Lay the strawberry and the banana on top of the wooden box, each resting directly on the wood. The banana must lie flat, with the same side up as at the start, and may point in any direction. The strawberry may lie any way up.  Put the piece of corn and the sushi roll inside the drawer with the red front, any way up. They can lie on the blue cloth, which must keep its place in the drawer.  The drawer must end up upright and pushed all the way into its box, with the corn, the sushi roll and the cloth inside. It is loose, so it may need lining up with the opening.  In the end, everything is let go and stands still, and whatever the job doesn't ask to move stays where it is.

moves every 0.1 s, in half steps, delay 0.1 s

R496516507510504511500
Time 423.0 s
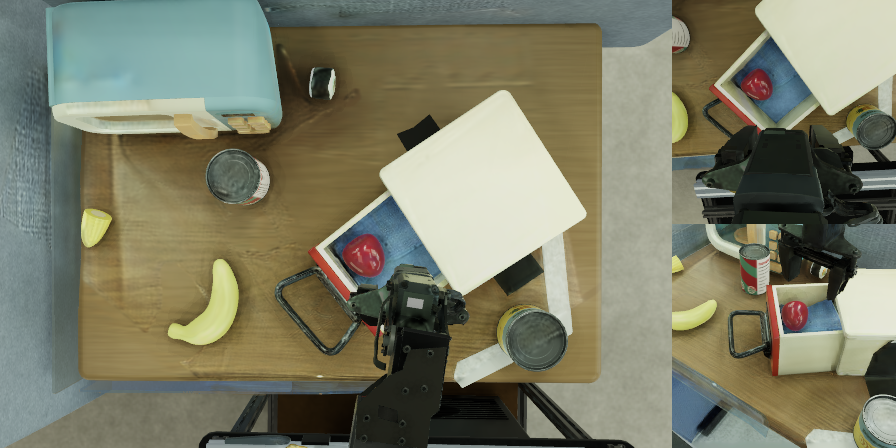C592 R508653233500600501400500507051

R484530514518506523500
R487534513521510530500
R493530512521512530500
R492528509520512529500
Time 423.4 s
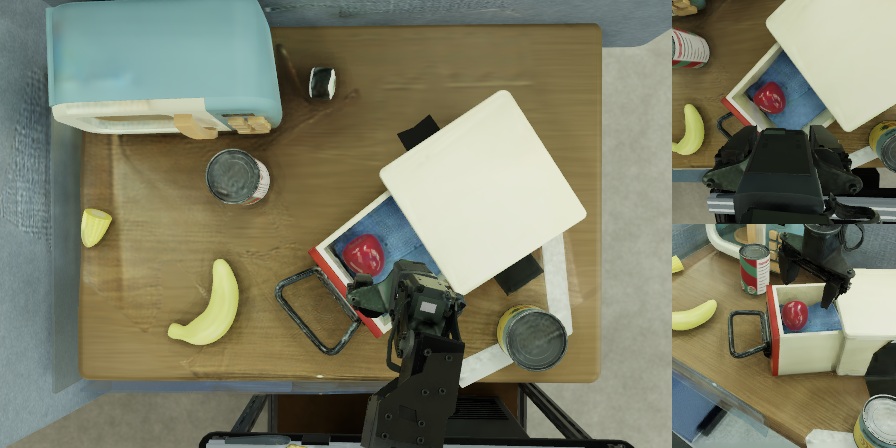C592 R506659235486598513402484509051

R493526507517512525500
R496520507512508519500
R495518504508506514500
R492516505506506513500
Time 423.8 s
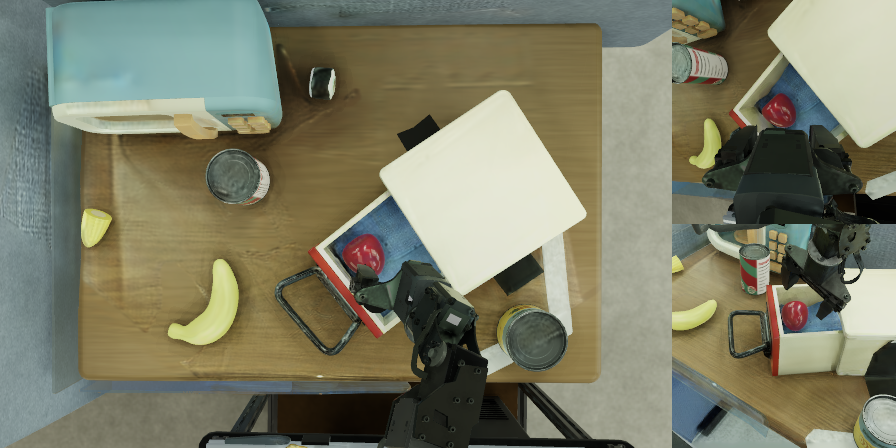C592 R505663237472593525406468512051

R492516505506504513500
R494514506509504513500
R494516506507506511500
R493512503504506509500
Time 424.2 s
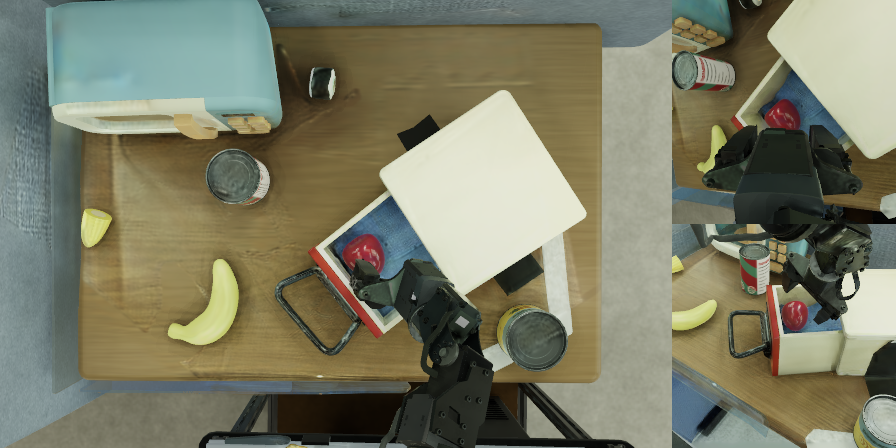C592 R504665238465588531409460513051

R494506501501502506500
R496504500
R497500501
hold
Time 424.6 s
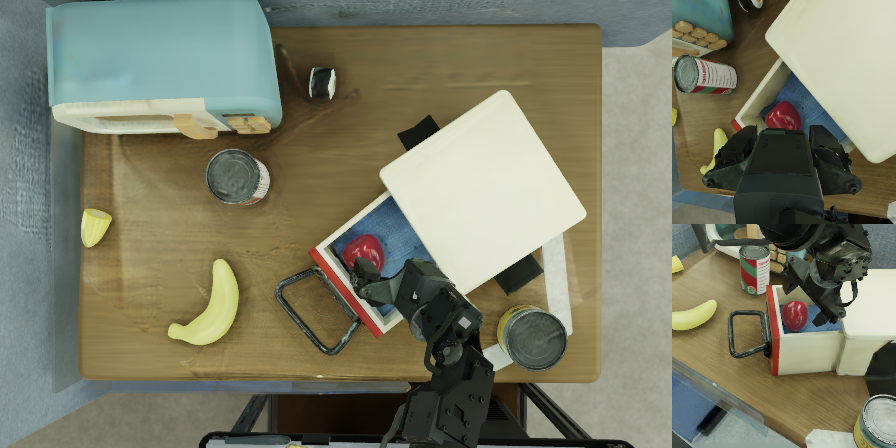C592 R504666238463587532411457513051

R496502500
hold
hold
hold
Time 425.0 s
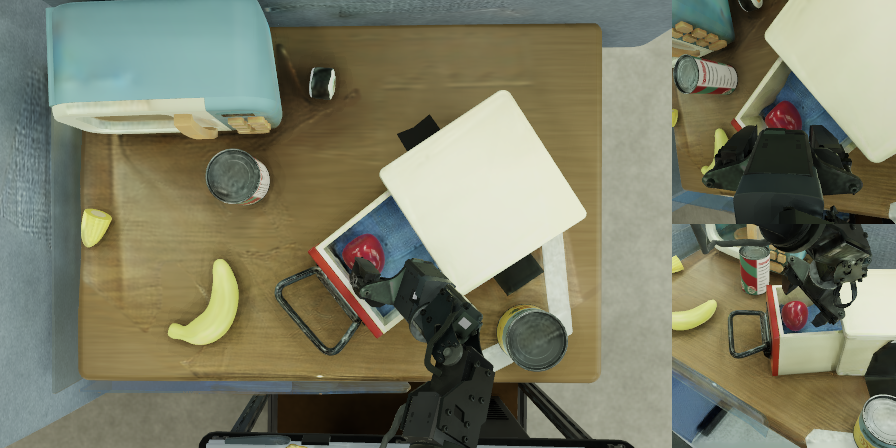C592 R504666238463587532411456514051

hold
R491514506
R487524513
R483528513
R482524510
R480520509
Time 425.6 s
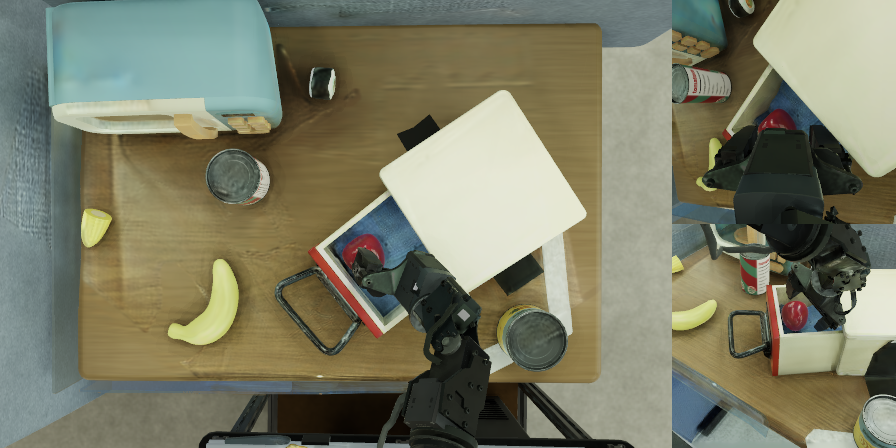C592 R504670241464587534412456516051

R483516508
R487514506
R487514506
R486514508
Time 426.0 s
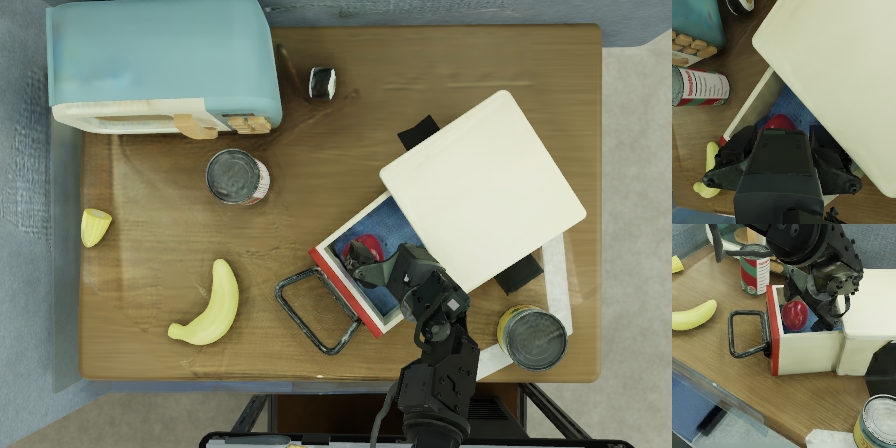C592 R502673242463587534412456516051

R487512506
R489508503
R490502501
R492502502
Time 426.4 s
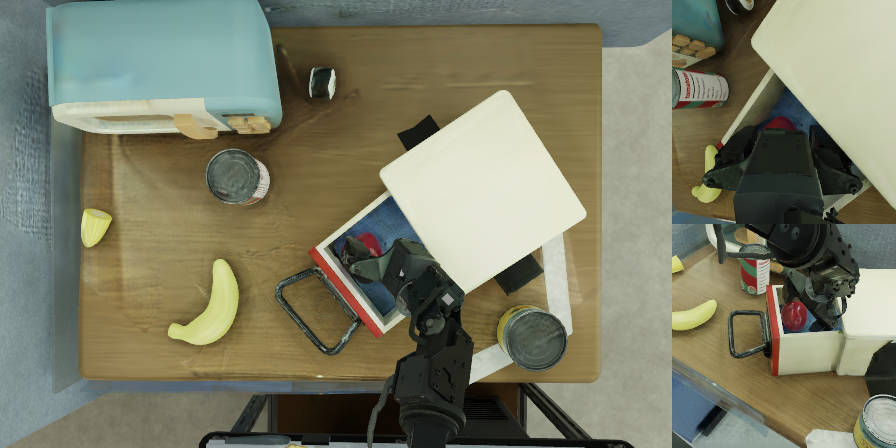C592 R501675243463587534412456516051

R492502502
R493500500
R493502500
R494500501
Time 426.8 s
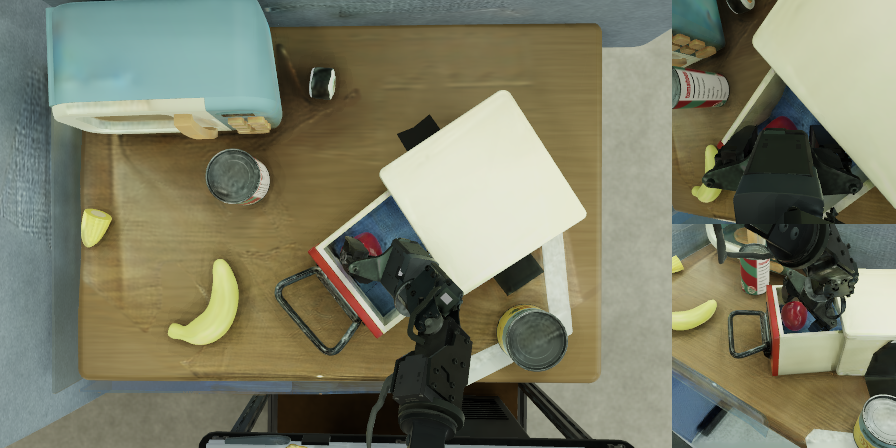C592 R501675243463587534412456516051

hold
hold
hold
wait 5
R500500500500498500471
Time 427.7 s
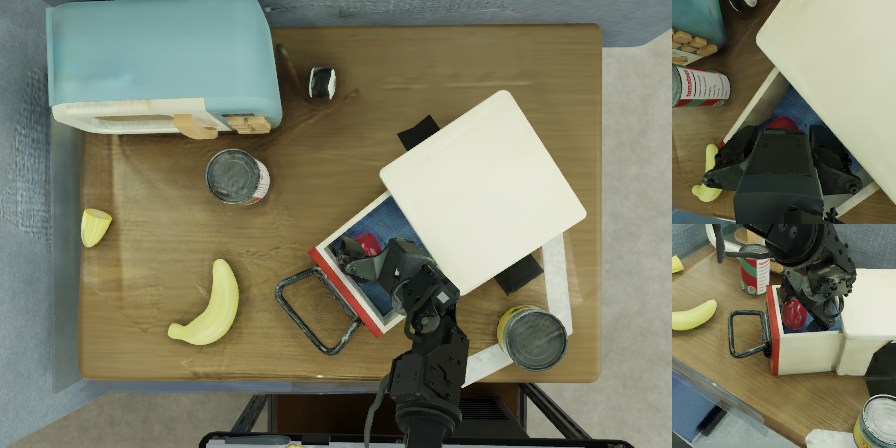C592 R500675243463587533411456515051

R500502500500498500471
R501502498500500500480
R502500501500500500482
R502498501500500500482
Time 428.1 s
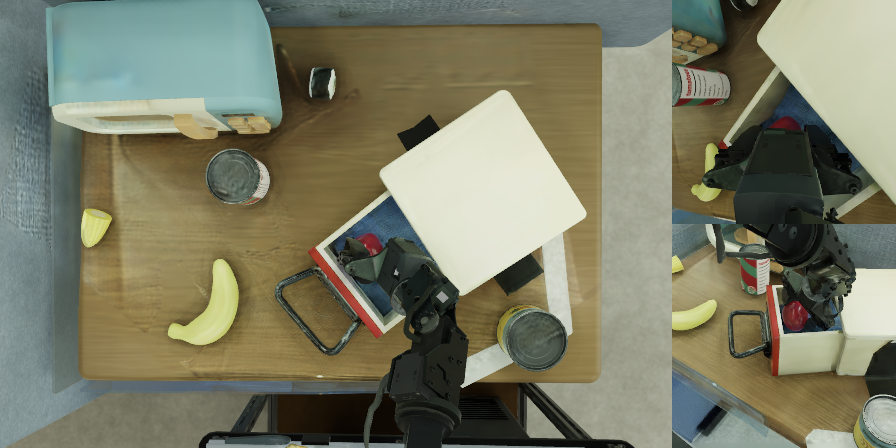C592 R500675243463587533411456515040

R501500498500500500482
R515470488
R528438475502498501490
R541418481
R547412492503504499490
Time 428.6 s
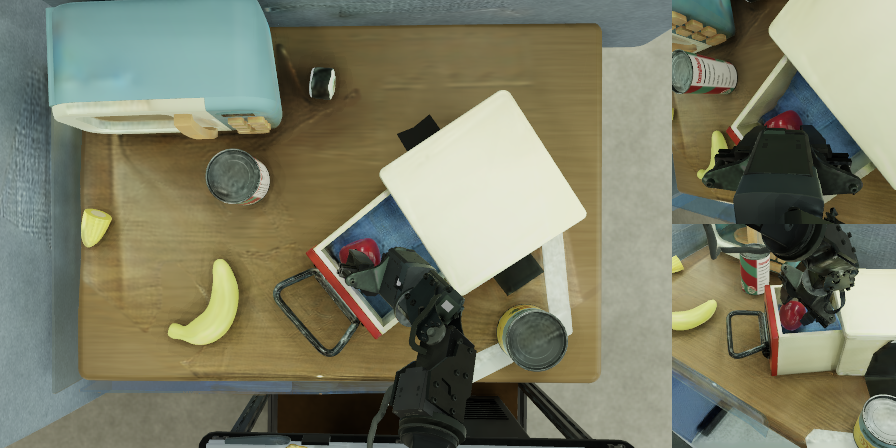C592 R501670240460587530411455511028

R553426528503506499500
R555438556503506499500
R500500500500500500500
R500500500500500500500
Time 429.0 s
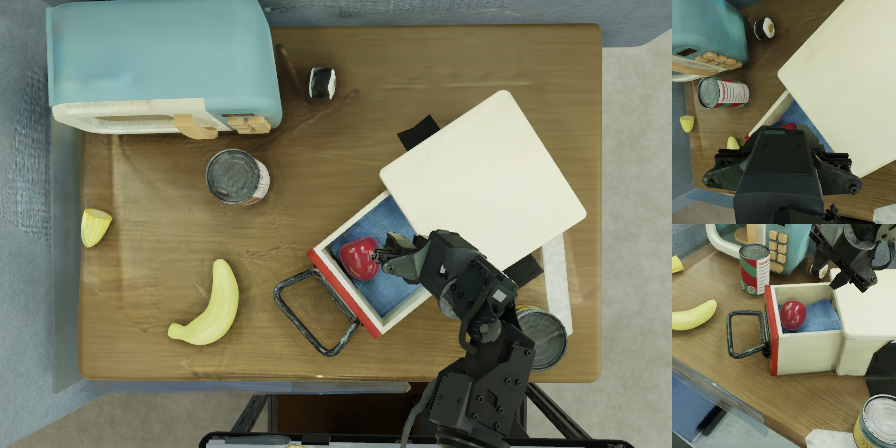C592 R508657245460586533411455510022

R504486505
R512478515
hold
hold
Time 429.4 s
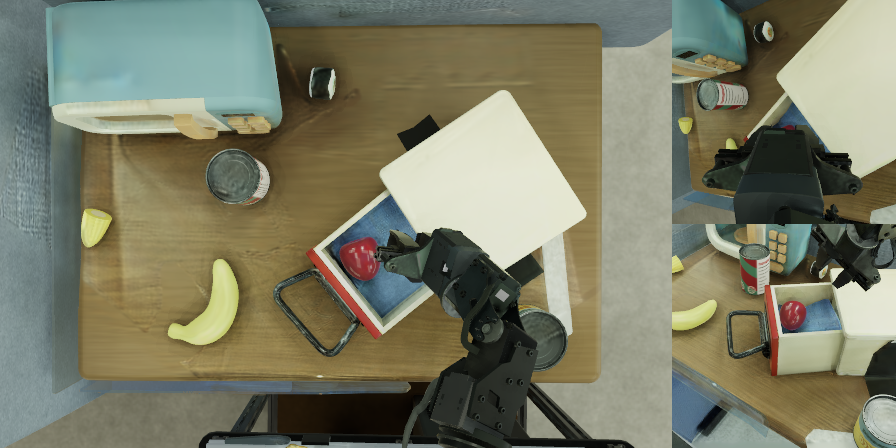C592 R509655246461586534411456509022

R497502489490514505528
R495508482480526509528
R493510481476528508517
R492510483476528508500
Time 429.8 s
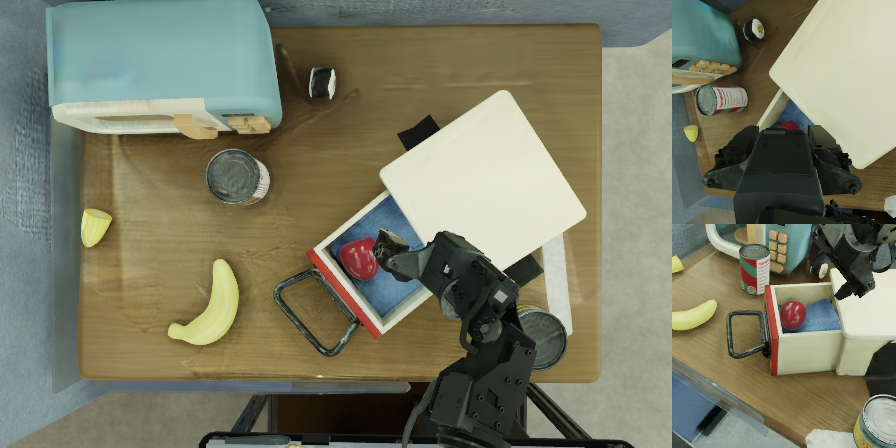C592 R509657244461587531415453525049

R492510486477528507500
R491510485477526507500
R488510485477526507500
R489510488477528507500
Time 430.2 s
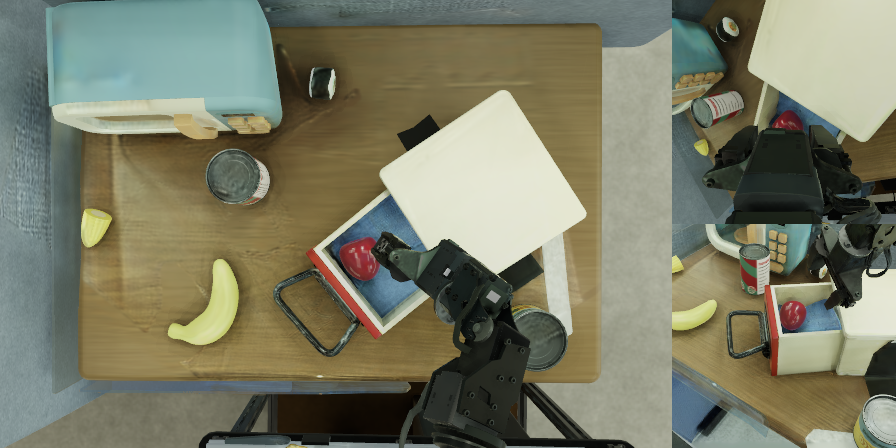C592 R508659242462589526426454550050

R488512490477528507500
R489516491476528504500
R491518492476528504500
R491518492476528504500
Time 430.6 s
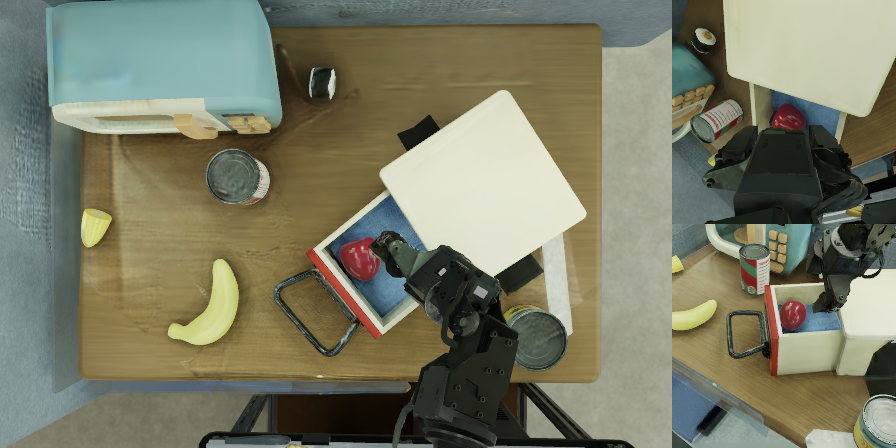C592 R507661240463591521442460571050

R491516492476526504500
R488516493479524503500
R492512495486516500500
R493512496486514500500
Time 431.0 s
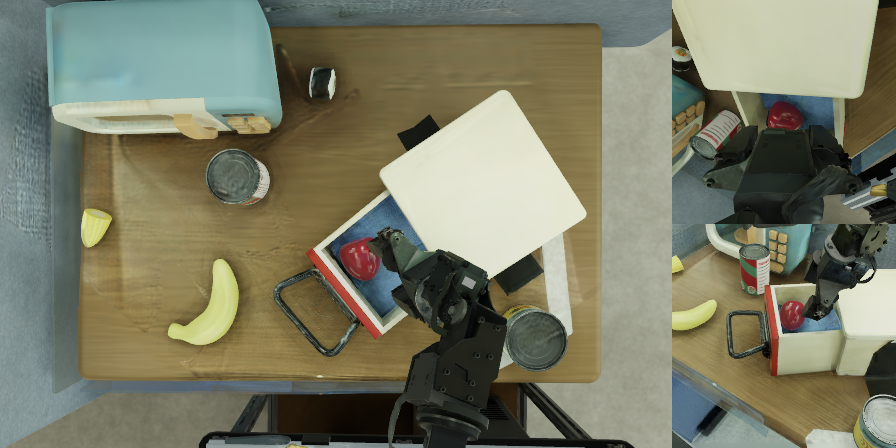C592 R506664239463592514458469585050

R492514497485518502500
R490516496483520501500
R494510499490510501500
R497504498
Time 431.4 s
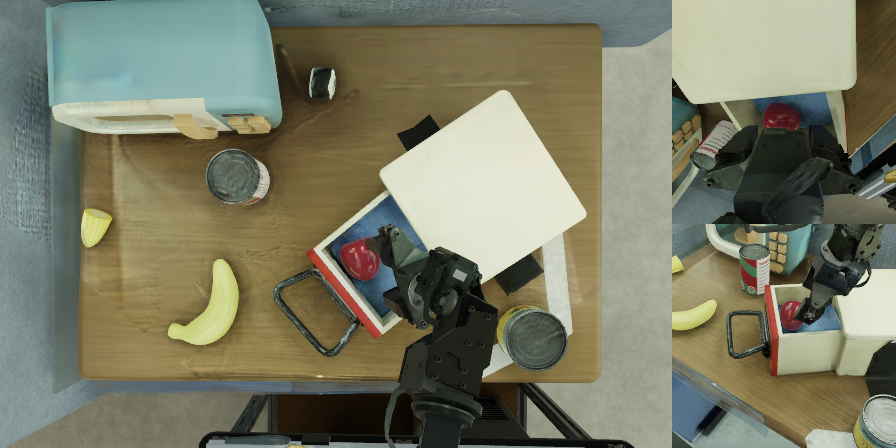C592 R505667239463592510470477593050

R498502496
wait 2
R489516503
R482528505
R480532506
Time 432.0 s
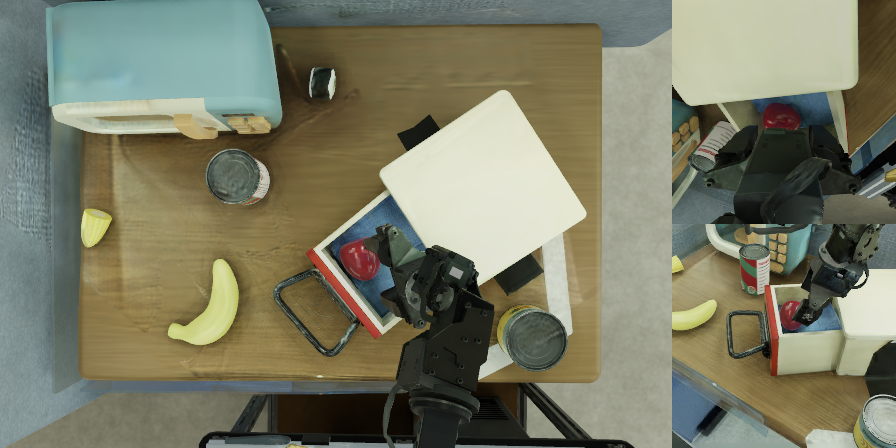C592 R504669239463593509469479593050

R486524503
R488518504
R491516504
R489516503
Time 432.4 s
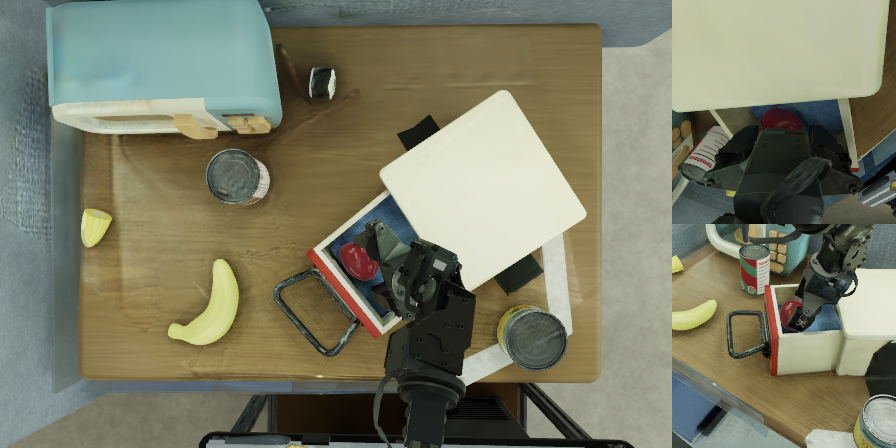C592 R502673239464593508468479593050

R492516502
R492516502
R491516504
R493512503
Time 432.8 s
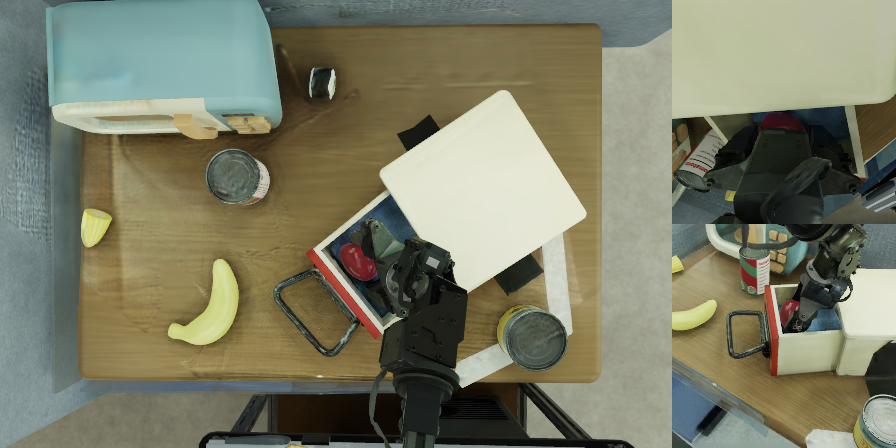C592 R501676240464593508469479593050

R494506501
R494504501
R496502500
R496502502
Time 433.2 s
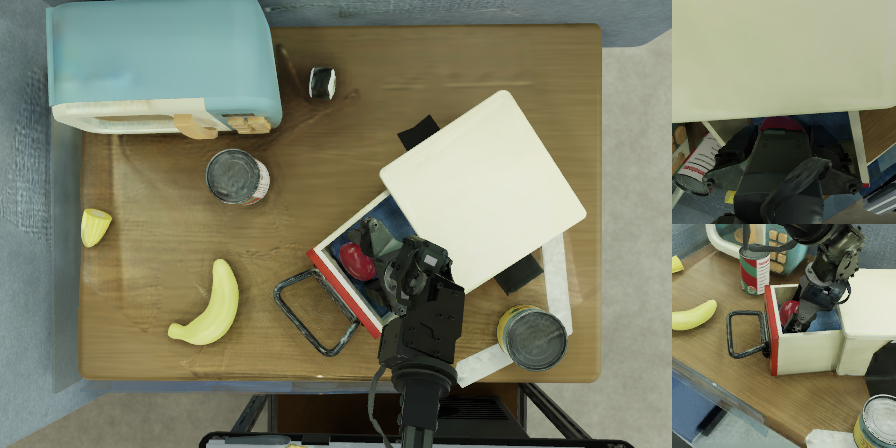C592 R500677240464593508469480593050

R496502500
R497500501
R497502501
hold
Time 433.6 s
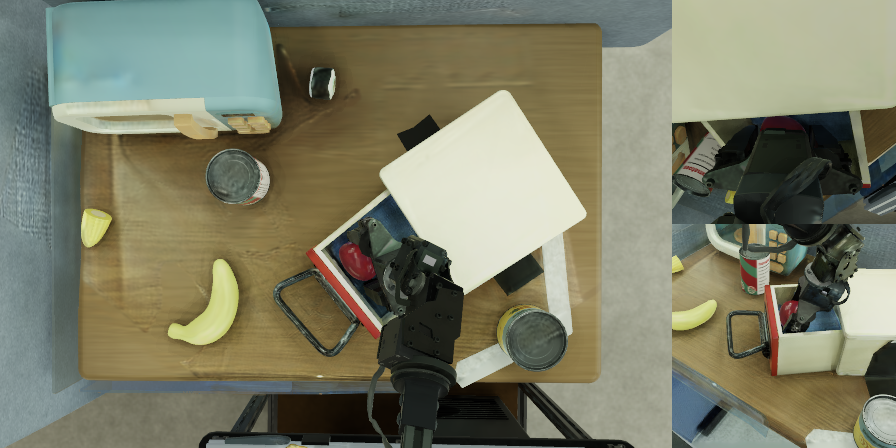C592 R500677240463593508469479593050

hold
hold
hold
hold
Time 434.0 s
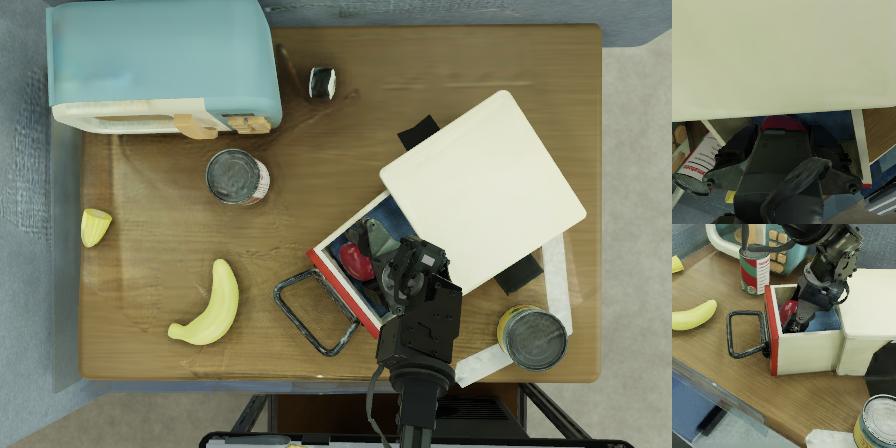C592 R500677240463593509469479593050

hold
hold
hold
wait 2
R500500500501498498474
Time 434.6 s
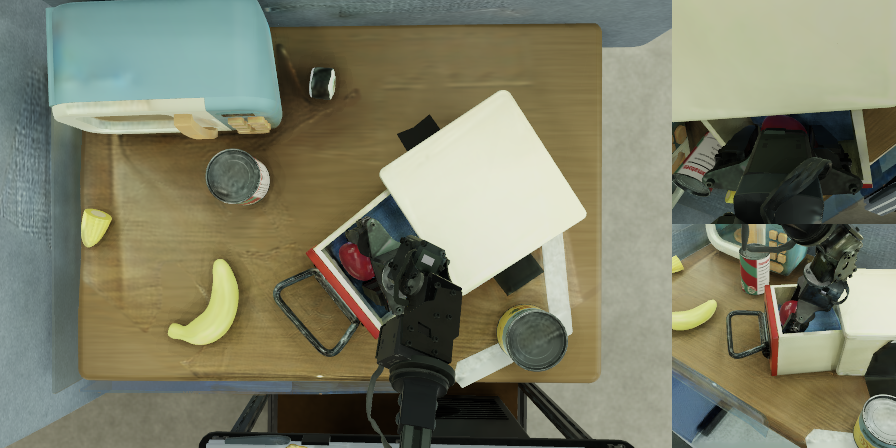C592 R500677240463593509469479593050

R500500500501500498474
R500498500500500500482
R500498500500498500483
R500498500500498500483
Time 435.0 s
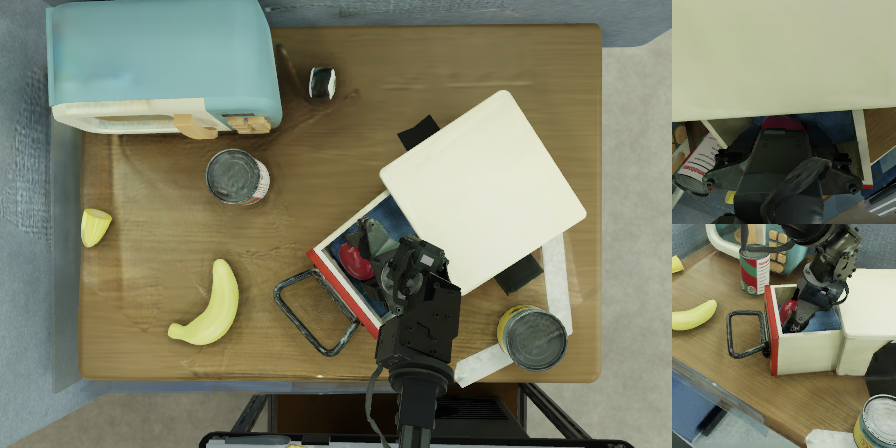C592 R500677240464593509469479593042

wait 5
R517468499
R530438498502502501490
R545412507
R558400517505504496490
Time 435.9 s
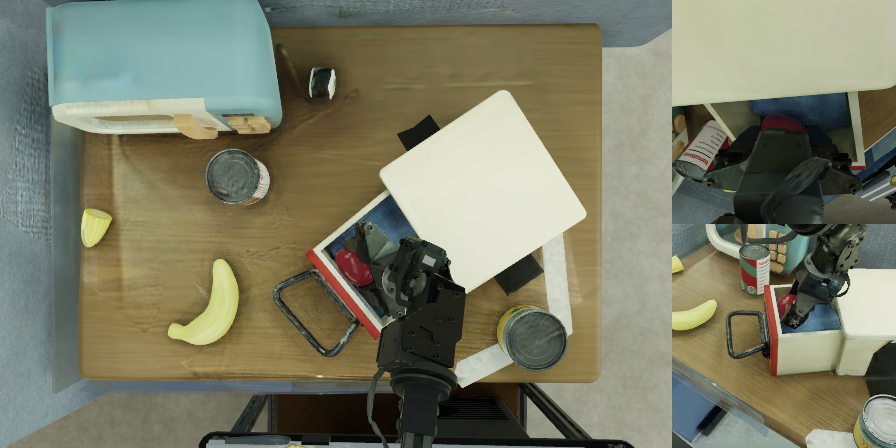C592 R500672239461592505466480592036

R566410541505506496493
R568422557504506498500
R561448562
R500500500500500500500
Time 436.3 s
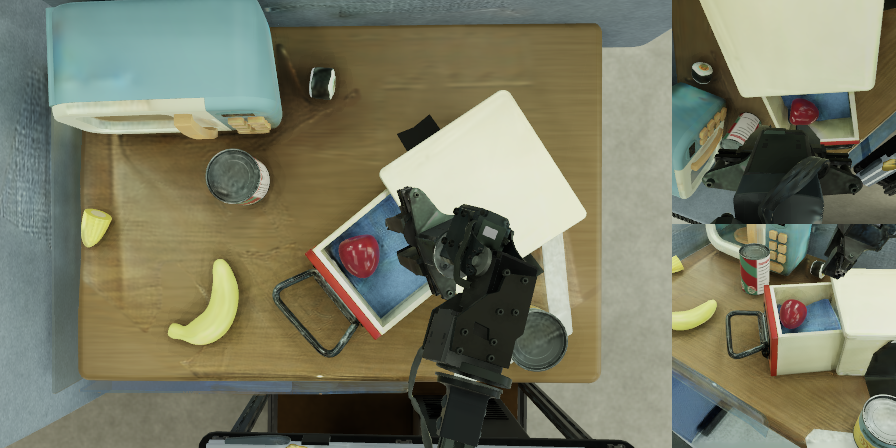C592 R510653248462592509466477591024

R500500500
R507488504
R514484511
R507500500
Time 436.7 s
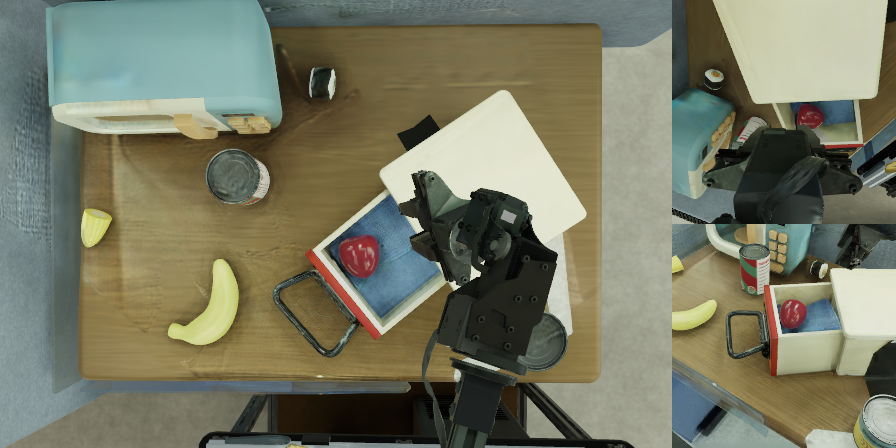C592 R511651250463592510466476591024

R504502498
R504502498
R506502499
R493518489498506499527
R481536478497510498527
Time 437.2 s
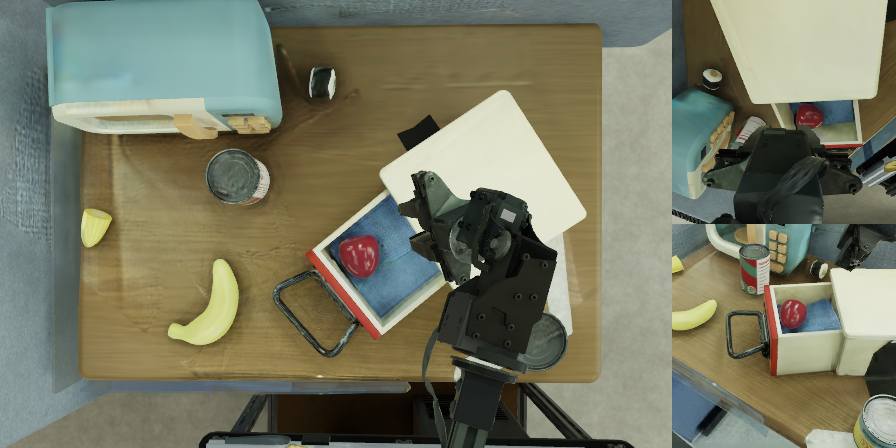C592 R511653250462592509466477591029

R475546472495514497516
R475536475496514495500
R473530479496510495500
R481518486498506496500
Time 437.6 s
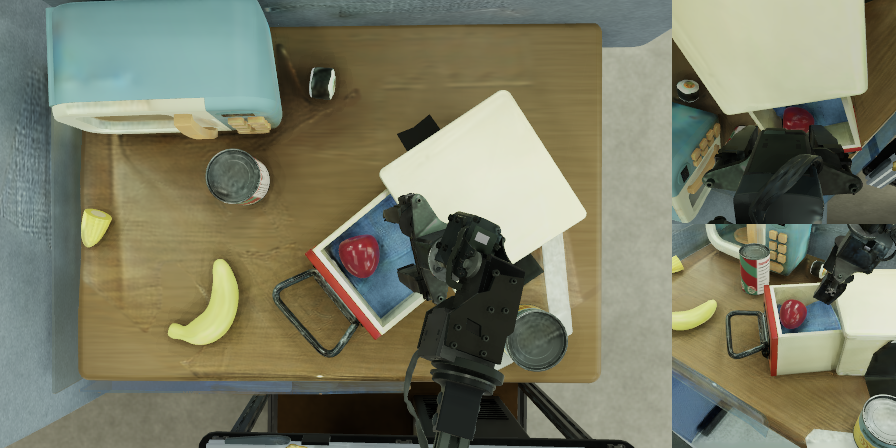C592 R508662245464593508476482595050

R486514489499504497500
R488512493502506497500
R486512491502504497500
R488510493502502497500
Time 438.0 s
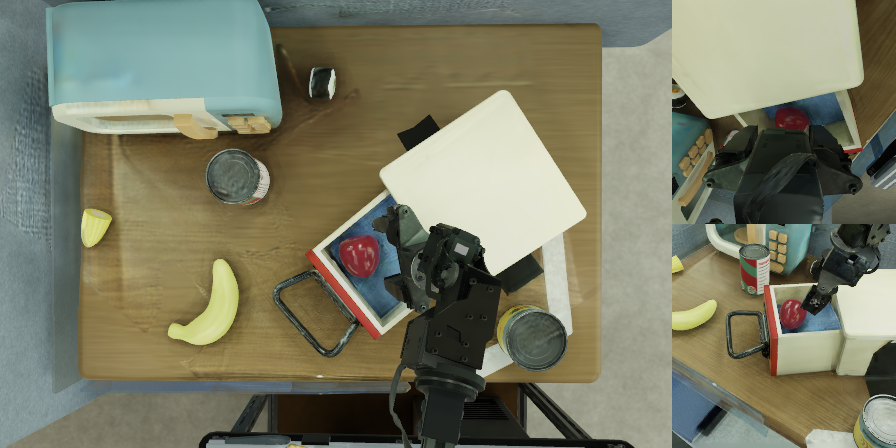C592 R506666242465593508480484597050

R492508495502502497500
R492508495499504497500
R492508495
R490506496
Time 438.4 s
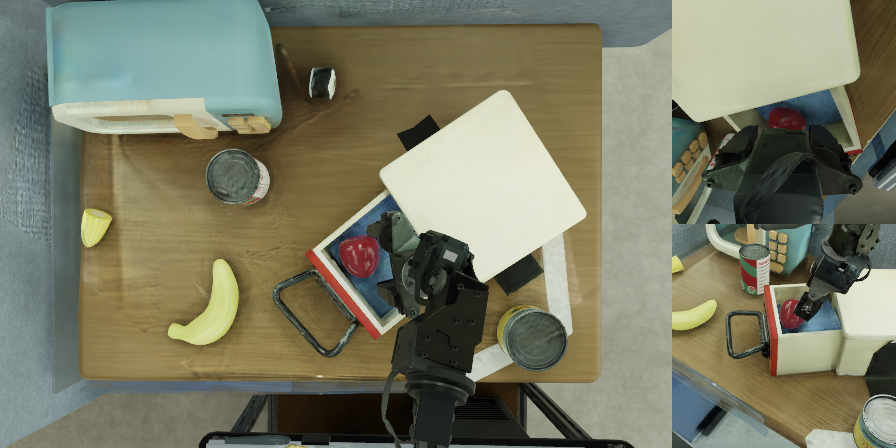C592 R504668241466594508482486597050

R492504497
R496498500
R497496501
R496494502
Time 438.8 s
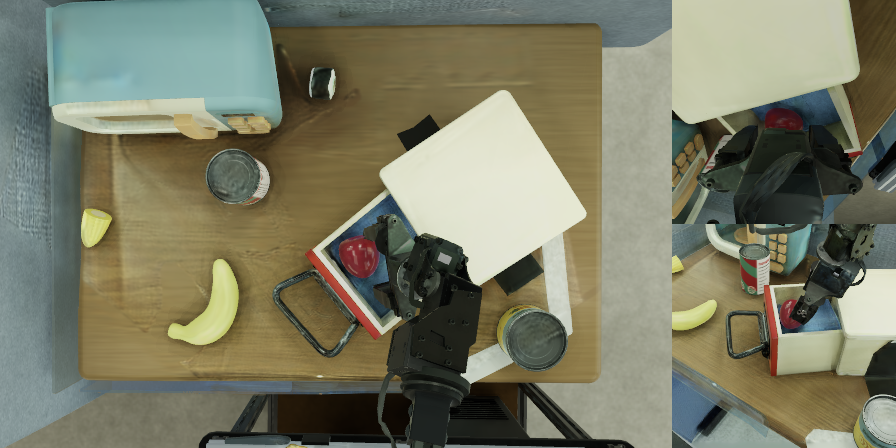C592 R504670240466594507482486597050

R496496502
R496496502
hold
hold
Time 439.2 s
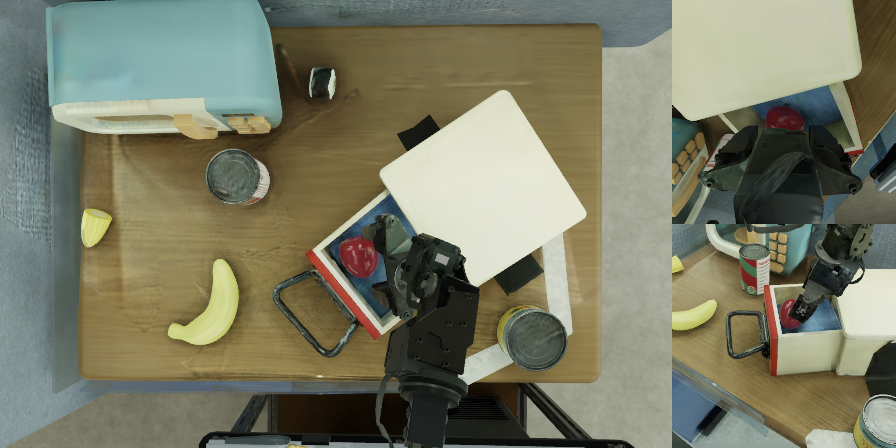C592 R503669240467594508482485597050

hold
hold
R493516500
R488530500
R487532499
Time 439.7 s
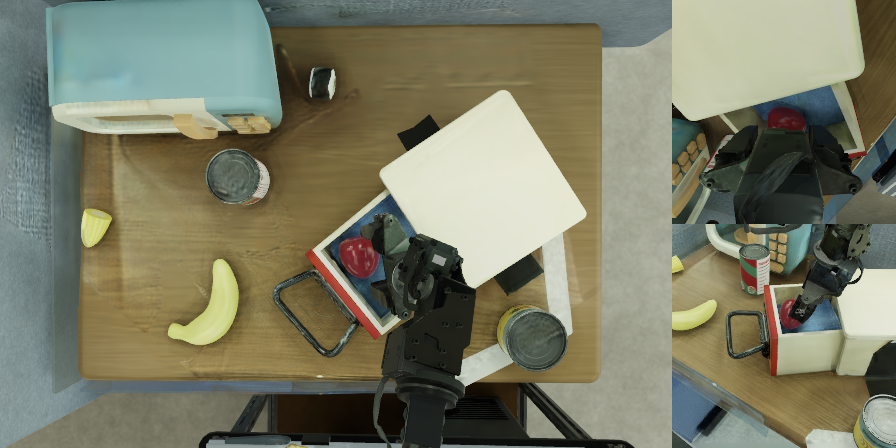C592 R503670241468594510482484597050

R489526498
R492524497
R492522497
R492522497
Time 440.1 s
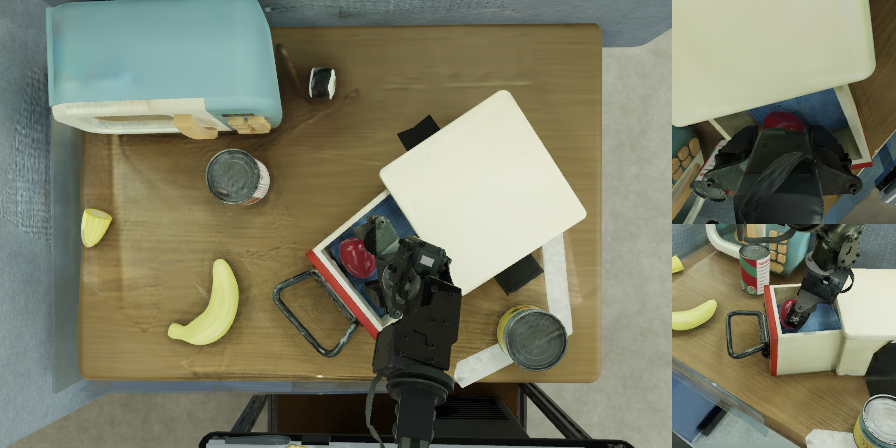C592 R501674240469594510481484597050

R491520499
R493520500
R493520500
R492518497
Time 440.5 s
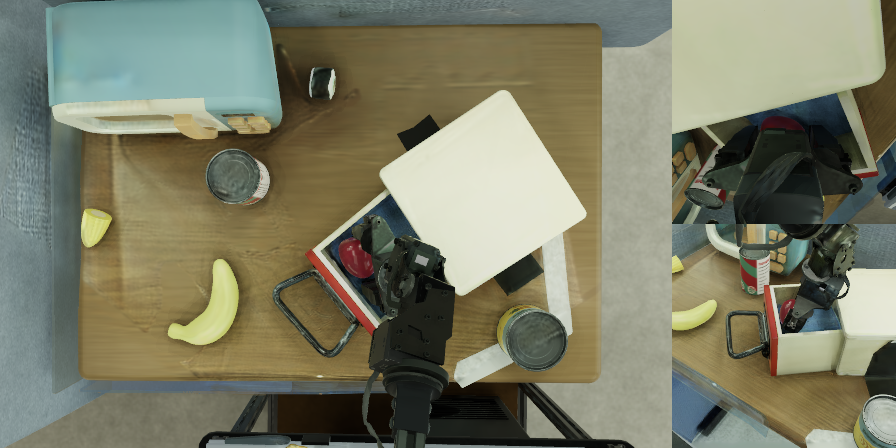C592 R501677240469595510482484597050

R494510499
R496508500
R496506500
R496506500
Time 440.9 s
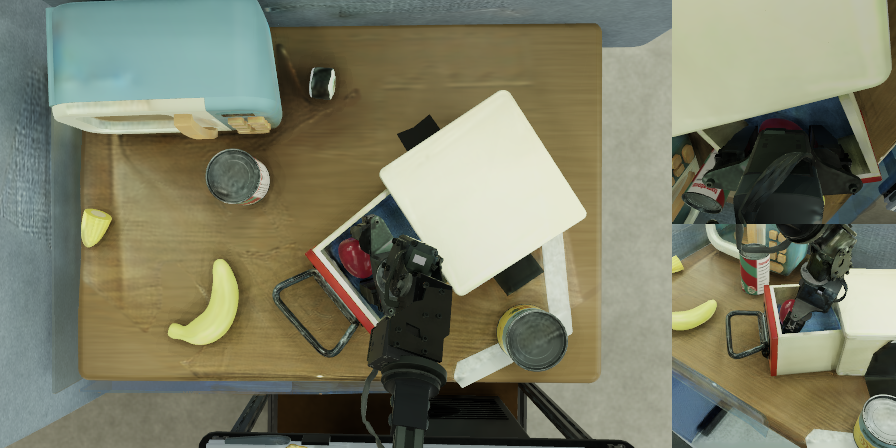C592 R500678240469595510482484597050

R497506498
R498504499
hold
hold
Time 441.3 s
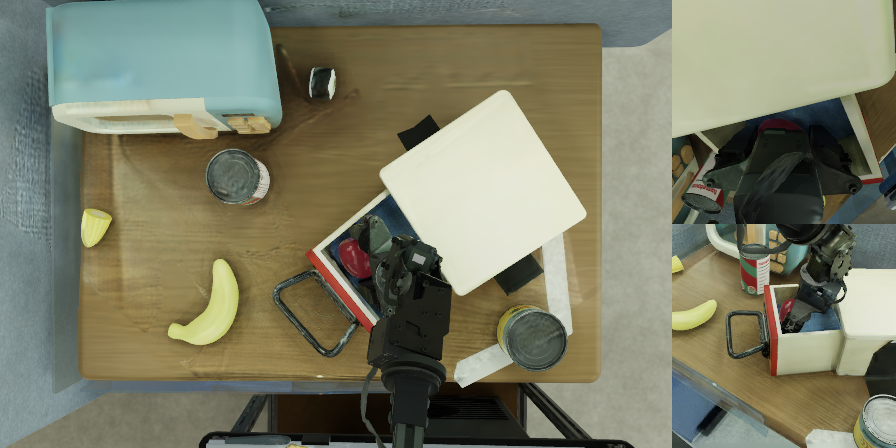C592 R500679240468594509483484597050

hold
hold
hold
hold
hold
R498500499
R498502499
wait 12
R500500500500500500495
R498500499500500500495
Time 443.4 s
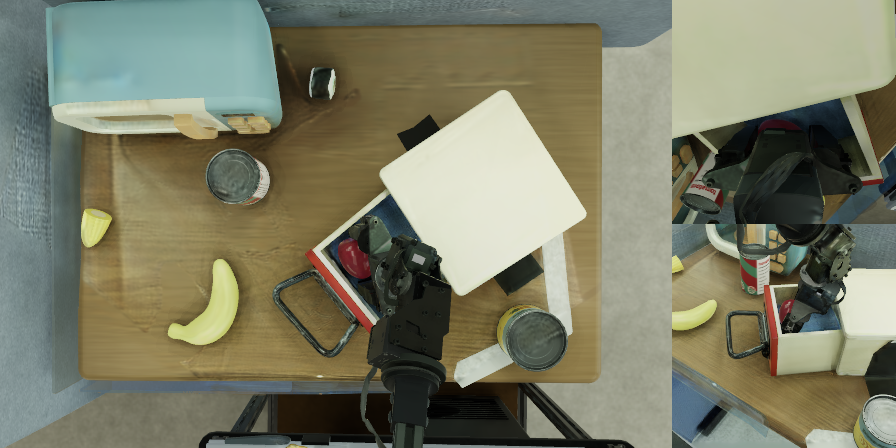C592 R500679240468594509482485597049

R498500499500500500490
R501498503500502500490
R501498503501500498490
R500500500500500500490
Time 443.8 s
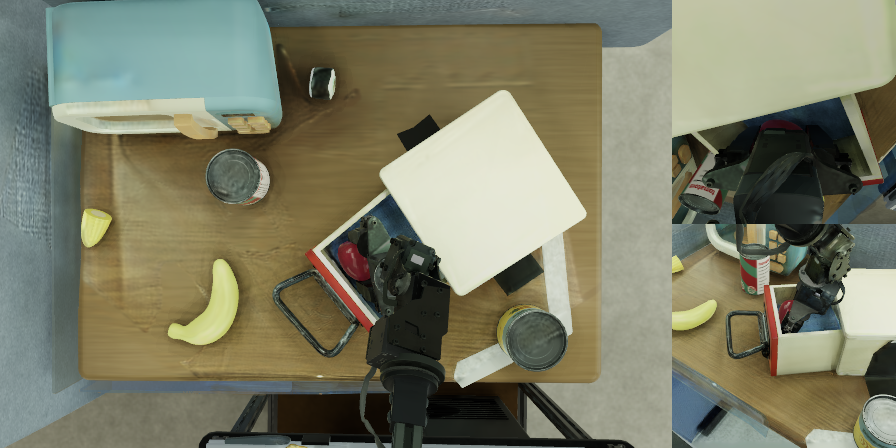C592 R500679240468594509482485597043

R500500500500500500495
R500500500500500500495
R500498500500500500495
R502498501500500500505
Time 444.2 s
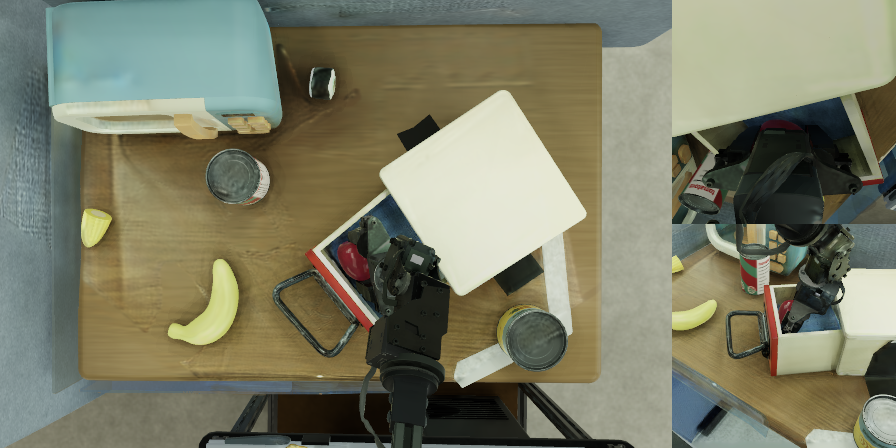C592 R499679240468594509482485597042

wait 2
R504492500500502500500
R510488499
R514480500501504498500
R517474499
R514480500
R509486501
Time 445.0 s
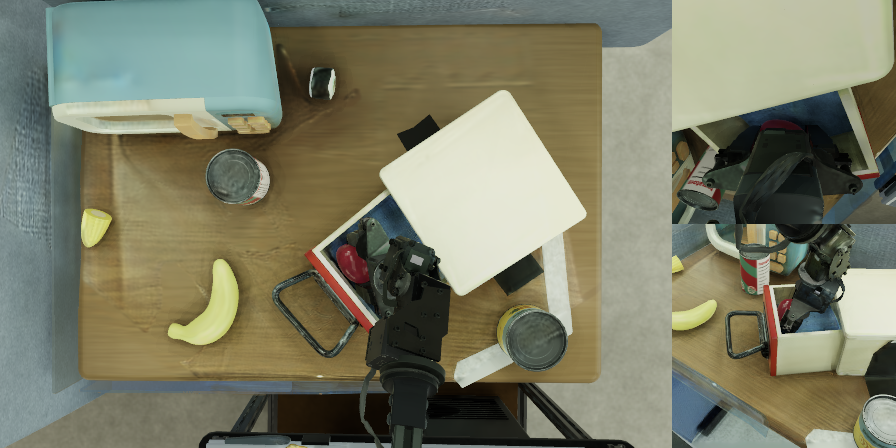C592 R499678239467594507481486597042

R509490501
R511492502
R509492501
R509492501
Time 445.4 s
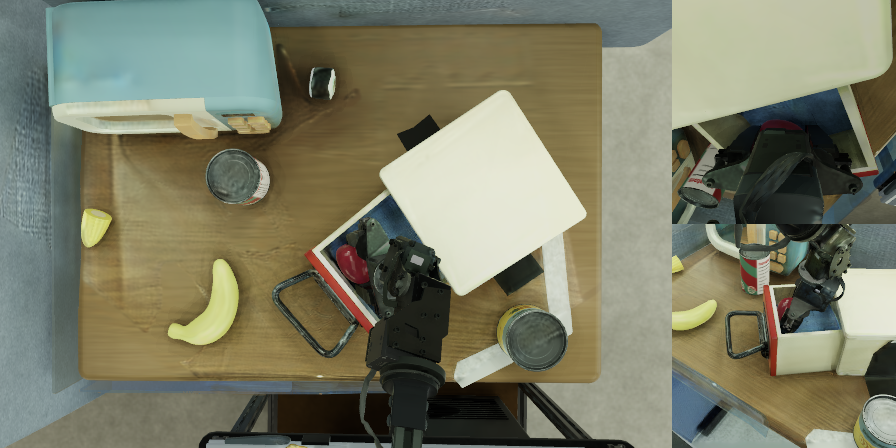C592 R499677239467594507481486597042

R509492501
R507496500
R504498500
hold
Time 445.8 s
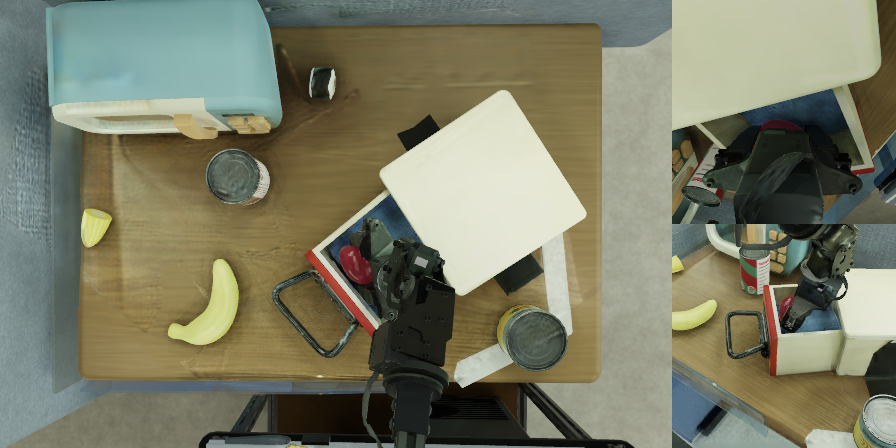C592 R500677239467594508482485597042

hold
hold
hold
hold
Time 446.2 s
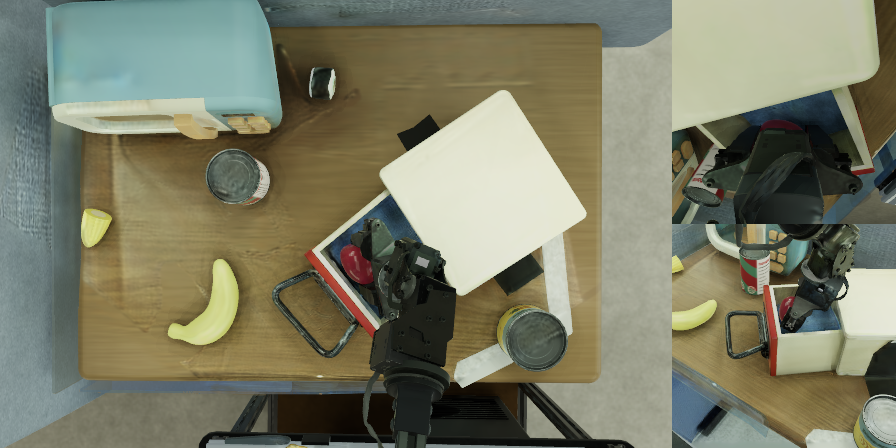C592 R500676239467594508482485597042

hold
hold
hold
R506480501
R511460502
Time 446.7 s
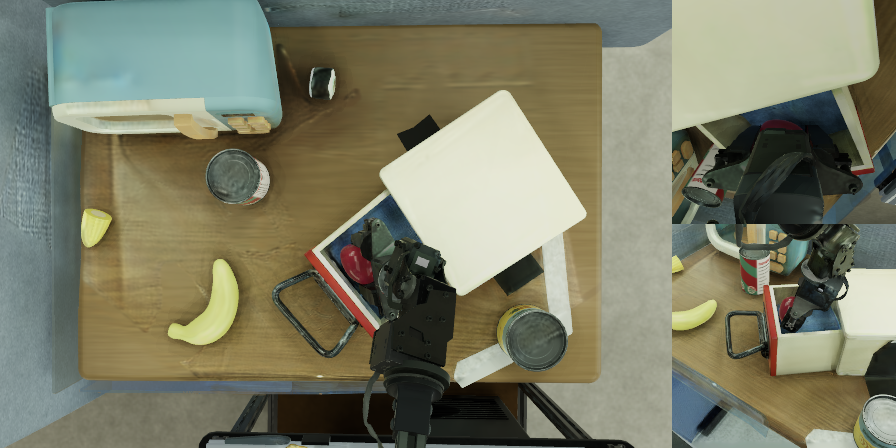C592 R500676239467594508482486597042

R520434513
R529420518
R541424533
R550432545
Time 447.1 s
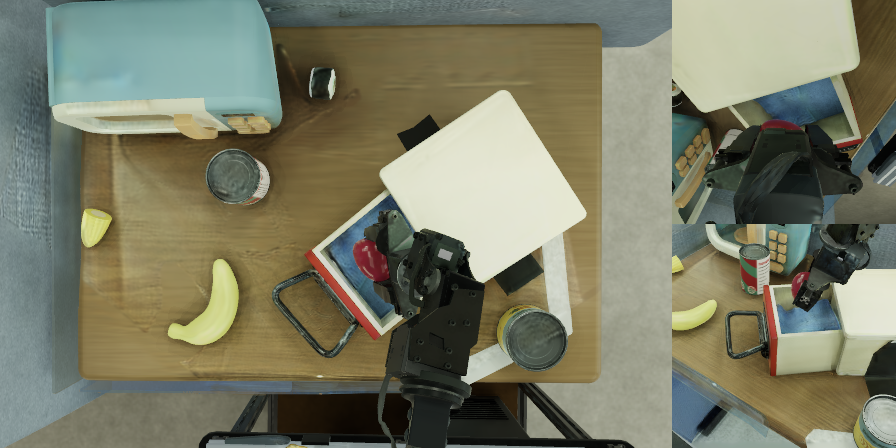C592 R505663242467594508482486597042

R549456554
R548486556
R537500547
R531510541
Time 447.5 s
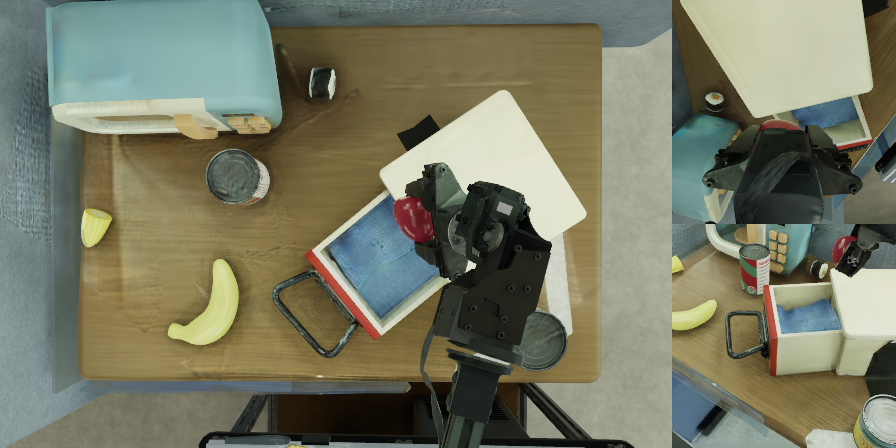C592 R514653252468594510482483597042

R525520535
R520522524
R510526514
R503528507
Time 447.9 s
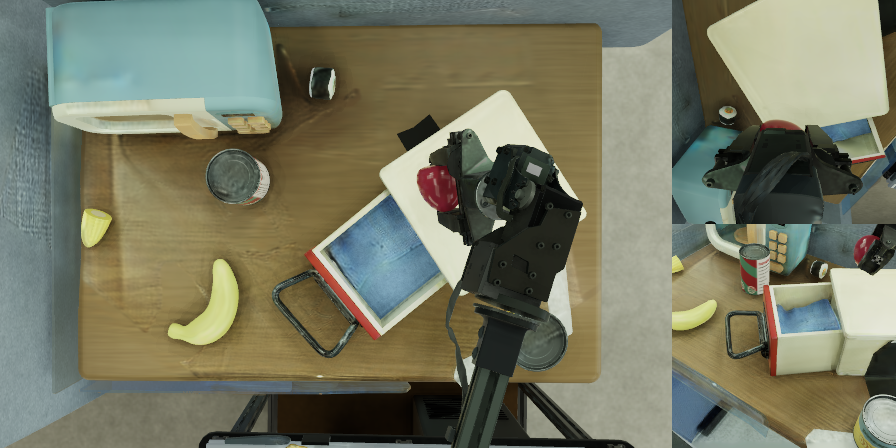C592 R519654258468594510484484597042

R500530504
R501528503
R499526502
R499524502
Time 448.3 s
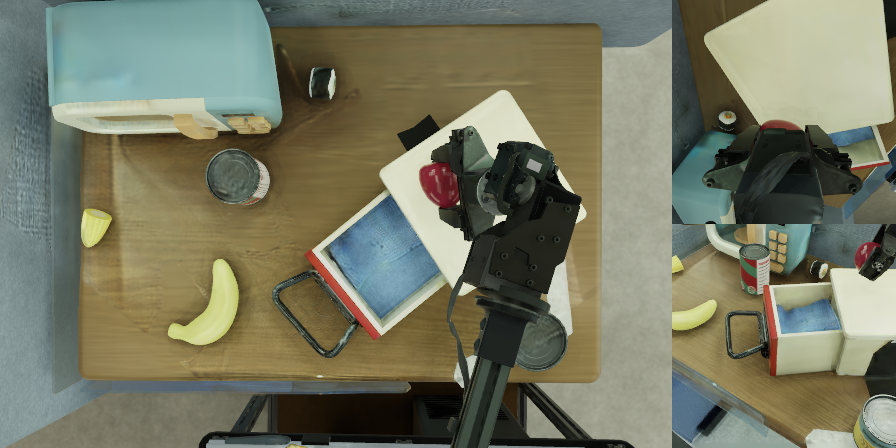C592 R519657259468594510484484597042

R500528500
R498526499
R499520502
R499512502
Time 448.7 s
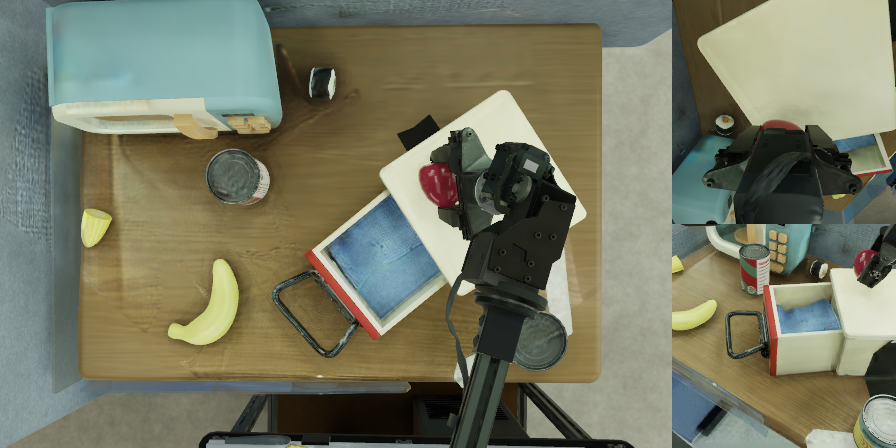C592 R519660259468594510484484598042

R499510502
R499510502
R500512500
R497510501
R497508501
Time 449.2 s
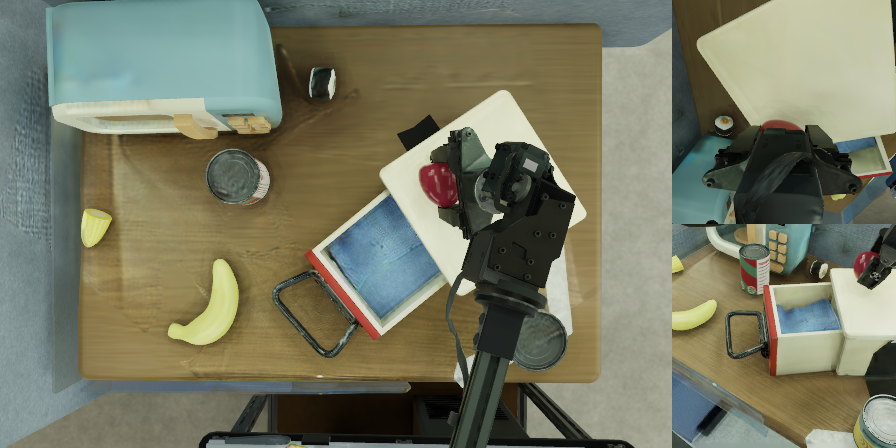C592 R519661259468594510484484597042

R497504501
R500502500
hold
hold
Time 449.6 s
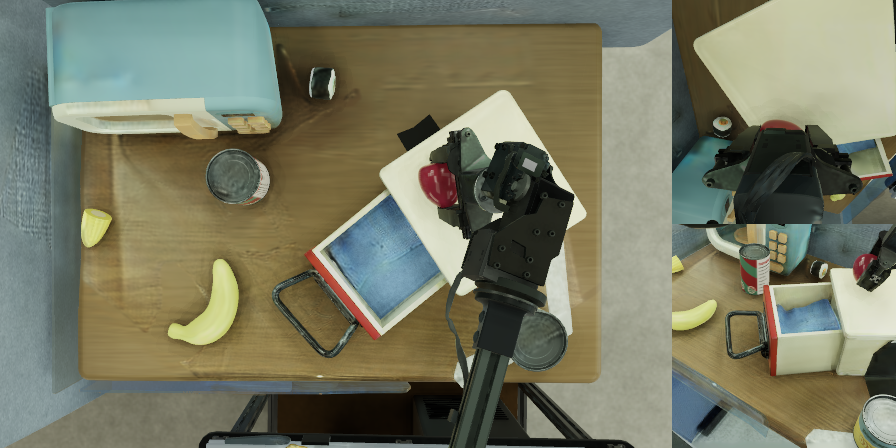C592 R519661259468594509483485597042

R500500500499498502514
R500500500500498500509
R500500500500500500506
hold
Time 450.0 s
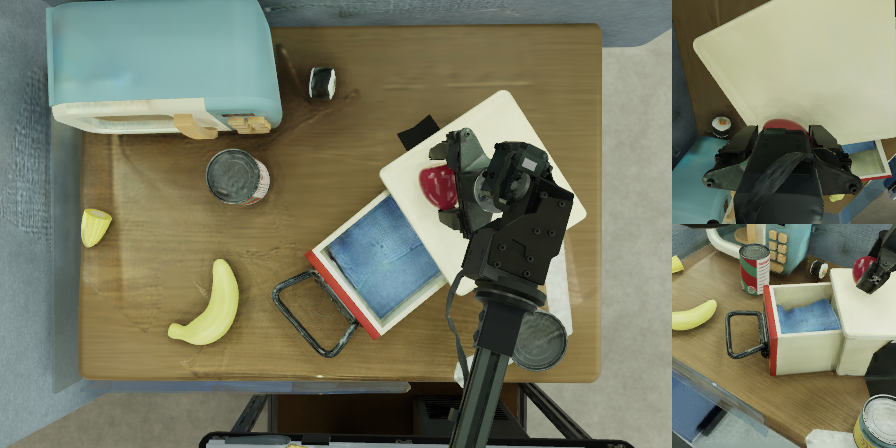C592 R519662259468594509482485597049

hold
hold
R509466496
R521432492
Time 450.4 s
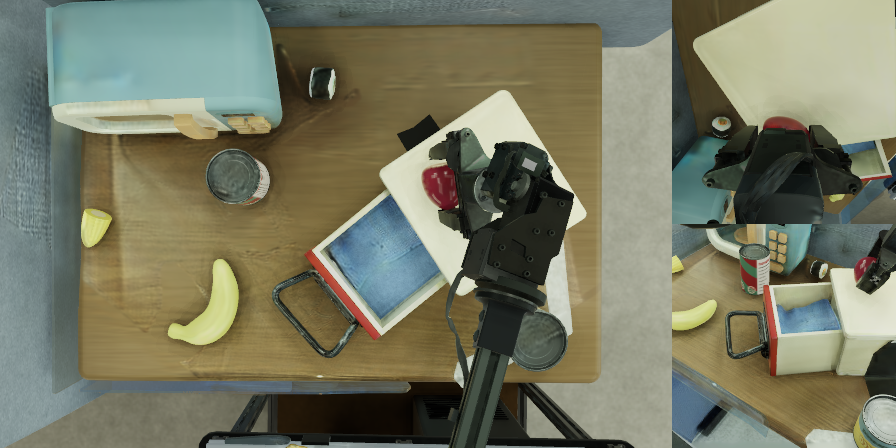C592 R519661259468594508482486597050

R516424486504496498500
R504436482507492497500
R473466471508488495500
R450492464510486495500
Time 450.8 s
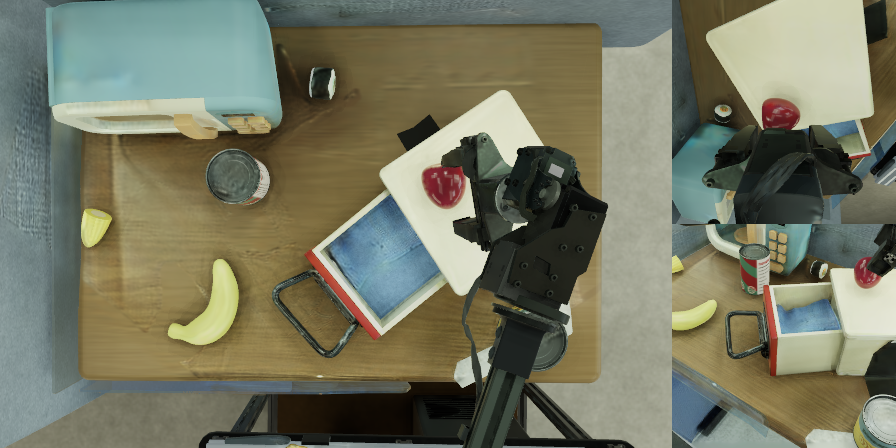C592 R521651256467594508479485597050

R447502467508486495500
R444506469508482495500
R435514469510480495500
R429516463510480495500
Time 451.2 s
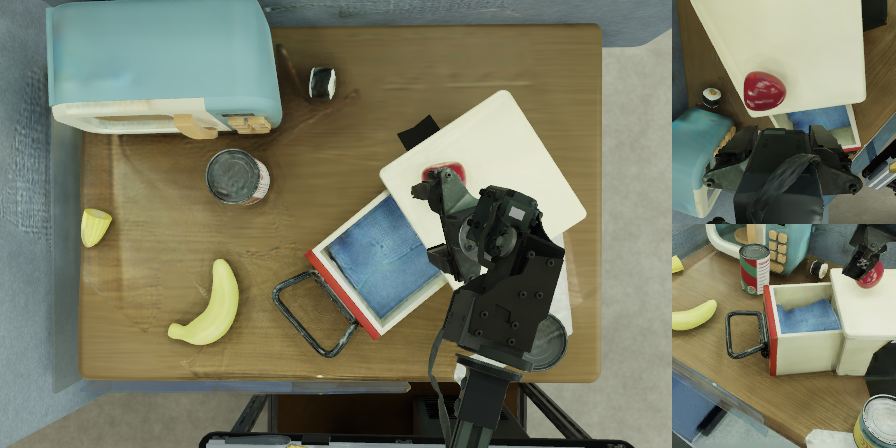C592 R514653249469594510472481594050

R446508473507484497500
R448508474507482497500
R441516470510480495500
R429518463510478495500
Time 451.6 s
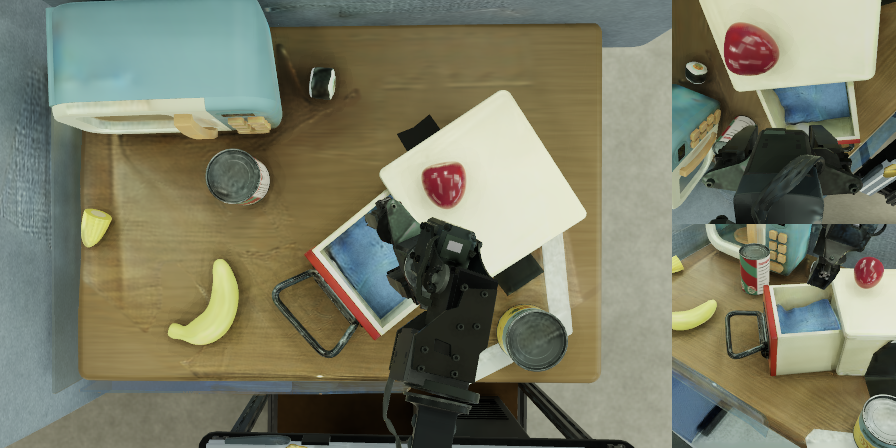C592 R504656244470595511463478590050

R446508473509482496500
R450510474508482495500
R444516469510480495500
R429520458510474495500
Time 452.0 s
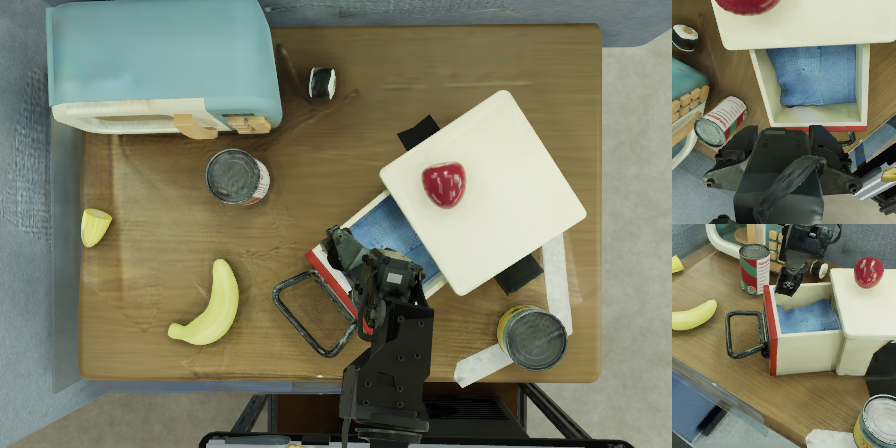C592 R494660239471595513453474585050

R448510470508480495500
R450510471508482495500
R445516468510480495500
R431520459508476495500
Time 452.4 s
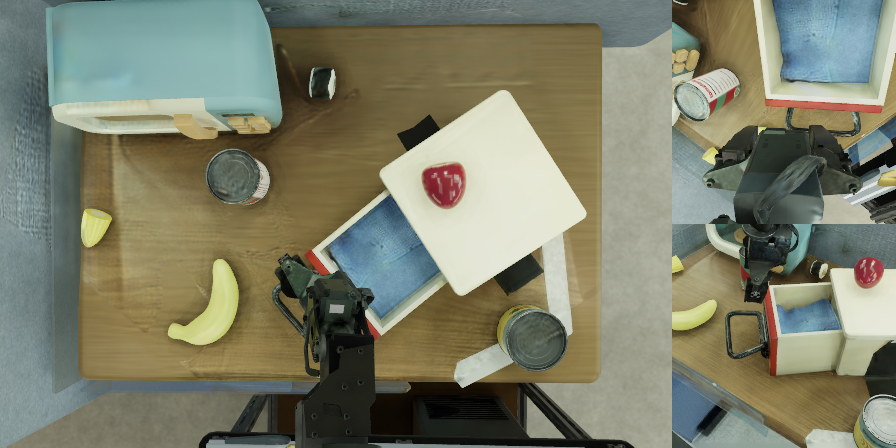C592 R484664233472595514442472577050

R448512470507484497500
R450514471507486497500
R446518466508484495500
R439520462507480497500
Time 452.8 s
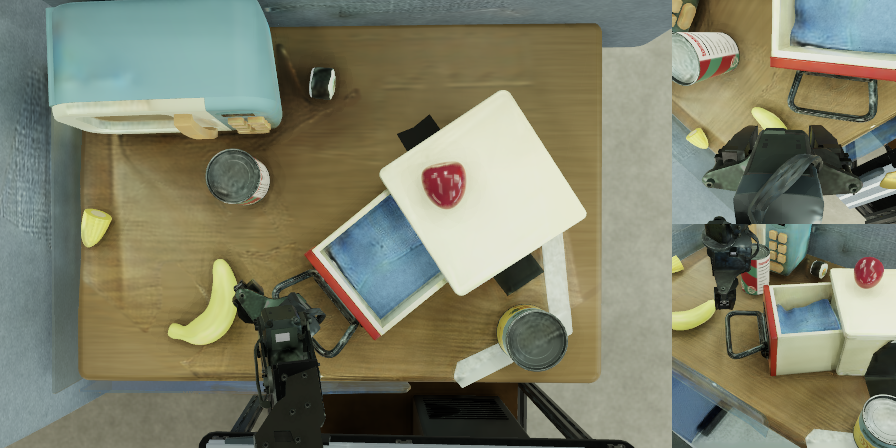C592 R474668227474595515434471569050

R450512471507484497500
R462518481504488498500
R472522487504490498500
R476524490503492499500
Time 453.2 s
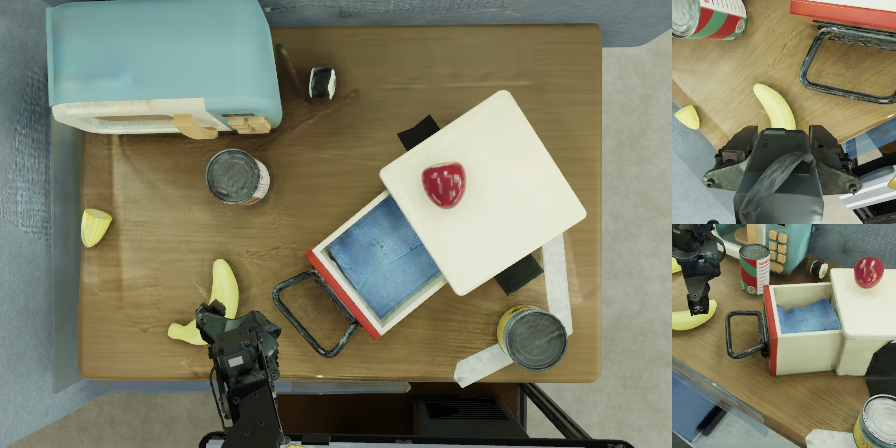C592 R466671224474595517428469562050

R480522490
R482518491501496498500
R484514492501496498500
R486514491501494498500
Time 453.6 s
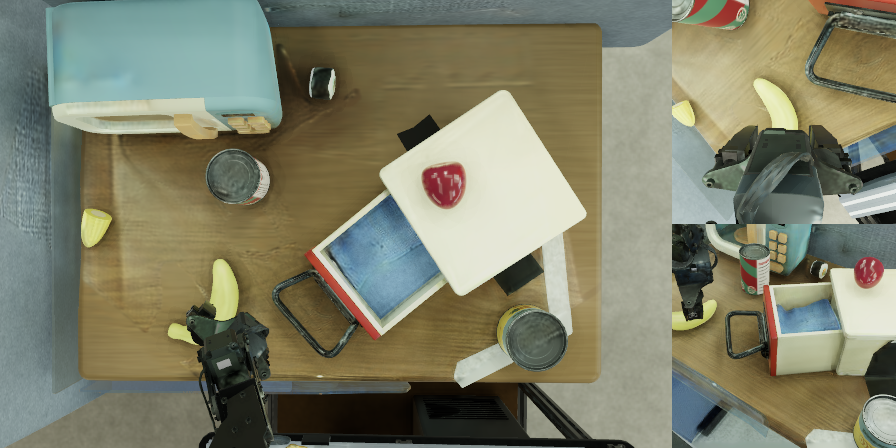C592 R463675223474595518426468559050

R485514493
R485514493501494498500
R488512493
R493508493
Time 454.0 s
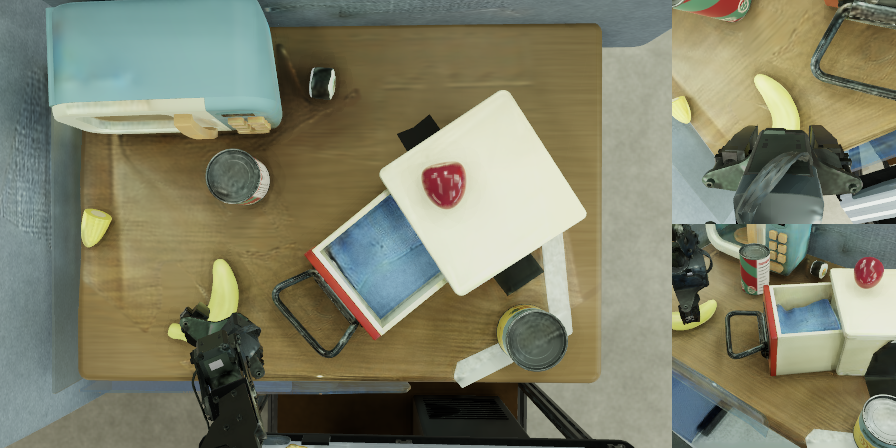C592 R461677222474595518424468557050

R494504494
R494502494
R494502494
R496502495
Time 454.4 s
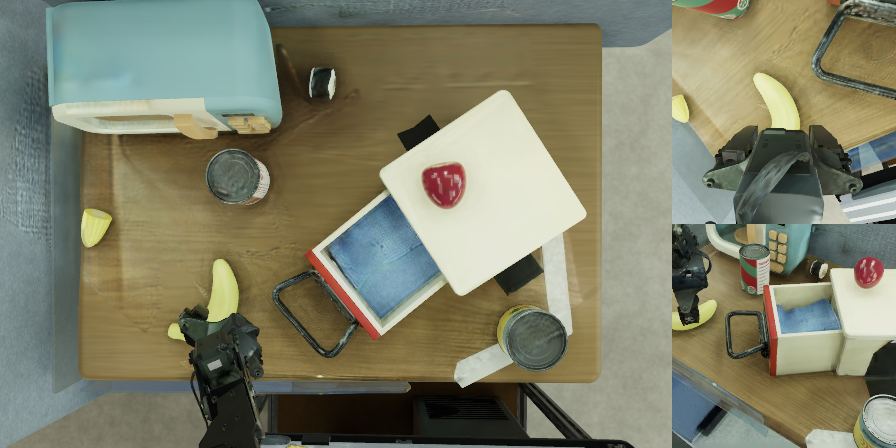C592 R461677222474595518424469557050

R497502498
hold
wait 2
R496514502
R493526503
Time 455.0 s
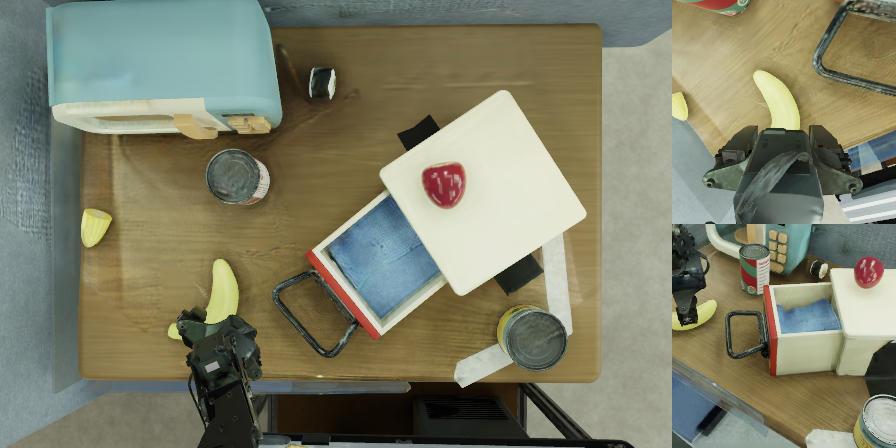C592 R460678222474595518424468556050

R493532500
R494526499
R496520500
R494516501
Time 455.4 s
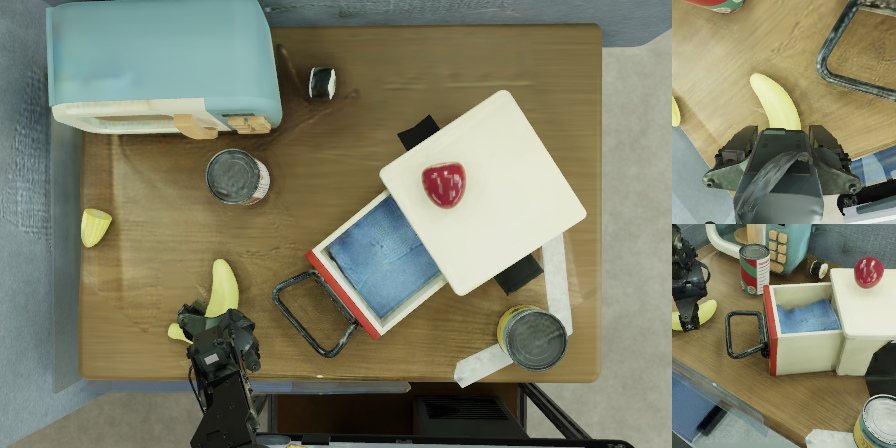C592 R459683223475595519423469556050

R493514503
R494516501
R493514500
R496510500
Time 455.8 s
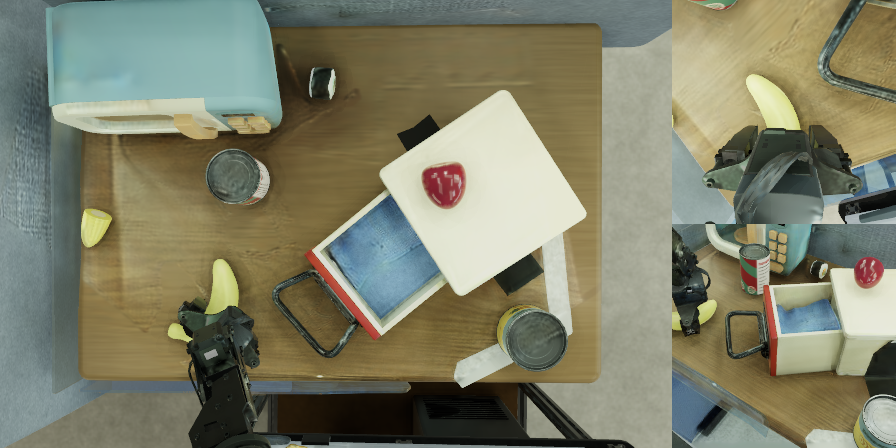C592 R459686223475595518423469556050

R498506499
hold
hold
hold
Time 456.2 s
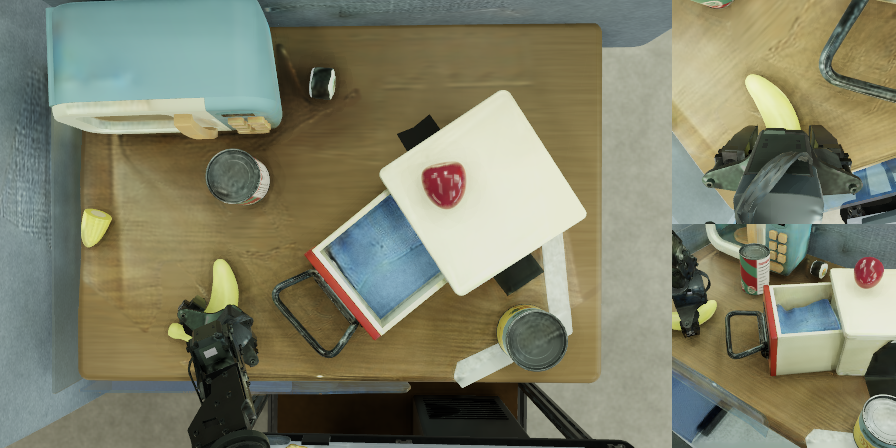C592 R458687223475595518423469556050

R498500499498500503494
R498500499499500502494
R502500501500500500487
R502500501500500500487
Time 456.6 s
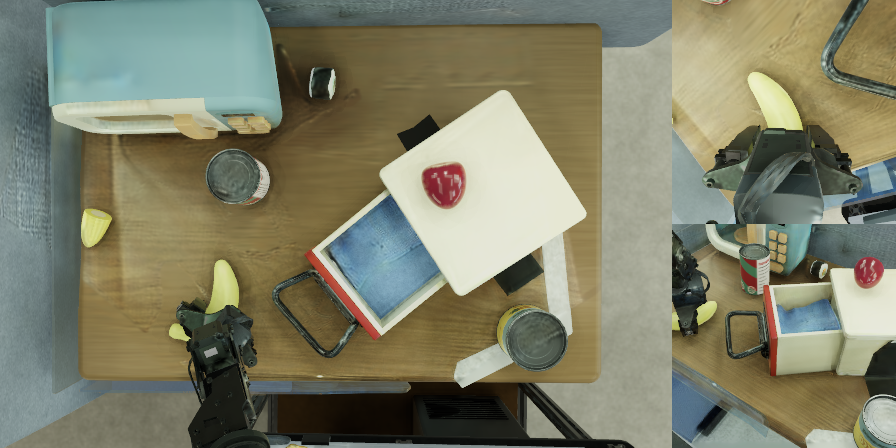C592 R458687223474595518424468556043

R502500501498500499487
R500500500498502499487
R500502500500502500487
R502500501500500500487
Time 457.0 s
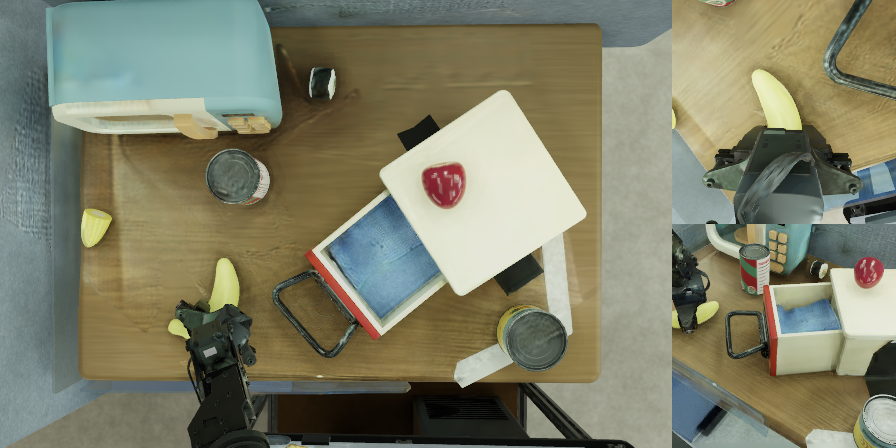C592 R458686223473595519424467556033

R501502498498500499487
R500502500500500500494
R502500501500500500494
R502496501500500500494
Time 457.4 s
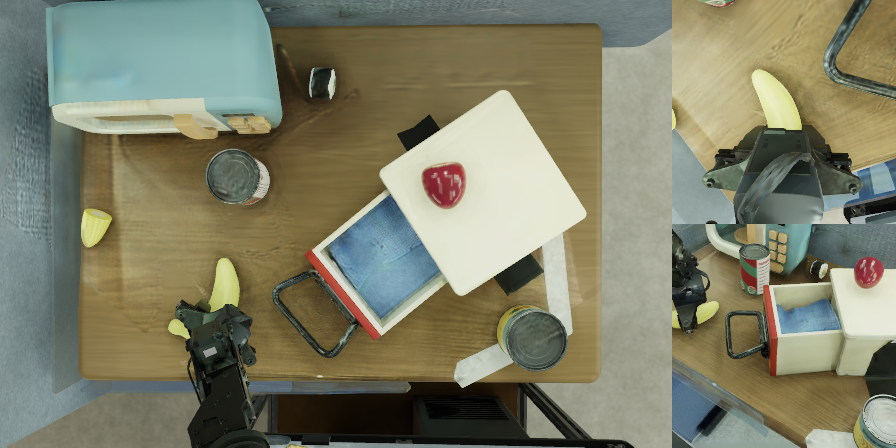C592 R458686223473595519424467556032

R501490503503502499504
R502482504
R502478504
R501480506
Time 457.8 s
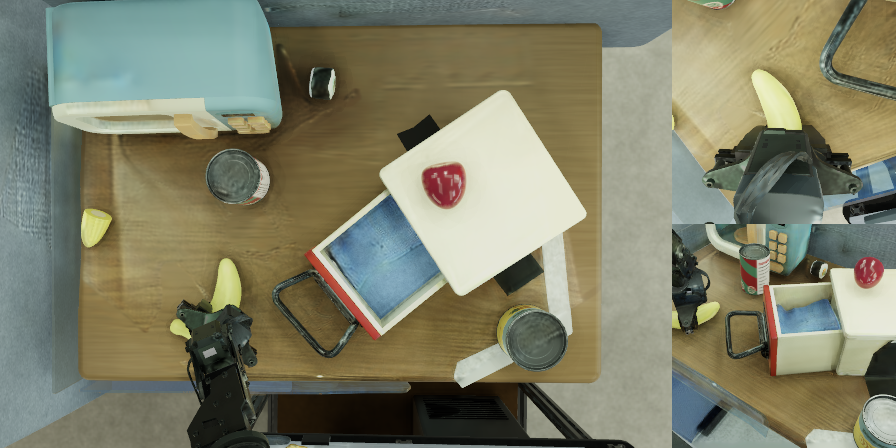C592 R458686223475595518424469557032

R500484507
R500488504
R498488503
R498488503
R500488504
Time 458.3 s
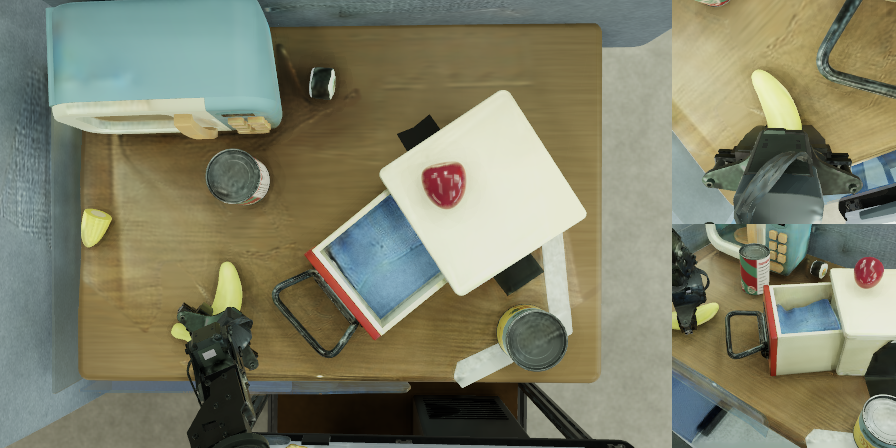C592 R459686222475595517423470557032

R498492503
hold
hold
hold
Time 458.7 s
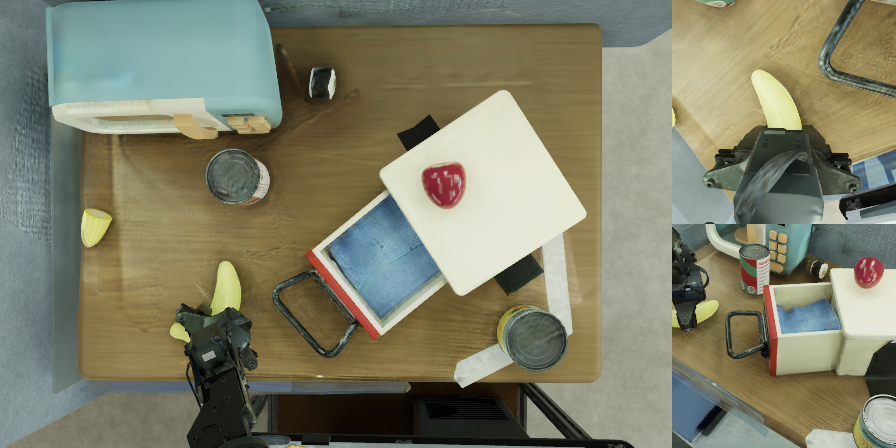C592 R458685223475595518424469557032

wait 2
R503468499502502501500
R507436500
R523414505505504503500
R542414505507508504500
R563438509507510504500
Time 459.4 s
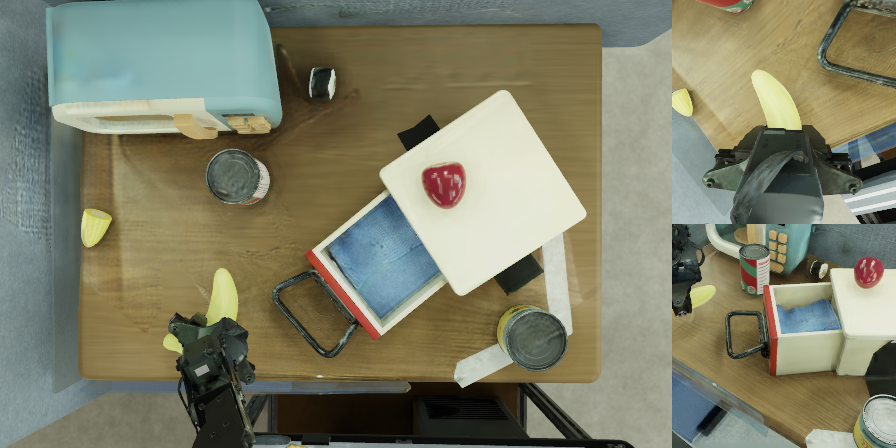C592 R461673221475595517424470558032

R572458510507508504500
R572470505503508502500
R574476506503510502500
R575480505502510504500
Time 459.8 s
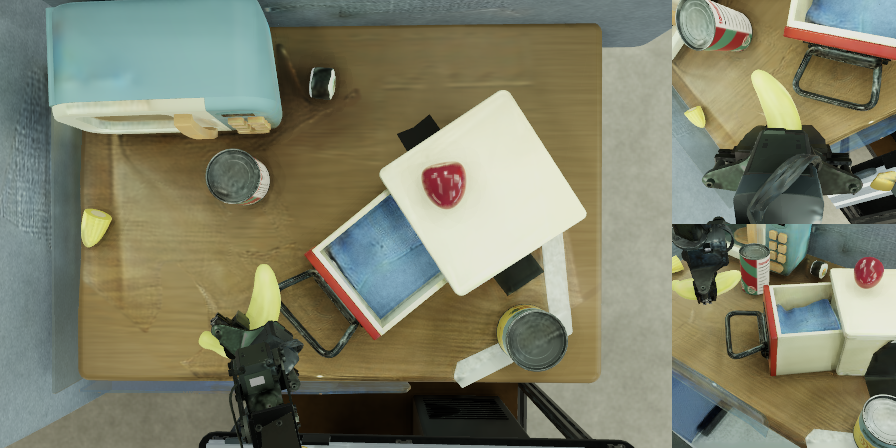C592 R473664223475594523427466559032

R575482505502510504500
R576480510502510504500
R575480512502510504500
R576480515502512504500
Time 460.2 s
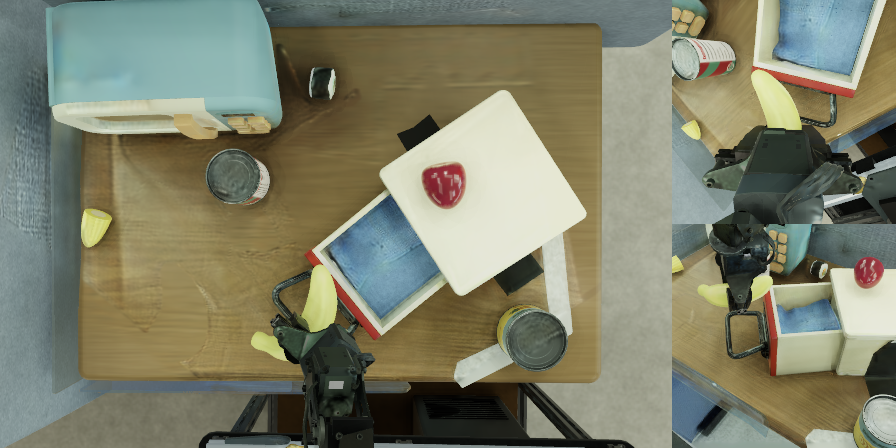C592 R488661223474594523429465562032

R574478521504512505500
R574478525504510505500
R573480527502510504500
R571484530500510504500
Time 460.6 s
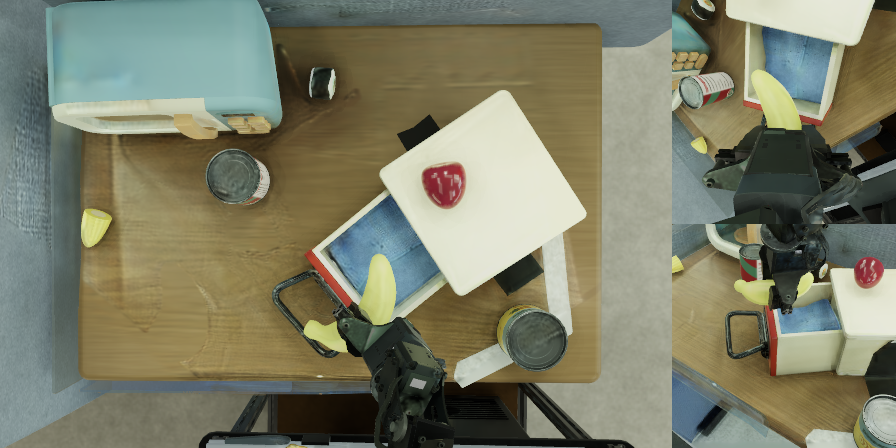C592 R501655227473592527433462564032

R568484535501508506500
R565486536501508506500
R564486538500508504500
R564486540502508504500
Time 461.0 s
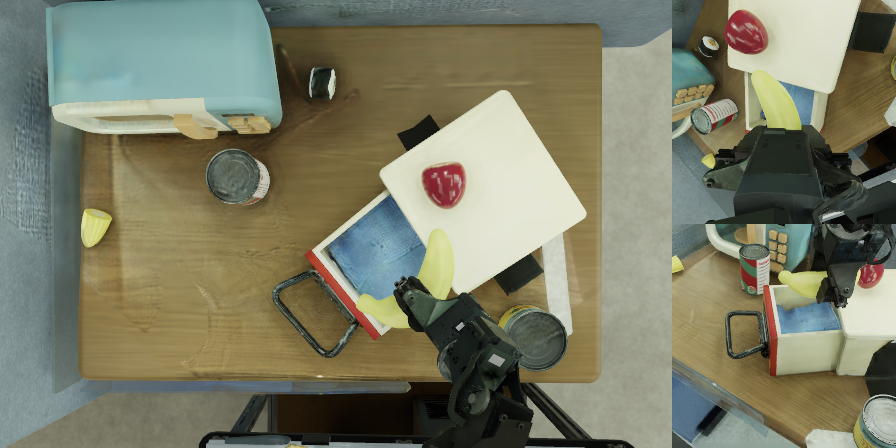C592 R513651234473592529437460567032

R563488542502508504500
R563494542501506506500
R566500546501504506500
R551506535500504504500
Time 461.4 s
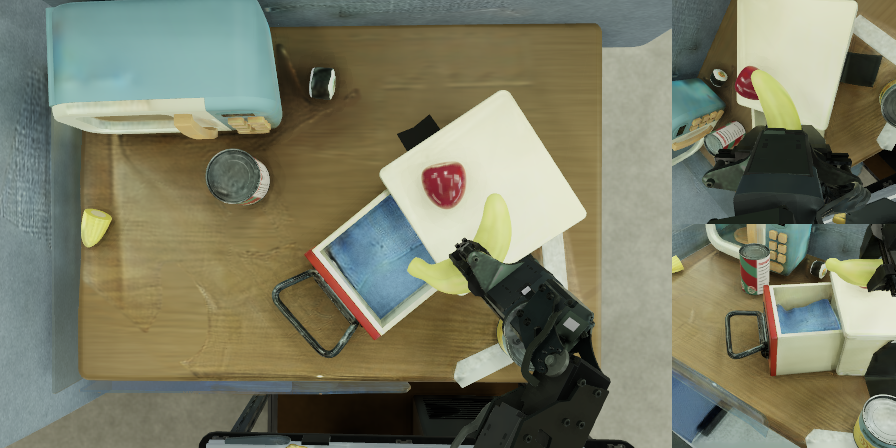C592 R525647242473591532441458569032

R539530524500504504500
R528542520
R525542516500504504500
R517536511
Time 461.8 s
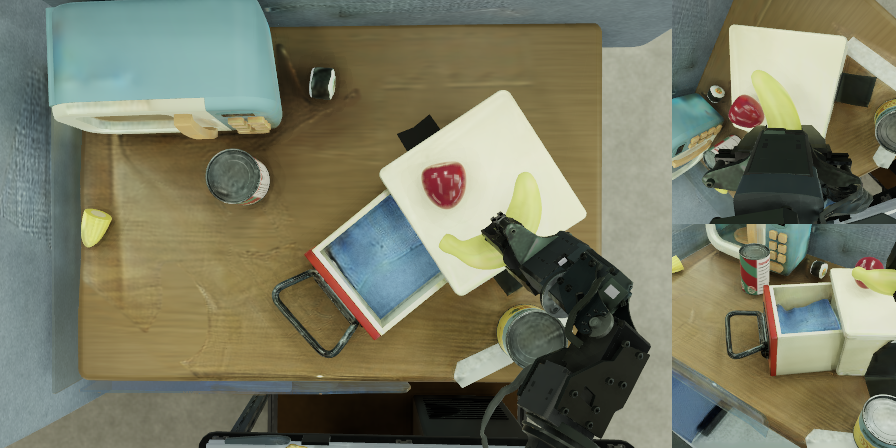C592 R531651246471591531443458570032

R510534506
R505532503
R504528500
R504526500
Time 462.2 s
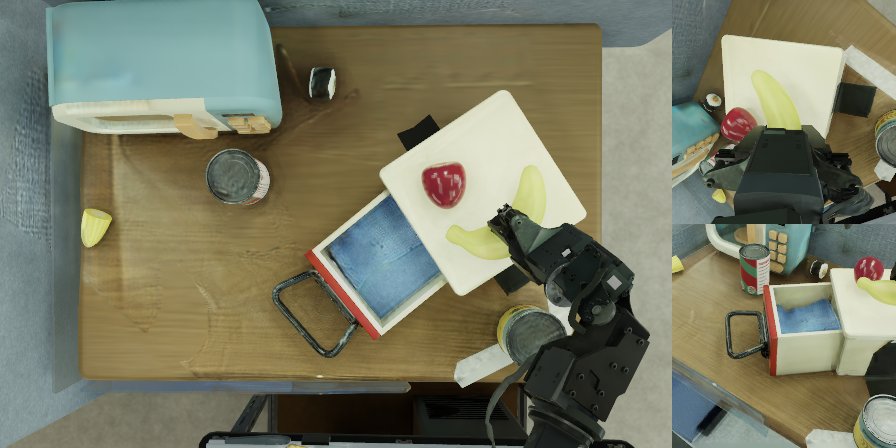C592 R533655248472590533443457570032

R504524500502502501500
R504524500
R504524500
R504520500
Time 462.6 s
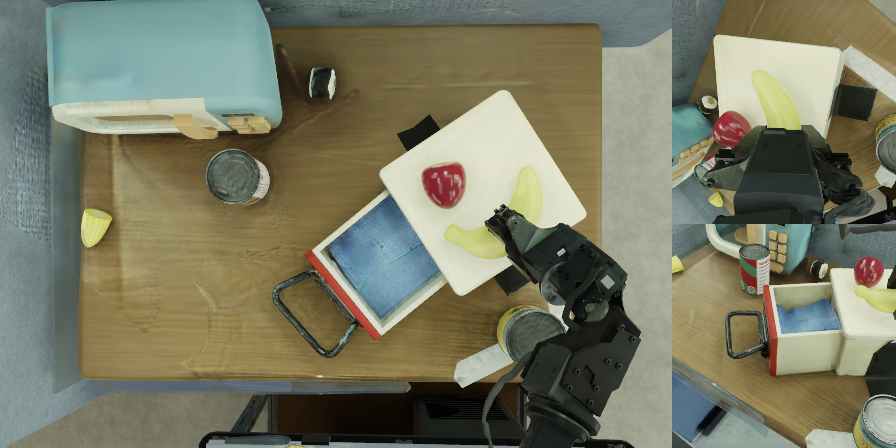C592 R533658248472590533443457570032

R504512500
R504508500
R504510500
R504508500
R504510500
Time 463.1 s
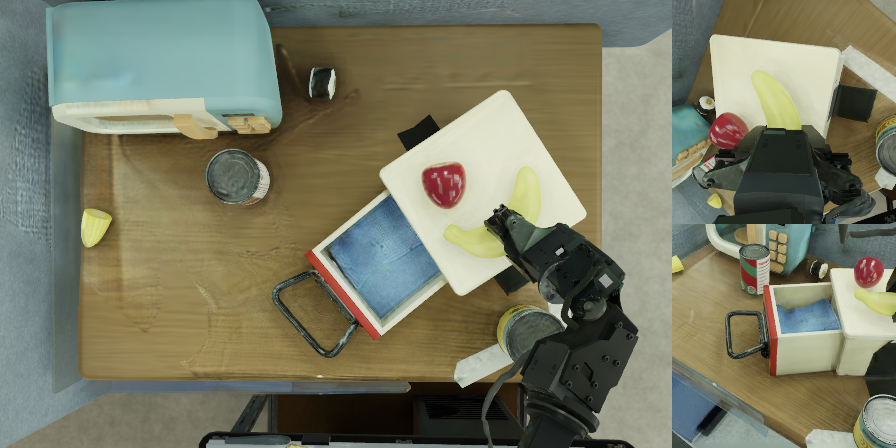C592 R533660248472590533444457570032

R503506499
R503504499
hold
hold
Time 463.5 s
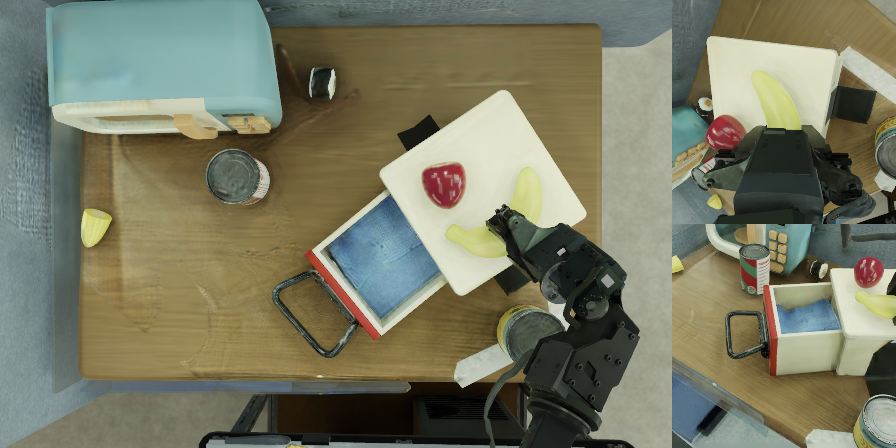C592 R534660248472590533444456570032

hold
R499500502502500501514
R500500500502500501512
R501502498500500500507
hold
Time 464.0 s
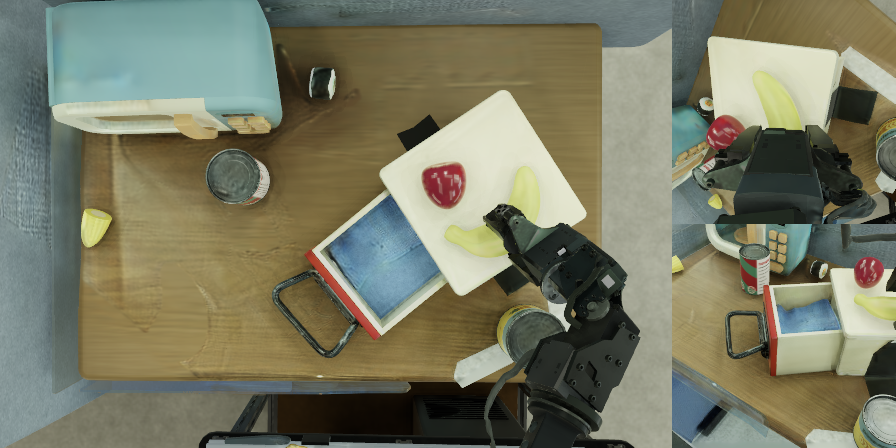C592 R534661248471590534444456570043

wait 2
R504474490497502501500
R507448481
R482460477494506501500
R459470479497510498500
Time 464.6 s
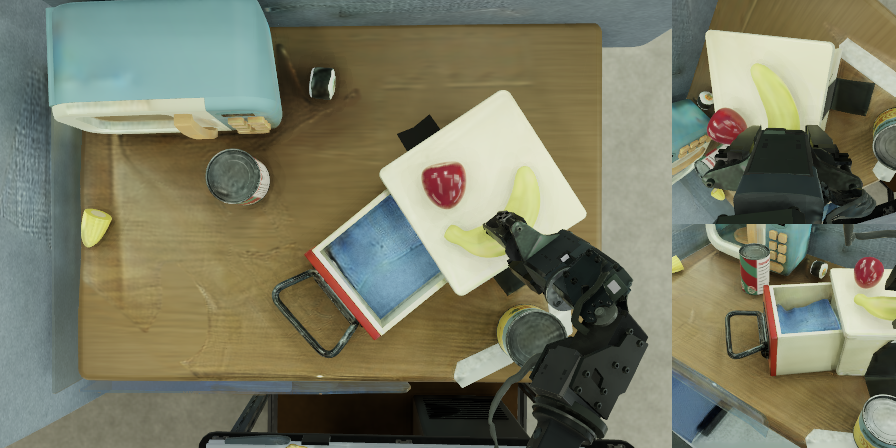C592 R533658246469590532446456572043

R436488481494508499500
R425502484493508500500
R415506489494504499500
R439500492497502498500
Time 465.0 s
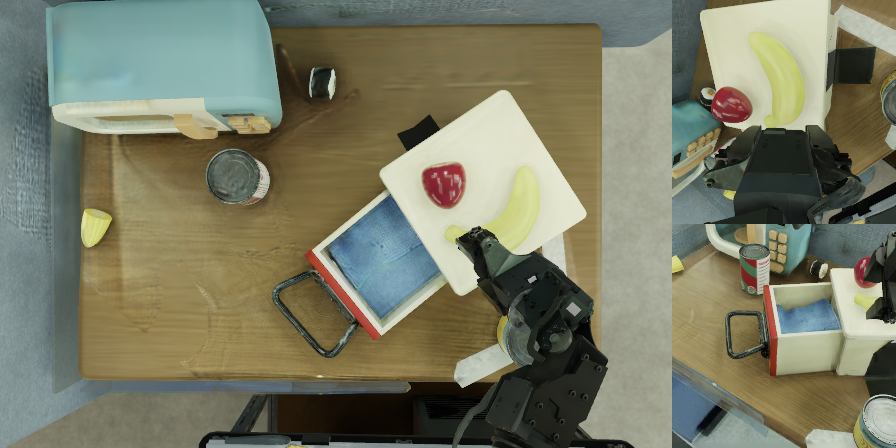C592 R524657242472591531455459579043

R440500491496502500500
R431504490493508500500
R417506486491508499500
R437500491
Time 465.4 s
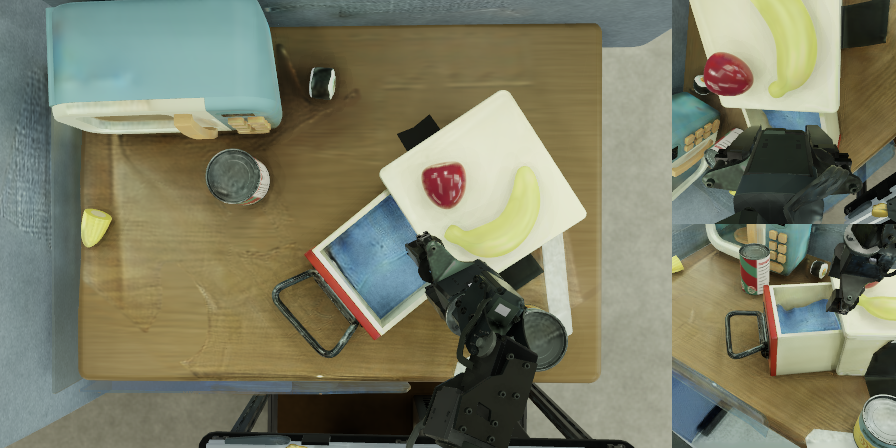C592 R513658240473592528461463584043

R440502491497502498500
R431506490494508499500
R416508487491508499500
R437502491
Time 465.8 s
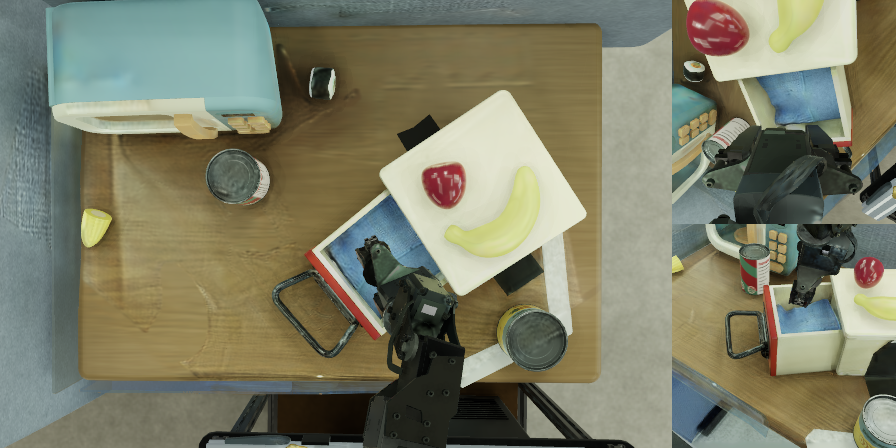C592 R501660238475594525467468589043

R438502494496502500500
R429504496493510500500
R416506495491506499500
R438506494
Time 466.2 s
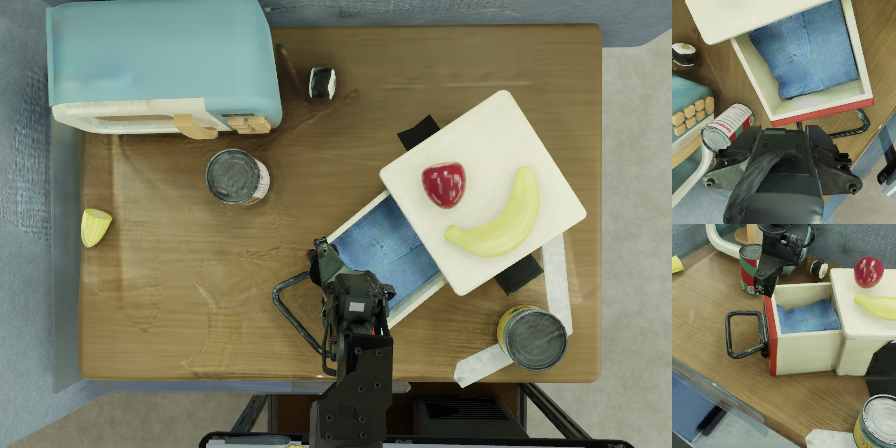C592 R489661237477595522475473593043

R438508497494502499500
R431510501491510499500
R416512502491508499500
R438510501494504499500
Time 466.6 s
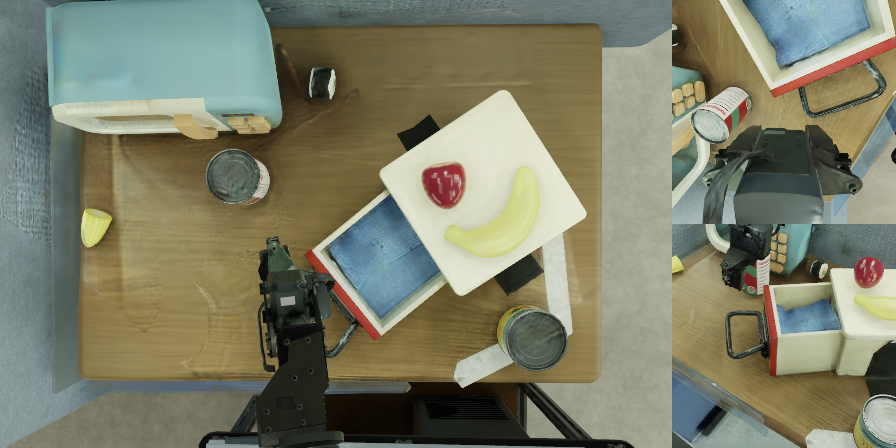C592 R477664236478596518482478596043

R438508501494504499500
R430508506492508497500
R418512507492508497500
R439510499494502499500
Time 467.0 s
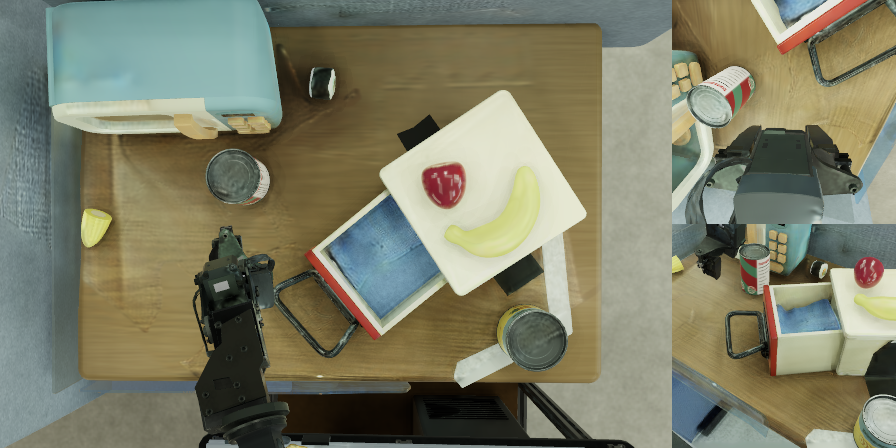C592 R466665239479597516490482598043

R441510501492502497500
R434508508492510497500
R420512511492508497500
R440512502492504497500
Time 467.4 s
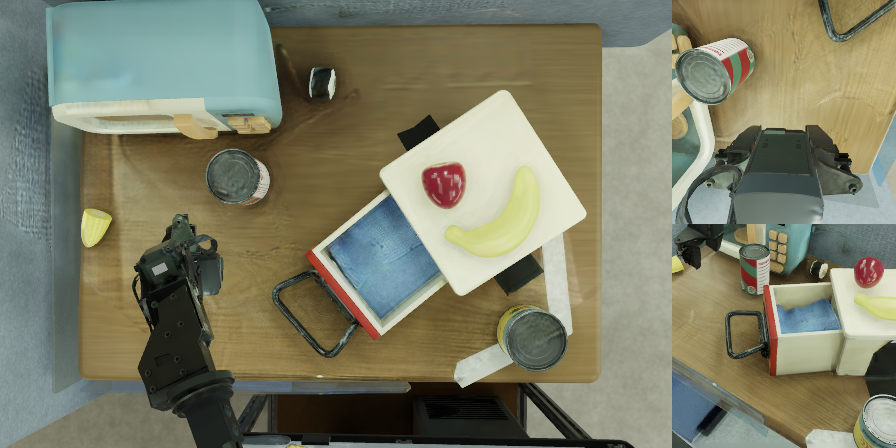C592 R454667241480597513497486599043

R442512502493504496500
R434512508493508496500
R420512511493508496500
R440512502495504497500
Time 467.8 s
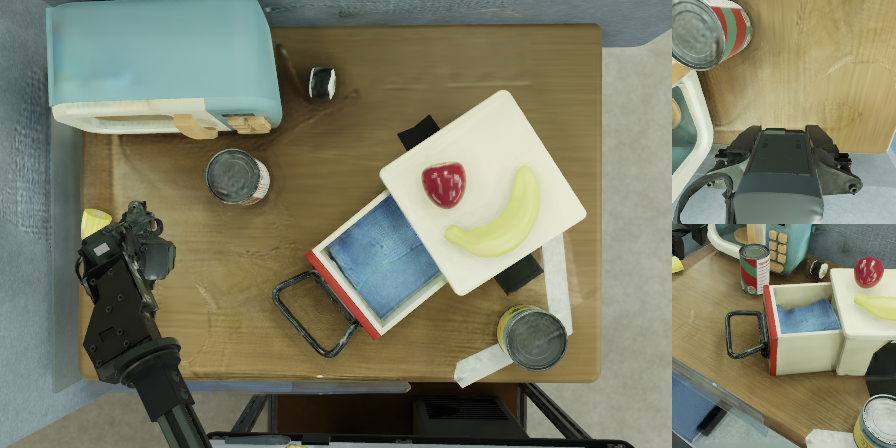C592 R443669244482598509504491600043

R442514502495502497500
R440512505495506497500
R440514505495506497500
R452514498495502497500
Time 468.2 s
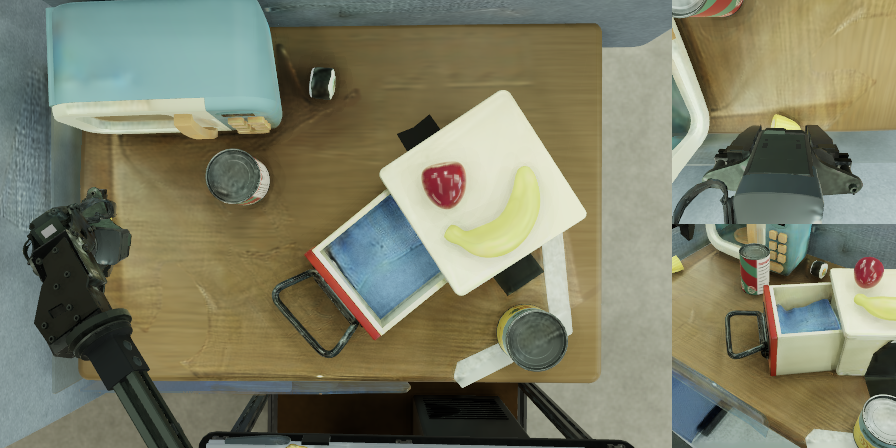C592 R432671246483598507509495599043

R466518498
R478522498499502497500
R482522496
R484518495
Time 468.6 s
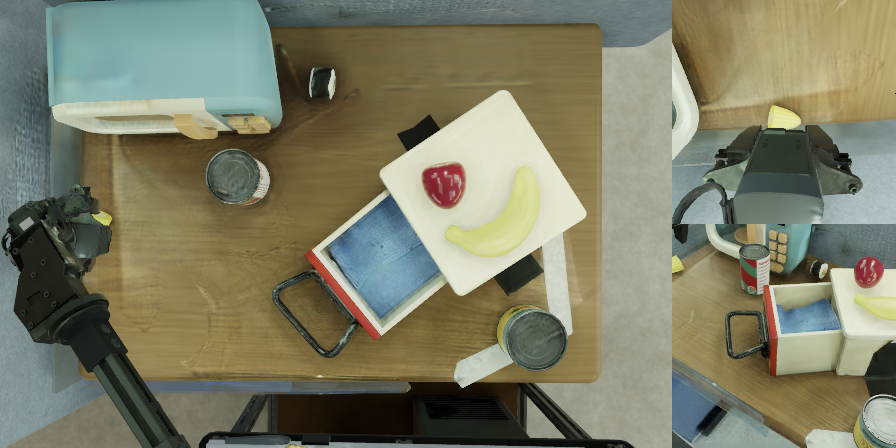C592 R427675247485599504511497599043

R486514496500500500500
R483512497
R485512498500502500500
R485510498
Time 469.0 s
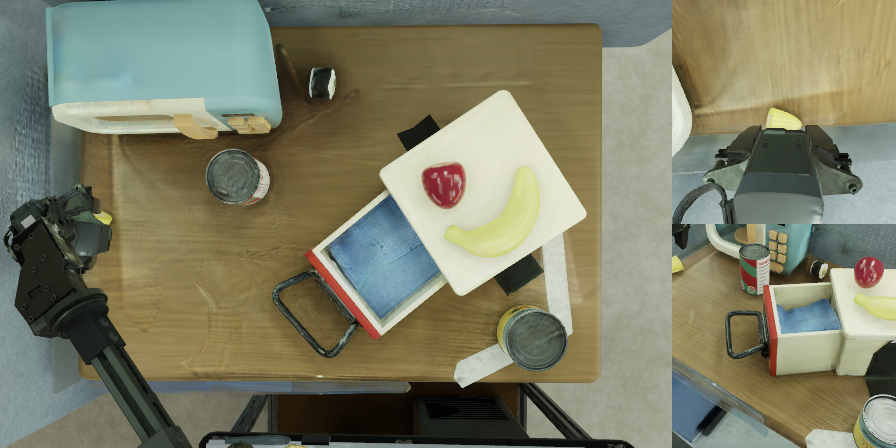C592 R426678247485599504512498599043

R485508493
R485502493
R489498495
R492496495
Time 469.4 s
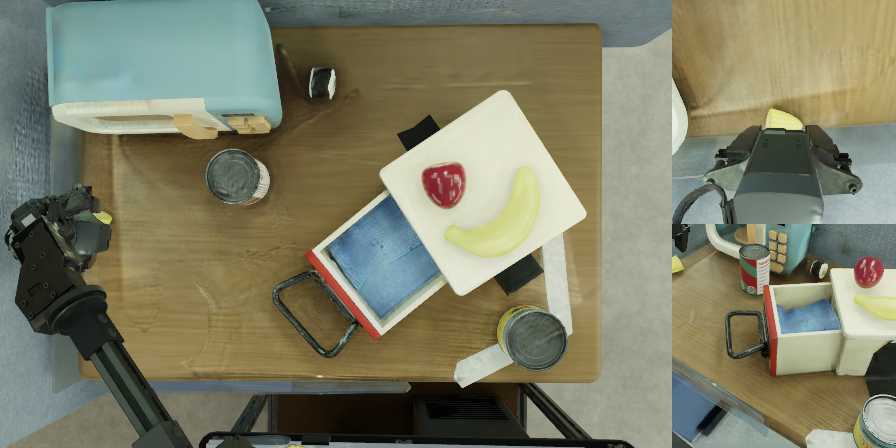C592 R426680247485599504513498599043

R492496495
R492498495
R492498495
R495498497
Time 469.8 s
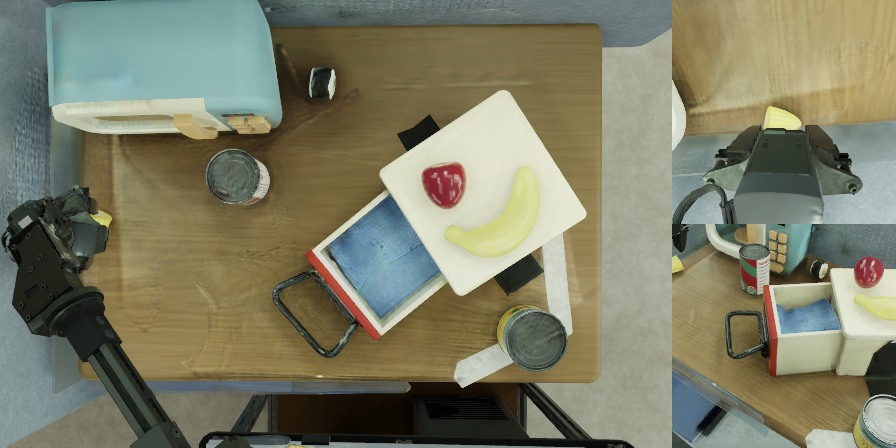C592 R425680246485599504512498599043

hold
hold
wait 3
R501516503499500497508
R501528506499498497508
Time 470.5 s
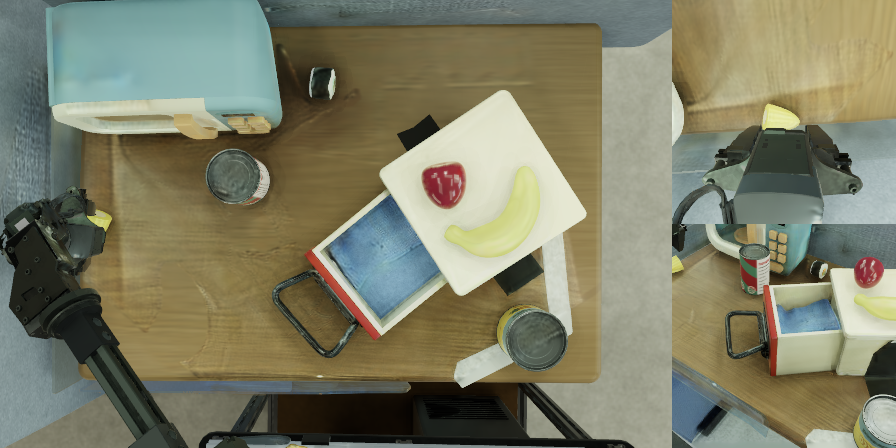C592 R424680246485599504512498599044

R501524506498500499505
R500522500
R499522502
R500522500
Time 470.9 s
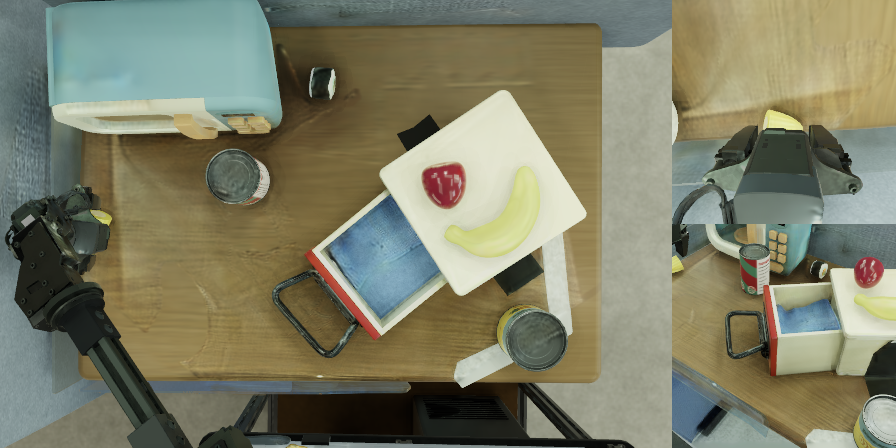C592 R424684247486599504512498599050

R501522498
R500516500
R500518500
R501520498
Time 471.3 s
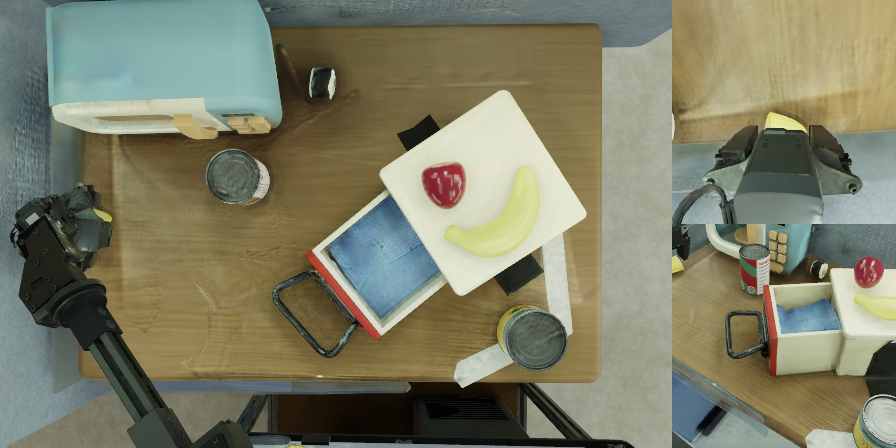C592 R423687248485599505513497599050

R501516498
R502512497
R499506497
R501504498
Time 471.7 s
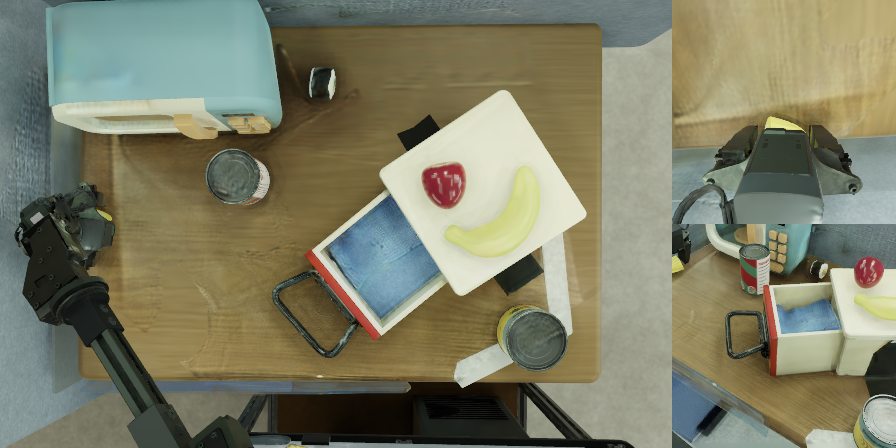C592 R423689248485599505513497599050

R502502497
R502502497
hold
hold
hold
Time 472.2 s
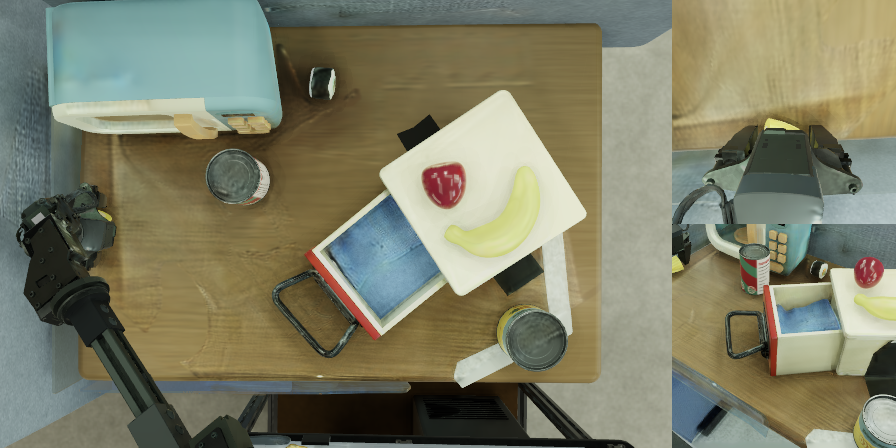C592 R424689248486599504513498599050

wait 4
R498502499500500500494
R497502498500502500494
R500502500500502500488
R498500499500502500488
R498500499500500500488
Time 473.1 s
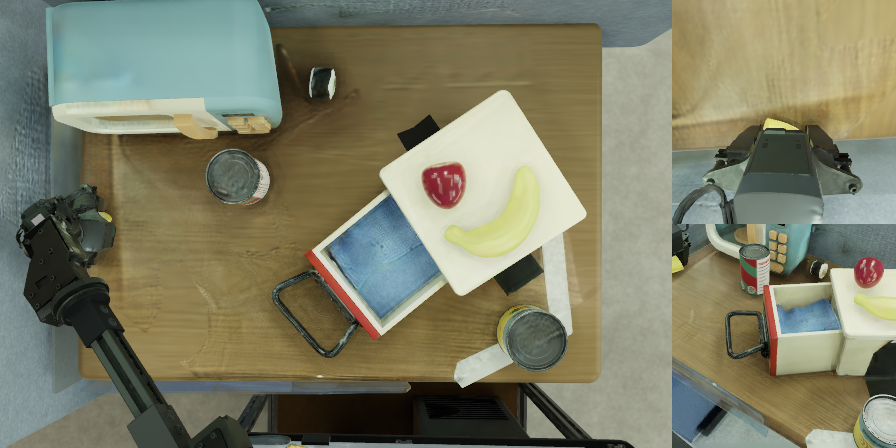C592 R423689247486599504513497599042

R500500500500502500488
R500500500500500500488
R500500500500500500494
R500500500500500500494
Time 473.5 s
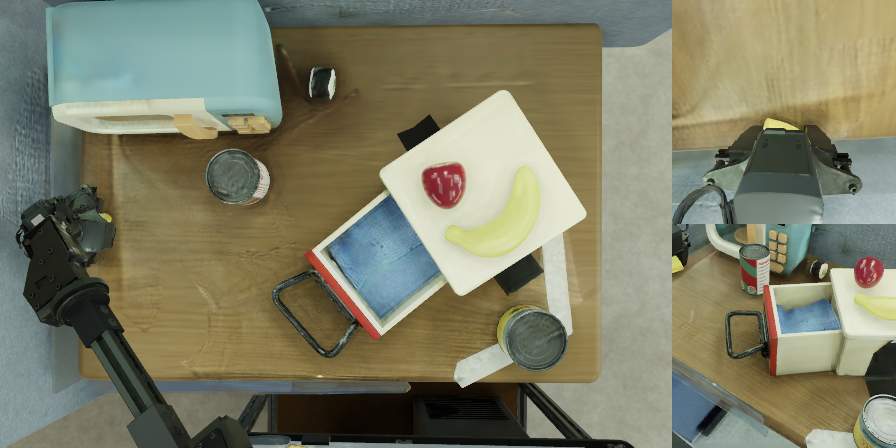C592 R423689247486599504513497599040

R500502500500500500494
R500500500500500500504
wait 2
R510494504
R517490506500502500500
R523488505
R526488504
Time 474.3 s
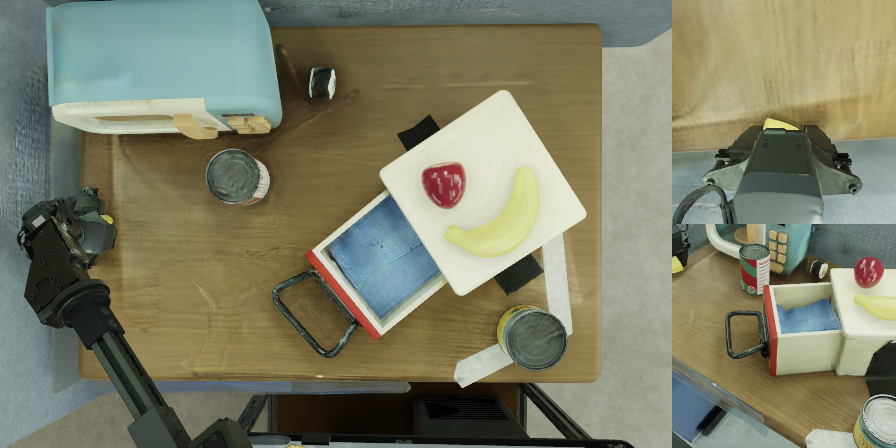C592 R424689247486599504513498599040

R525488506
R522488507502502504500
R522486509
R525484513
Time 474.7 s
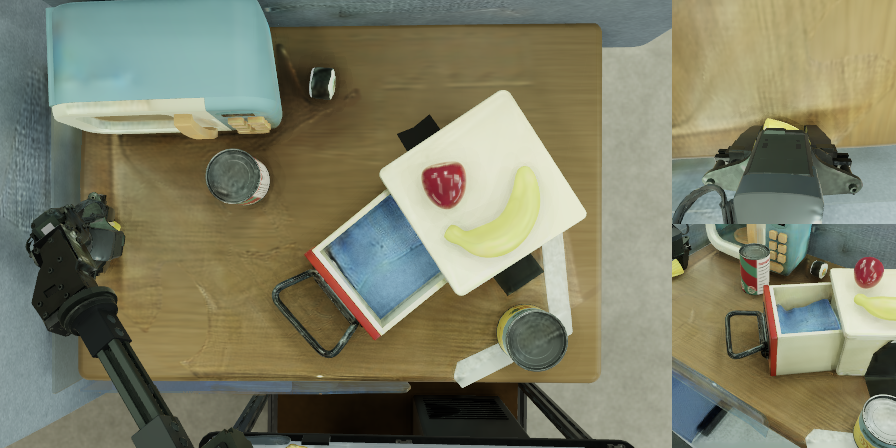C592 R427689245486599504513498599040

R523486512
R518488509
R511490509
R508490510
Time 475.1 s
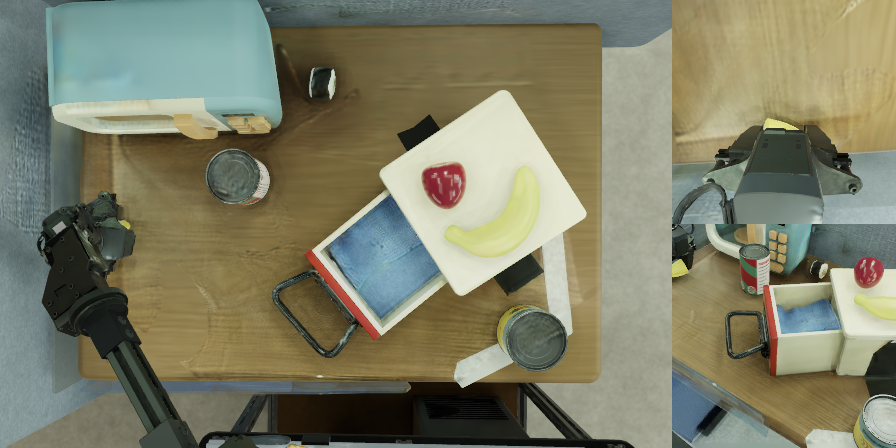C592 R429688245486599504513498599040

R506490509
R506490509
R508492510
R507494507
R504496505
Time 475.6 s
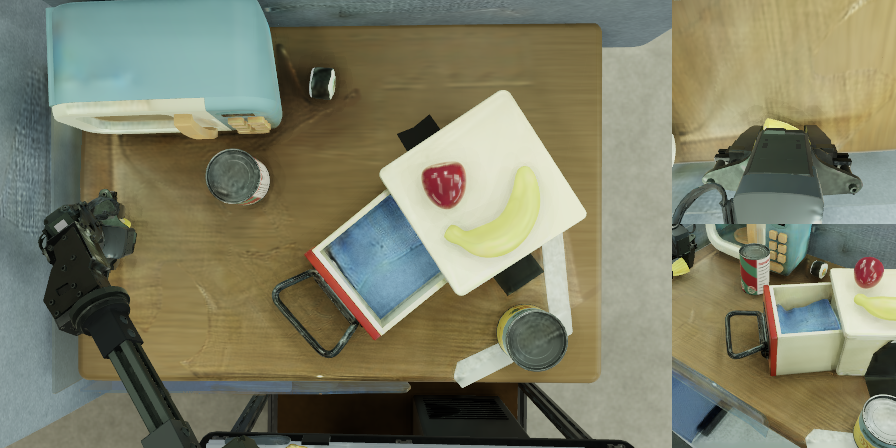C592 R430688246486599504513497599040

hold
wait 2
R503464499503492499500
R506428499503484499500
R527406498504474500500
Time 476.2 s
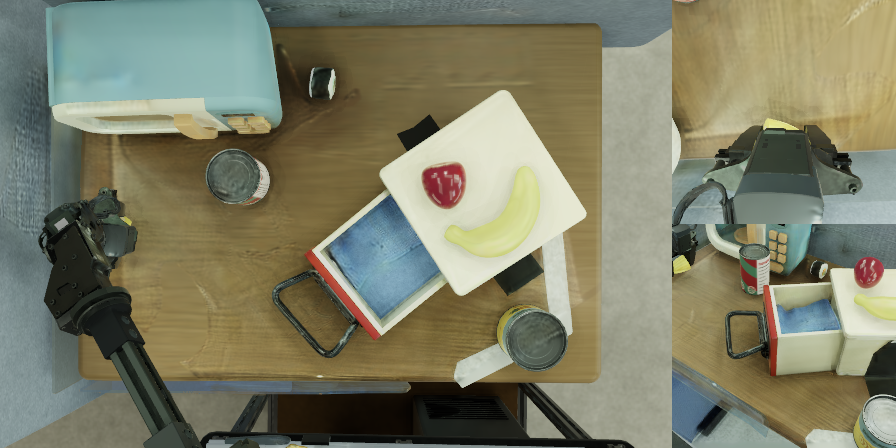C592 R430684246486599504509497600040

R546408498509466501500
R566434496509470501500
R576460496506474499500
R560482495503480499500
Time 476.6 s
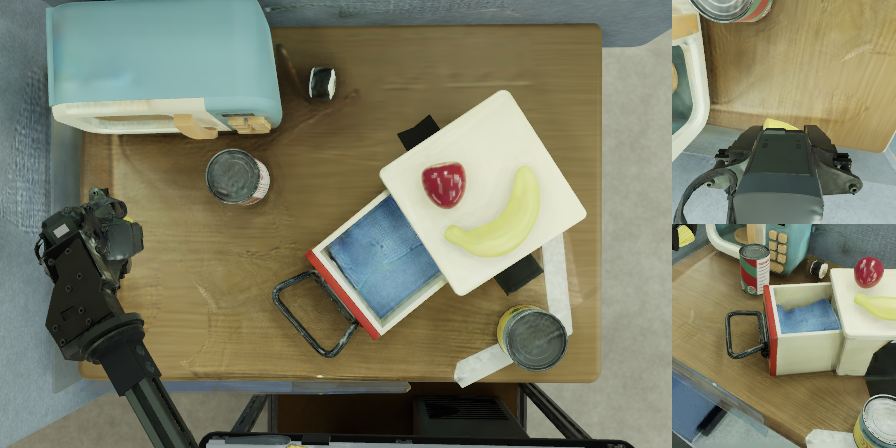C592 R439668246484599506485492599040

R561488496504480500500
R568492493506472499500
R557494496504482500500
R558492498504482500500
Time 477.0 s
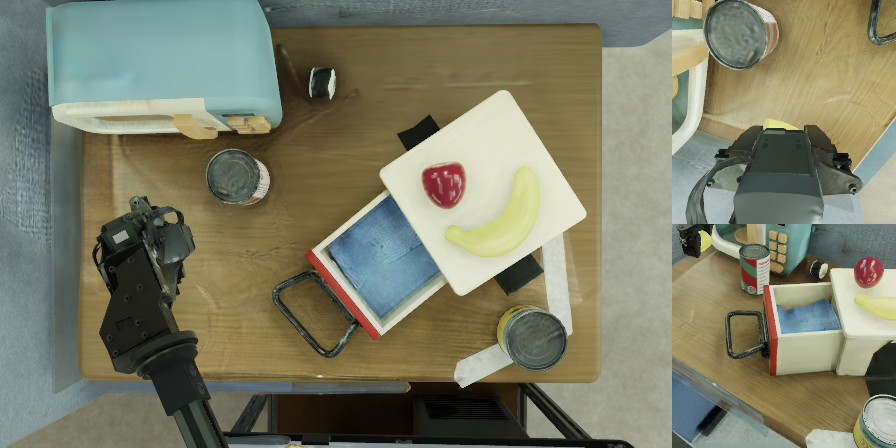C592 R451666244484599505467490594040

R565494494506472499500
R554496496504482500500
R558494498506482501500
R564494495507472500500
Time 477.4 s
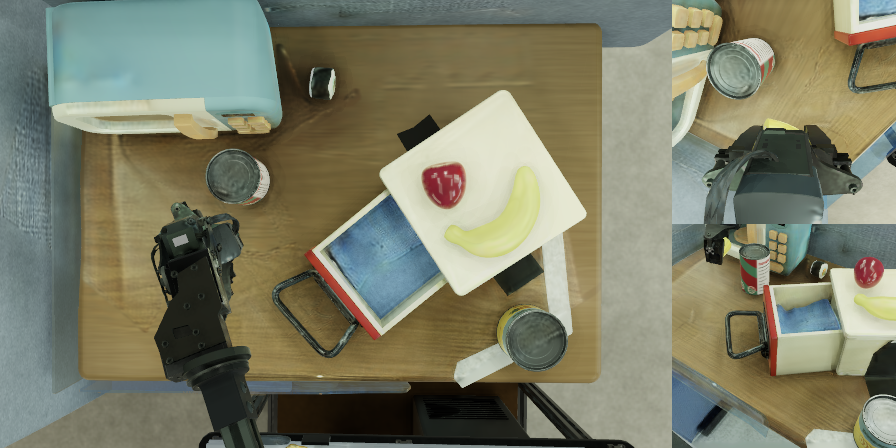C592 R462665244483598505450487586040

R554496496506482499500
R556494497506484499500
R563494494506474499500
R556494497506482499500
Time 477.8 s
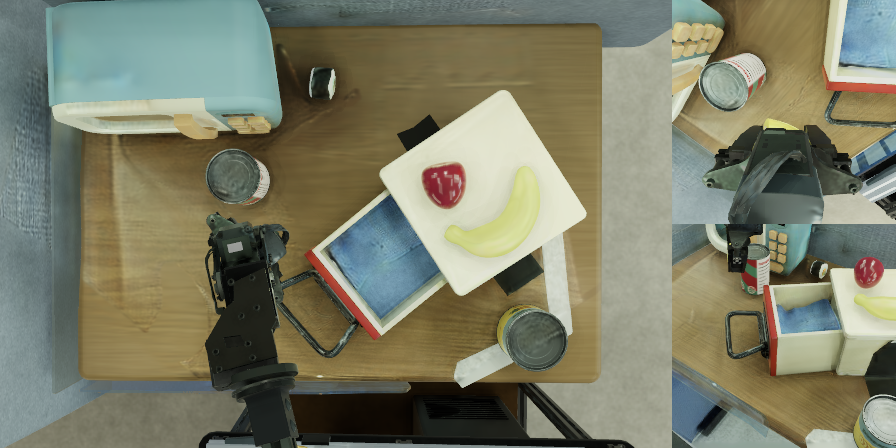C592 R473664242482598505434485574040

R559494497504484500500
R565496491506474499500
R561496493506482499500
R563500494504484500500
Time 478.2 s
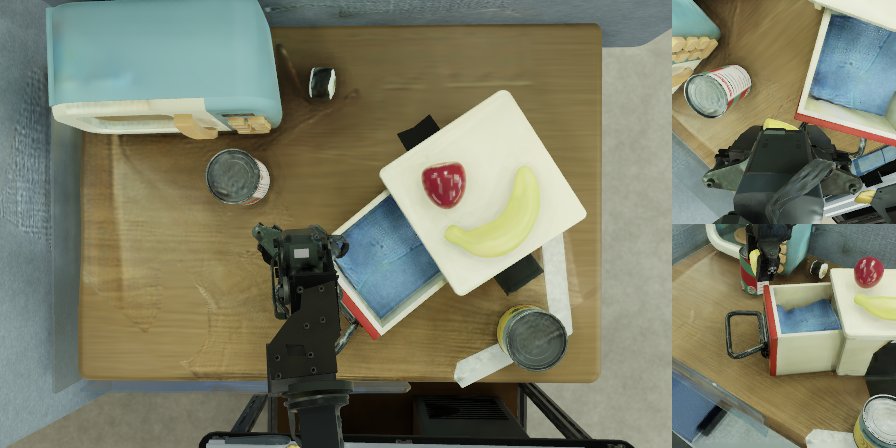C592 R484662242482598506422482560040

R568506493504478500500
R564508493503482499500
R551526494504486498500
R538542496503484499500
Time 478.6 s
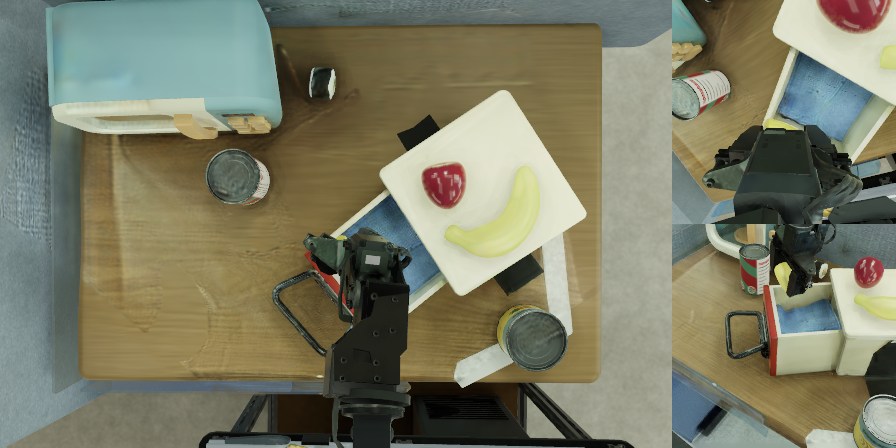C592 R496663241481598507414480546040

R530548493500486500500
R521544497500494500500
R508542495497498501500
R501536498
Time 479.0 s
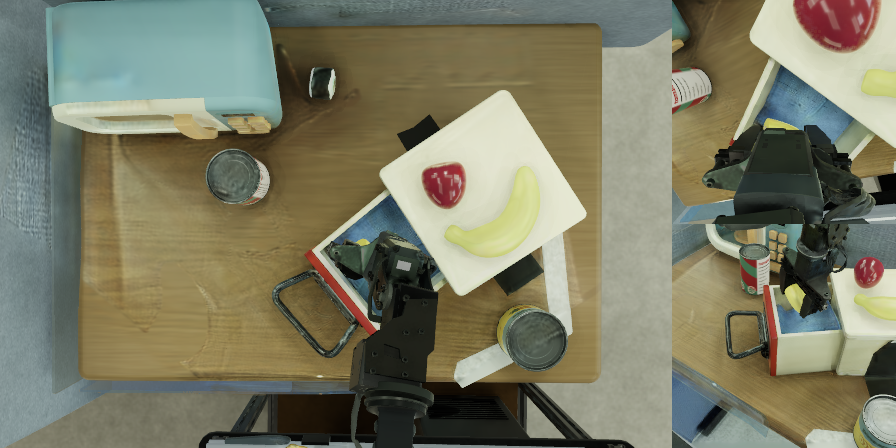C592 R500670240480598508410479537040

R501530498496498500500
R499526497
R500526496
R502524497497498501500
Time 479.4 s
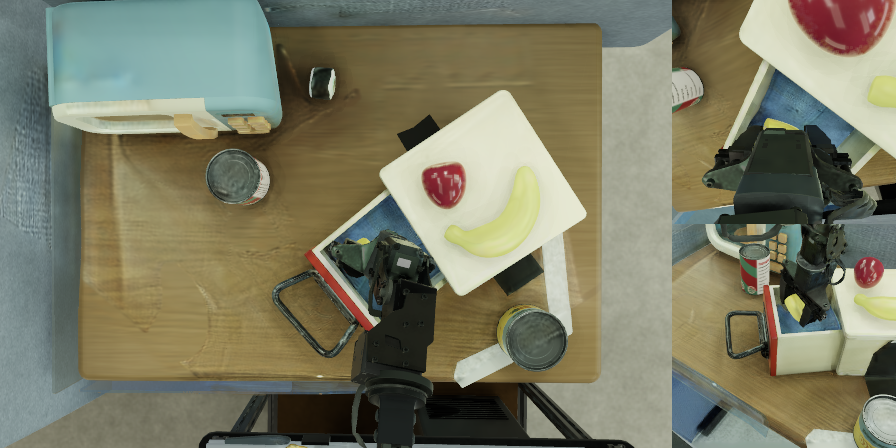C592 R500674240481598507409479536040

R499522497
R499522497
R499518497
R502512497
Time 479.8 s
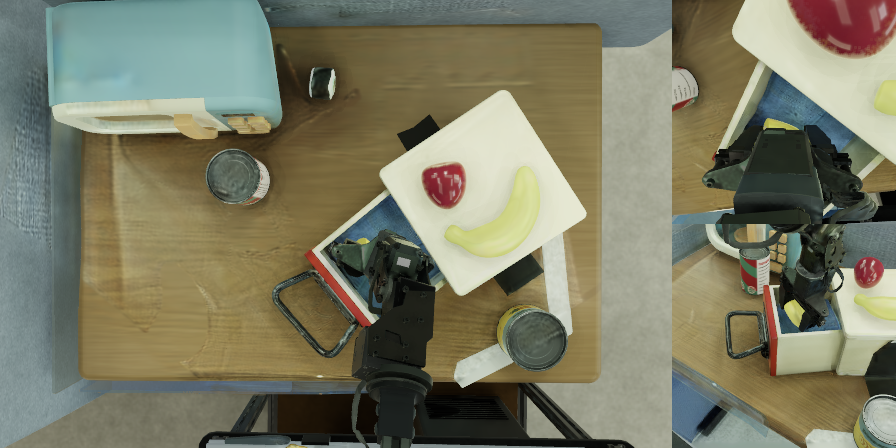C592 R500677240480598507409479535040

R499510497
R499508497
R500508496
R499508497
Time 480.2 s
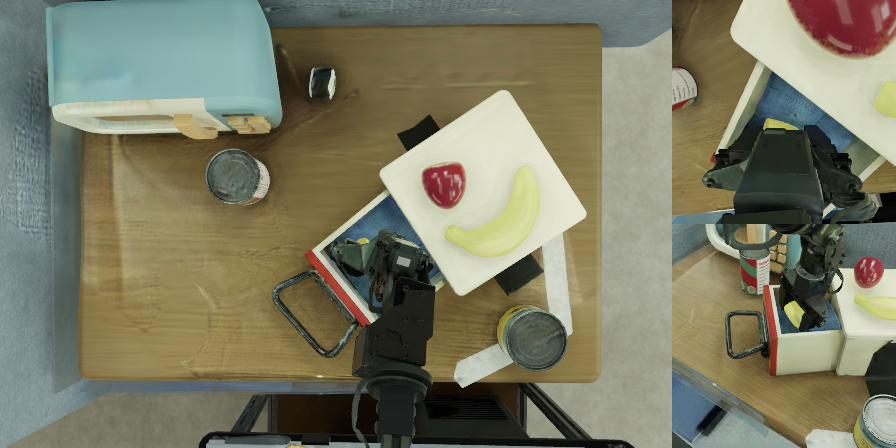C592 R500677240480598507409479535040

R501508498
R501504498
hold
hold
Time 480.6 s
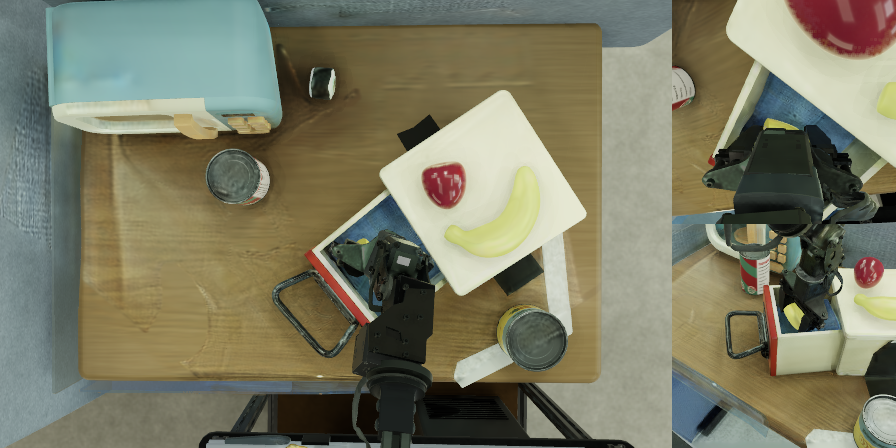C592 R500678240480598506409479535040

hold
R501500498500500500514
R500500500501500498508
hold
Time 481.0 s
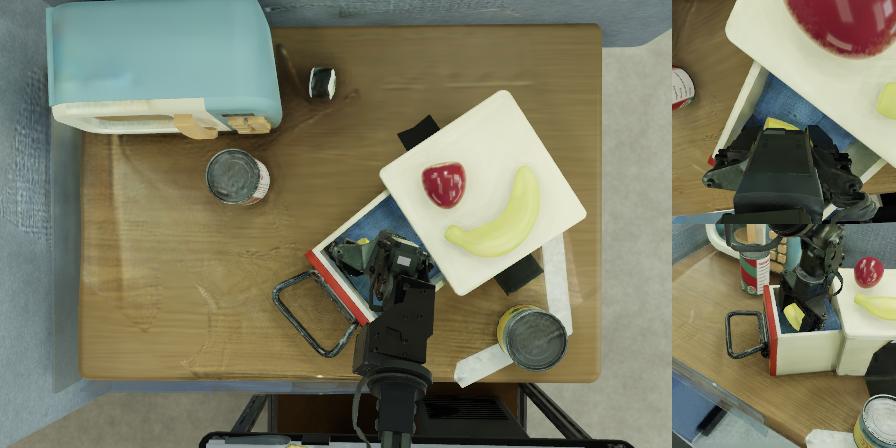C592 R501678240480598506409479536045

hold
hold
hold
R506466499500504500500
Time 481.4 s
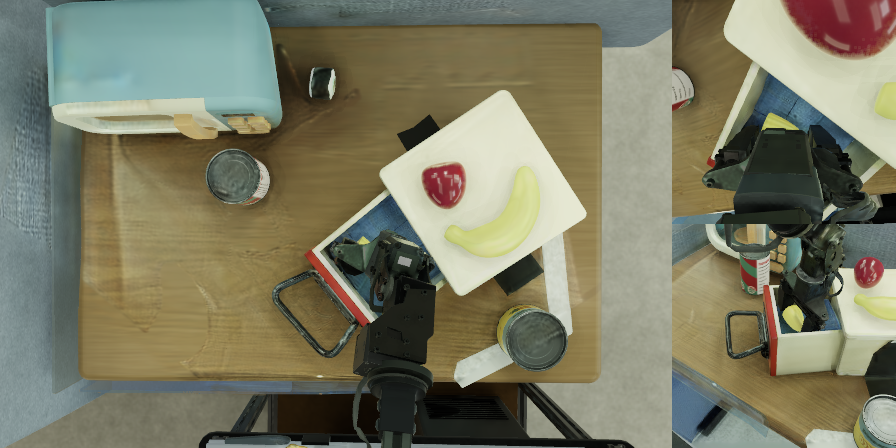C592 R501678240480598507409479536047

R511432497500508500500
R514414509499522502500
R513410525502534501500
R504428543503538499500
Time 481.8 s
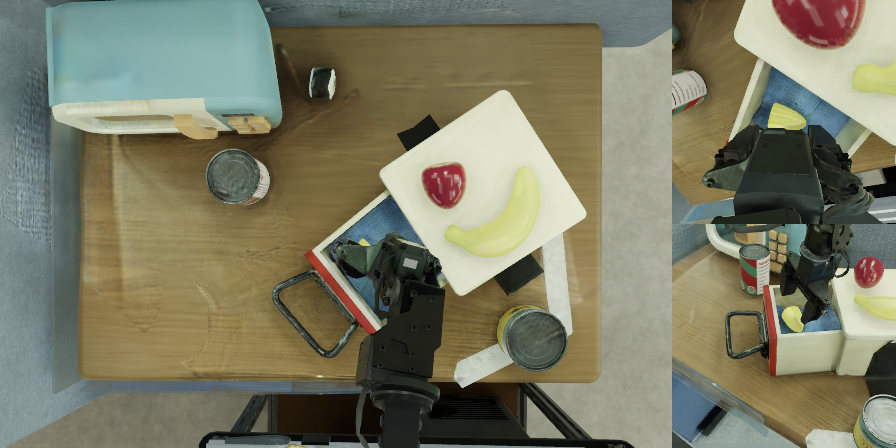C592 R501668240479598505414479546047

R497444554500538500500
R487466563499536502500
R483490565496536502500
R475502562495532504500
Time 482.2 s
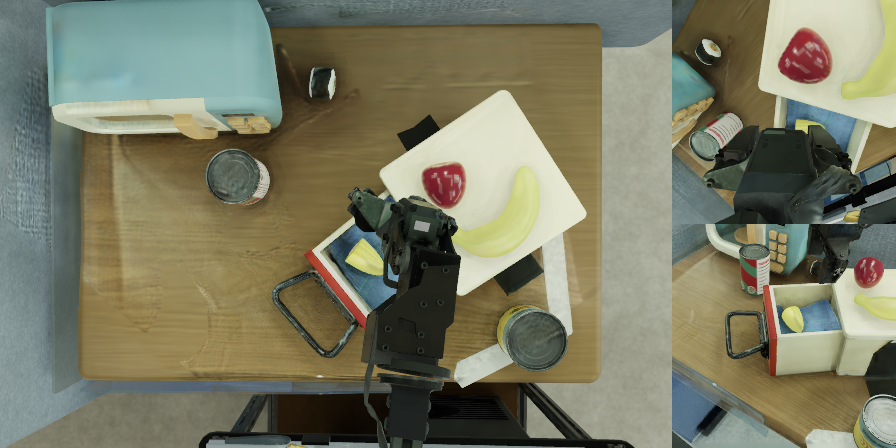C592 R503658251481597513433477570047

R471504562495532504500
R472504560496534502500
R472506560496534502500
R467510560497532505500
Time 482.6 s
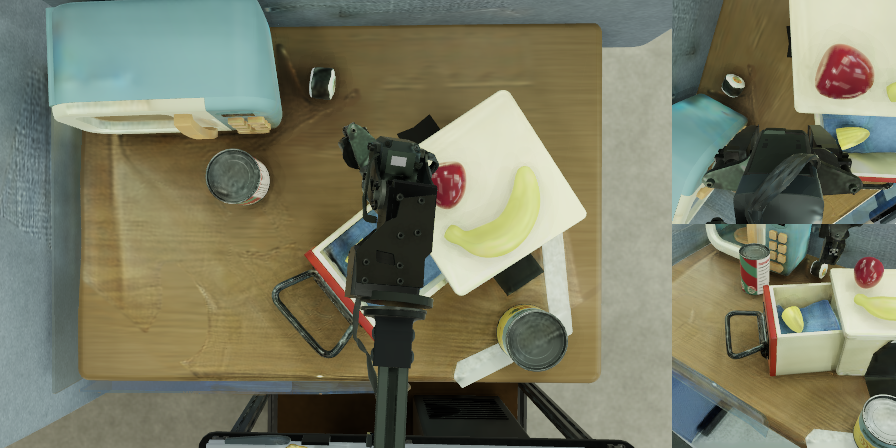C592 R500658264482597516455477586047

R469516561497532505500
R471526557495534504500
R470534555497534505500
R469544546497530505500
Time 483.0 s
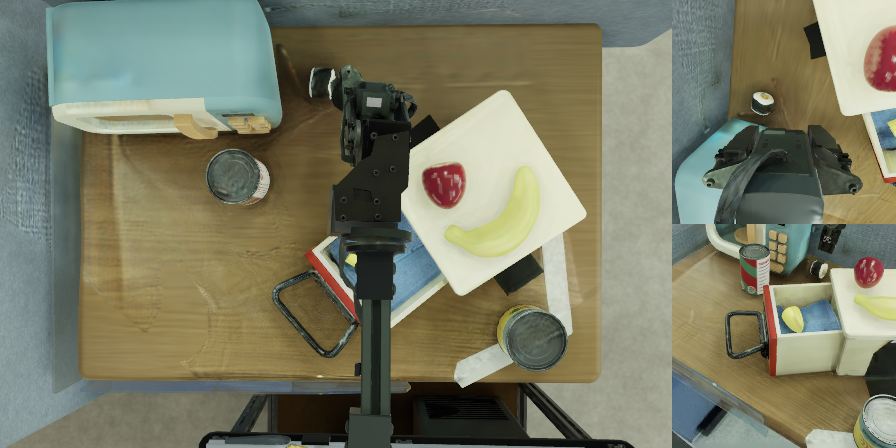C592 R496662276482596520481477595047

R473544540497526505500
R476536530498520503500
R482530522499516502500
R483524515502512501500
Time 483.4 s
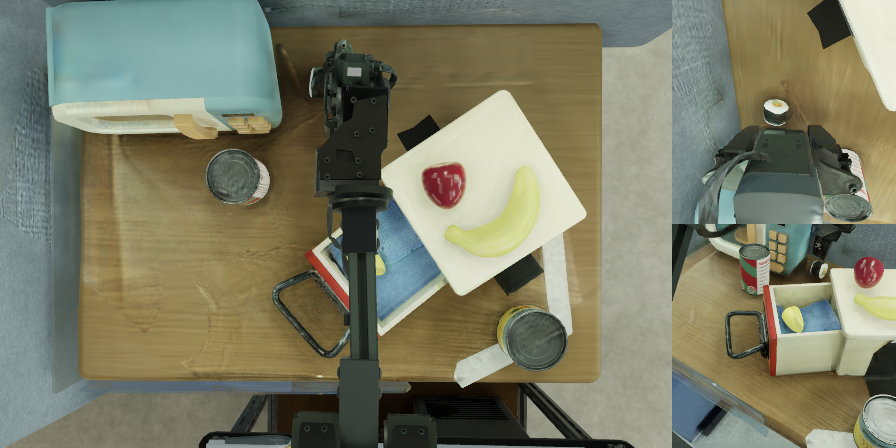C592 R493670282483596520500480598047

R486522515502510501500
R486518510500508500500
R489514510500506500500
R487512509500504500500
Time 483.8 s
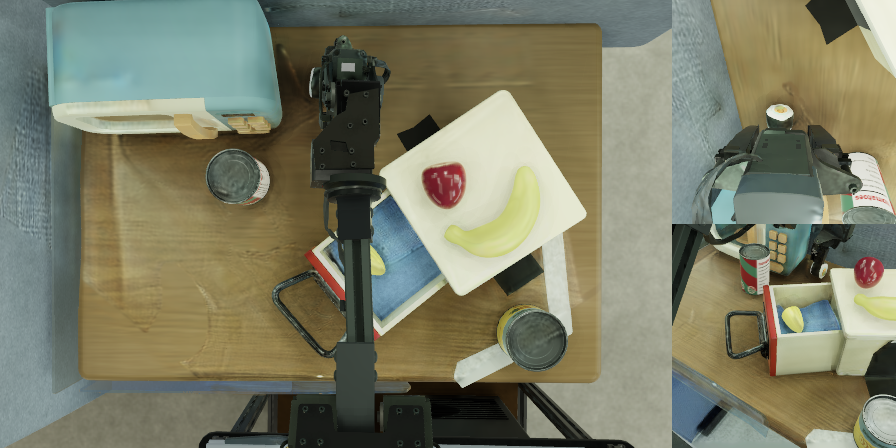C592 R492675284483596521508480598047

R487508509502504501500
R487510509502506501500
R487508509
R490506505
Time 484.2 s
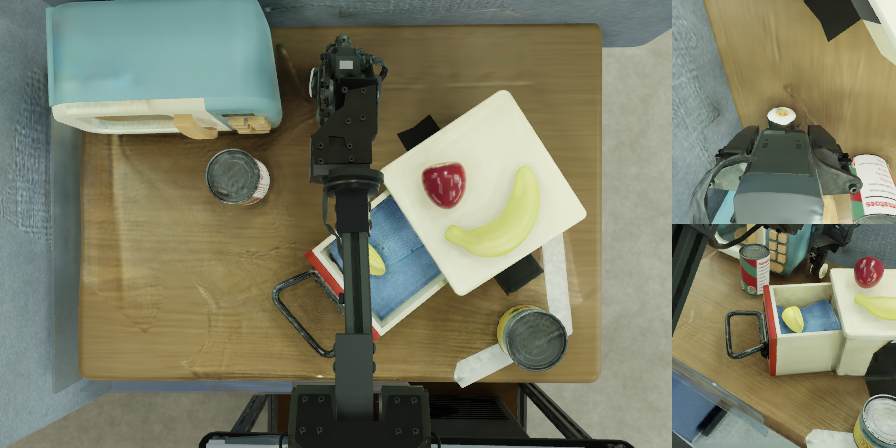C592 R492677285483596521512481597047

R488498504
R491496504
R492496502
R489496503
R489498503
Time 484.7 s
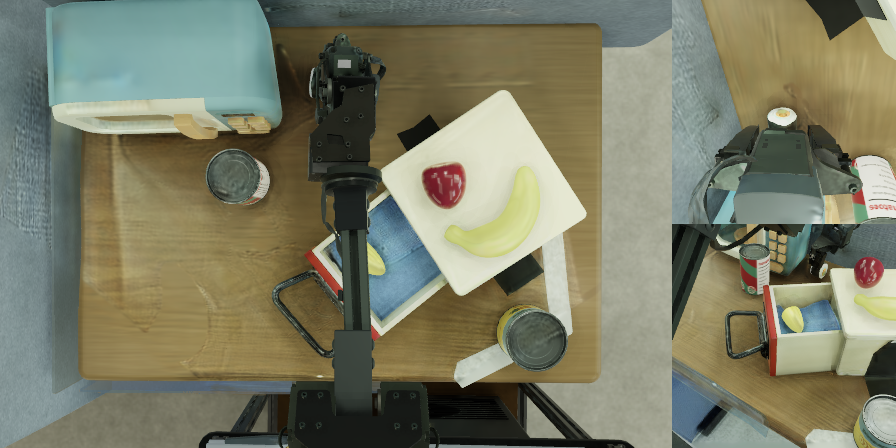C592 R491678286483596521512481597047

R492496502
hold
hold
hold
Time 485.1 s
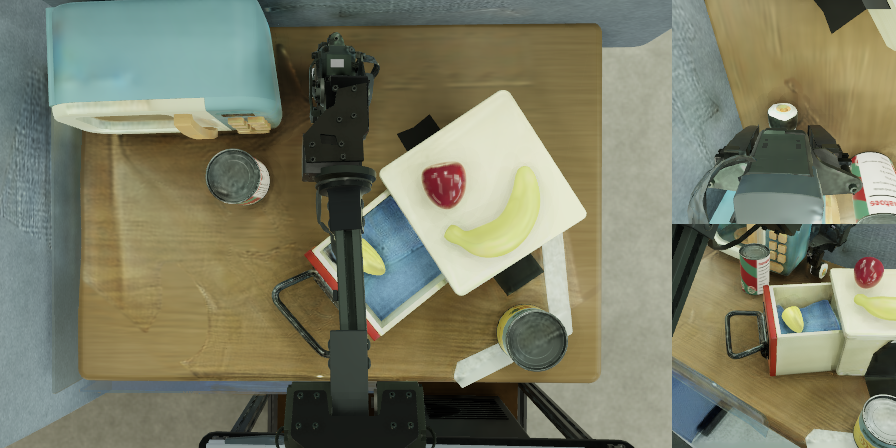C592 R490678286483596522512480597047

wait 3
R498518503
R495528508
R495534508499502502500
R494530506
R495522504
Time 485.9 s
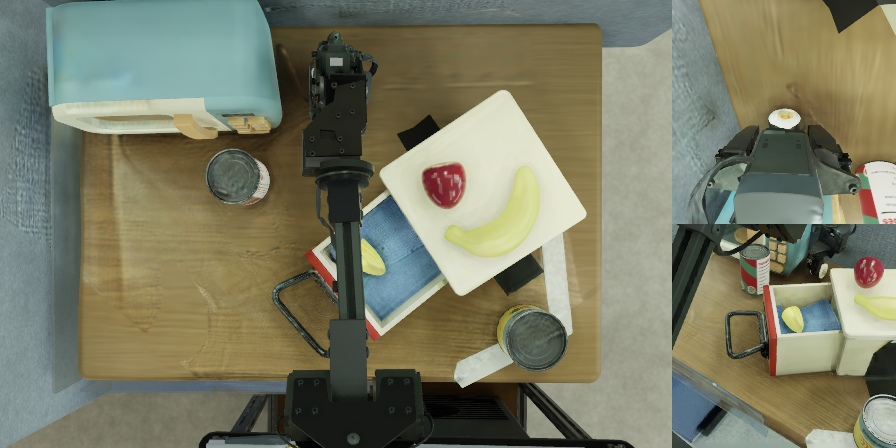C592 R490682287484596522513480597047

R495514504
R495514504
R493516503
R493514503
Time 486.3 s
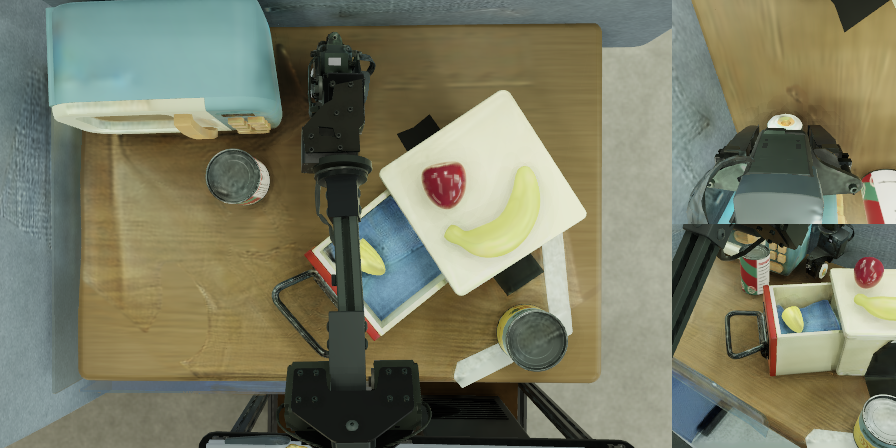C592 R489686288484596522513480597047

R496512502
R496506502
hold
hold
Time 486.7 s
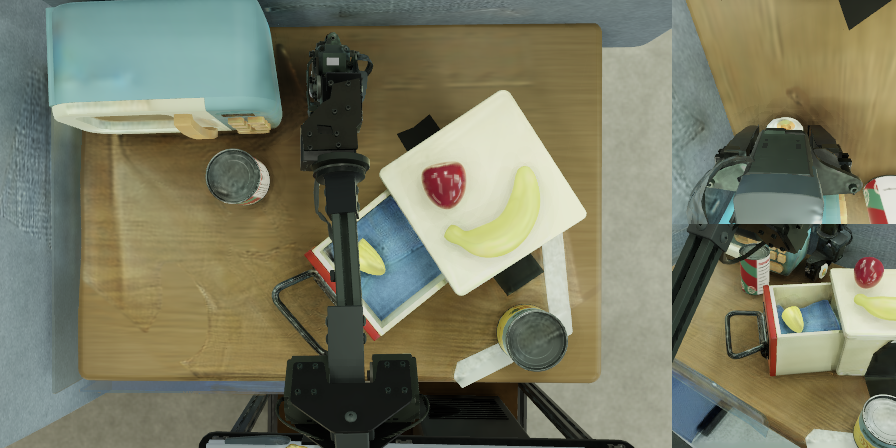C592 R489688289484596522513480597047

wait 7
R500500500500500500494
R500500500500500500494
R500500500500500500488
R498500499500500500488
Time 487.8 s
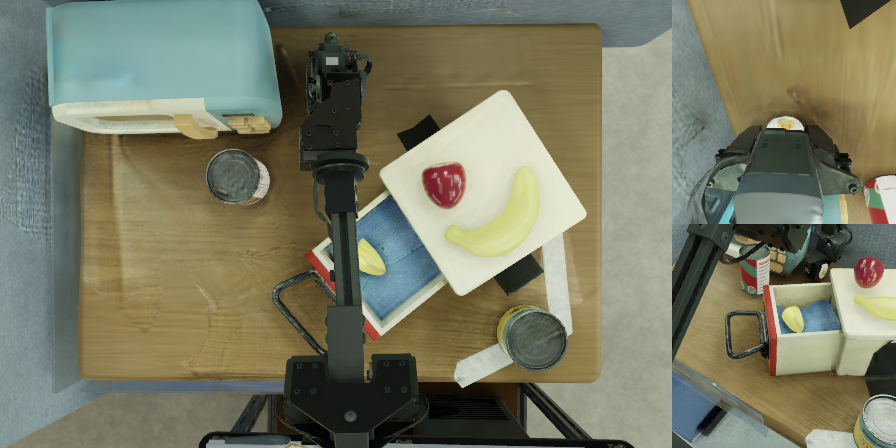C592 R488688289483596522513480597041

R500498500500500500488
R500500500500500500488
R500500500500500500488
R500500500500500500488
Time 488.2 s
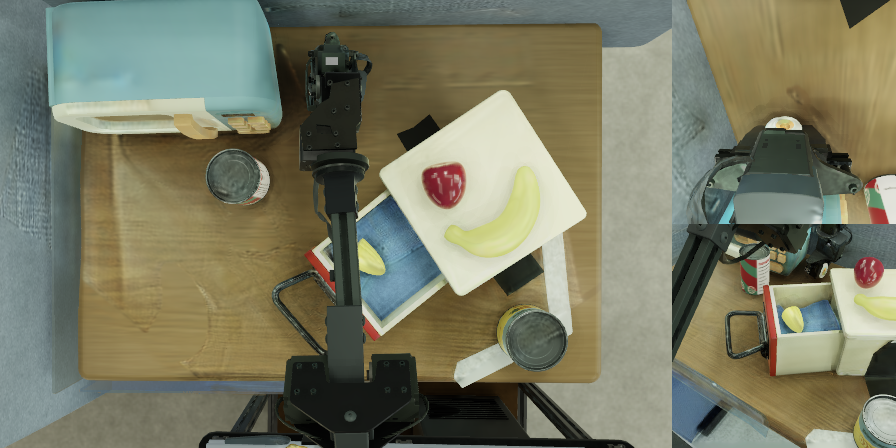C592 R488688289483596522513480597032

R501500498500500500488
R501500498500500500494
R500498500500500500494
R505464492499494497494
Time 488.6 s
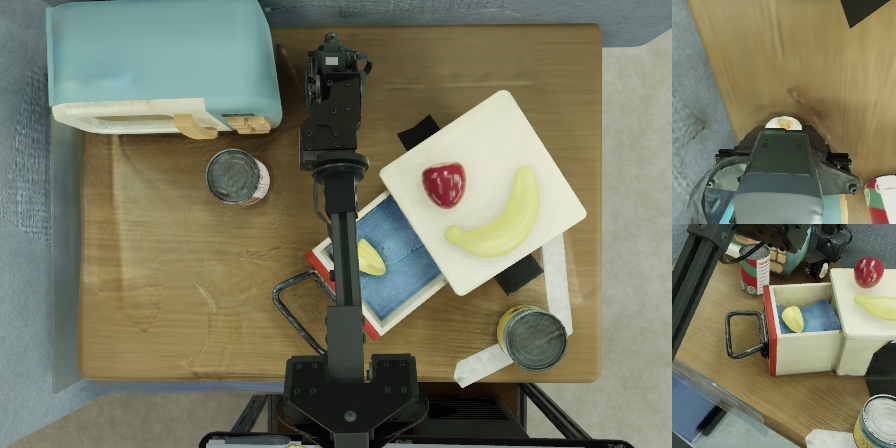C592 R488688289483596522513480597031

R514432481499488494504
R515410457498478492500
R517398440499470487500
R515422431497470486500
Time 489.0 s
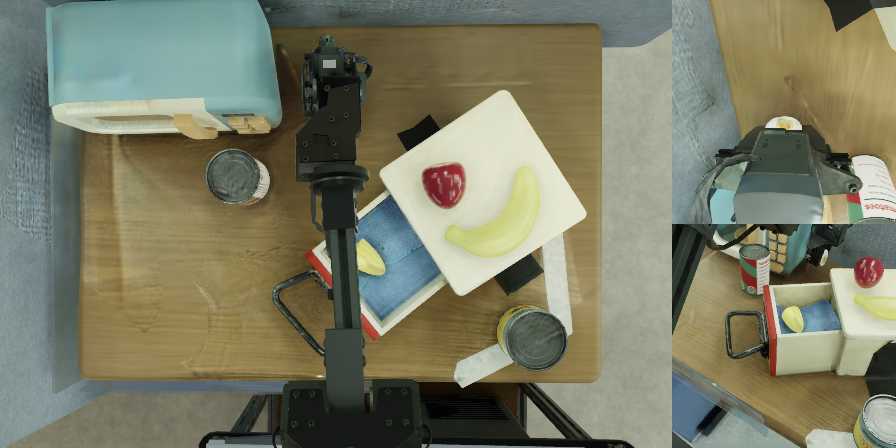C592 R489676284484597519502481598031

R508448432499474487500
R505470444496480491500
R504476441495478492500
R508478432496474491500
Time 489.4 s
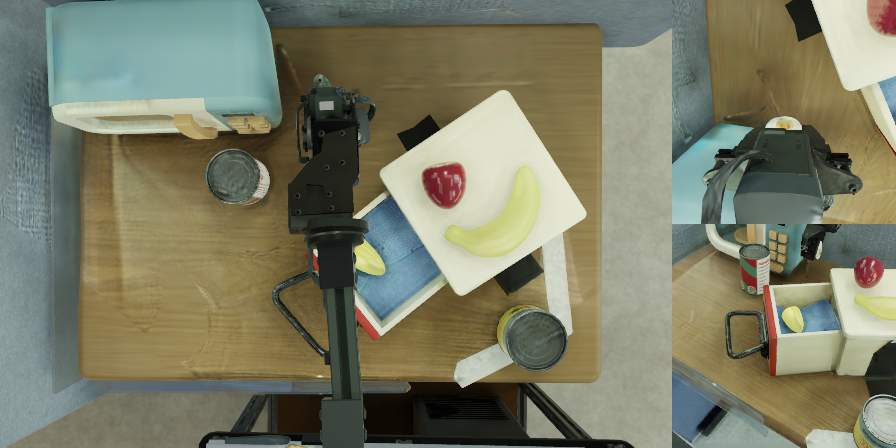C592 R490668271488598513485485598031

R508480434496476491500
R522478443498474492500
R536480442496472491500
R541480446496478491500
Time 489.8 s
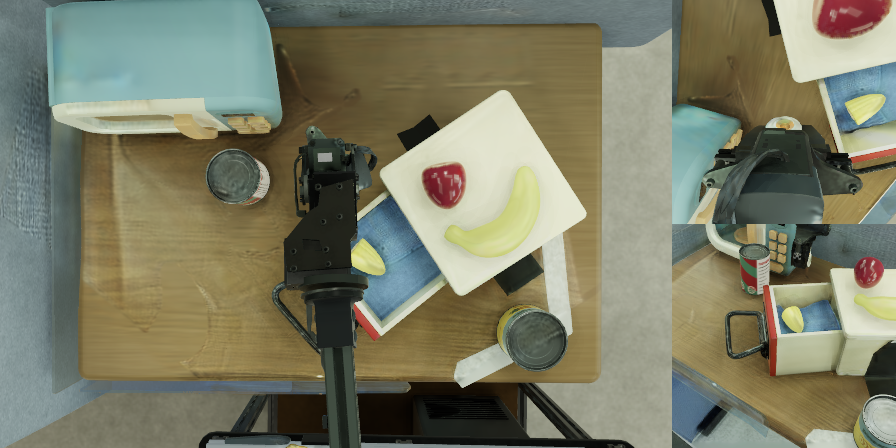C592 R491665259492599507465490593031

R552484450498480492500
R566490452495478492500
R568492455494484494500
R556512467496486495500
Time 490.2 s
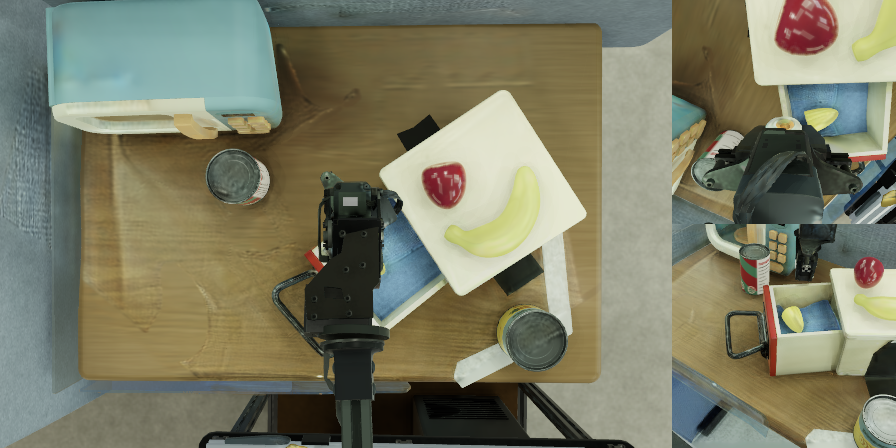C592 R499663250495600504448495585031

R546530472496486495500
R538534477496490495500
R526530485498494496500
R516528493
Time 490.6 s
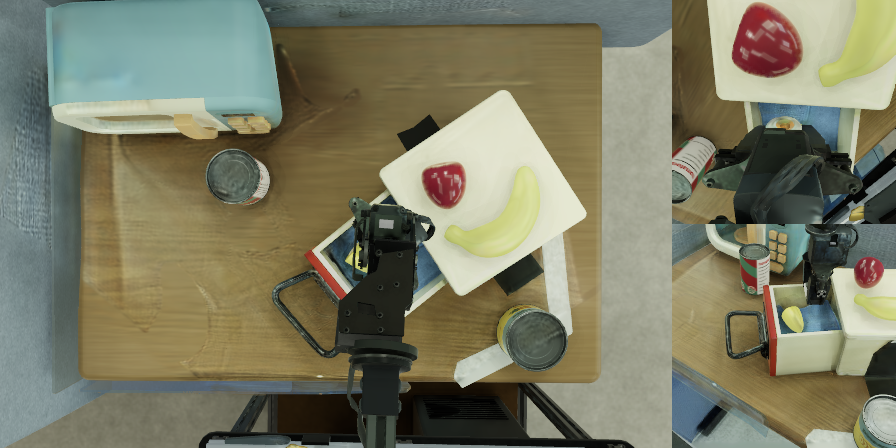C592 R505668245497600500440498580031

R513526494497498498500
R513524494
R513524494
R512520496497498498500
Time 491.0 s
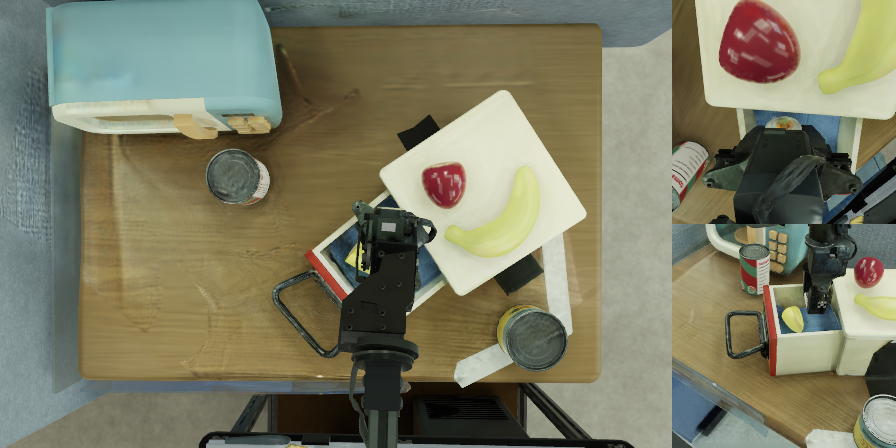C592 R505672245498600501439498579032

R512520496
R513520494497498498500
R511518493
R512512496
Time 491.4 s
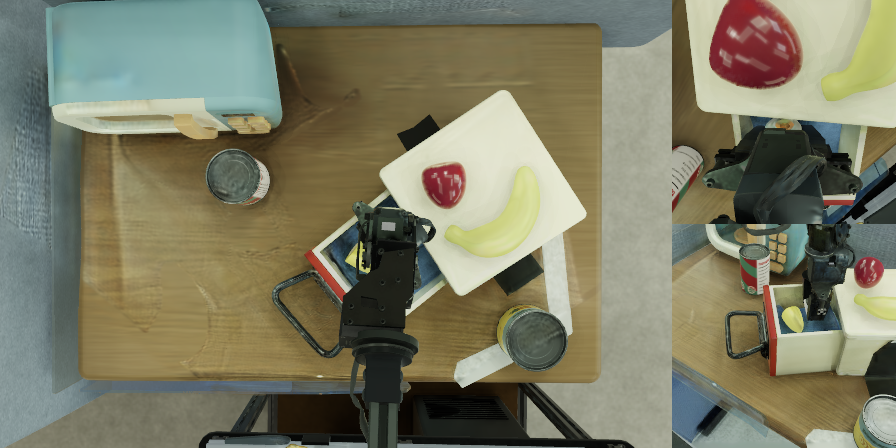C592 R506674244499600500438499578032

R511506497
R510506495
R509504496
R511504497
R512504496
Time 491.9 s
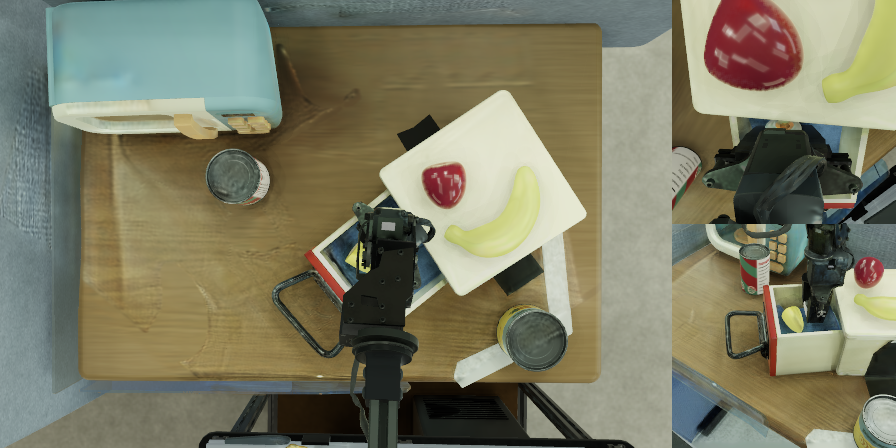C592 R506675244499600500438500578032

R509504496
R506502499
hold
hold
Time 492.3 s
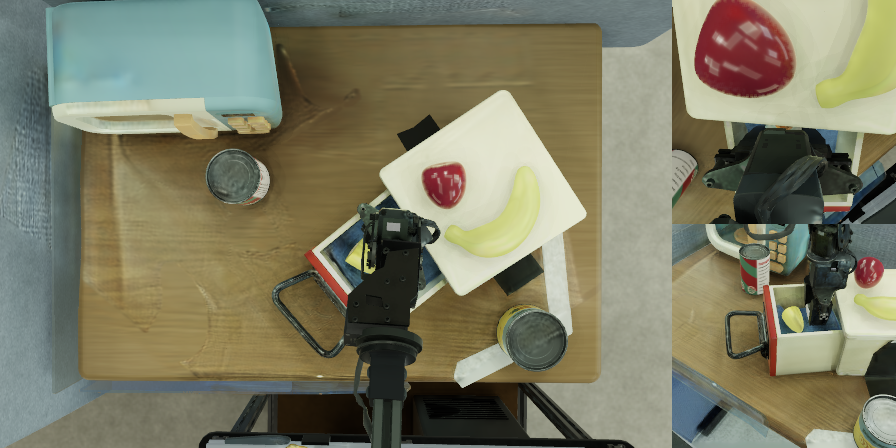C592 R507676244499600499438500578032

hold
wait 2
R500500500500498500514
R501500498500500500508
hold
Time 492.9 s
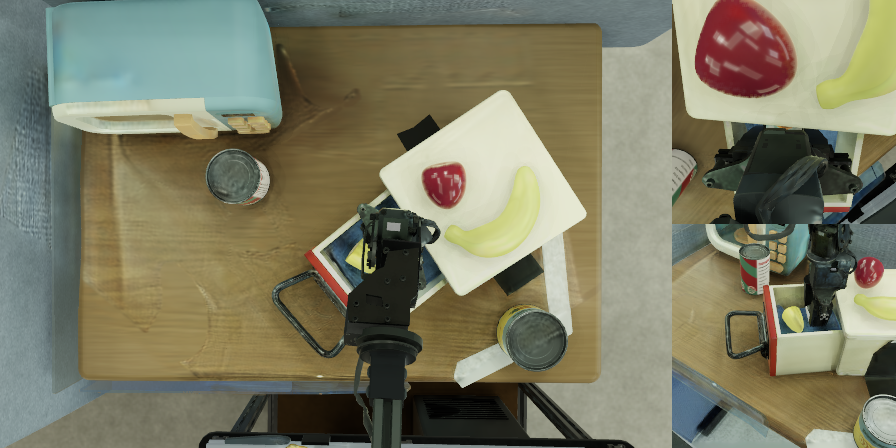C592 R507676244499600499437500578038

hold
hold
hold
hold
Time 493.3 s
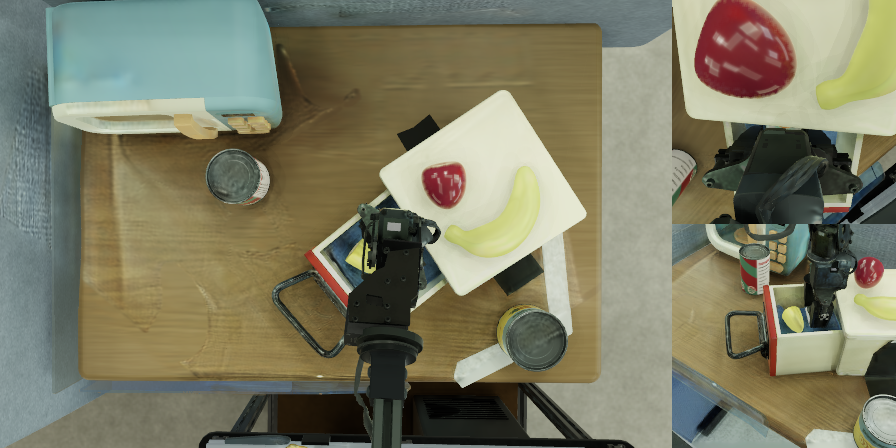C592 R507676244499600499437501578040

R497466501
R494434499502496501500
R481428486
R467432477506498499500
R450462464
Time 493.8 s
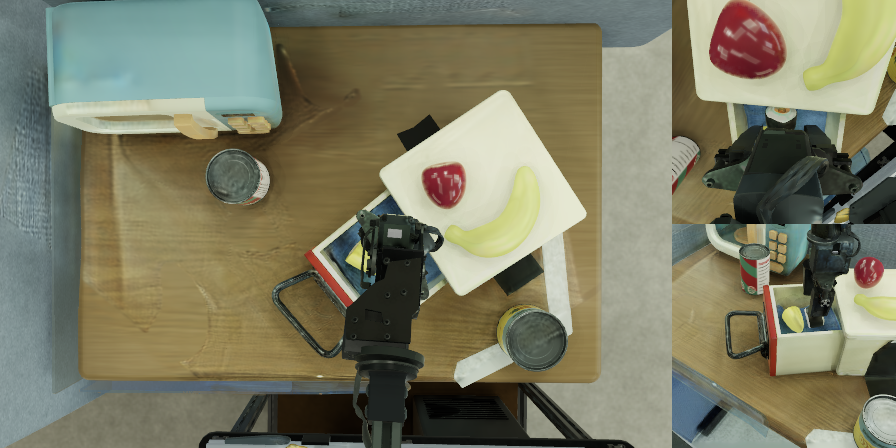C592 R507667242499600498437501578040

R438484456502496501500
R431496448500492500500
R433494449502494501500
R432496450503494502500
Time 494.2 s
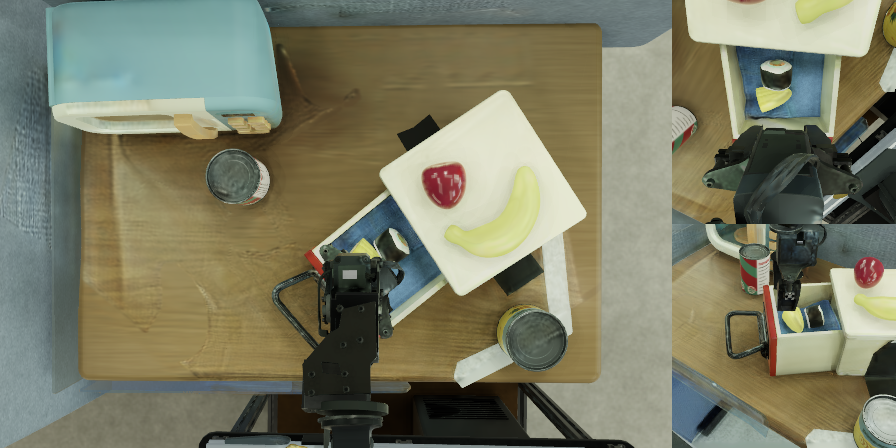C592 R497665233500600497438502578040

R434498451503494502500
R451496465502494501500
R451506465503494499500
R449516461
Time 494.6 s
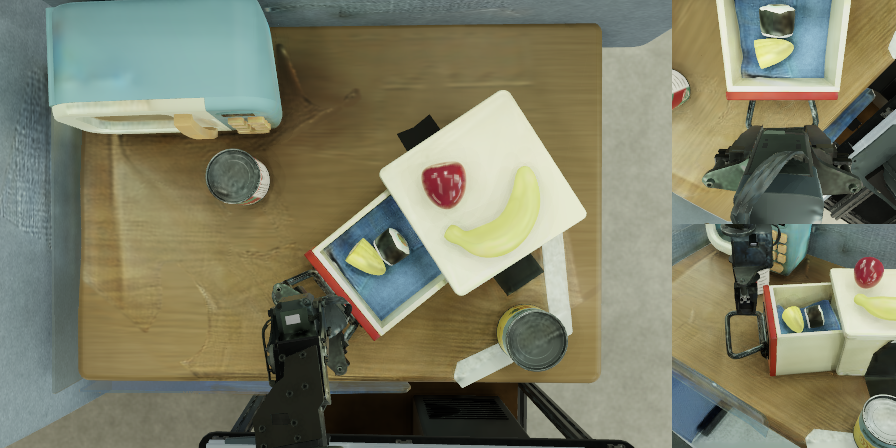C592 R488665225500600498437502577040

R447518457502492501500
R465508473502492501500
R479516484
R483524489
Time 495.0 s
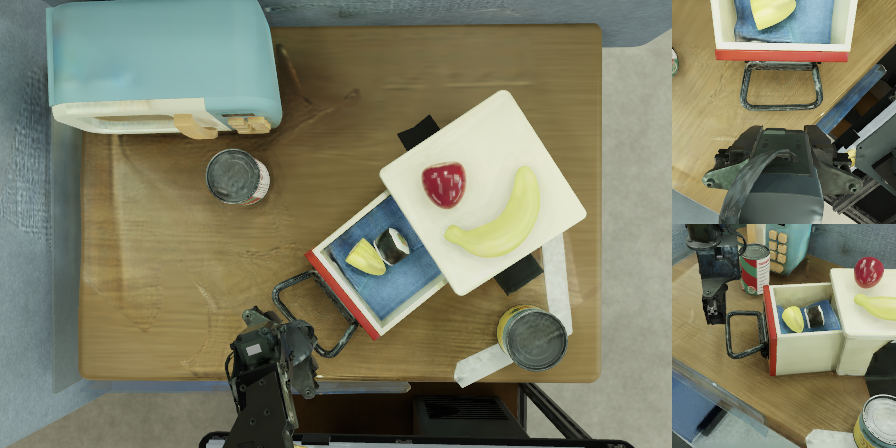C592 R481669219500600498435501576040

R486526489
R486522491
R489520491
R489518491
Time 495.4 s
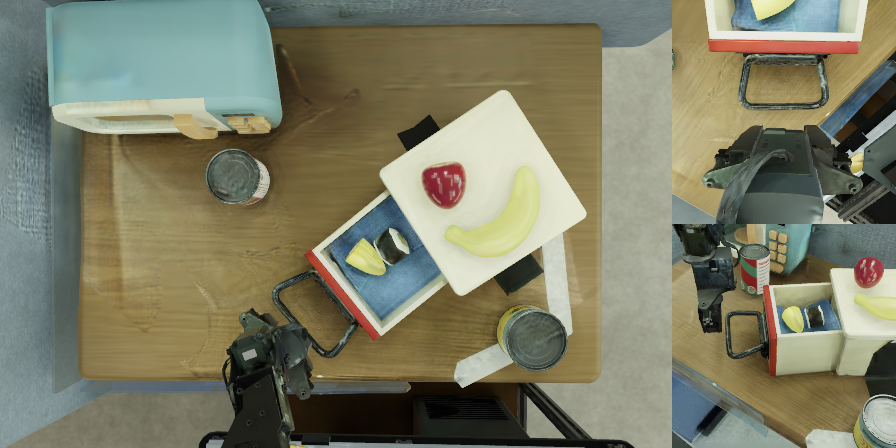C592 R479673218499600500435500576040

R491516492
R490516494
R490514494
R490512494
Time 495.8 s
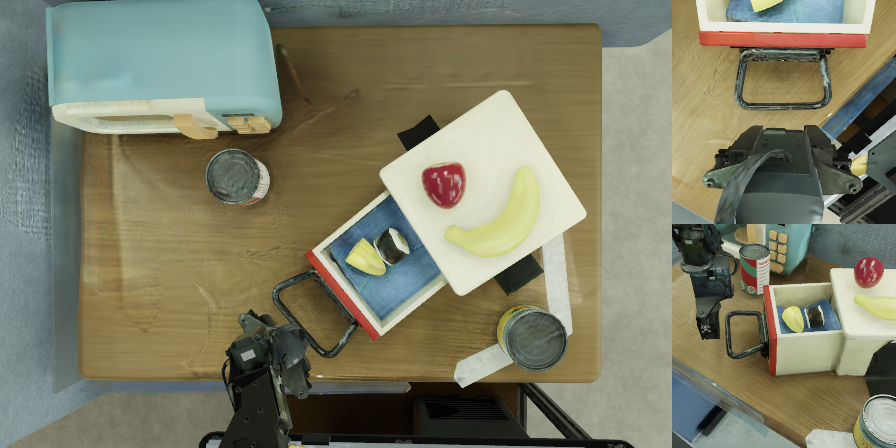C592 R478676218499600500435500576040

R492506495
R493502496
R494500499
R493502496
R495502497
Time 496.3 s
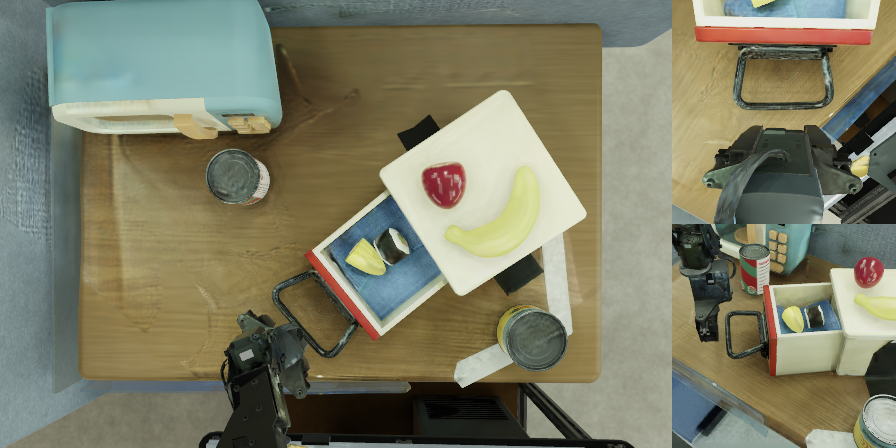C592 R478677217499600500435500576040

R497500498
hold
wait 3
R499518502
R500536500497498501500
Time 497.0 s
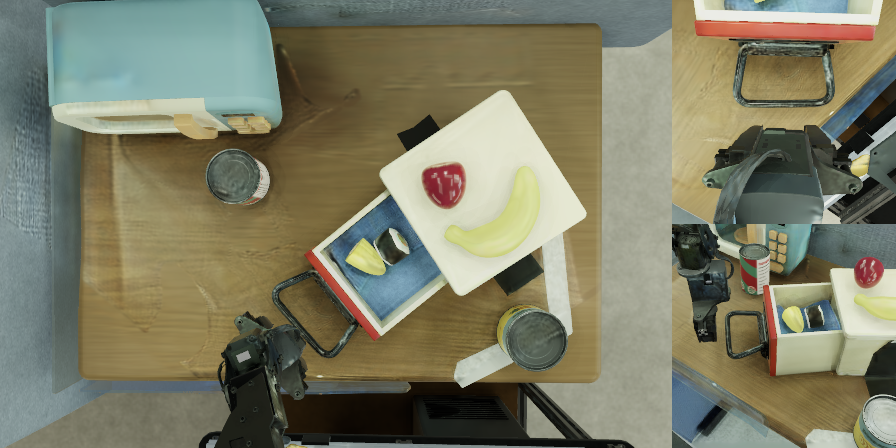C592 R477677217499600500435500576040

R511532512
R522520521497502501500
R532508539500510500500
R541502554500518500500
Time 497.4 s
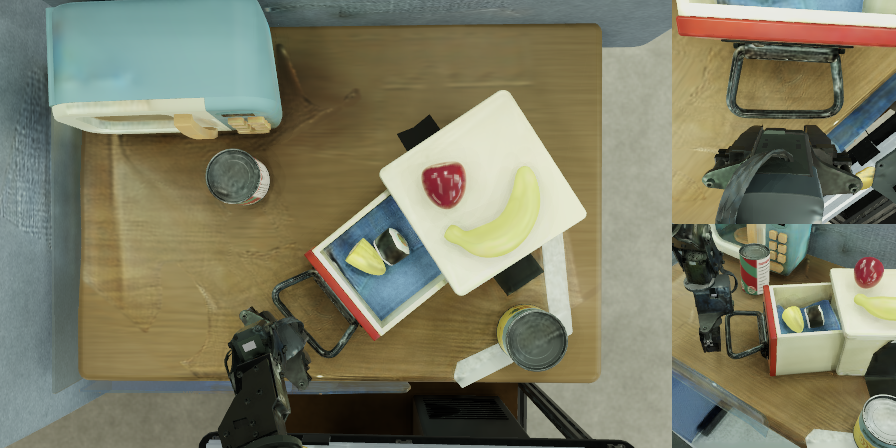C592 R478683218500600497434502575040

R547498558502516501500
R557498557502514501500
R562498551500512500500
R564498545499508502500
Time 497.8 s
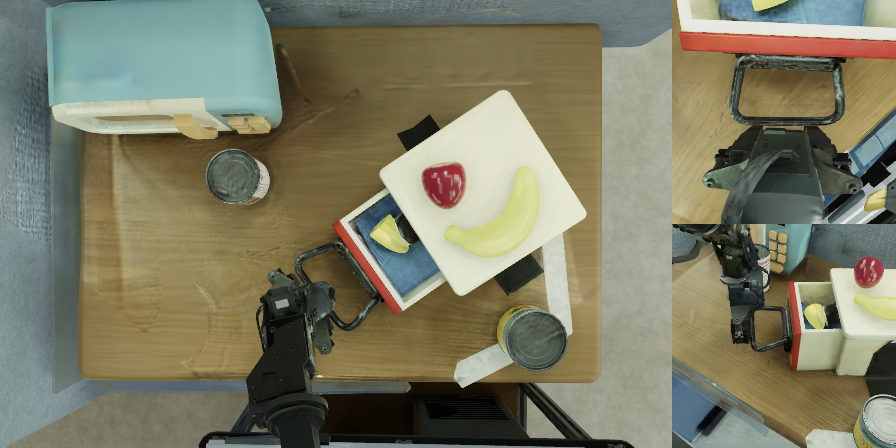C592 R485683228499600499439500579040

R547498530499506502500
R542498524500506500500
R540498523
R542498524
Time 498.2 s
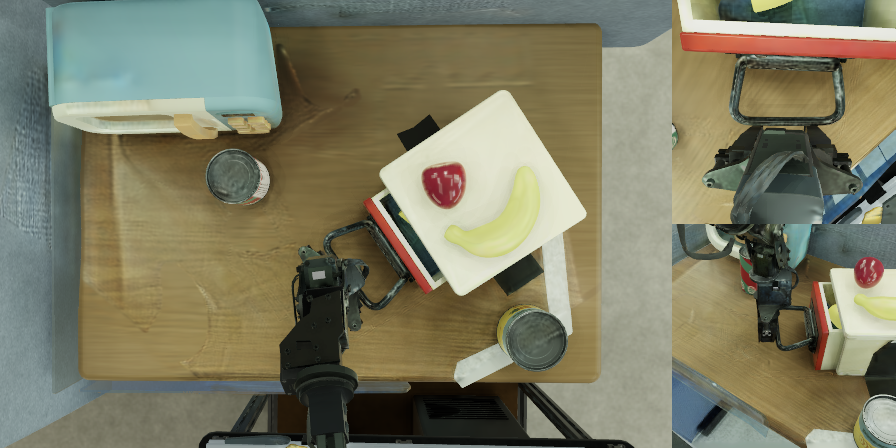C592 R492683234499600498440501580040

R538496522
R532496517
R528498513
R526498511
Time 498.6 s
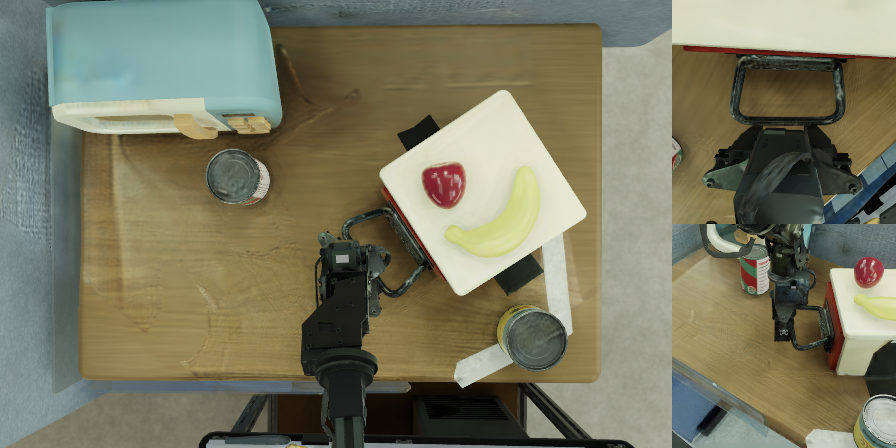C592 R497683237499600498441501580040

R526496511
R528496513
R528496513502504501500
R524498508
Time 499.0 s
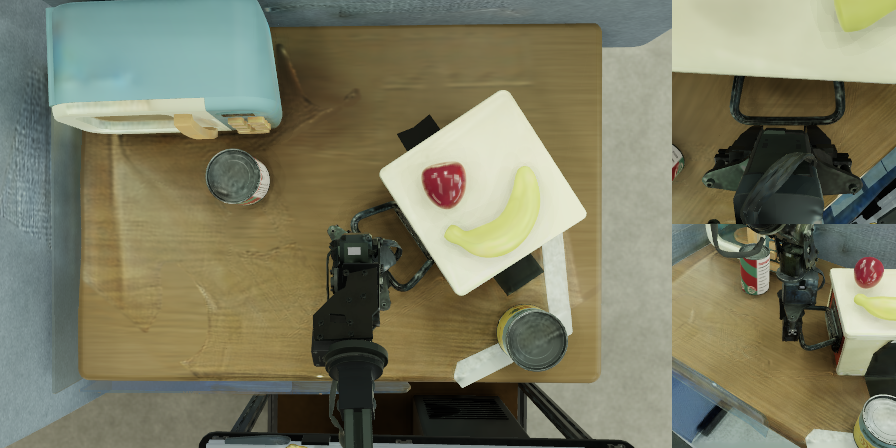C592 R499683238499600498441501580040

R516498505
R516498505
R516498505
R516498505
R517498503
R514498504
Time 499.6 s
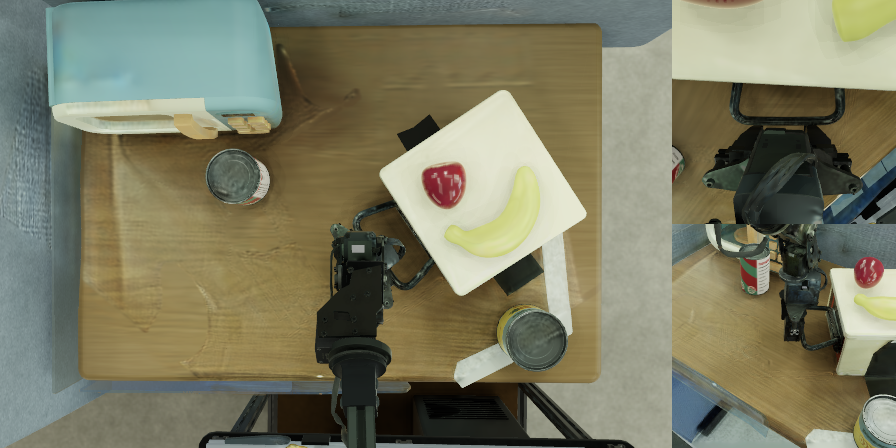C592 R500683239498600497441501581040

R512498503
R511498502
R511498502
R509500501
R507500500
R486494489501502498511
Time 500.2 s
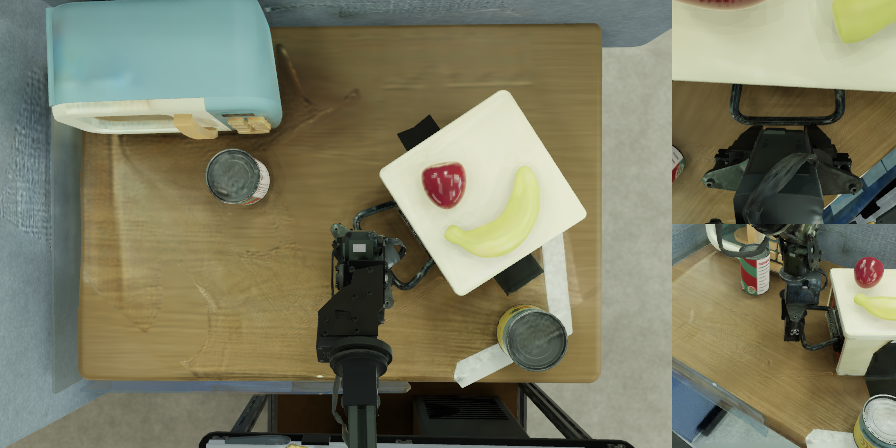C592 R500683239498600497441501580040

R463490477503502499511
R455472474502500501507
R447448476502494501500
R442426476502492501500
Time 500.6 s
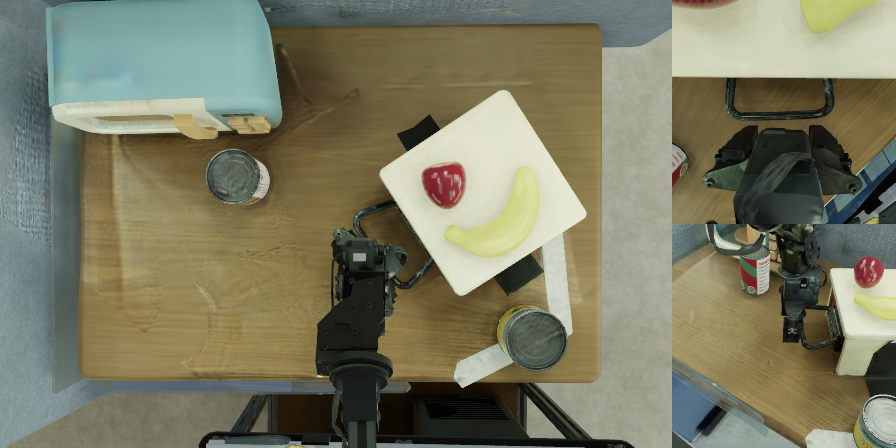C592 R500679237499600499445500584050

R439410476503490502500
R451438484503490502500
R462474493503492502500
R469496493499494502500
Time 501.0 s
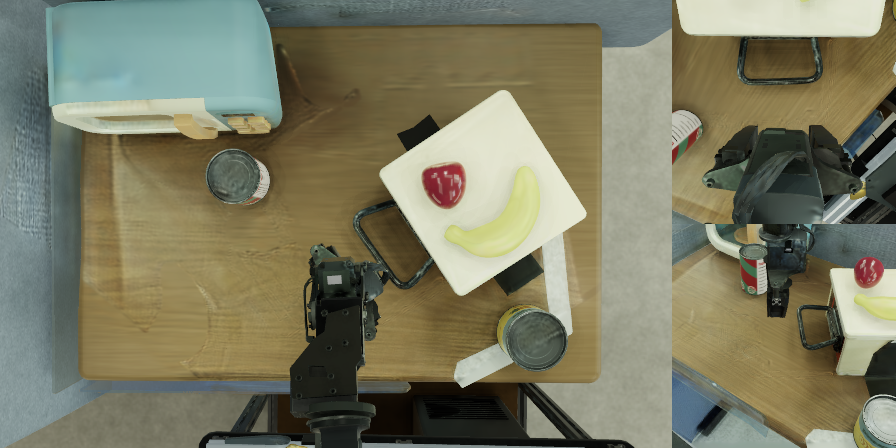C592 R496667234499600500444499583050

R470498491497492501500
R472498492499492502500
R472498492499494502500
R481500493
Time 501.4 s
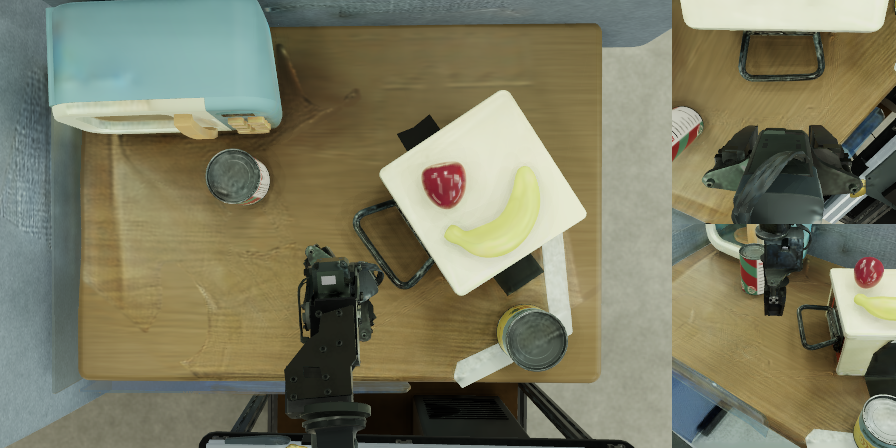C592 R494667234499600500443500582050

R489498495
R495500497
hold
hold
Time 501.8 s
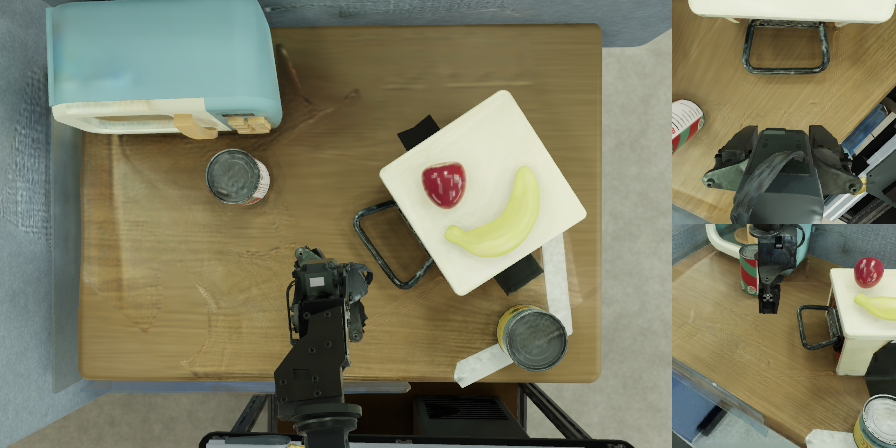C592 R492667233499600500442500582050

hold
hold
hold
hold
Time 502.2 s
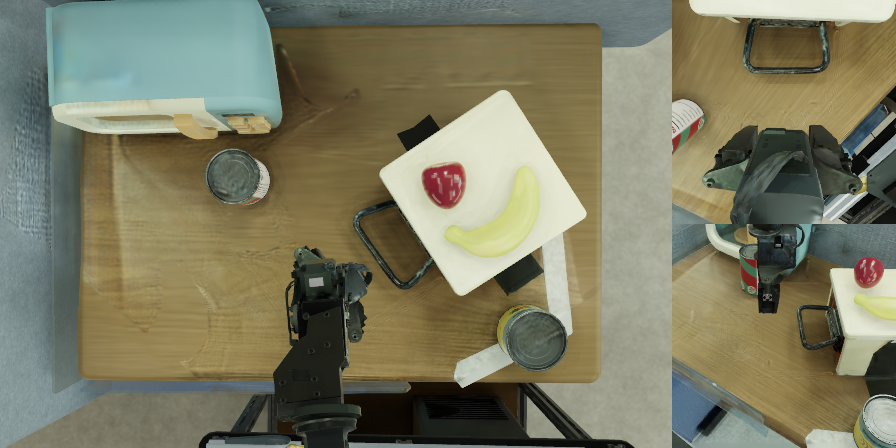C592 R492667233499600500442500582050

hold
hold
hold
hold
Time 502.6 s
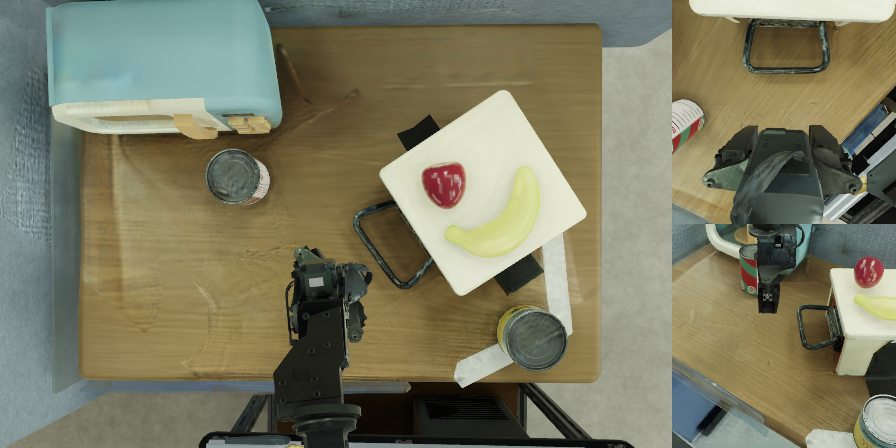C592 R492667233499600500442500582050

hold
hold
hold
hold
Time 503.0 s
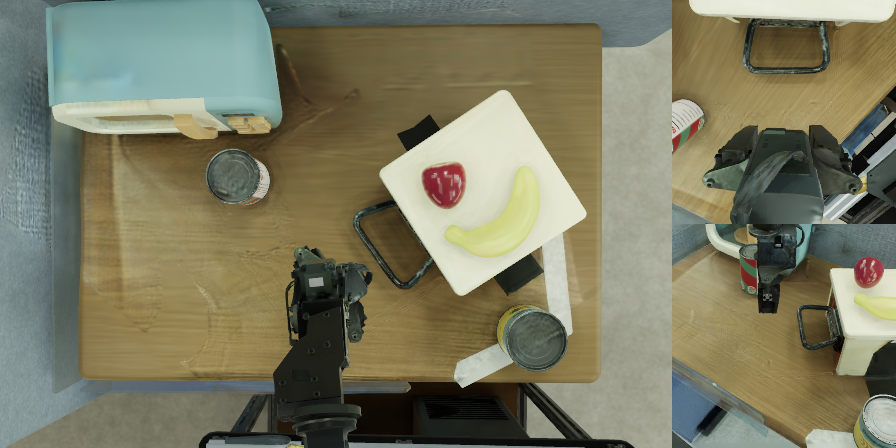C592 R492667233499600500442500582050

done
